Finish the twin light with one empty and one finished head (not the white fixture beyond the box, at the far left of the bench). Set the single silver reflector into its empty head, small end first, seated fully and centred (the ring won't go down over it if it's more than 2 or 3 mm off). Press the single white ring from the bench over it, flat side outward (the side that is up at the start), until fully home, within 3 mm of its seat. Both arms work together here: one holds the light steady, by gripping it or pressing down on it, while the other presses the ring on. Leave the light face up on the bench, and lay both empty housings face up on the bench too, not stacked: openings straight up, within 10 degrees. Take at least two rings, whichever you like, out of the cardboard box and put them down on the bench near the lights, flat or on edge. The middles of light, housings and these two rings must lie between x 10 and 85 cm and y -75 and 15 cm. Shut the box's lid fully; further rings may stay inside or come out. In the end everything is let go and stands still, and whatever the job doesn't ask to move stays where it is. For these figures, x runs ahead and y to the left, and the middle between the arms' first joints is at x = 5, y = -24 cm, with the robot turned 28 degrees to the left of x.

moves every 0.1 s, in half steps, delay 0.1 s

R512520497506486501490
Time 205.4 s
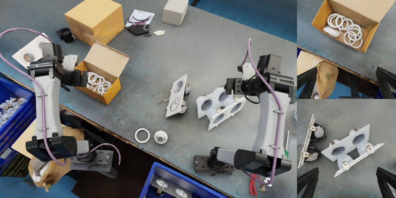C560 R599654355505586552600497495090 L418658365500588548600502497090

R525542493513472504490
R536558485519466506495
R533554488525460505500
R522540497529458502500
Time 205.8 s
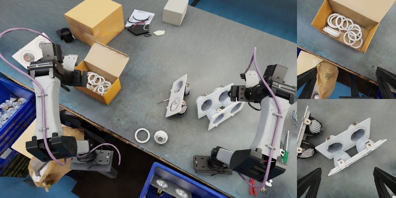C560 R606664351499586552600502500081 L418658365500588548600502497090

R520540499534454500500
R522544499536452499500
R518540498536454497500
R518540500538454495500
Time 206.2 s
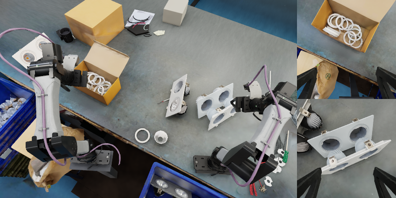C560 R612675347488580559599504513081 L418658365500588548600502497090

R518546500538454495500
R518550498534458498500
R520554496536460495500
R518554496539460493500
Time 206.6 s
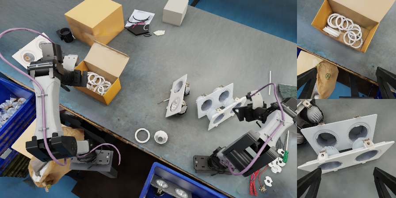C560 R617685345479572566596502529081 L418658365500588548600502497090

R516552496539464493500
R508554497534470498500
R500548500531476502500
R496542501525480505500
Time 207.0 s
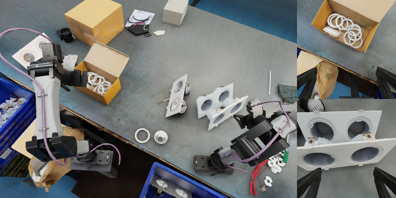C560 R622696343471564571591496541081 L418658365500588548600502497090

R496534501523486507500
R494524503519488506500
R488518503515492510500
R484512504512494513500
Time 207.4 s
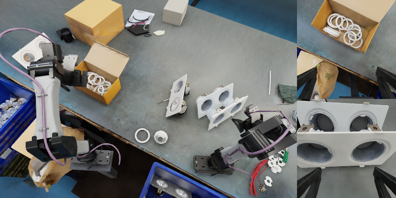C560 R623703342466559573588493547081 L418658365500588548600502497090

R482510502510496515500
R482510502508496517500
R482510502508496517500
R482510502506498517500
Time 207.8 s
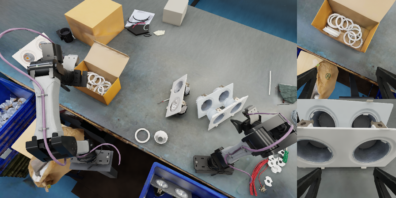C560 R622706342462557573587494549081 L418658365500588548600502497090

R482506500506498517500
R484500500506500515500
R484496500506500513500
R484492500505500511500
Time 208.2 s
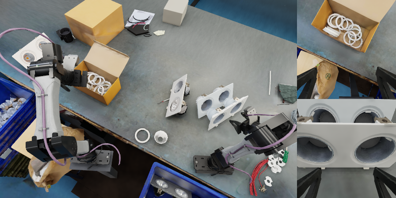C560 R622709343460555573586496550081 L418658365500588548600502497090

R484492500505500511500
R484492500504500514500
R484492500504502514500
R486492500503502512500
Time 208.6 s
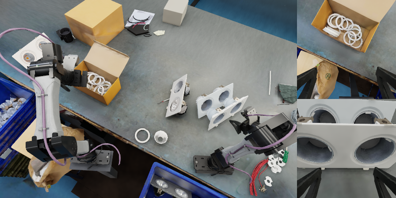C560 R622708343460554574586496550081 L418658365500588548600502497090

R488494498501502510500
R492496497499500508500
R496498499
hold
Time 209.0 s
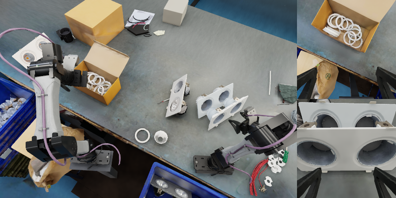C560 R620708343458551575587499550081 L418658365500588548600502497090

hold
R504498501
R504498501
R504498501
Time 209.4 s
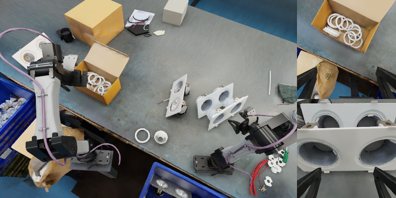C560 R620708342457551574587501550081 L418658365500588548600502497090

R504498501
R504500501
hold
hold
hold
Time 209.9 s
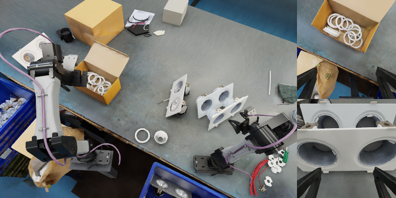C560 R620707343457551574587500550081 L418658365500588548600502497090

R509512525503506494500
R516522548505510491500
R516522544505510491500
R502520546503508494500
R495518543503506496500
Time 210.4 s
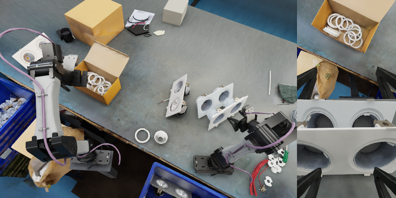C560 R621710347460552576588497548081 L418658365500588548600502497090

R487516538
R485514528504502498500
R488512518502502498500
R485510512
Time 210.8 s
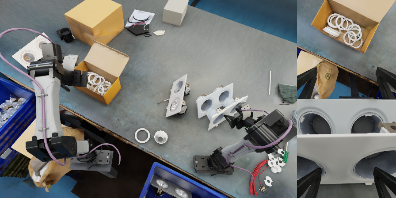C560 R619713352460552576588498548081 L418658365500588548600502497090

R483510510500500500500
R483510508
R485508508500498500500
R485510508
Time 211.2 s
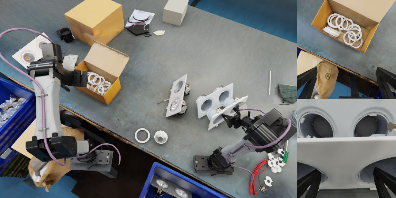C560 R616715353459551575587499549081 L418658365500588548600502497090

R487508506
R488508503
R492508501
R496504502
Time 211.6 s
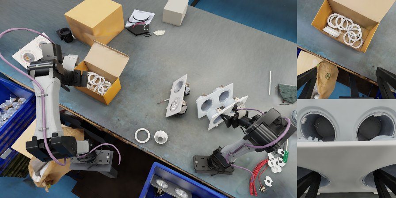C560 R614715354458551575587500549081 L418658365500588548600502497090

R496504502
R496504501
R496504501
hold
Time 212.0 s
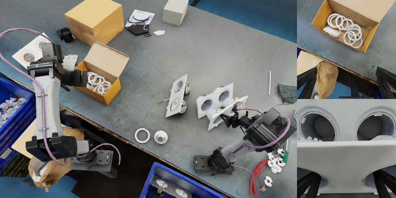C560 R614716354458551575587500549081 L418658365500588548600502497090

hold
hold
hold
hold
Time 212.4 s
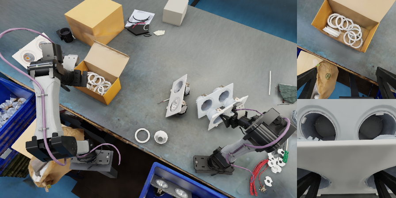C560 R614716354458551575587500549081 L418658365500588548600502497090

hold
hold
hold
R500500500498498500460
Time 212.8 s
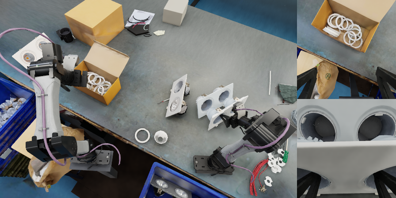C560 R614716354459551575587499549081 L418658365500588548600502497090

R500500500500498500460
R500500502500498500460
R502500502500498500460
R502500502500498500460
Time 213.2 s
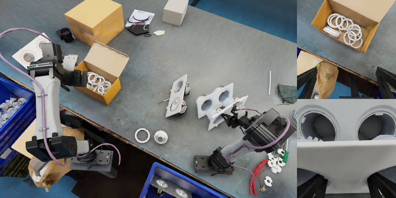C560 R614716354459552575587499549059 L418658365500588548600502497090

R502500502500498500460
R495486489495498505490
R487472475487498508490
R490468465476500505490
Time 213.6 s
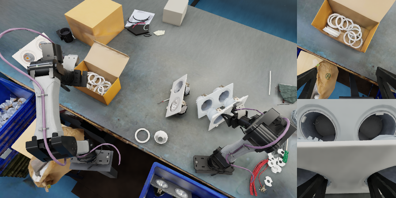C560 R614716354458553573587499550059 L418658365500588548600502497090

R492466455468502504490
R506462451463504497490
R522458449462506487490
R536456453465508480490
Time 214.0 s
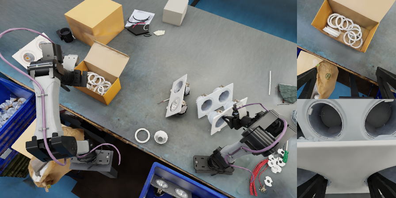C560 R614714347460568561586506550059 L418658365500588548600502497090

R541458457465508478490
R539470457463510478490
R537476457461510479490
R535478457461510479490
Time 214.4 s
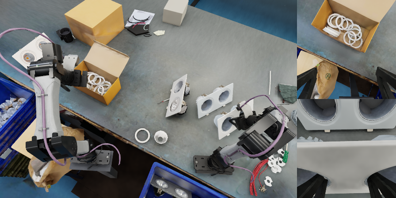C560 R621711341471584546588504547059 L418658365500588548600502497090

R535476457461512479490
R535476461461512477490
R533478462461510477490
R535478461461512475490
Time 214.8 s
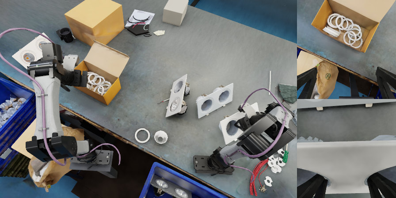C560 R626710334483595527590504544059 L418658365500588548600502497090

R537480459459512475490
R539482459459512475490
R539484457457512475490
R541488457456514473490
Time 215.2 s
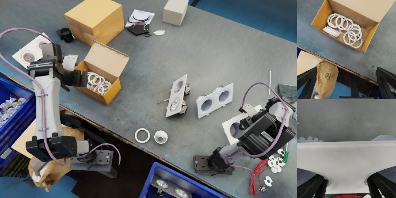C560 R631709329495600508591502542059 L418658365500588548600502497090

R539488457454514474490
R538492463456514473490
R536496469458512473490
R528504480467510478490
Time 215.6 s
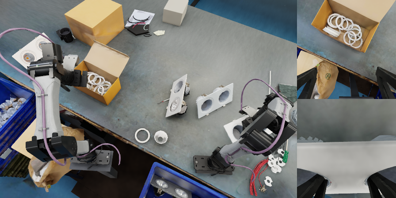C560 R635710325505599487592501539059 L418658365500588548600502497090

R519506488473506481490
R515504494480504486490
R513502494486504488490
R515504492491506491490
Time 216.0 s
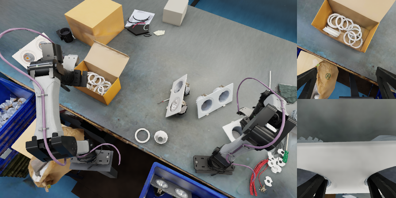C560 R635713325509597475592501539059 L418658365500588548600502497090

R515504490495506491490
R513508490495504491490
R510512487493504493490
R506510485493504495490
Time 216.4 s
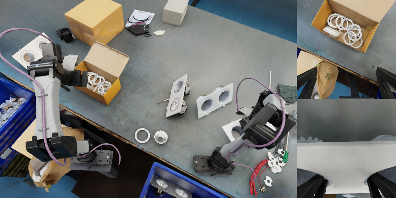C560 R636714325510596475592500539059 L418658365500588548600502497090

R506506483491504495490
R504504483491504495490
R504504483491504495490
R504504483491504495490
R504504483492504497490
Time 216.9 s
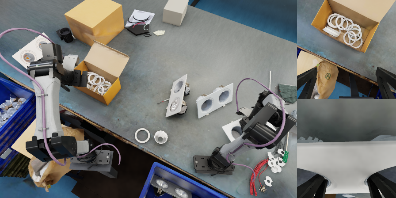C560 R636715326511596475592499538059 L418658365500588548600502497090

R502502484494504497490
R500502488
R499502490
R497500494
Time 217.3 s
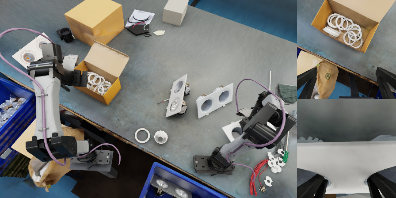C560 R637715324513595473593498537059 L418658365500588548600502497090

R496500497
R496500499
R496500499
R496500499
R496500499
R496500499
R496500499
R496500499
R496500499
R496500499
R496500499500498502517
R496500499500500502517
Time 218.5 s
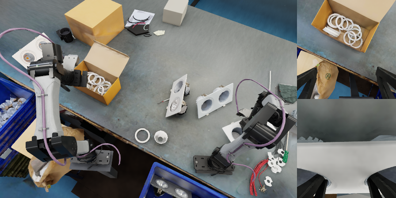C560 R637715324513595472593498537059 L418658365500588548600502497090

R496500499500500502515
R505498505
R507498509
R507498507
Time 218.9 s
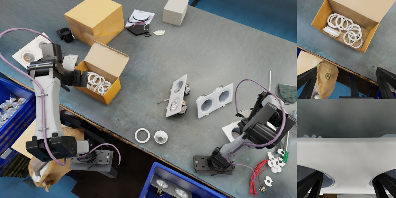C560 R636715323511595470593500537074 L418658365500588548600502497090

R497474506500498502500
R489450505499498506500
R484438516507498509500
R483440524518498512500
R475444537532498516500
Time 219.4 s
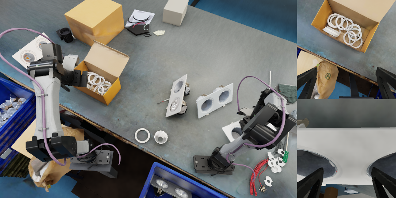C560 R635710324509596472593502537074 L418658365500588548600502497090

R470444550541498519500
R468446567549498518500
R467450577555500517500
R466464585557500517500
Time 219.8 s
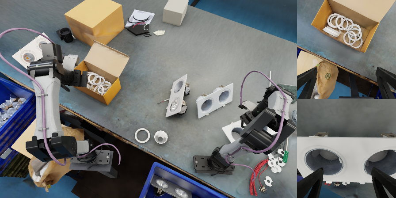C560 R631702331501600490592502538074 L418658365500588548600502497090

R465472591559498517500
R470482601562496514506
R471490604564496514506
R467500603564496514500
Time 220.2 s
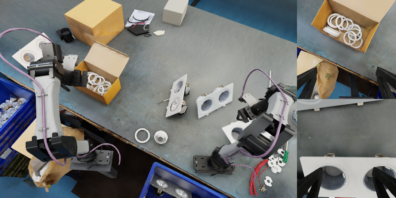C560 R625698340493599515592501538078 L418658365500588548600502497090

R467502605566494514500
R469502605566494514500
R471498604566494514500
R473496604568494514500
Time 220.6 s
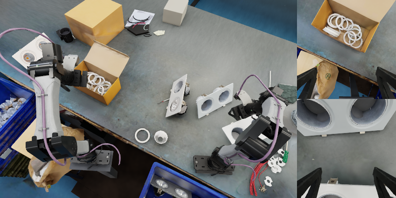C560 R618701350482591538591501541080 L418658365500588548600502497090

R473494602568494514500
R473496588562494514500
R475496576552494512500
R482494563544494511500
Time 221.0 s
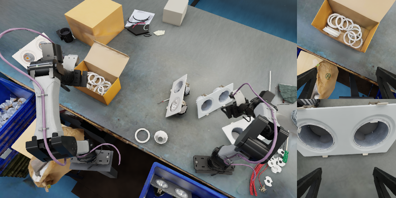C560 R612706358474578557591500542080 L418658365500588548600502497090

R490486552535494506500
R495492539527496505500
R494500529519496506500
R491508523513496506500
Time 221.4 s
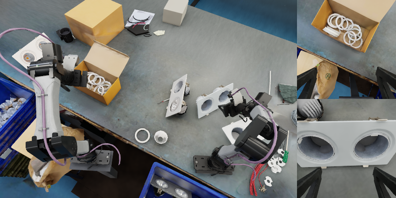C560 R610706362470569566590497544080 L418658365500588548600502497090

R490510519511498507500
R490510519511498507500
R490510517511498507500
R492510519511498507500
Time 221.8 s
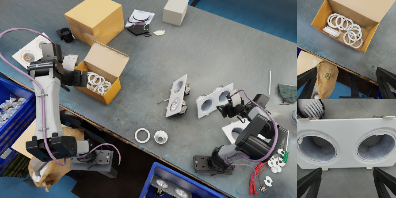C560 R608708362468568566590500544080 L418658365500588548600502497090

R494504519511498505500
R498498518510498503500
R498494518510498501500
R498496518510498501500
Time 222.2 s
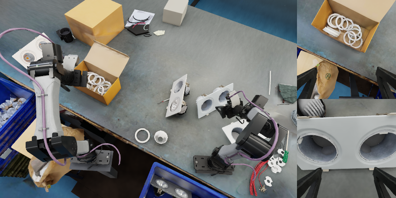C560 R607710363467567567590501544080 L418658365500588548600502497090

R498496518508498501500
R500496516508498501500
R500496514508498501500
R501496510
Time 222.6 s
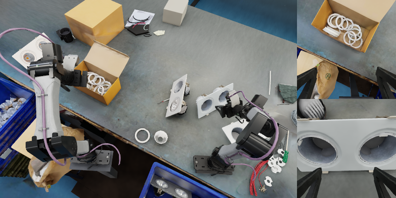C560 R607710364466565568589500545080 L418658365500588548600502497090

R501498506
hold
hold
hold
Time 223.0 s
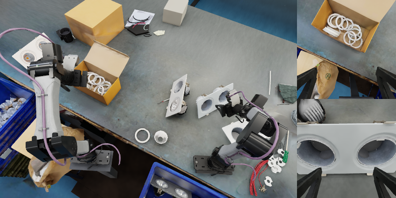C560 R607709365466563569589499545080 L418658365500588548600502497090

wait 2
R501508522500504498500
R504514544504506498500
R506514544503506496500
R505518538501506496500
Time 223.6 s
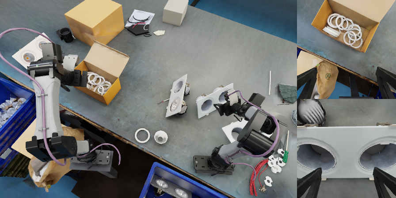C560 R605711368464563569589500546080 L418658365500588548600502497090

R504518532501506494500
R498522529499504494500
R503516520499504494500
R504514516497504494500
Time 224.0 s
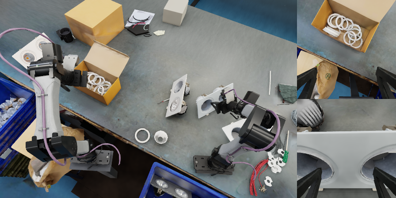C560 R603714372463563569589501546080 L418658365500588548600502497090

R506514515499504494500
R504516514497502494500
R504516514
R504514514499504494500
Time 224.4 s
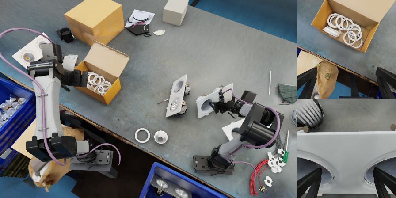C560 R602717374463564568588502547080 L418658365500588548600502497090

R504512516499504494500
R506512513
R509508509499504496500
R511504507499504494500
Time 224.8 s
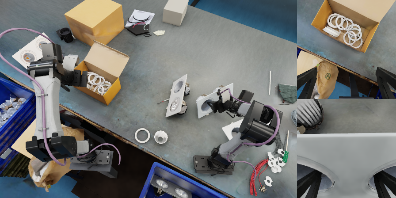C560 R600719375462564567588502547080 L418658365500588548600502497090

R511502505499504494500
R511502505499504494500
R511500505499504494500
R513502504499504494500
R511500505
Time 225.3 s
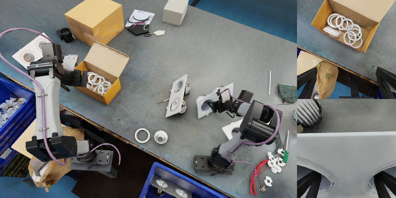C560 R601719375463564567588502547080 L418658365500588548600502497090

R509498505
R507498505
R504496503
R502496504
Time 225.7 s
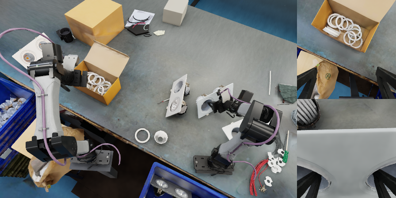C560 R601720375465565567589501546080 L418658365500588548600502497090

R502496504
R501496504
R501496504
R501496504
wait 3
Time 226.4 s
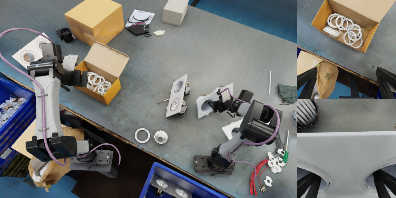C560 R602719376465565567589500545080 L418658365500588548600502497090

hold
R500500500500500500460
R500500500500500500460
R500500500500500500460
R500500500500500500460
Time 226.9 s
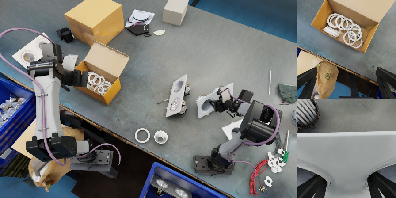C560 R602719376465565567589501545060 L418658365500588548600502497090

R500500500500500500460
R500500500500500500460
R498490482492500503490
R496482466482500504490
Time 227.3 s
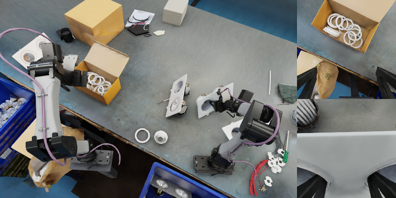C560 R602719376465565567589501545060 L418658365500588548600502497090

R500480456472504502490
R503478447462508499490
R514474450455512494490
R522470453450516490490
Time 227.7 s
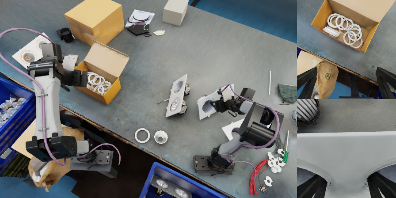C560 R603717372467573560590504544060 L418658365500588548600502497090

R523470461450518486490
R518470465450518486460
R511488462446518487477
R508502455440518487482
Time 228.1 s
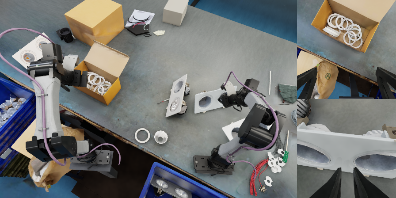C560 R607710372478585548593503536011 L418658365500588548600502497090

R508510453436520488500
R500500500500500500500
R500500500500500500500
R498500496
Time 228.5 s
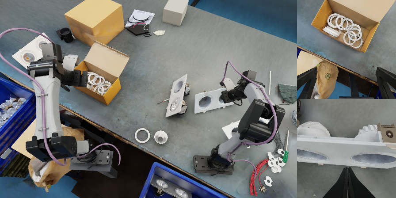C560 R608709373485592535595504531000 L418658365500588548600502497090

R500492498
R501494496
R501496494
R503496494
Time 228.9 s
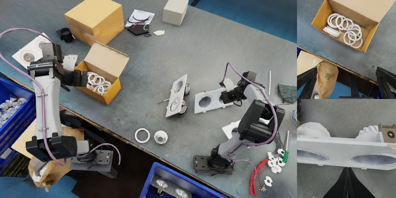C560 R608709373484592536595504532000 L418658365500588548600502497090

R501486490514502502540
R498476486531504504540
R493472477545506506540
R493468475553506507540
R493474493541504507533
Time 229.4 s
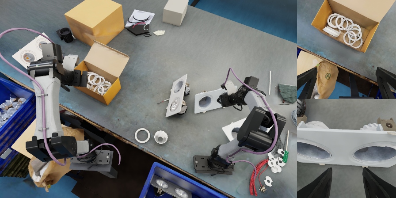C560 R608707369484587547596501529057 L418658365500588548600502497090

R493482505543504507514
R491488511547504508500
R488500500537504509500
R492496503527504507500
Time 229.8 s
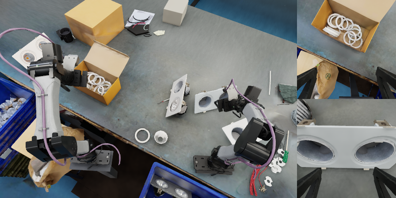C560 R606707366484576563597499526080 L418658365500588548600502497090

R495492511521500503500
R495498505517500504500
R492506497511500505500
R491510493509502505500
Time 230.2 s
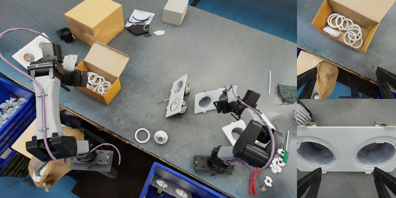C560 R606708367483570569597499525080 L418658365500588548600502497090

R493506495508502503500
R495502495506502503500
R496496499506500503500
R498494498506500501500
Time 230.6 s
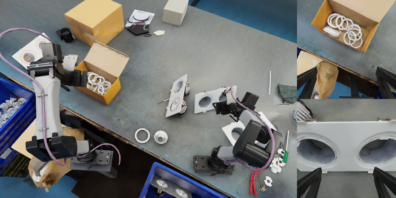C560 R605709366482569570597500524080 L418658365500588548600502497090

R498496496
R498496496
R498498496
hold
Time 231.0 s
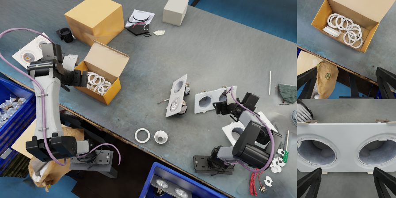C560 R605709366482568571597500524080 L418658365500588548600502497090

hold
hold
hold
hold
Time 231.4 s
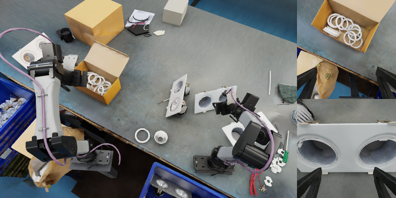C560 R605709366482567572597500524080 L418658365500588548600502497090

R503504524508502499500
R508506547516504496500
R508506547514504496500
R499520540506502499500
R494526531
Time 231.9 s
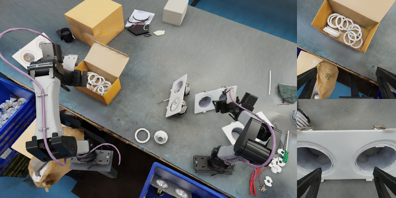C560 R606709370483563576597498523080 L418658365500588548600502497090

R491536527498500500500
R496532519
R498528516
R498522516496502497500
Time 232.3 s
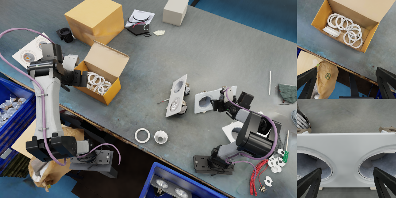C560 R604713373481563576597500524080 L418658365500588548600502497090

R496524515
R496528515494502499500
R498524516
R498524516
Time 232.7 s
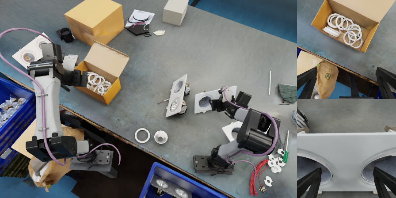C560 R603715375481563575597501524080 L418658365500588548600502497090

R500518516496502497500
R502514512
R505510509
R505506509
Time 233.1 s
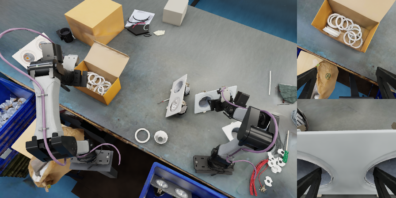C560 R602717376481564574597501524080 L418658365500588548600502497090

R505508509
R505506509
R505504509
R503498510
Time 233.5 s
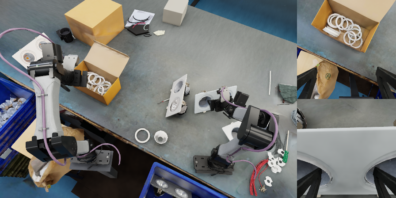C560 R603718376482565573597501524080 L418658365500588548600502497090

R503498506
hold
hold
hold
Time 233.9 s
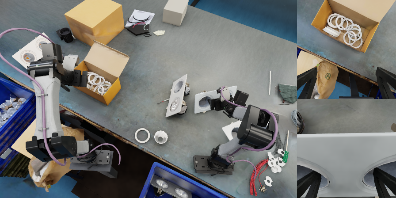C560 R603718377483565574597500523080 L418658365500588548600502497090

hold
R497504504
R495508509
R495508509
R499502506
R502496504
R502496504
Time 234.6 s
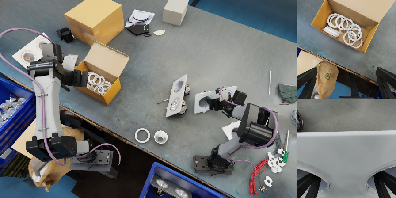C560 R602720378482566573597500524080 L418658365500588548600502497090

hold
hold
hold
hold
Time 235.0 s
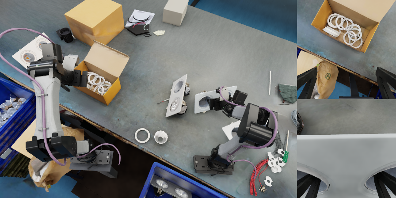C560 R602719378482566573597500523080 L418658365500588548600502497090

hold
R500500500500500500460
R500500498500500500460
R500500500500500500460
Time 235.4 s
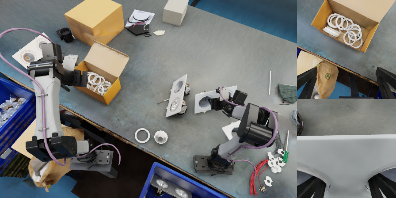C560 R602719378482565574597500523062 L418658365500588548600502497090

R500500500500500500460
R500500500500500500460
R497494480492500501490
R495488462482500504490
R500488450470502502490
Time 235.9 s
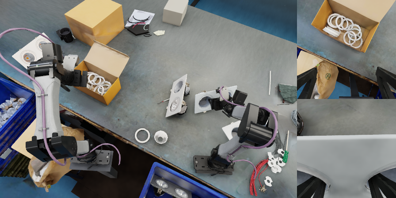C560 R602719378482566573597500523062 L418658365500588548600502497090

R501488443462502501490
R512484450455504496490
R522480453451506494490
R525476457449508492490
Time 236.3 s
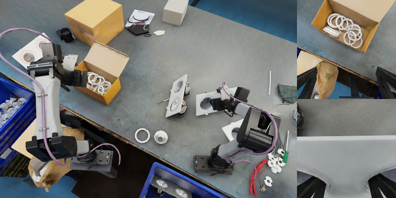C560 R604717373485578561598502522062 L418658365500588548600502497090

R521474461449508492490
R516474470451506492490
R513474476453506492490
R503474477453504492490
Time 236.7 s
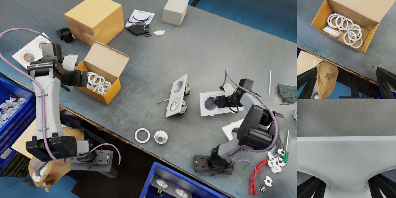C560 R609714369492591540599502515062 L418658365500588548600502497090

R499472476451504494490
R499474474451506494490
R500474472449506494490
R498476468449508494490
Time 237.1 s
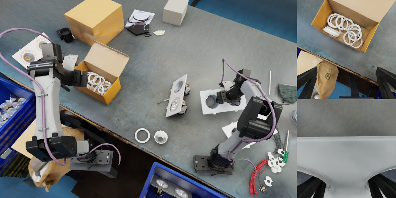C560 R610712370497598518599500513062 L418658365500588548600502497090

R496476466447508495490
R496482470449506494490
R497486476453506494490
R496496480461504497490
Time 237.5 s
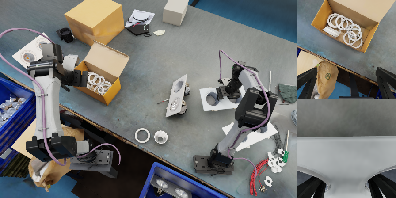C560 R611711372501600499599499510062 L418658365500588548600502497090

R494498483469504498490
R494498483476502499490
R496492480482500498490
R495492474484500500490
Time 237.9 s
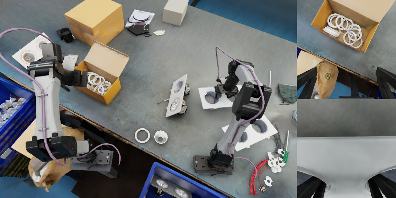C560 R611714375502599489600499509062 L418658365500588548600502497090

R492494471486500500490
R492498471486498502490
R492504469486498502490
R492508469486498502490
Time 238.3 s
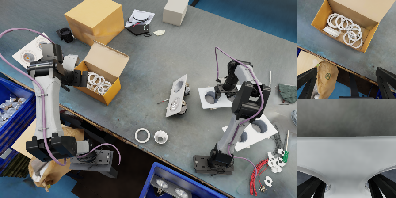C560 R611715375503599488600498508062 L418658365500588548600502497090

R492506469486498502490
R492502469486498502490
R492498471486498502490
R492498471486498502490
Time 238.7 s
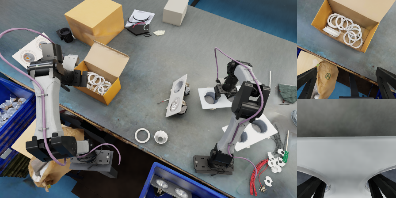C560 R611716375503599488600498508062 L418658365500588548600502497090

R492498471486498502490
R492498471488498502490
R493498473488498502490
R495498478492498501490
R498498484
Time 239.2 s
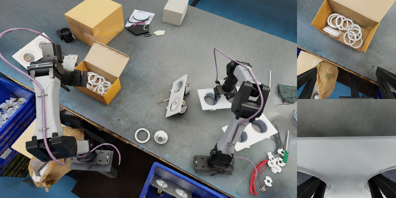C560 R611716373503599484600499509062 L418658365500588548600502497090

R499496492
R499496496
R500496498
R498496498
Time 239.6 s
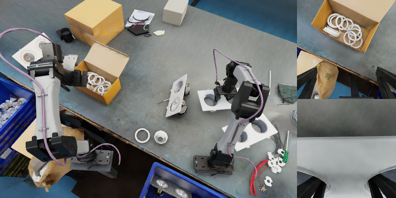C560 R610716372503598482600499509062 L418658365500588548600502497090

R498496498
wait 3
R500496502
R500496502
R501496504
R501496504
R501496504
R501496504502502500515
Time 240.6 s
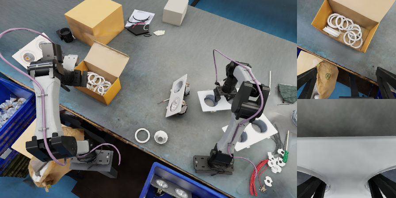C560 R610716371503598482600499510062 L418658365500588548600502497090

R501496504502502500515
R501498504502502500513
R503502506
R503508506
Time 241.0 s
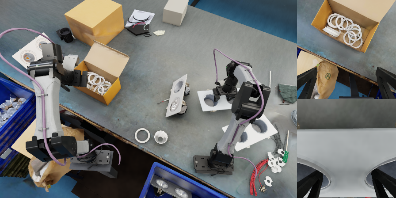C560 R610715371503598482600499510075 L418658365500588548600502497090

R501508506
R496482501496502502500
R489454495493504507500
R478442503500514512500
R467444506504522520500
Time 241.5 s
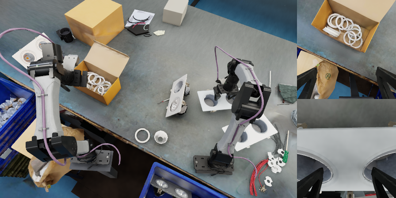C560 R610710372502599484600500509075 L418658365500588548600502497090

R444456501505526524500
R426452503509526525500
R414446507513526527500
R432458507510518519500
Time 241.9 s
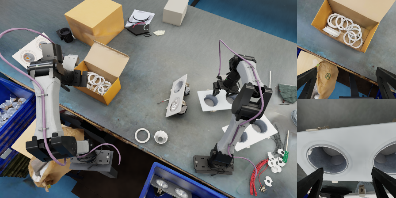C560 R603703373490599488600509498075 L418658365500588548600502497090

R429470511511518521475
R423482516511520521475
R410484523513522525487
R426486523513518521500
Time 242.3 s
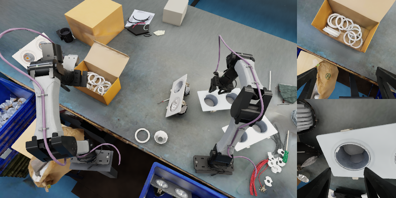C560 R592698375480598494598519490051 L418658365500588548600502497090

R427486527515518520500
R423488528515520522500
R409488528515520524500
R425488526515516520500
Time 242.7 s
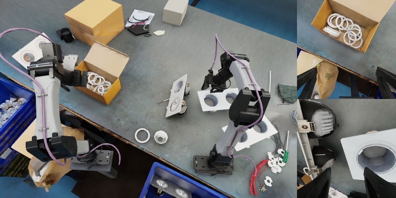C560 R581696377471596501594529483051 L418658365500588548600502497090

R427488525515514522500
R433490525513512523500
R432492523513510521500
R434492520512508519500
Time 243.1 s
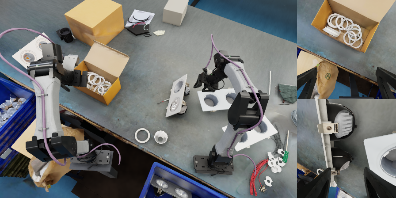C560 R570694378462592507590538479051 L418658365500588548600502497090

R448492519512506515500
R461498513510506513500
R471504508507504511500
R476510503505502509500
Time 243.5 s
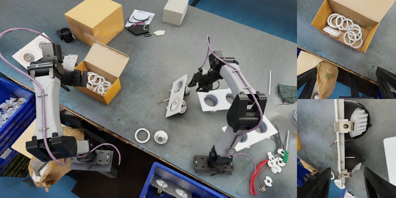C560 R563694378457590510587544478051 L418658365500588548600502497090

R476508503505500507500
R476506503505500507500
R478504501507500505500
R478506501507500505500
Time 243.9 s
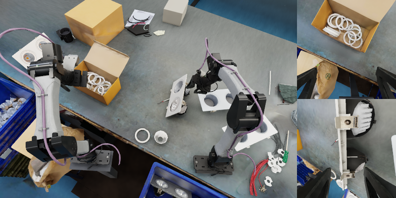C560 R560696377455589509586546476051 L418658365500588548600502497090

R482504502507500505500
R487502508507500505500
R489500509506500503500
R491498509506500503500
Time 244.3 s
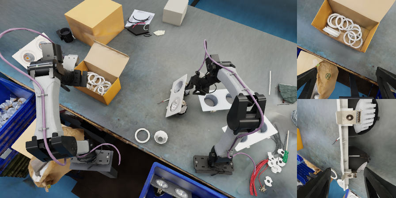C560 R559696376454588509585547476051 L418658365500588548600502497090

R491500509506498503500
R491500509506498503500
R493500507
R495500505
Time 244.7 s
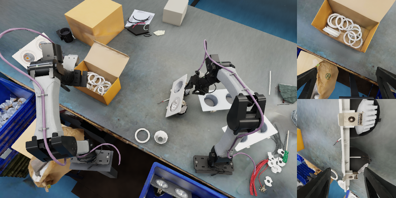C560 R558696377453588510585548477051 L418658365500588548600502497090

R498498502
hold
hold
hold
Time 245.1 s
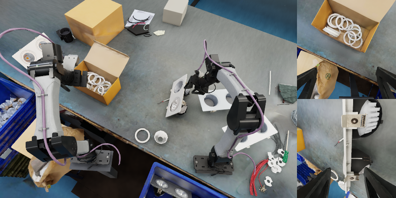C560 R558696377453587511584549478051 L418658365500588548600502497090

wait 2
R490514513504502499500
R479528525508504501500
R471542526506504501500
R471550522
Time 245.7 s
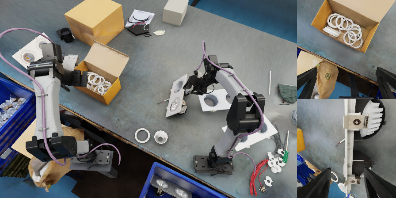C560 R556698378452587513584550479051 L418658365500588548600502497090

R474552519500502498500
R480554515
R485554512496502497500
R493546509494504497500
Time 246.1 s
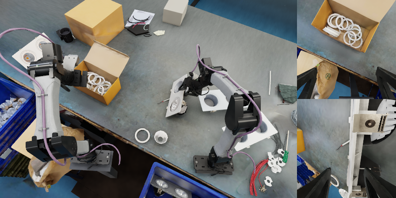C560 R551703379451586514584551480051 L418658365500588548600502497090

R497544508494504497500
R497540508496504497500
R497542504493502495500
R494544503493502495500
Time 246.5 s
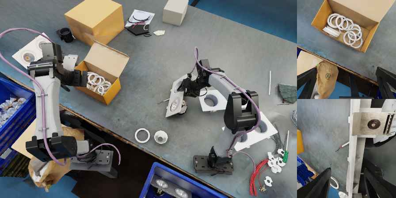C560 R549706379451586514584551480051 L418658365500588548600502497090

R495544505493502495500
R497544504493502495500
R501538504493502495500
R504534503493504495500
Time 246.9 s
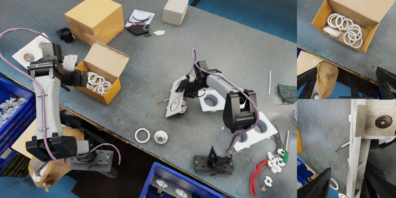C560 R548708379451586513584551480051 L418658365500588548600502497090

R504530503495504495500
R504528503495502495500
R506528503495502495500
R506526503495502495500
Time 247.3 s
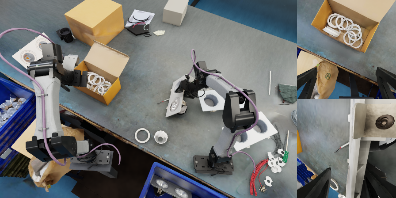C560 R548709379451586513584551479051 L418658365500588548600502497090

R504522503495502495500
R504514503
R502506502
hold
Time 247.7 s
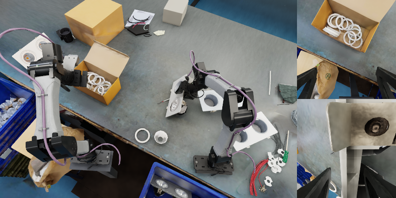C560 R548713379453588511585548478051 L418658365500588548600502497090

R498496502
hold
R498496502
hold
R500496502
R500496502
hold
hold
R500496502
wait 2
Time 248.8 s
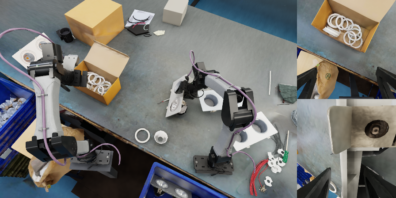C560 R548713379453588511585548478051 L418658365500588548600502497090

hold
hold
R500500498500500500460
R500500500500500500460
R500500500500500500470
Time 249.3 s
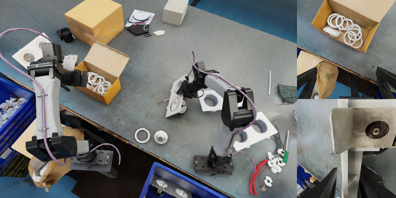C560 R548712380453588511585548478021 L418658365500588548600502497090

R500500500500500500489
hold
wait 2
R499480494498500502496
R497458490495500505496
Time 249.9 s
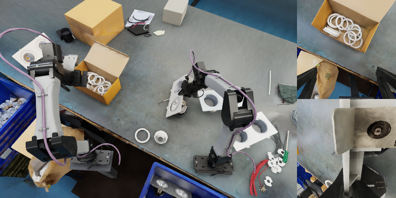C560 R548712380453587511584549477005 L418658365500588548600502497090

R484436504504500516496
R471416522514502529496
R441406530522500546496
R415392531528500559496
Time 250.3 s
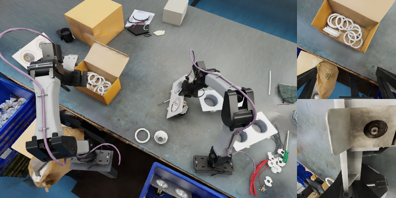C560 R548711378452587508584548476005 L418658365500588548600502497090

R394392525531498569496
R383396515531494573496
R396406505526492563496
R392406504524488563496
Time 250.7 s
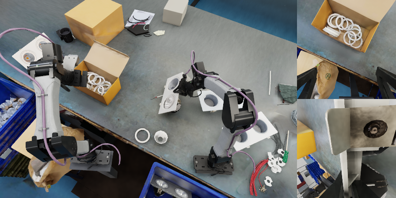C560 R538708380437576515573565477005 L418658365500588548600502497090

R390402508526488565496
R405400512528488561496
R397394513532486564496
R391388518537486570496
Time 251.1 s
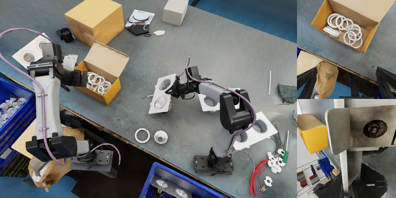C560 R526707379424563516560577479005 L418658365500588548600502497090

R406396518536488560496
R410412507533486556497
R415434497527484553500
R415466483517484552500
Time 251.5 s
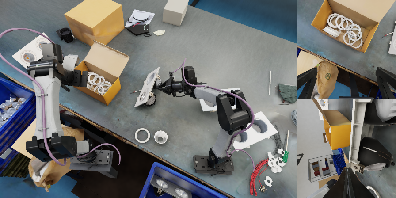C560 R512696382410540520539592492000 L418658365500588548600502497090

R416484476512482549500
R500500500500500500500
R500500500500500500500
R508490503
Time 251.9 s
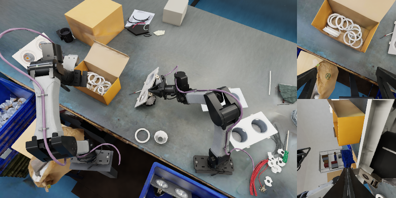C560 R503700379405528514527596492000 L418658365500588548600502497090

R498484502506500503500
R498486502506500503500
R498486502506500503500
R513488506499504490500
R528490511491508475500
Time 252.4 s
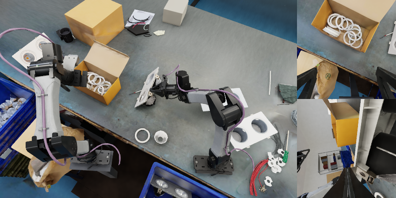C560 R504700379406530515529595491000 L418658365500588548600502497090

R540484515489510463525
R548472516488510455525
R554474515490510451540
R558488509485512445526
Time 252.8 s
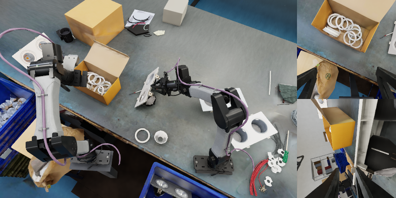C560 R507697383412545517543589485030 L418658365500588548600502497090

R553504501483512442514
R548510500482512440500
R538514501483510442500
R532526502481508442500
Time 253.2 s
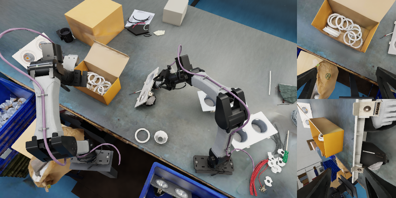C560 R514691388427566521562575478049 L418658365500588548600502497090

R516540498482506450500
R509540495483504458500
R505530495488502467500
R506520497491502477500
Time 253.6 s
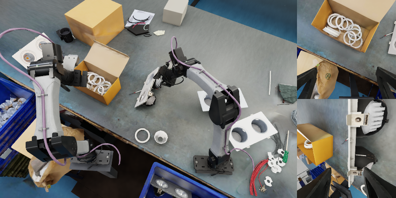C560 R514692390443580519576560473049 L418658365500588548600502497090

R502516500494500483500
R498516500496500486500
R492516503497498488500
R488516503499498490500
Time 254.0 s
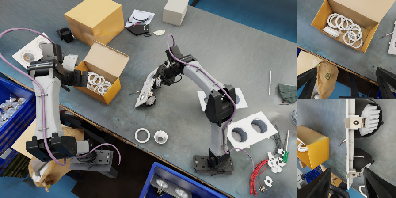C560 R514693391450584518579554471049 L418658365500588548600502497090

R488514503499498490500
R492514501499498492500
R498512500497498494500
R500512498497500494500
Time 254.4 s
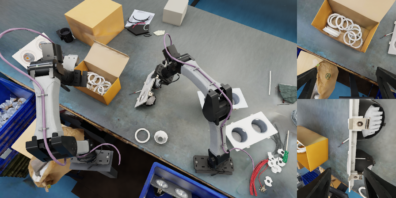C560 R512693392452586518581551472049 L418658365500588548600502497090

R502512498
R500512498
R500510498
R498510498
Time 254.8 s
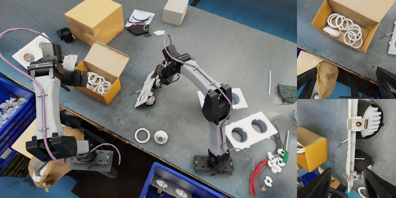C560 R512693392453586518582550472049 L418658365500588548600502497090

R500506498
hold
hold
hold
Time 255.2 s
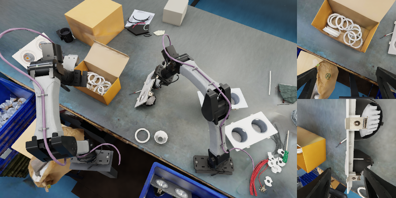C560 R512695392454587517582549471049 L418658365500588548600502497090

R491516507
R482532514
R474548517
R468554520500500502500
R476534517
R480530515
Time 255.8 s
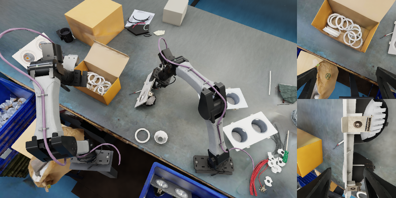C560 R509702393455588515584547472049 L418658365500588548600502497090

R482526514502504504500
R481530512
R487532506
R488532503498502500500
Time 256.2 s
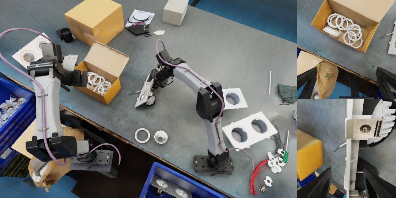C560 R506705394454587516583548473049 L418658365500588548600502497090

R492528503
R492530503
R491528505498504500500
R490528503
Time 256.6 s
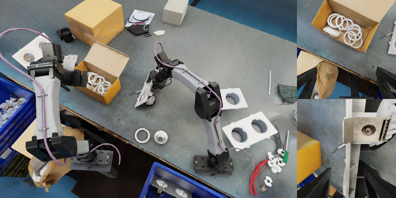C560 R505708394455588515583548473049 L418658365500588548600502497090

R490528503
R492524503498502500500
R496518502
R499514504
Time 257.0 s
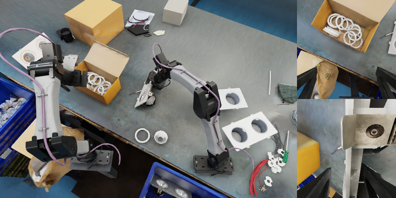C560 R504711394455588514584547472050 L418658365500588548600502497090

R499508504
R499506504
R499504504
R499504504
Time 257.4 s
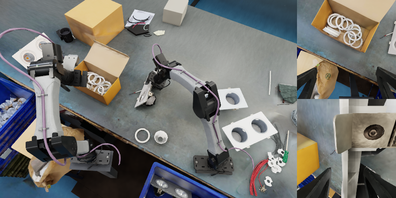C560 R504712394455588514584547472050 L418658365500588548600502497090

R498504502
R500504502
R502504500
R502504500
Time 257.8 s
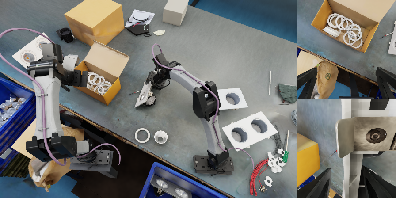C560 R503712395455588515583548472050 L418658365500588548600502497090

R502504498
R502504498
R502504498
R502504498498500500460
R502504498498500500460
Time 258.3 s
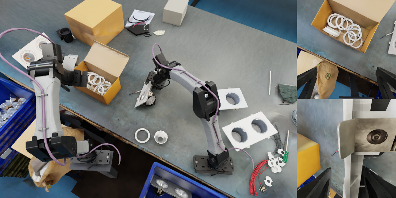C560 R503712395455588515583548472040 L418658365500588548600502497090

R502504498498500500470
R502502498498500500490
R504502498
R504502499
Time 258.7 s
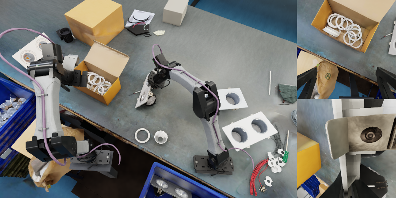C560 R503712395453587514582549471005 L418658365500588548600502497090

R504502498
R501482496
R501460494498498500496
R487438506506496513496
R472414520513494527496
R462402517519492542496
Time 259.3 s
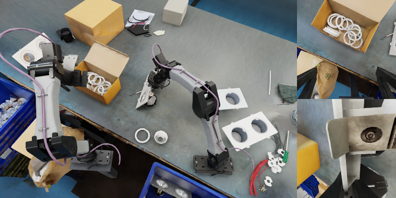C560 R503712394455588513583547471005 L418658365500588548600502497090

R455388510525488557496
R454380500529488569496
R451374492530486575496
R442370487532484579496
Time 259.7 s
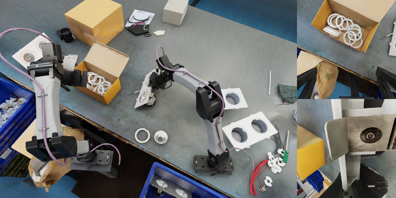C560 R503711393443581516576559473005 L418658365500588548600502497090

R438368486535482582496
R438370476533478583496
R444370471533478583496
R453374466532476579496
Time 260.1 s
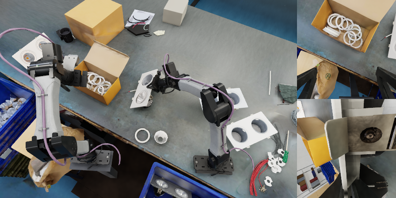C560 R500709389424562519559578480005 L418658365500588548600502497090

R459376461532476577496
R464382458529476573496
R468384456529474571496
R468388456529472569496
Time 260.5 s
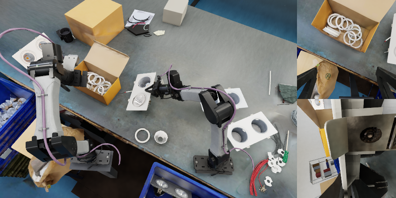C560 R498709383411541519539591486005 L418658365500588548600502497090

R466394458531470567496
R463416464530470561496
R459438465527470555496
R464454470524474543496
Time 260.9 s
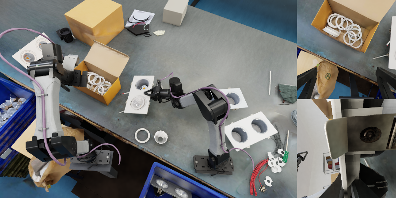C560 R495710379403521515519598490005 L418658365500588548600502497090

R471464475518478532496
R476472483511482523496
R478476489508486517496
R483482490508488513496
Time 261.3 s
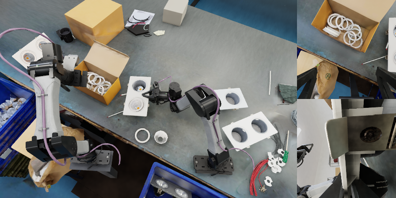C560 R492711377401508509508600495005 L418658365500588548600502497090

R485488490507490509496
R487494490507492507496
R487494490507492505496
R489498489506494503496
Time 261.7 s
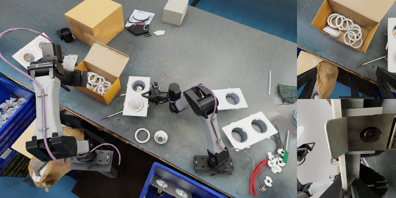C560 R492711377400505507505600495005 L418658365500588548600502497090

R489504489506494501496
R489510491504494501496
R489514491504494501496
R489512489504494501496
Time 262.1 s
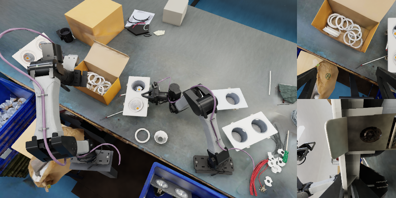C560 R491712377400504507503600495005 L418658365500588548600502497090

R491512489504496499496
R491512489506496497496
R491512489504496498496
R491512489504494498496
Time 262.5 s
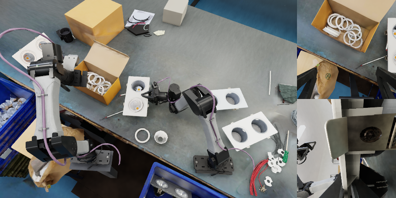C560 R491712377400503506503600495005 L418658365500588548600502497090

R491512489504494498496
R491512489504496498496
R493510491
R495512493
R497512494
R499512494
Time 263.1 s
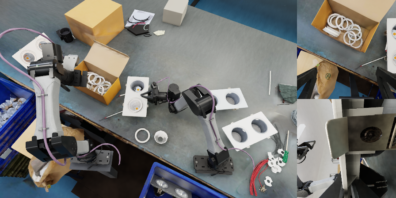C560 R490712377400503506503600497005 L418658365500588548600502497090

R499512494
R499512496
R499512496
R499512496
R499512496
R499512496
R499512496
R499512496
R500508498 L521514489494492499500
R502504500498500500496 L540528479488484500500
R502506500 L561540470486484500500
R502506500 L564542466486486498500
R502506500 L560538464488486500500
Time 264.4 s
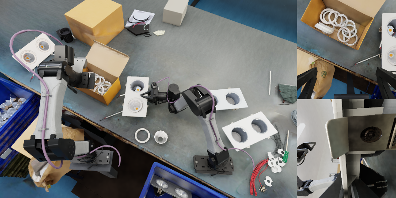C560 R490711377400502505502600497005 L427663363501590543600501496090

R502506500 L558536466488488500500
R502506500 L560540468488490500500
R502506500 L560540468488492500500
R502506500 L535528475492490501500
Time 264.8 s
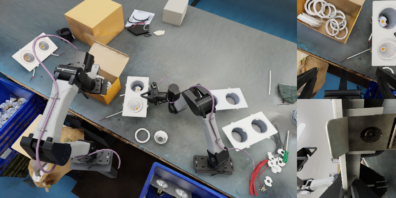C560 R490711377400502505502600498005 L440669358503593537600500494090

R502506500 L536526479492490501500
R502506500 L542530479492492501500
R502506500 L559538472490496501500
R502506500 L542532481492496503500
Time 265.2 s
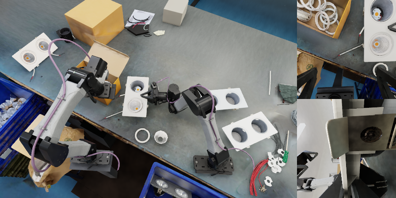C560 R490711377400502505502600498005 L449673354504594533600499492090

R502506500 L540534485492492503500
R502506500 L544538484490492503500
R502506500 L560546476488496503500
R502506500 L544536482490496503500
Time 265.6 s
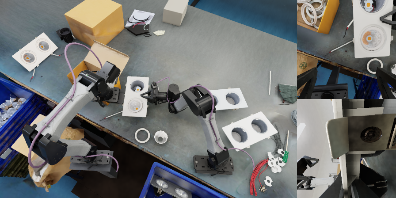C560 R490711377400502505502600498005 L459677350505596528599498489090

R502506500 L542536483492494503500
R502506500 L546536480492494503500
R502506500 L559546472490498503500
R502506500 L542538481493496505500
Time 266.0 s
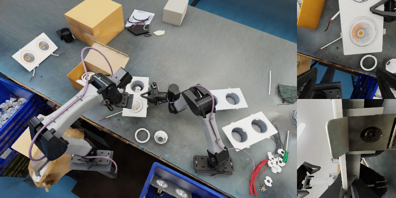C560 R490711377400502505502600498005 L468682346506597523599497487090

R502506500 L542538481493496505500
R502506500 L548538478492496503500
R502506500 L559546470491498505500
R502506500 L541538477491498505500
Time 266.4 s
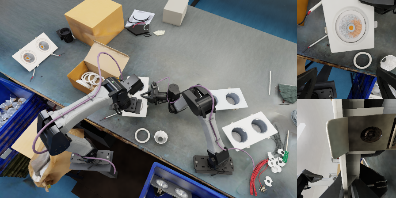C560 R490711377400502505502600498005 L477687342506598520599497484090

R502506500 L541538477491496505500
R502506500 L547538472490496503500
R502506500 L560546464488498503500
R502506500 L547534472492498503500
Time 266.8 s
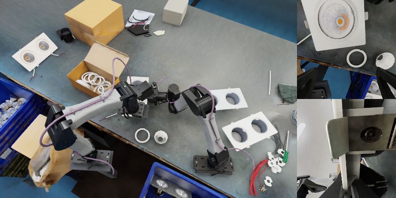C560 R490711377400502505502600498005 L486693337505599515598498482090

R502506500 L545532476492498501500
R502506500 L551530473492498501500
R502506500 L564536466490500501500
R502506500 L573542458490500503500
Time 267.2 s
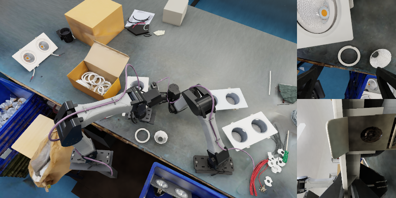C560 R490711377400502505502600498005 L494699332504599511598499479090

R502506500 L571542459490500501500
R502506500 L568540463490498501500
R502506500 L564542464490500503500
R502506500 L558542464491500505500
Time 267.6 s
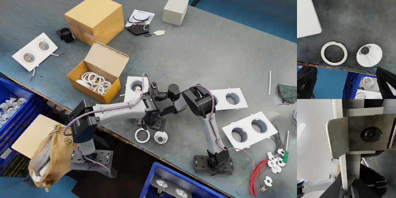C560 R490711377400502505502600498005 L507707325503600506597498476090

R502506500 L550538467491500505500
R502506500 L537532473493500505500
R502506500 L528528480495500505500
R502506500 L518526484495500507500
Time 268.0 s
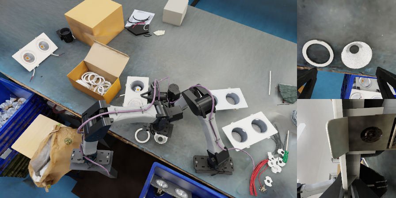C560 R490711377400502505502600498005 L514712321502600503596499473090

R502506500 L515526488495498507500
R502506500 L511524491495498509500
R502506500 L507522491495498509500
R502506500 L507520489495498509500
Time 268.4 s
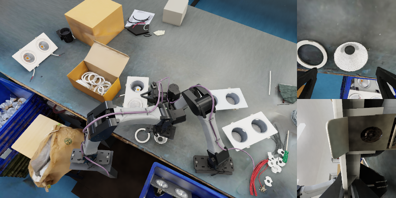C560 R490711377400502505502600498005 L517715319501600501596499472090

R502506500 L505520489495500509500
R502506500 L505520489497500508500
R502506500 L501518492497498508500
R502506500 L497512492497498506500
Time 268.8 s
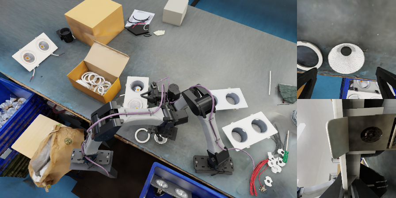C560 R490711377400502505502600498005 L519717318501600500596500472090

R502506500 L495508495497498506500
R502506500 L494506497499498506500
R502506500 L494506497499498506500
R502506500 L494506497499498506500
R502506500 L492508497499498506500
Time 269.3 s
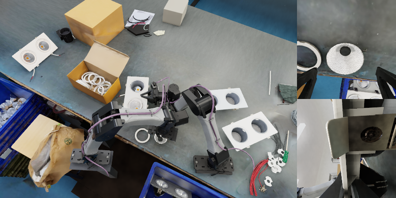C560 R490711377400502505502600498005 L520718318500600500596500472090

R502506500 L492506497499498506500
R502504500 L492504497
R502506500 L494502499
R502506500
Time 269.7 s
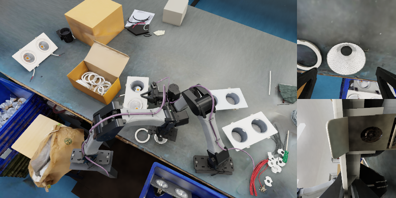C560 R490711377400502505502600498005 L519719318498600499596502472090

R502504500
R502504500
R502504500
R502504500 L504510503
R502504500 L507518505
R500504500 L509520505502500498500
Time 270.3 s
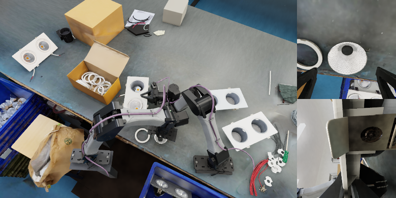C560 R490712377400502505502600497005 L518719318497600499596503473090

R500504500 L509520505
R502504500 L507520505
R502504500 L502522504
L496528501
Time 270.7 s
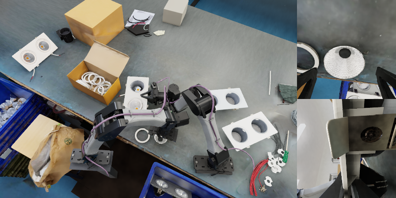C560 R490712377400502505502600497005 L520721318499600499596501473090

L494530501
L492530501500500502500
L494522501
L494518501
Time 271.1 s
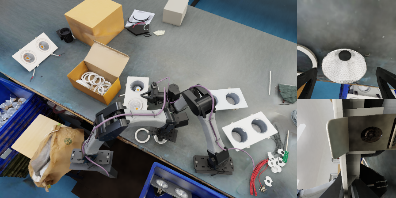C560 R490712377400502505502600497005 L520724318498600499596501473090

L494514501
L492512501
L492512501
L492512501
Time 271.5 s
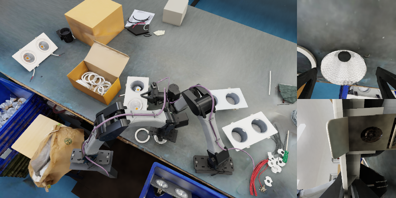C560 R490712377400502505502600497005 L520724318499600499596501473090

L494508501
L498504502
hold
hold
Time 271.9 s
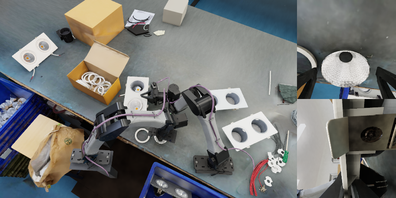C560 R490712377400502505502600497005 L519725318498600499596502473090

hold
hold
hold
L498500500500500502473
L498500500500500502473
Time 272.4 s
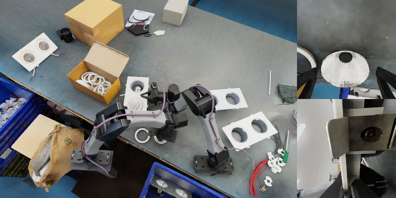C560 R490712377400502505502600497005 L519725318498600499596501473083

L498500500500500500485
L498500500500500500494
L498500500500500500494
L498500500500502500494
L487480496499500506504
L475460493496500513500
L467436506496496513500
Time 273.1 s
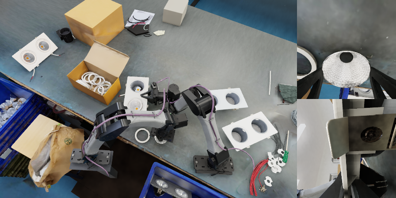C560 R490712377400502505502600497005 L518725318497600499596503473069

L471416524497490506500
L469404554498486500500
L462392579500482498500
L458386596501480494500
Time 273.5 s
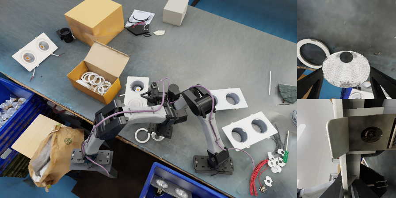C560 R490712377400502505502600497005 L514718322490599496597509478069

L454388597501482494500
L454402584501486494500
L457414574501490496500
L462424563501492496500
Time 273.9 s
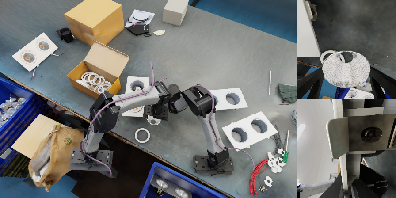C560 R490712377400502505502600497005 L508706339492600496599507491069

L464432563501492494500
L462444567501490496500
L462454569501490496500
L463466573501490496500
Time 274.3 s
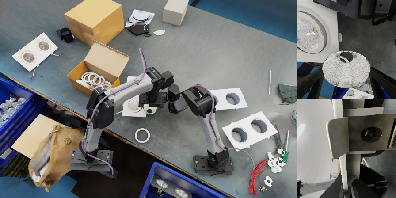C560 R490712377400502505502600497005 L503698351496600497600504498069

L463476575502490498500
L463482575502490498500
L463484577502490498500
L461488577502488498500
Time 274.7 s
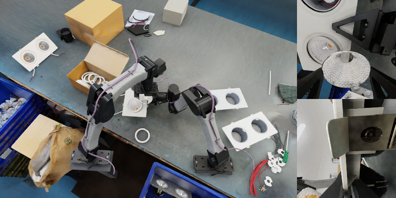C560 R490712377400502505502600497005 L497695364497600497600503507069

L463490577503488496500
L463494577503486496500
L467496571503488496500
L474496564503488496500
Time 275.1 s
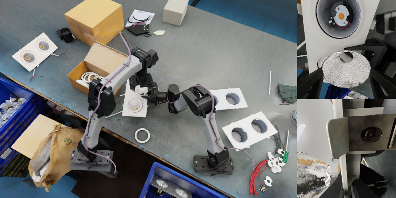C560 R490712377400502505502600497005 L490695377498600498599502516069

L480498551502490498500
L487500540502494498500
L492500533502494498500
L493500527
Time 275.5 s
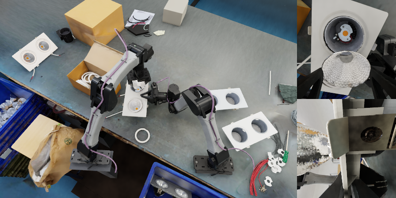C560 R490712377400502505502600497005 L487697385499600499598501522069

L495498525502496498500
L495496523
L494496519502496498500
L495496521504496498500
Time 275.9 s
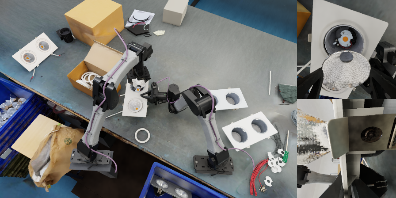C560 R490712377400502505502600497005 L487699389499600499597501524069

L494498519502496498500
L496496519
L498494512
L495492505
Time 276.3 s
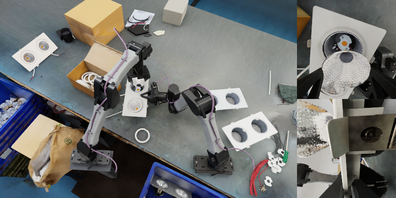C560 R490712377400502505502600497005 L487699392500600500597500525069

L496490501
L496490501
L496490501
L496492501
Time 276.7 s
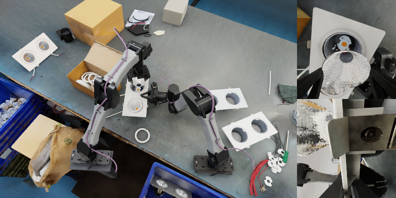C560 R490712377400502505502600497005 L487699392500600500597500525069

L496494499
L495498495
L495502491
L497502490
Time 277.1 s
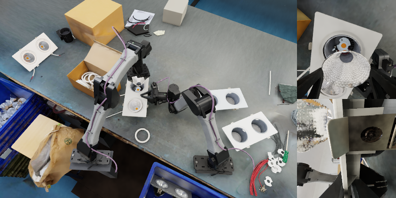C560 R490712377400502505502600497005 L487698393501600502597499526069

L497502490
L497502490
L497502490
L498520500500500498500
L499536510504500498500
L504526518509500495500
L515500538523500487500
L515484538524500485500
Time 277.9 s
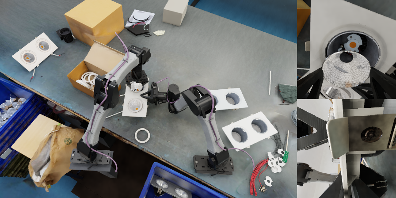C560 R490712376400502505502600496005 L483708389495600492596507526069

L512484533522500485500
L514488530521500487500
L516490528519502488500
L515490526517502490500
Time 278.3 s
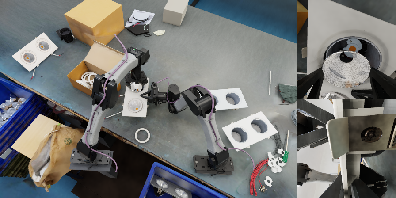C560 R490712376400502505502600496005 L483711390496600494596505527069

L513490523517502490500
L513490521515500492500
L510492517513500492500
L510494517511500493500
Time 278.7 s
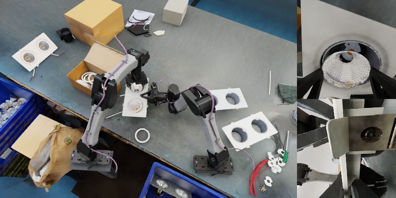C560 R490712376400502505502600496005 L483712391497600495596504526069

L510494517511500493500
L510492517511500493500
L510494517511500495500
L510494517511500495500
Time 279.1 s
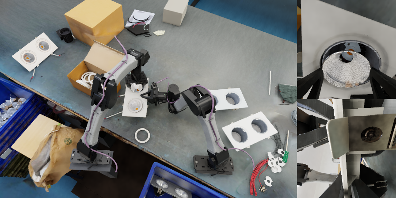C560 R490712376400502505502600496005 L483712391498600496596503526069

L510494517511500495500
L510494517509500495500
L510494517509500495500
L510494515507500495500
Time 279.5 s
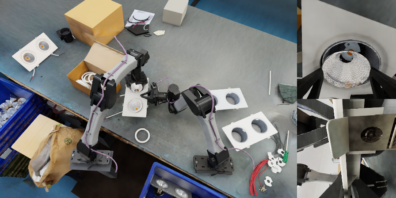C560 R490712376400502505502600496005 L483712391498600497596503526069

L508494513507500495500
L508494513505500495500
L505494509506500497500
L505494507
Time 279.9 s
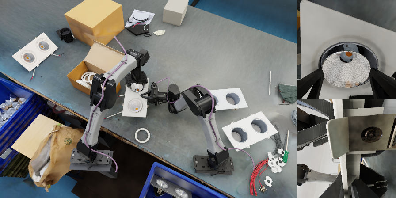C560 R490712376400502505502600496005 L484712392499600499596501526069

L500494500
L498494496
L498494496
L498494496
L498494496
L499496496
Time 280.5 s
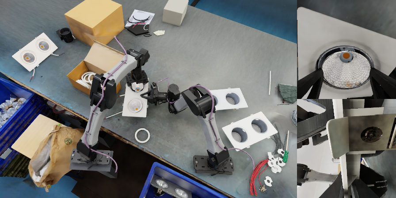C560 R490712376400502505502600496005 L485712393500600501596499526069

L500494498
L500494500
L500496502
L502496502
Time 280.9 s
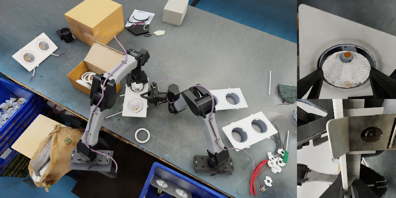C560 R490712376400502505502600496005 L484712392500600500596500526069

L502496502
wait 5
L500498500
L498496498
hold
hold
hold
L498506498
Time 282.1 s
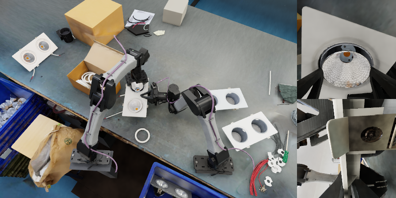C560 R490712376400502505502600496005 L484711393501600501596499526069

L498506498
L498506498
L500506498
L500506498
L500504500
L498504500
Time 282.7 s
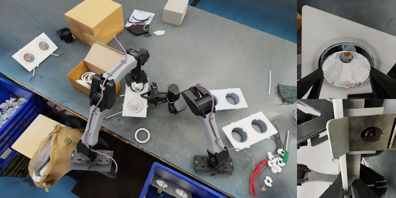C560 R490712376400502505502600496005 L484711392500600501596500526069

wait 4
L500500502
L502500504
L502500504
L503500506
L503500506
L503500506
L503500506
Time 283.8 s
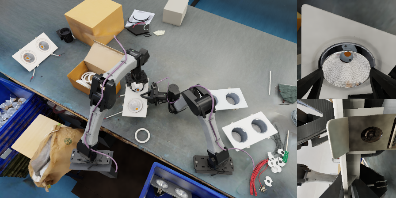C560 R490712376400502505502600496005 L484711392500600500596500526069

L502502504
L500506500
L498510498
L498512496
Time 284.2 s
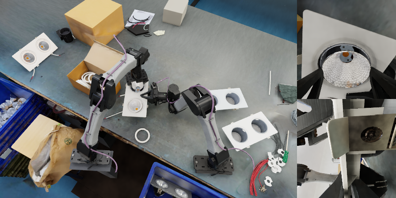C560 R490712376400502505502600496005 L485710393501600502596498526069

L498512498
L500512498
L500510498
L500506498
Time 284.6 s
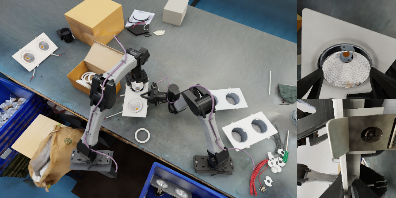C560 R490712376400502505502600496005 L485711393501600501596499526069

hold
hold
hold
L500500500500500500514
L500500500500500500509
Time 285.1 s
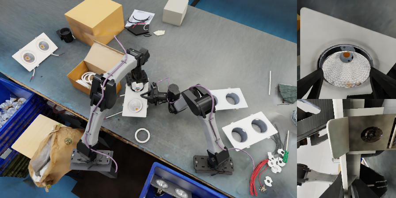C560 R490712376400502505502600496005 L485711393500600501596499526071

hold
hold
hold
hold
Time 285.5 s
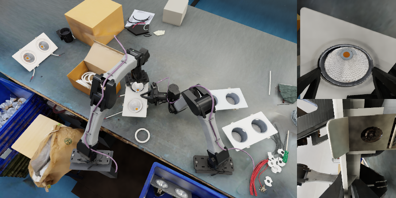C560 R490712376400502505502600496005 L485711393500600501596499526078

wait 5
L500500500500500500460
L500500500500500500460
L500500500500500500460
L500500500500500500470
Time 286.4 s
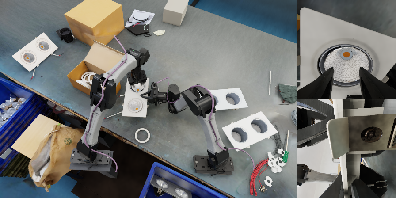C560 R490712376400502505502600496005 L485711393500600501596499526034

L500500500500500500480
hold
hold
hold
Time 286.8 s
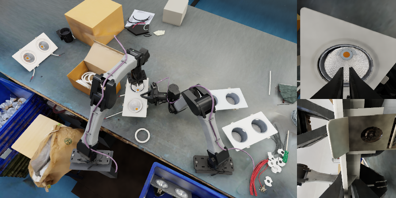C560 R490712376400502505502600496005 L485711393500600501596499526008

hold
L500516502
L502530504502500498500
L503538506
L502538504
L505526507
L505522507
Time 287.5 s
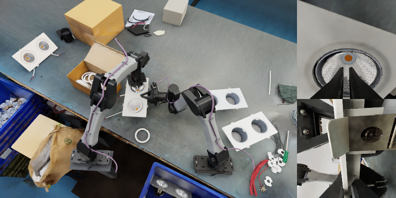C560 R490712376400502505502600496005 L484717392500600499596501526008

L505514507
L505512505
L502514502502500498500
L500514500
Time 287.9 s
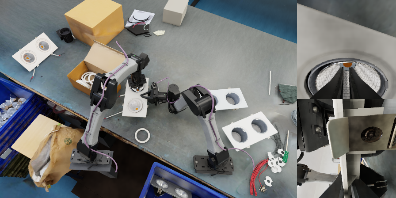C560 R490712376400502505502600496005 L484720392500600500596500526008

L502508502
L502506500
hold
hold
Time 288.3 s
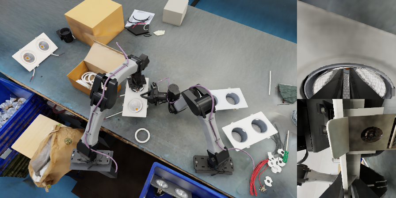C560 R490712376400502505502600496005 L484721392500600500596500526008

hold
hold
hold
L502494502
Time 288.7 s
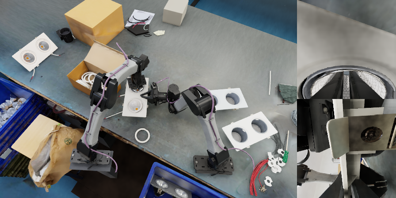C560 R490712376400502505502600496005 L484722392500600500596500526008

L502492502
L502492502
L502492502500500500514
L502492500500500500514
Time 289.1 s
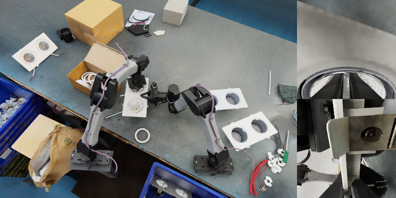C560 R490712376400502505502600496005 L484722392500600500596500526011

L502492502500500500508
hold
hold
hold
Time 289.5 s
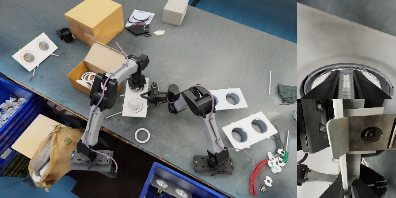C560 R490712376400502505502600496005 L484721392500600500596500526020

L497484492496500501500
L492468485494500503500
L495452489
L497442494498500500500
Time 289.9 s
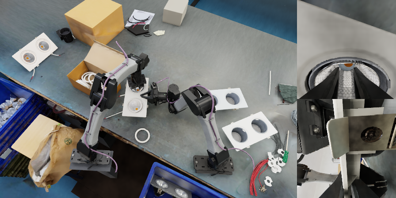C560 R490712376400502505502600496005 L484719392500600499596501526021

L500438502
L500444500500500500500
L499466496
L495494491
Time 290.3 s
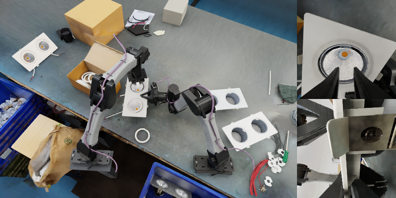C560 R490712376400502505502600496005 L485707394502600503596497526021

L492512487492500503500
L495514491494500503500
L497514494
L497514494
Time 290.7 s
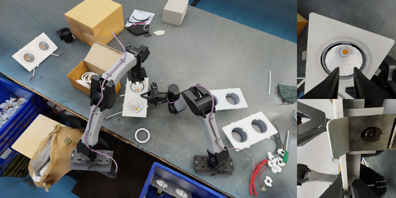C560 R490712376400502505502600496005 L485706393501600503596498526021

L497512494
L497512494
L499510496
L500506498
hold
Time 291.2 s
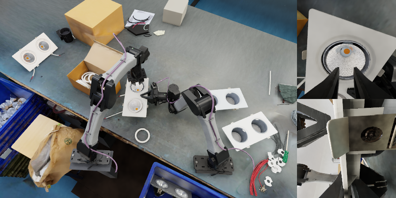C560 R490712376400502505502600496005 L484707393500600501596499526021

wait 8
L503486477502488500509
L504472455502478498509
L503456431504472498505
L511424428513474492500
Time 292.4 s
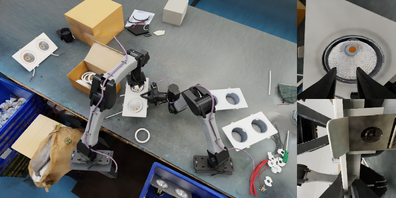C560 R490712376400502505502600496005 L483712387497600495595504531030

L513412430517476490500
L511426428513478492500
L511446428511476493500
L509462424507478495500
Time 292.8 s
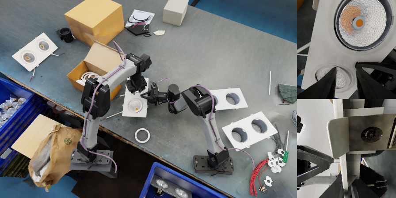C560 R490712376400502505502600496005 L484704374498600498592502539030

L508466422509478495500
L508464422509478493500
L509464424511476493500
L509468426511476491500
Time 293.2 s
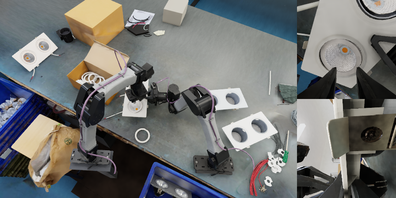C560 R490712376400502505502600496005 L485703360497600496589504546030

L511474424511476491500
L511480426511476491500
L515488428511476489500
L517494429510476487500
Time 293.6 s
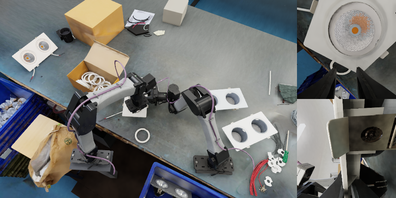C560 R490712376400502505502600496005 L486703345498600498585503552030

L516498435510478487500
L519508441510478487500
L521518445508478485500
L522524447508478485500
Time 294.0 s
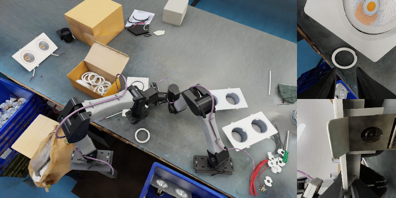C560 R490712376400502505502600496005 L487707333500600499582501558030

L516532452506482487500
L515534456505484489500
L511532462505488489500
L512524470505490489500
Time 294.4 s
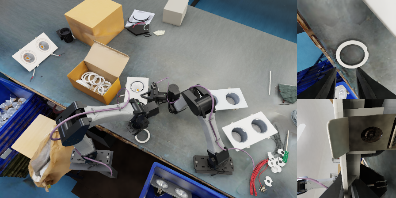C560 R490712376400502505502600496005 L487716323499600499579501562030

L508516481503490492500
L505510489503492494500
L501508492501494496500
L499508492
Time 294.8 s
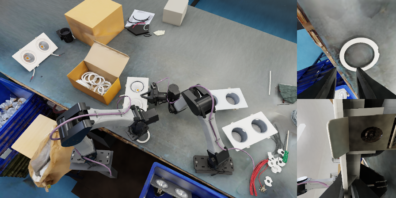C560 R490712376400502505502600496005 L487722319499600499577501563030

L499506492
L499506492500496498500
L497506492
L497506492500496500500
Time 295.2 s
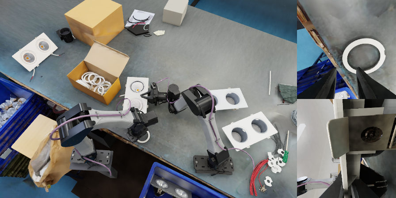C560 R490712376400502505502600496005 L486724317499600498577502564030

L495508493
L499504494
hold
hold
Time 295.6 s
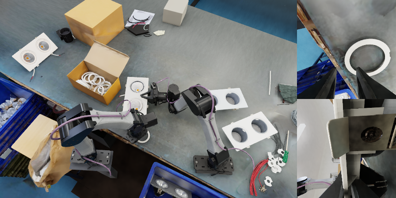C560 R490712376400502505502600496005 L485726316499600498577502564030

L500496498
L498496498
L498496498
L500496500
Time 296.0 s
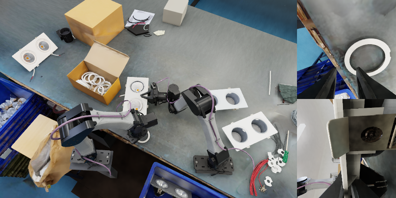C560 R490712376400502505502600496005 L485726316499600498576502565030

L500494500
L500494500
L500494500
L500496500
L500496502
L500496502
L498496500
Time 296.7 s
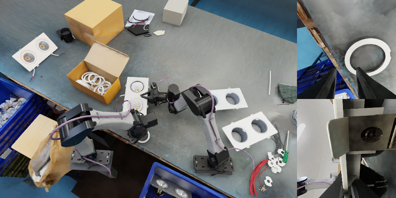C560 R490712376400502505502600496005 L485726316499600498576502565030

L500498502
L500498502
L500500502
hold
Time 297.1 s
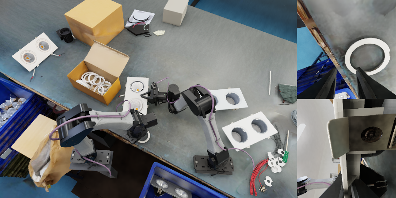C560 R490712376400502505502600496005 L485725316499600498576502565030

L504512503
L509522505
L509524505
L506532503
L502534502
L500534502
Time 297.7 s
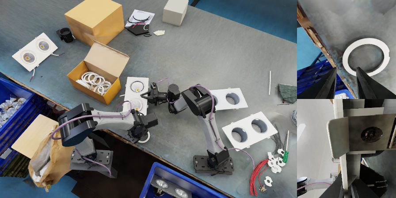C560 R490712376400502505502600496005 L486727317500600499576501565030

L502528502
L502526502
L498528500
L494532499
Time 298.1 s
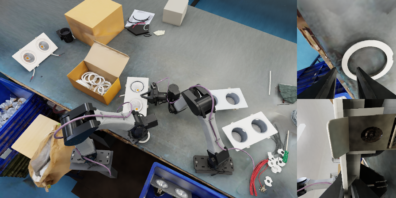C560 R490712376400502505502600496005 L486730317500600499576501565030

L496528499
L500520500
L502516502
L500514500
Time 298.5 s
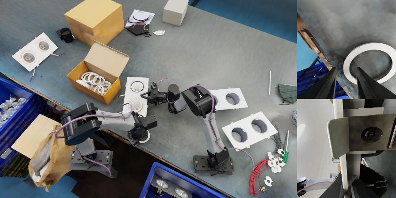C560 R490712376400502505502600496005 L486731316500600499576501565030

L498514500
L498514500
L498512500
L498508500
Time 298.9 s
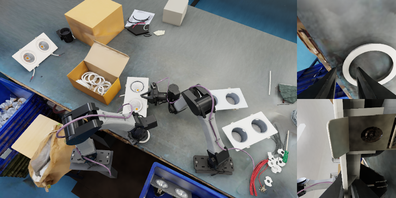C560 R490712376400502505502600496005 L486733316499600498576501565030

hold
hold
hold
hold
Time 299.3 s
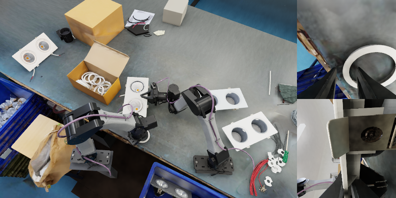C560 R490712376400502505502600496005 L486733316499600498576502565030

L500500500500500502470
L500500500500500502470
L500500500500500502489
L498500500500500502491
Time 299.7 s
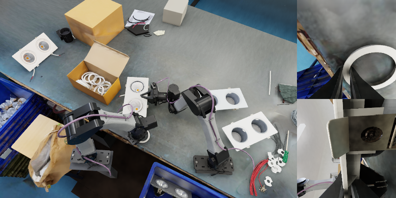C560 R490712376400502505502600496005 L486733316499600498576502565010

L498500500500500502491
L498498500500500502491
L481478492495502511491
L462458485492502517491
L460426487492506517491
L466402490493510511491
L483374508498514500491
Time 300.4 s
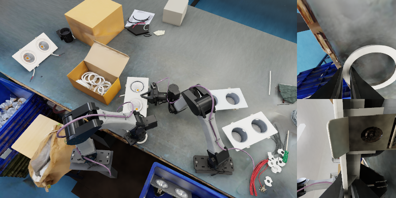C560 R490712376400502505502600496005 L482729315491599495576510564010

L489364524501516494491
L490378552501514492491
L491396570501514492491
L488428580501510496491
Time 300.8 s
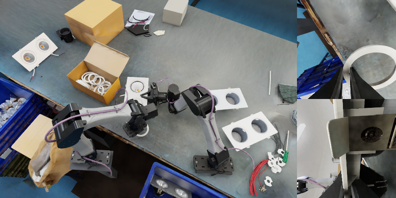C560 R490712376400502505502600496005 L483710321496600497580505560010

L488450580500508498491
L489470576498508500491
L490480580498506500491
L492480582
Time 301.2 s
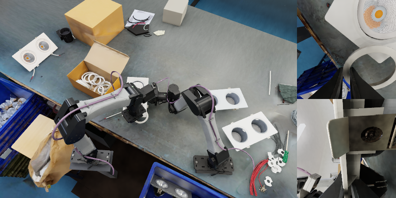C560 R490712376400502505502600496005 L482703336497600497580504560010

L494482581501504496491
L492484582
L492486584501502496491
L492486582
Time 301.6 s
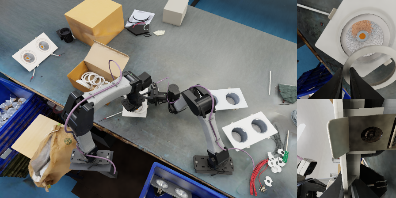C560 R490712376400502505502600496005 L481702349497600496579505561010

L492490584
L490492582501502496491
L492492582
L492496582503500496491
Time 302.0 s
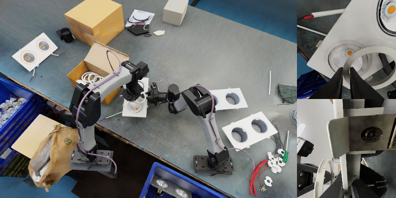C560 R490712376400502505502600496005 L479702364498600496578504562010

L496498577503500496491
L495498569503500496491
L495498559503498494491
L497494537503500496491
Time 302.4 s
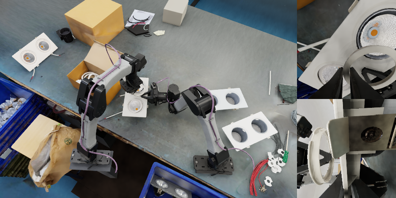C560 R490712376400502505502600496005 L478704376499600497577503563010

L499496526
L501500524501500496491
L502502528
L500504528
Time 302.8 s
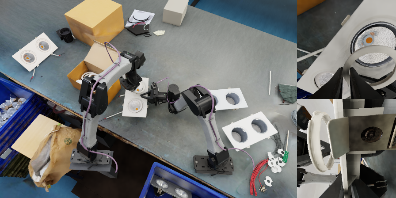C560 R490712376400502505502600496005 L478705380499600497577503564010

L501502524
L503498522503498494491
L503498522503498494491
L503498526503498494491
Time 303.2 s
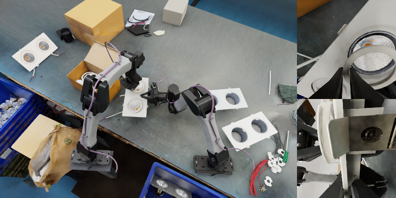C560 R490712376400502505502600496005 L477707383498600496577504564010

L505496524503500494491
L506494515503500494491
L505492509501500494491
L505490507501500494491
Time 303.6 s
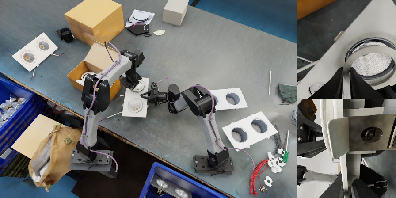C560 R490712376400502505502600496005 L477708385499600496576503565010

L505490507501500494491
L505490507501500494491
L505492505
L504496503
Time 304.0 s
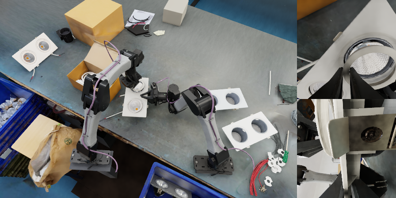C560 R490712376400502505502600496005 L477707386500600497576502565010

hold
hold
hold
hold
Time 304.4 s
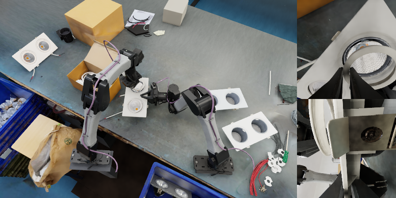C560 R490712376400502505502600496005 L478707386501600497576501564010

hold
L499510506504500499491
L498520512
L497528506
L494532499500500502491
L493526495
L496512499
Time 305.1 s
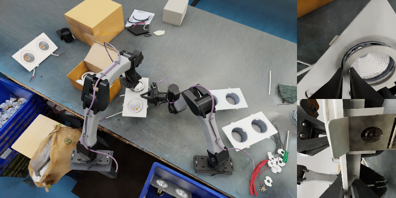C560 R490712376400502505502600496005 L477710386502600497576501565010

L498506500502500500514
L498506498500500502508
L496506499500500502506
L496506497
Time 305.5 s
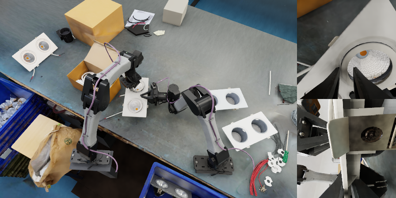C560 R490712376400502505502600496005 L477710386502600497576500564019

L496506497
L498502498
L498498502
L495486495498498502500
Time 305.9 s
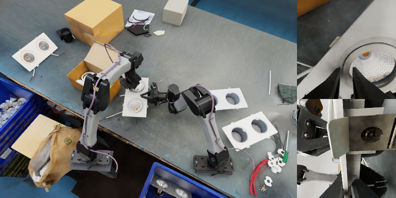C560 R490712376400502505502600496005 L477712386501600496576501564018

L492474487495498505500
L504468499496498502540
L516466514498498502540
L523476521500498502532
L518494512496498502512
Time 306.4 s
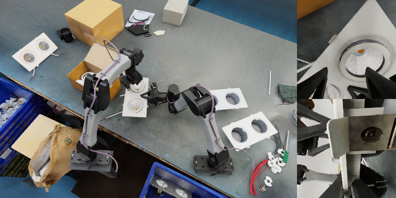C560 R490712376400502505502600496005 L478707388502600498576500564060

L512506502495498505506
L514506500495498505500
L517504506
L517504506
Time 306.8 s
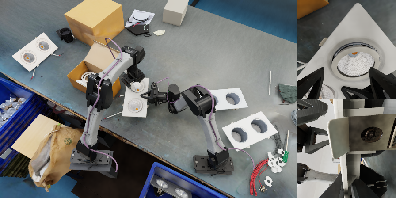C560 R490712376400502505502600496005 L480707391502600498576500564069

L515504506498498502500
L515506504
L515504504
L512504500
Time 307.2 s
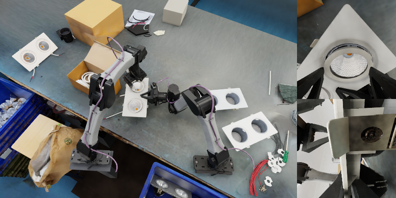C560 R490712376400502505502600496005 L482707393502600498577500564069

L507504495
L503502494
L503502494
L503502496
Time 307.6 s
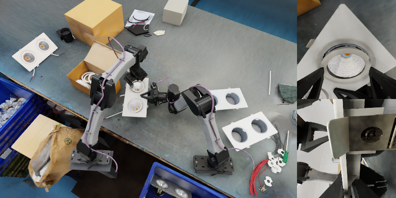C560 R490712376400502505502600496005 L483707393502600498577500564069

L505502495
L503502496
L502502498
hold
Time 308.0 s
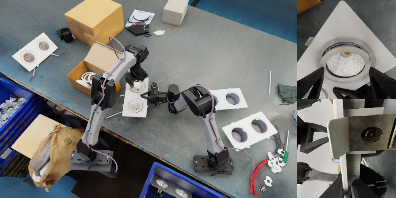C560 R490712376400502505502600496005 L484708393501600497576501565069

hold
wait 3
L502508502502500498500
L504516503
L504516503
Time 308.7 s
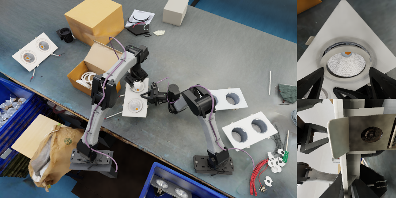C560 R490712376400502505502600496005 L484708393501600497576502565069

L504516503
L504518501
L504522499
L504520498
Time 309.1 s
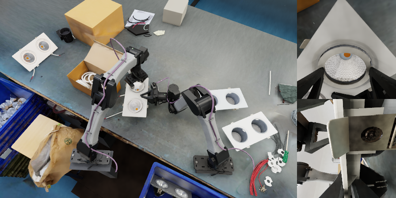C560 R490712376400502505502600496005 L484711393501600497576501565069

L503518496
L501522492
L503522494
L503522494
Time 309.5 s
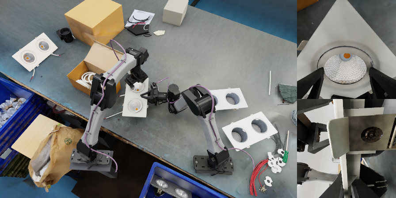C560 R490712376400502505502600496005 L484711393502600498576500565069

L503522494
L501522492
L501522492
L501522492
L501522492
L501522492
L501522492
L501522492
L501522492
L501522492
L501522492
L501522492
R500502500502500500530 L498498484492502503500
R500502500502500500530 L493476477489502505500
R500494502498500502520 L492458487496504501500
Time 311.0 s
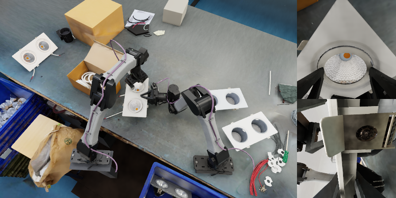C560 R490714376400504505504600497024 L484711393501600498576500565069

R497474506 L492442497503506496500
R497474504 L466440500505506493500
R497474504 L446430505509508491500
R497476504 L438426506511506491500
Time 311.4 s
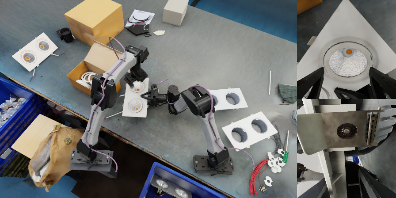C560 R491715376400505505505600496034 L482707392500600497577502564069

R511472505505502505500 L426422505513504488500
R525470505509506507500 L426428503513506488500
R532468502513508506500 L432440501511508489500
R540468501513508506500 L428450507512508486462
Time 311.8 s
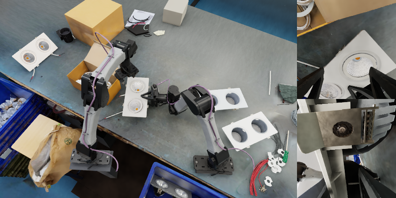C560 R491716375400504506504600494034 L469699394503600500576498565069

R545468502511510505500 L427456509514508486462
R543468505511510505500 L429460511516508486480
R543470505508510503500 L429466515519506488500
R541472505506510503500 L430472517519508488500
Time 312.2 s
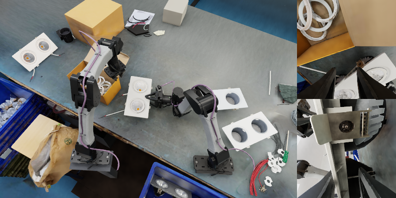C560 R498716375401505510504600493034 L455697395505600502575495566031

R539474505506510501500 L432478519519508488500
R531462504506508501500 L429488515517506488500
R523450505506506501500 L429494511515504490500
R517440506508504503500 L430498507515502490500
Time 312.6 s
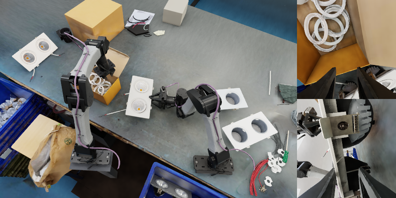C560 R504717374401507514505599489034 L442698397507600504573492568031

R511428507510504503500 L430500505513500490500
R509426505510504503500 L436498500513498490500
R507428505510502503500 L454492502513500492500
R505424505515502504500 L480482503513502494500
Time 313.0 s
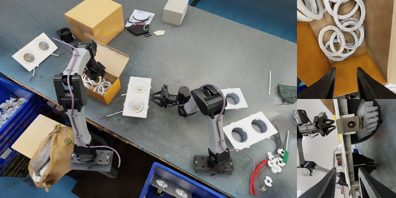C560 R505711374401507515505599488034 L429703396509600503569492572031

R505428505515502504500 L501472506515506494500
R504428503515502504500 L509470507515506494500
R504440503515502504500 L509470505513506494500
R504444503515502504500 L510472503511506495500
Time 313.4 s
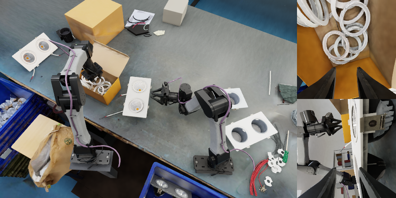C560 R505705375401507515505599489034 L426704397509599504568491572031

R504448503513502504500 L510472503511506495500
R504446503515502504500 L508476501511506495500
R504440503515502506500 L504484501508504497500
R504440503517502506500 L502496502
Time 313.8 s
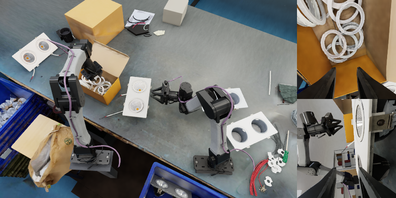C560 R505702375401507515505599489034 L427700397511599509570486570031

R504440503515502506500 L502504504
R504442503515502504500 L500506502
R504448503515502504500 L498506500
R504454503515502504500 L498506500
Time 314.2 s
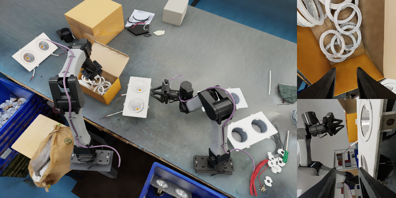C560 R505699375401506515504599490034 L427699397512599510570485569031

R504458503515502504500 L500506500
R504460503515502504500 L500506500
R504458503517502504500 L498506500
R502462504515502504500 L498506500
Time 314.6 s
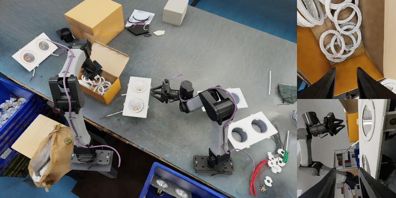C560 R505698375401506515504599490034 L427699397512599510570484569031

R502476502512500502500 L500506500
R500490502506500503500 L500506500
L498506500
L498506500
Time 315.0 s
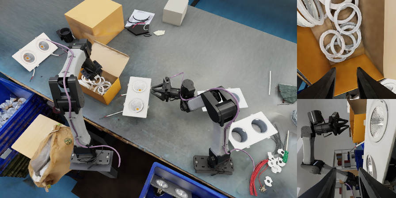C560 R506694375401504516503600495034 L427699397512599510570484569031

L500506500
L500504500
R498506500
R498506500
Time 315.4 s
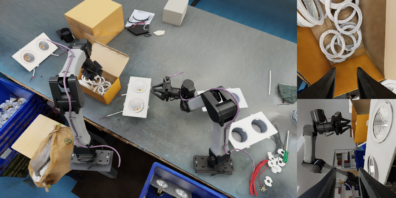C560 R506693375401502516502600497034 L427700397512599509570485569031

R498508500
R498508500
R498508500
R500508500
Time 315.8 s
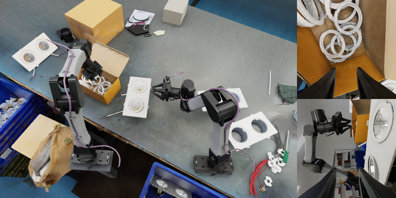C560 R506693375401502516502600497034 L427700397512599509570485569031

R500504500
hold
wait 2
L500520518506500499500
L500542534514502500500
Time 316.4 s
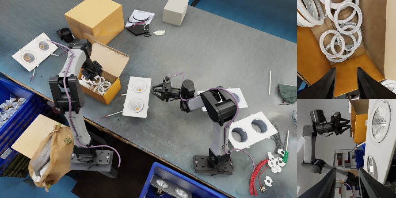C560 R506694375401503516502600496034 L427700397512599510570485569031

L502570528510502501500
L502582516504502499500
L502560512
L501546508502502500500
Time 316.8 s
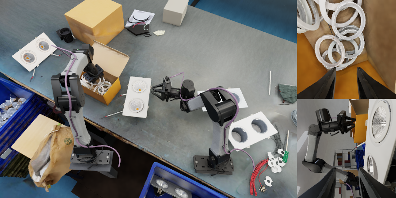C560 R506694375401503516502600496034 L427710399512599510570484569031

L503536506
L502536500500502500500
L504538498
L504534501
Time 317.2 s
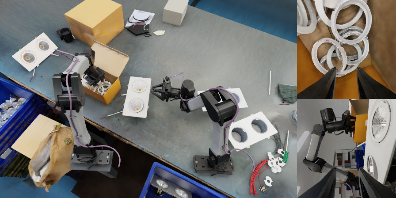C560 R506694375401503516502600496034 L427717399512599510570484569031

L506528501
L506520501
L506518501
L504518499
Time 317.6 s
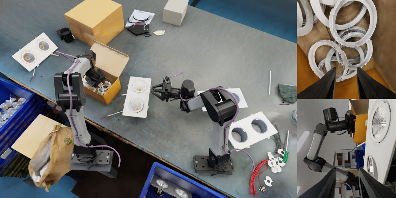C560 R506694375401503516502600496034 L428720399512599510571484569031

L506524497498500500500
L505524495
L506520497
L503514496
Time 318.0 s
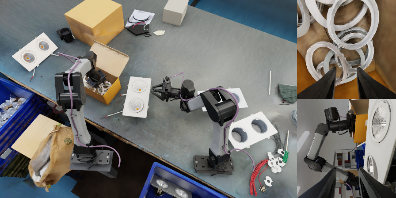C560 R506694375401503516502600496034 L428722399512599510571484569031

L502508498
L501506496
L503506496
L503506496
L504504498
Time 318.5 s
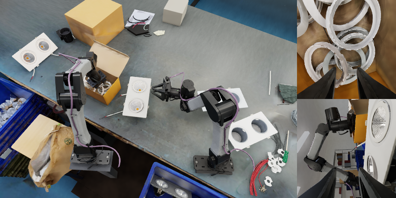C560 R506694375401503516502600496034 L428723399512599510571485569031

L502502498
hold
hold
hold
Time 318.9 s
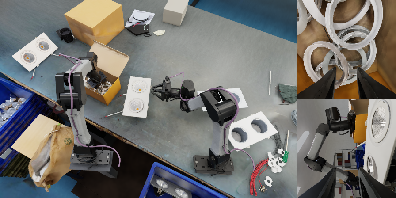C560 R506694375401503516502600496034 L428723398512599509571485569031

hold
hold
L500498500500500500469
L500498500500500500469
L500498500500500500489
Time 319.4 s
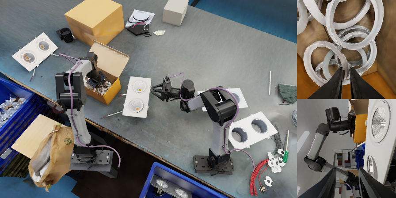C560 R506694375401503516502600496034 L428723398512599509571485569009

L500498502500502500495
L500498500500500500495
L500498500500500500495
L503488494494500499495
L506476487490500499495
L509456489488500500495
L511444489486500500495
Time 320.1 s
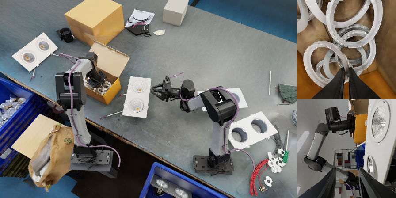C560 R506694375401503516502600496034 L429722398512599508571486569006

L508422485488500500495
L505408479488500500495
L502396486494500499495
L499386496500500500495
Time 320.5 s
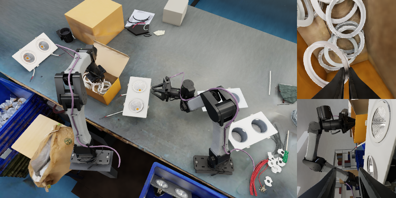C560 R506694375401503516502600496034 L430710399512599506571487569006

L499386508506500499495
L500392514508500501495
L501436504
L499478490
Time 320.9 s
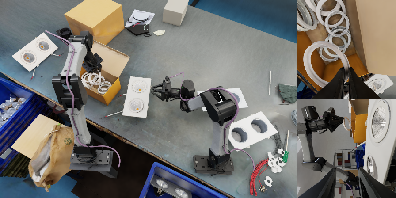C560 R506694375401503516502600496034 L430690404512598514571482568006

L500508482490500499495
L500510488492500499495
L501506494
L499504496
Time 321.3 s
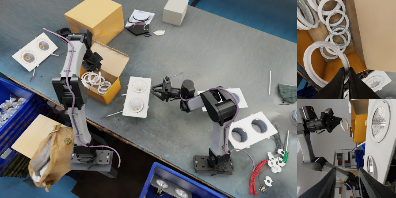C560 R506694375401503516502600496034 L430689402512599512571483568006

L499504496
L500504498
hold
hold
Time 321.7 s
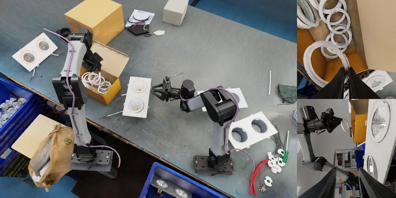C560 R506694375401503516502600496034 L430689402512599510571484568006

hold
L511492474495498511495
L524486449490498519495
L541480428491502523495
L549462421497504523495
L543446426503504522495
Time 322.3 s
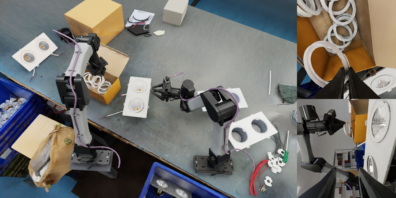C560 R506694375401503516502600496034 L436693395506600502574494567006

L540450430504502520495
L537462429503502520495
L539474425500502518495
L539476425500504518495
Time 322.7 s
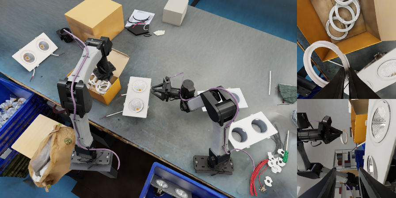C560 R506694375401503516502600496034 L446689384498600500578502563006

L539476425502504518495
L537476427502504518495
L537480427504502516495
L537482427504502516495
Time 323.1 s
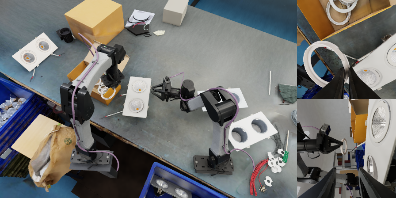C560 R506694375401503516502600496034 L455689372490599497581510558006

L537486427504502514495
L540490430506504513495
L540494432505504511495
L540498434505506511495
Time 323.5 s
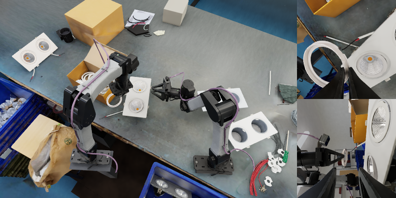C560 R506694375401503516502600496034 L465690360484599496584516553006

L539504439505506511495
L539508441507506509495
L539512443507506509495
L524502465509502505495
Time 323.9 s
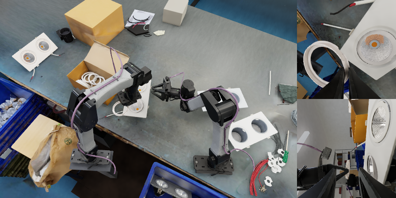C560 R506694375401503516502600496034 L474694349477597495586522546006

L526506468509502505495
L530516464509504505495
L538526453507508507495
L530520464505506505495
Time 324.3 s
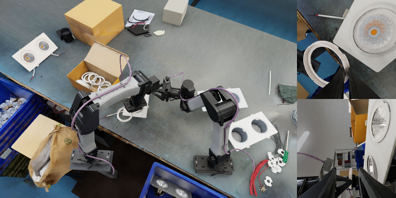C560 R506694375401503516502600496034 L480697342475597498588523542006

L530526470505506507495
L532534468505508507495
L541544459503512510495
L549552458505520511495
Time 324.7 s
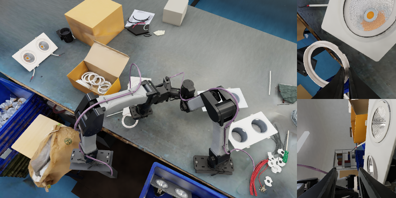C560 R506694375401503516502600496034 L487702335473596500590525536006

L551554469507522509495
L548554480507522509495
L550556500509522509495
L554556515511524509495
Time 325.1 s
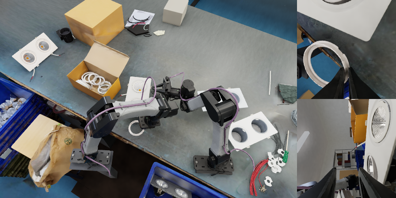C560 R506694375401503516502600496034 L495712327468595503592531524006

L558552527513526506495
L552548530511526507495
L542542529509524507495
L534534528509520507495
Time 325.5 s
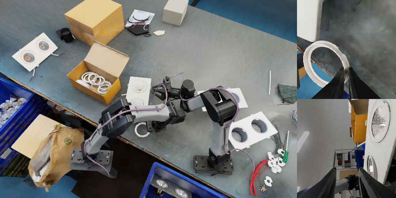C560 R506694375401503516502600496034 L503723329464593509593534516006

L527526525509518505495
L519512520506514503495
L512510515506510503495
L507510511506508503495
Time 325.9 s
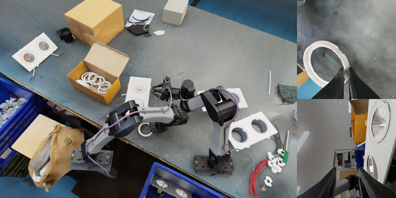C560 R506694375401503516502600496034 L507729331463592512593536511006

L503512510504508503495
L503510508504508503495
L501510508504508503495
L497512506505506505495
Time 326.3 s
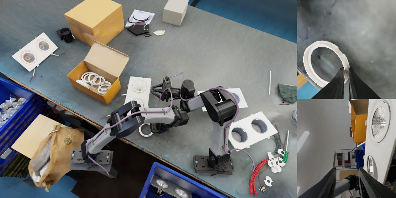C560 R506694375401503516502600496034 L508731331463592513593536510006

L495514505503506506495
L491514505503506508495
L491508505503506506495
L489504505503506506495
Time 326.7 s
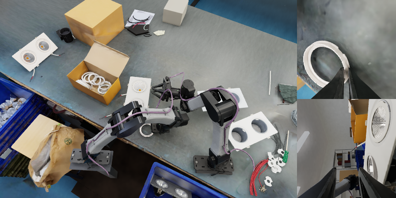C560 R506694375401503516502600496034 L508733332463592514593536509006

L489502505503504506495
L491500505503504506495
L491498505503504506495
L491498505503504508495
L490498503503504506495
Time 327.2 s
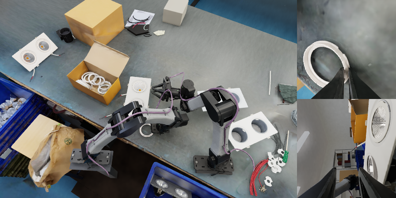C560 R506694375401503516502600496034 L508734332463592514593536509006

L490498503503504506495
L492498501
L494498499
L494500497
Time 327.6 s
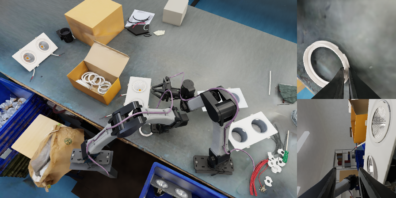C560 R506694375401503516502600496034 L508733333462591516592537508006

L496500497
hold
hold
hold
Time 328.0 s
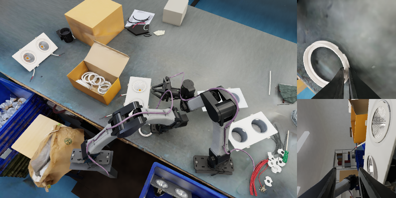C560 R506694375401503516502600496034 L507733332461591516592538508006

hold
L502500500500498500517
L502500500500498500517
L502500500500500500513
L510504501
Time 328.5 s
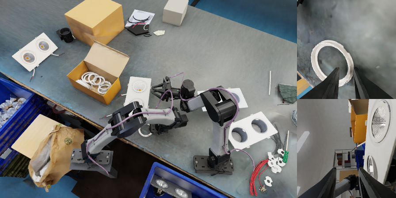C560 R506694375401503516502600496034 L506733332459590516591541507021

L510504501
L510504501
L501480496498496498500
L491454491496492502500
L488420483500486500500
L483388476501480496500
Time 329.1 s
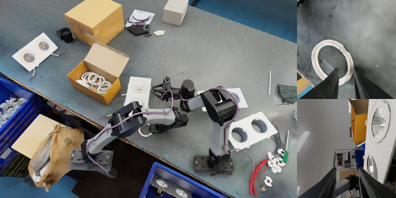C560 R506694375401503516502600496034 L506732332458590516591541508021

L475358481502476488500
L475332491503476479500
L463336525503474477500
L448356553503474477500
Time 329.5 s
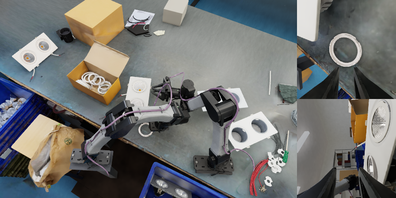C560 R506694375401503516502600496034 L505716330463592514592535515021

L432396569500472486500
L428424570499476490500
L437440560499482490500
L458450536499492490500
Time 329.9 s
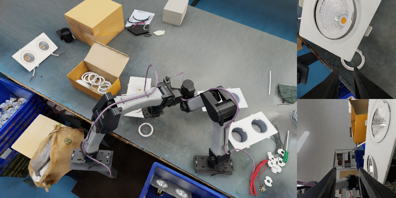C560 R506694375401503516502600496034 L497703343468594510591527531021

L458448536500492488500
L453448542500490488500
L444446553500486488500
L453450542501490490500
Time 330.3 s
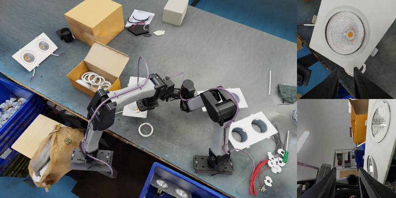C560 R506694375401503516502600496034 L491700350470595508590525537021

L455450542502490488509
L451450542502490488509
L446446551504488485505
L455448542504490487500
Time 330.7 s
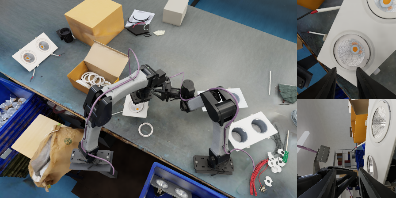C560 R506694375401503516502600496034 L484698359472596505587523544030

L453450540506490485500
L451452541506490485500
L444450551506488483500
L455452544508490485500
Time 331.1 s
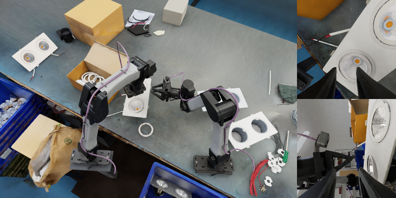C560 R506694375401503516502600496034 L476696367475597503584520550030

L455458542508490485500
L453466540506490487500
L444466549508488485500
L455466544508490487500
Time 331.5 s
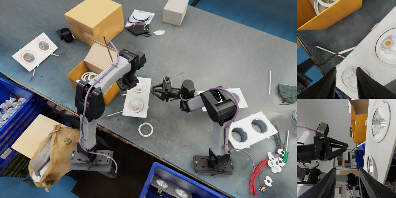C560 R506694375401503516502600496034 L467693375479598503581515557030

L451474542508490487500
L451480541506490487500
L442486548506488487500
L451486541507490489500
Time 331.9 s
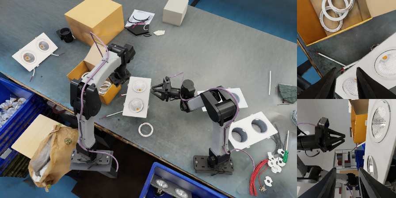C560 R506694375401503516502600496034 L458692382483599503576511564030

L449492543507490489500
L449494543507490489500
L440496552506488487500
L451494542507490489500
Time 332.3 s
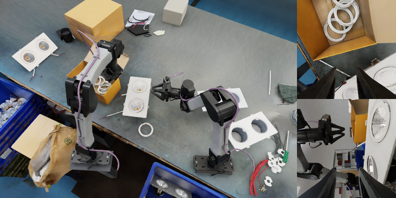C560 R506694375401503516502600496034 L449692388487599504571507570030

L449496543509490489500
L449498541509490489500
L440498550511488489500
L449496543509490491500
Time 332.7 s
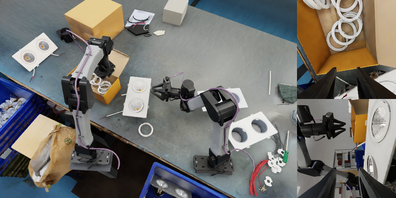C560 R506694375401503516502600496034 L439693394490599504566504575030

L447502541509490491500
L448506539509490491500
L447508541509490491500
L446508539509488493500
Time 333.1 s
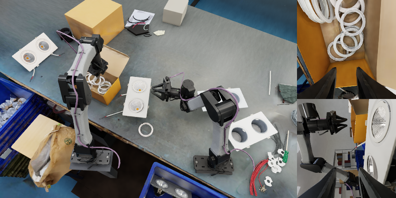C560 R506694375401503516502600496034 L429696399493600504560501580030

L454504534509490493500
L467500526507494495500
L475498523507496495500
L478496521507496495500
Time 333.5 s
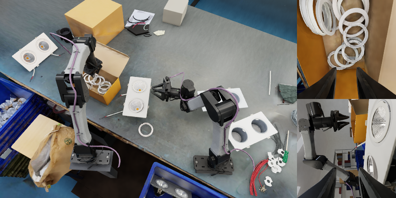C560 R506694375401503516502600496034 L422699403494600504554499584030

L480496517507496495500
L480494517507496495500
L480494517506498497500
L482494516506498497500
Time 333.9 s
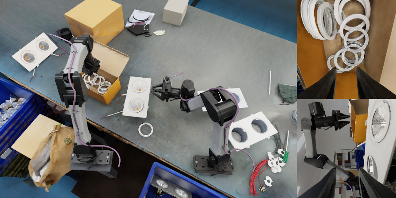C560 R506694375401503516502600496034 L419701404495600505552499585030

L484494514506498497500
L487492510506498497500
L491488509506498497500
L495488511506500497500
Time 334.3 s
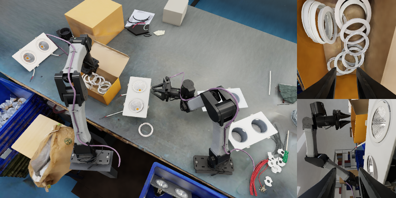C560 R506694375401503516502600496034 L417701405495600505551499586030

L495488511506500497500
L495490509506500497500
L497490506
L497490506
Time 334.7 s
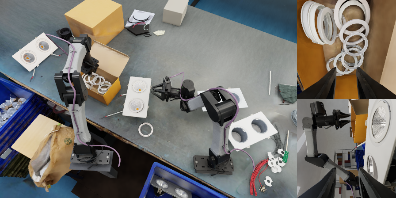C560 R506694375401503516502600496034 L417701406495600505551498586030

L497490504
L499490504
L500492502
L500492502
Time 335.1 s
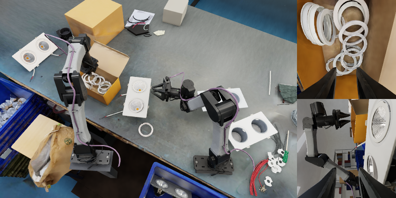C560 R506694375401503516502600496034 L417701406496600506551496586030

L500494502
L500494500
L500496500
L500496498
L500496498
L500496498
L500496498
L500496498
L500496498
L500496498
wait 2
L498522500496500501500
L496550502492498499500
L494578501484498498500
L494598499478498499500
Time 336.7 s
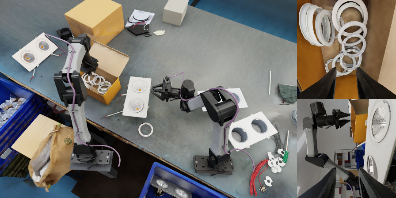C560 R506694375401503516502600496034 L416702407496600507551496586030

L494596499478498499500
L496598499480498499500
L496586499484498498500
L494580499484498498500
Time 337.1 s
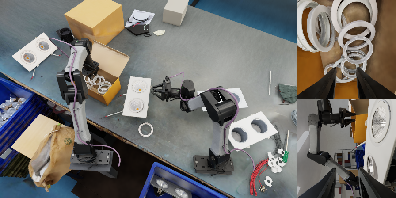C560 R506694375401503516502600496034 L416711407497600501551501586030

L496572497484498498500
L497570492486498498500
L499562494490498499500
L499556494492498499500
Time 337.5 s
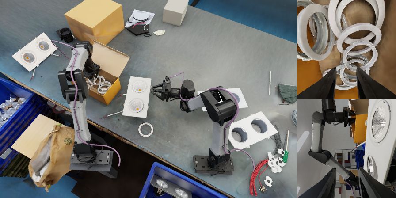C560 R506694375401503516502600496034 L415717407497600498550503586030

L501550492490500499500
L499546492492500499500
L501550490490500499500
L500554486488498500500
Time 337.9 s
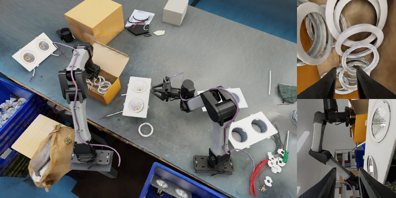C560 R506694375401503516502600496034 L415719408497600498550503586030

L500552486488498500500
L500550488488498500500
L500548488488498500500
L500544488490498499500
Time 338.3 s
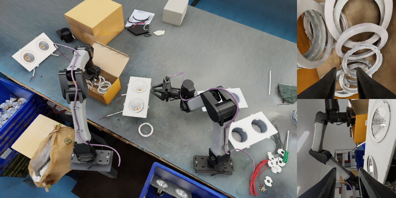C560 R506694375401503516502600496034 L415721407497600498550503586030

L500544486488500500500
L500544486488500498500
L500538488490498499500
L500536488490498499500
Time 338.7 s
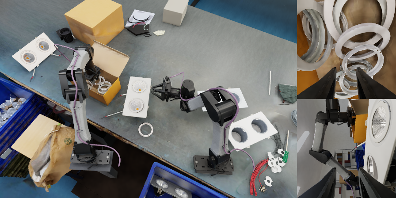C560 R506694375401503516502600496034 L415722407497600497550504586030

L501526490492500499500
L499514496
hold
hold
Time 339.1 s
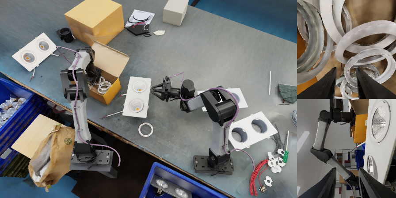C560 R506694375401503516502600496034 L415727406497600493550507586030

L500494500
L500494500
L500494500
L500494500
L500494502
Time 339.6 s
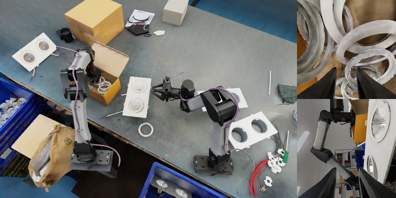C560 R506694375401503516502600496034 L415727405498600492550508586030

L500496502
L499496504
L500496502
hold
hold
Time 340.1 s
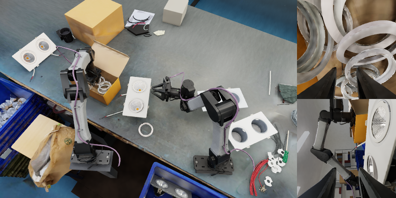C560 R506694375401503516502600496034 L415727405498600493550508586030

hold
L500498500500500500470
L500498500500500500470
L500500500500500500489
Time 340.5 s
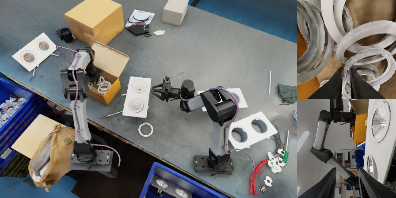C560 R506694375401503516502600496034 L415727405498600493550508586009

L500500500500500500495
L500500500500500500495
L500500500500500500495
L498490496
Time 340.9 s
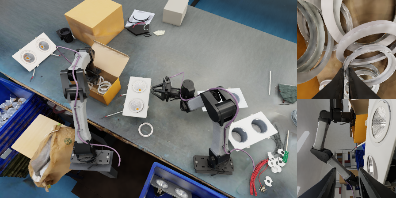C560 R506694375401503516502600496034 L415726405498600493550508586006

L495482493502500500495
L494470481
L492458471
L494428470
L496404480508500501495
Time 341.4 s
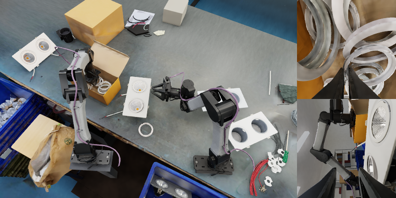C560 R506694375401503516502600496034 L414725402498600491550509586006

L499386494514500502495
L499378504519502504495
L499380510523502503495
L500386512523502503495
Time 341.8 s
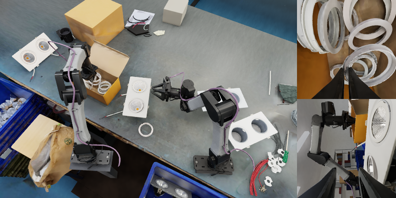C560 R506694375401503516502600496034 L414712403497600497549504587006

L499420504514502502495
L500448500508502501495
L501472494
L501478494
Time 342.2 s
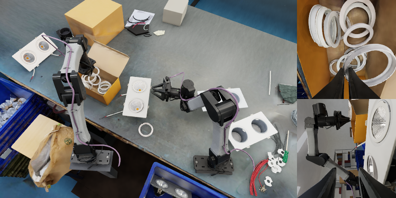C560 R506694375401503516502600496034 L413702404497600503549499587006

L500480500
L500480502506500501495
L500480502506500501495
L500480502506500501495
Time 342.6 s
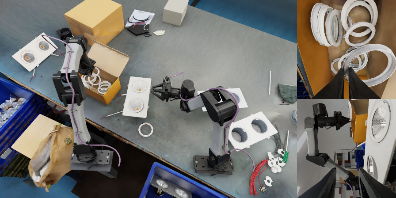C560 R506694375401503516502600496034 L414702403497600502550500587006

L500484502
L500492502
hold
L500504502
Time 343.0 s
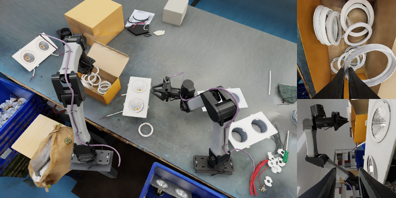C560 R506694375401503516502600496034 L414699403497600504550498587006

L500504502
L500504502
L500504502
L500504502
L500504502
L500504502
L500504500
L500504500
L514494480502496500495
L527482460506492501495
L536476437506492501495
L544462430510492501495
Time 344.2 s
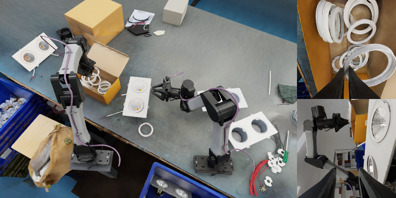C560 R506694375401503516502600496034 L415699399497600503549499587006

L542464432510492501495
L525482457506492501495
L524496453504492501495
L527504444502492502495
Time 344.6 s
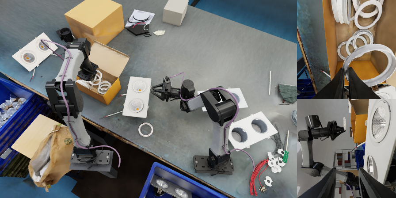C560 R506694375401503516502600496034 L422693389497600507548495588006

L537504423500494502495
L527492444502494502495
L525492446504492501495
L524502438502492502495
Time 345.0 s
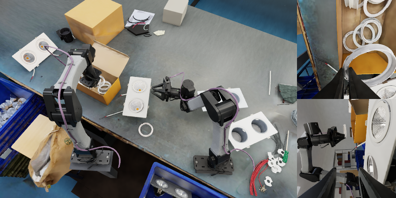C560 R506694375401503516502600496034 L428692379497600509547494588006

L530512418500492502495
L525506440500492502495
L525506444504492499495
L527514440504490499495
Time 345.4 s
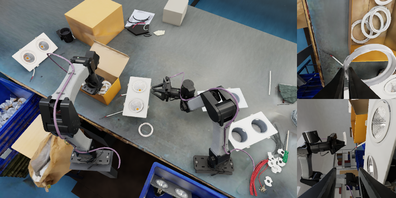C560 R506694375401503516502600496034 L432692369497600509547494588006

L530522422502490500495
L537524423504492499495
L538530431508492499495
L533538441506490499495
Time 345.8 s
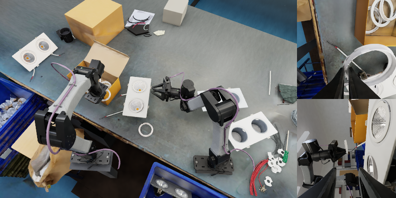C560 R506694375401503516502600496034 L438694357497599511546492588006

L532552450504488498495
L529562458504488498495
L529572460503488496495
L531572462501488496495
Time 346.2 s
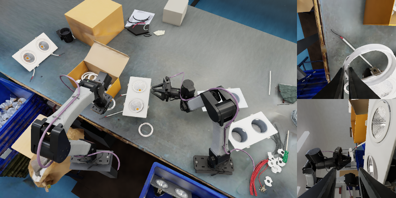C560 R506694375401503516502600496034 L444702347499599511545491589006

L536572467503486494495
L540572469501486492495
L528554478501486494495
L536546479503488492495
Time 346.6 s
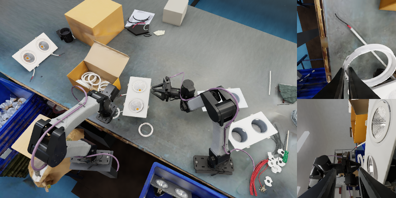C560 R506694375401503516502600496034 L450713340500599510544491590006

L549546476502492488495
L562556464498494488495
L547546470497492490495
L544544468495498493495
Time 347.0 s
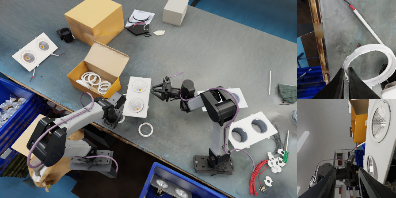C560 R506694375401503516502600496034 L457719336504599512544488589006

L540544465493502495495
L537546457492506497495
L531542458492506497495
L517532472494502499495
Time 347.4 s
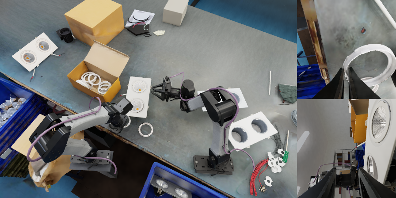C560 R506694375401503516502600496034 L464724332507599511547487587006

L505534477494500499495
L499538480494498501495
L495542476492500503495
L495534478492500503495
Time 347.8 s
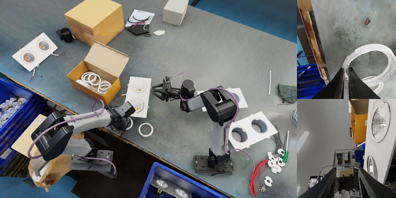C560 R506694375401503516502600496034 L466727330508599511549486586006

L494530483492498503495
L492530483492498503495
L488534481492498503495
L485536480491498505495
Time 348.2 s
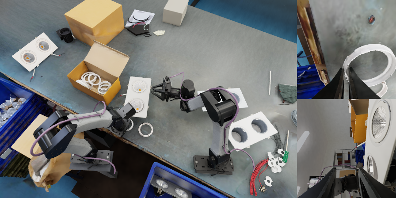C560 R506694375401503516502600496034 L467729329508599511549487586006

L487530479493498505495
L490524483492498503495
L490520483492498503495
L490518483492498503495
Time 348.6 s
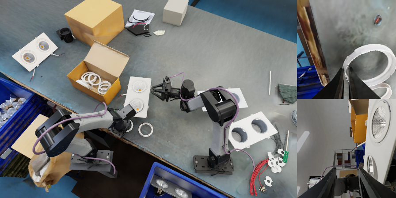C560 R506694375401503516502600496034 L466731329507599511549487586006

L488518481492498503495
L488518481492498503495
L490514485492498503495
L495508491
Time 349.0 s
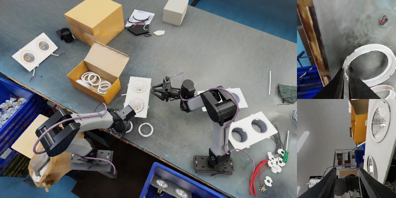C560 R506694375401503516502600496034 L465733328506599509549489586006

L498502496
hold
hold
hold
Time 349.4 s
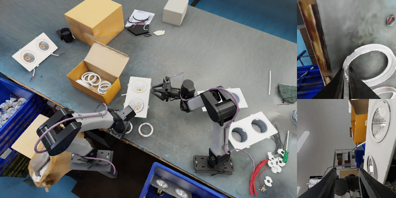C560 R506694375401503516502600496034 L465733327506600507549491587006

hold
L500500500500500500517
L500500500500500500517
L500500500500500500514
hold
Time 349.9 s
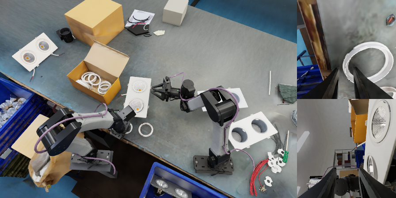C560 R506694375401503516502600496034 L465733327506600507549491587022

hold
hold
R524496497502506500500 L478482489497498510500
R550490494504512499500 L455464477493496521500
R547488492504512499500 L457462481495496521500
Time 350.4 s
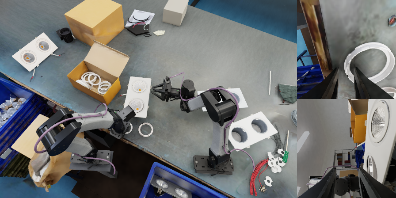C560 R507694375402503517502600495034 L464733326504600506549493587022

R553480491506514501500 L465440496505500524500
R553478489508514501500 L470424506514504529500
R549486486504512501500 L475424509515504526500
R547486492504512501500 L480418519519506526500
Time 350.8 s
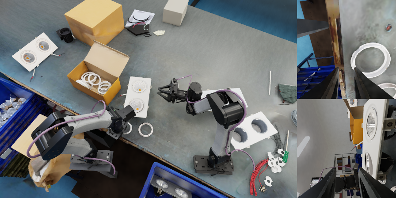C560 R516693374403504524503600494034 L461725324496600507550496587022

R543486492506510501500 L483418524521508526500
R547488490504512501500 L492408531523512525500
R537486491504510501500 L492424529521510522500
R521488493504504501500 L495430541523508521500
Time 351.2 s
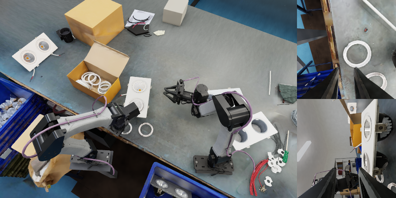C560 R524692373405504531502600494034 L462713328489598517555492583022

R505488495 L496436549523508523500
R501492494 L508428563525512525500
R501494494 L507440556523512521500
R501492494 L506452564523512523500
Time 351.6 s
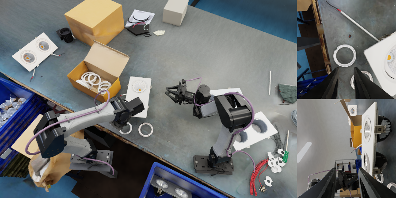C560 R525692373405504532502600494034 L465704335484595527557487581022

R501494494 L505464572522512528500
R501494496 L513464587524512529500
R499496496 L512468577521510524500
L508468582523508523500
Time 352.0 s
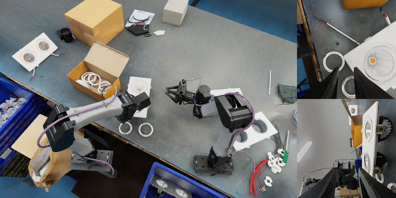C560 R525691373405503532502600495034 L468700344476591535562487577022

L511470589525508523500
L517472603526508527500
L513476583523508521500
L509476586523508523478
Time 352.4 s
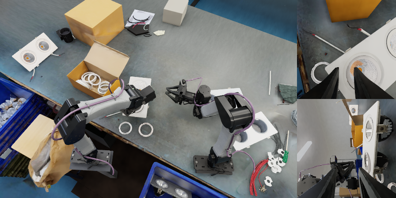C560 R525691373405503532501600496034 L471698355469585542565486575022

L507472590524508527478
L511472603526508529493
L512474609526508533500
L508474608526508533500
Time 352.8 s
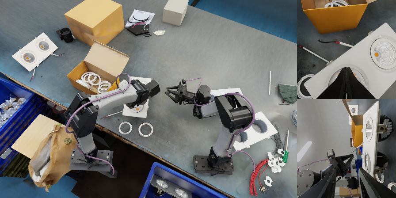C560 R525691373405503532501600496034 L474697367463578549568487572000

L510470608526506533500
L510470608527506535500
L510470608527506537500
L507470606525506537500
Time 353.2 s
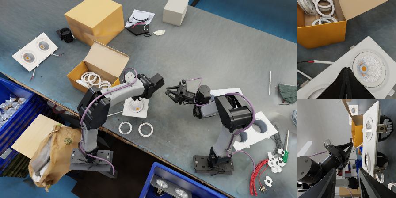C560 R525691373405503532501600496034 L477697382455568557571489569000

L505470606525504537500
L505468606527504537500
L505468604527504539500
L507468604527502539500
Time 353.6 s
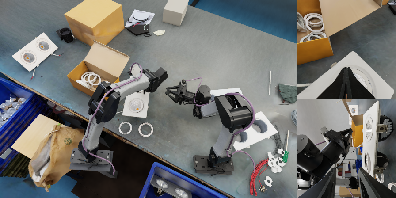C560 R525691373405503532501600496034 L479696397448556564574493567000

L507468606527500541500
L507468602527498539500
L501474591525494537500
L498480577522492533500
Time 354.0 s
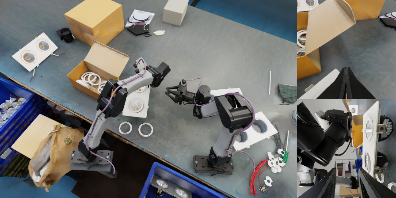C560 R525691373405503532501600496034 L482695412442542570576496565000

L496484565520492528500
L495486553517492524500
L495484539515492520500
L492486531512492517500
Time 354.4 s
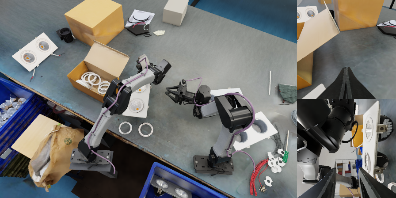C560 R525691373405503532501600496034 L483695421437531571575499567000

L489492524510492515500
L485496522510492515500
L485500522508492515500
L485502522508492513500
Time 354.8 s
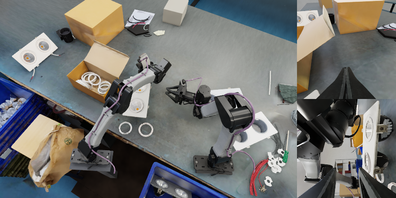C560 R525691373405503532501600496034 L482696423435527571574500568000

L487502522508492513500
L488498520507492511500
L490494515509492511500
L489490511507494509500
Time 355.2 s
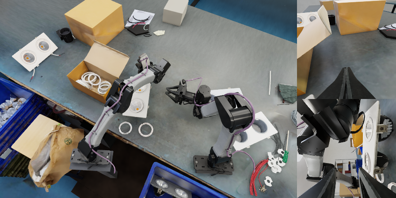C560 R525691373405503532501600496034 L481698426433525570573501569000

L489490507507494509500
L491490507505494509500
L491492505505494509500
L489492505505494509500
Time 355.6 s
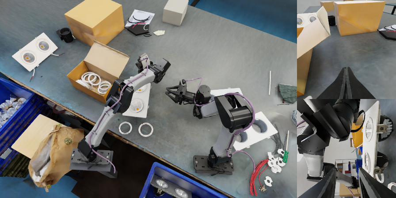C560 R525691373405503532501600496034 L481697426433524570572501569000

L490494503503496508500
L494496503502498504500
hold
hold
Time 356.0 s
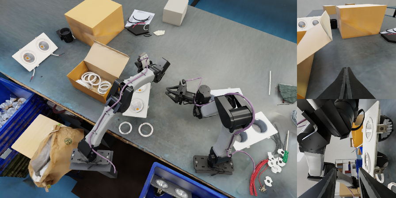C560 R525691373405503532501600496034 L480696427431520569571502570000

L502504500
L502506500
L500506500
L500506498
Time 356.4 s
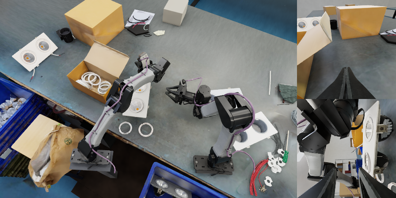C560 R525691373405503532501600496034 L480696427431520569571501570000

L500506498
hold
hold
hold
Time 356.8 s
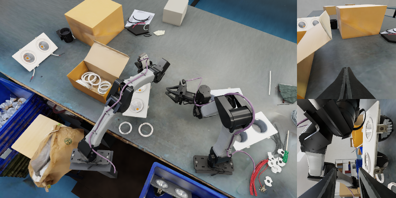C560 R525691373405503532501600496034 L480697427431520569571502570000

L491510507500498500500
L481520512502494498500
L468530518500492500500
L458536521498490500500
L455524524500490500500
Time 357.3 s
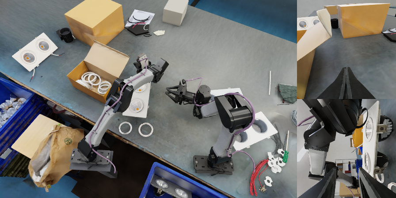C560 R525691373405503532501600496034 L477700428429520567569503572000

L455512526500490500500
L459498523502490498500
L463492523502490498500
L473472509502494498500
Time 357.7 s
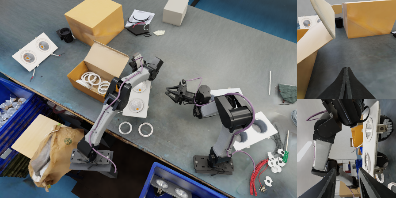C560 R525691373405503532501600496034 L469702432425520563565504576000

L481458496
L488444483504500498500
L489422477505500495500
L484388466511500493500
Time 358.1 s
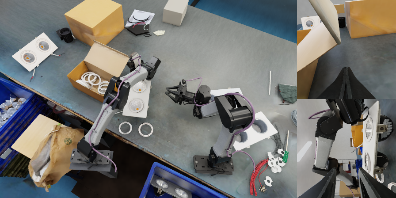C560 R525691373405503532501600496034 L465703431423520561563508577000

L481366458517500490500
L468370440515502490500
L463380430517502488500
L462408424513502488500
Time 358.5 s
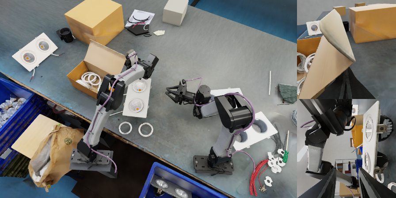C560 R525691373405503532501600496034 L461691424423520561563507577000

L464432426509502489500
L470452435507502489500
L469468431504502483500
L469474429501502478500
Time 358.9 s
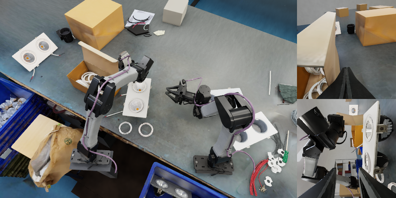C560 R525691373405503532501600496034 L453683412423521561563507577000

L474476437501502478500
L474490435499502476500
L473506429495502474500
L475516433491502475500
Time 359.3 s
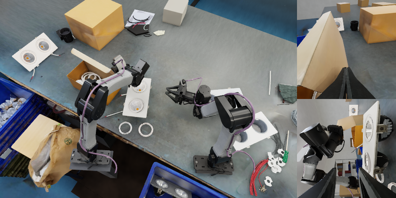C560 R525691373405503532501600496034 L448683403425527560563504577000

L476524437488498469500
L476534439486496466500
L481530448486496470500
L478538456486494470500
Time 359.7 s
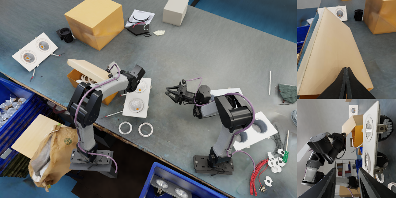C560 R525691373405503532501600496034 L444689393428539557563504577000

L472540467488490467500
L477530475491490473500
L480526482493490477500
L487522490497492478500
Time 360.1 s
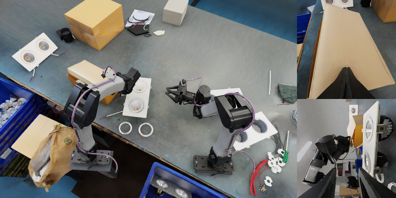C560 R525691373405503532501600496034 L439696389430550551560504580000

L489516491498492482500
L489518493498492486500
L494516497500494486500
L494520497498494488500
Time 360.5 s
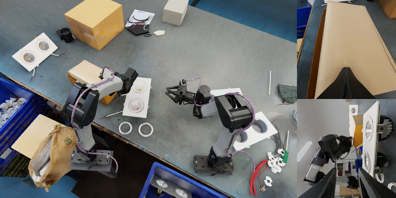C560 R525691373405503532501600496034 L437699388430554547558503581000

L492524497497494488500
L496518499497494490500
L498522496497496492500
L499524494497498494500
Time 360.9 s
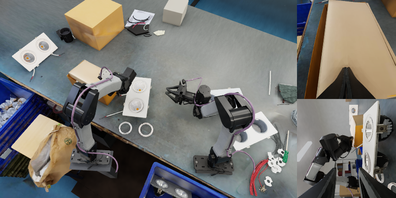C560 R525691373405503532501600496034 L436701388431556545556502583000

L499524494
L499526492
L499524492496498497500
L501524492493498495500
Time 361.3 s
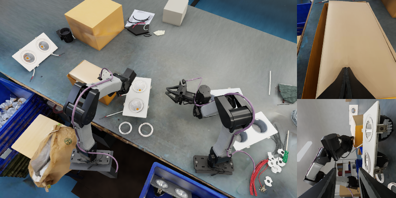C560 R525691373405503532501600496034 L435702389431555546556501583000

L501524492493498495500
L501522492493498495500
L501522492493498495500
L501522492493498495500
L501522492493498495500
L501522492493500495500
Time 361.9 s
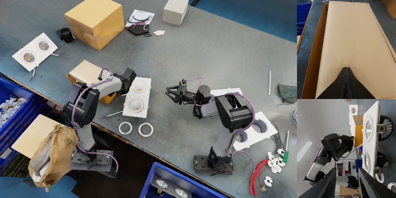C560 R525691373405503532501600496034 L435702389430555546556501583000

L501522492493500495500
L501520492493500495500
L501518492494500497500
L501518492494500497500
L501518492494500497500
L501518492494500497500
L501518494494500497500
L501518494494500497500
L501518494494500497500
L501518494494500497500
L501518494494500497500
L499498476486498500500
L497478460480498503500
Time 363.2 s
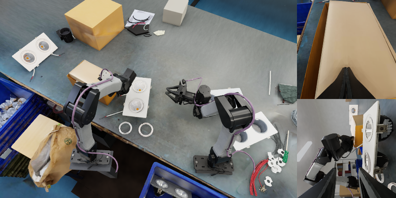C560 R525691373405503532501600496034 L435702389430555546555500584000

L508450465482498502500
L519426473490502499500
L525408487500502498500
L528398498510504497500
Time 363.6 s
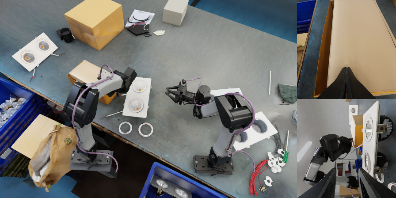C560 R525691373405503532501600496034 L436700385430560540554506584000

L518414498512502498500
L508432497510502501500
L499446496510502503500
L500448500512502500500
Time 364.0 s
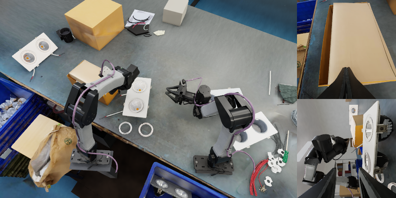C560 R525691373405503532501600496034 L439695385431561540554506584000

L502446502514502500500
L502448502514502500500
L502450504514502500500
L501460506512500500500
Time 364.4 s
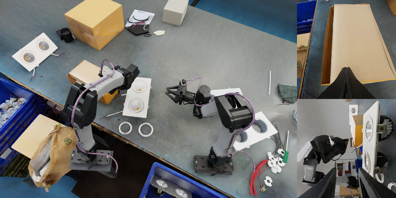C560 R525691373405503532501600496034 L439692384432561541555505584000

L497476504506500503500
L496492502
hold
hold
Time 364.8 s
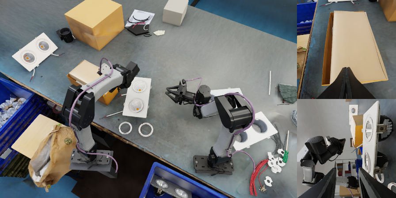C560 R525691373405503532501600496034 L439688385432559544555501584000

hold
hold
L500504500
L500504500
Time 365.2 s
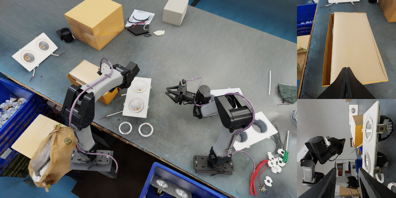C560 R525691373405503532501600496034 L439687385432558544555501584000

L500504500
L500504500
L500504500
L500504500
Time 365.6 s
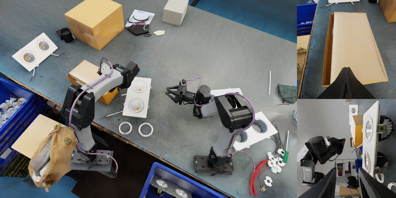C560 R525691373405503532501600496034 L439687385431558544555501584000

L500504500
L500504500
hold
hold
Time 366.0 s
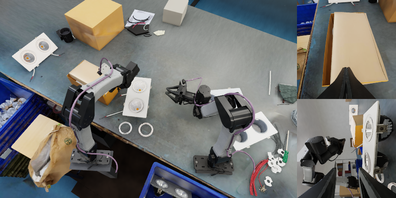C560 R525691373405503532501600496034 L439687385431558544555501584000

hold
hold
hold
hold
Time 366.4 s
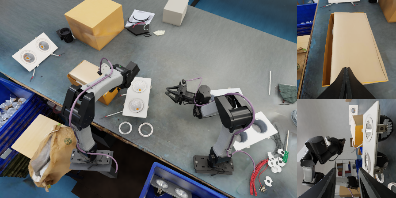C560 R525691373405503532501600496034 L439687385431558544555501584000

done
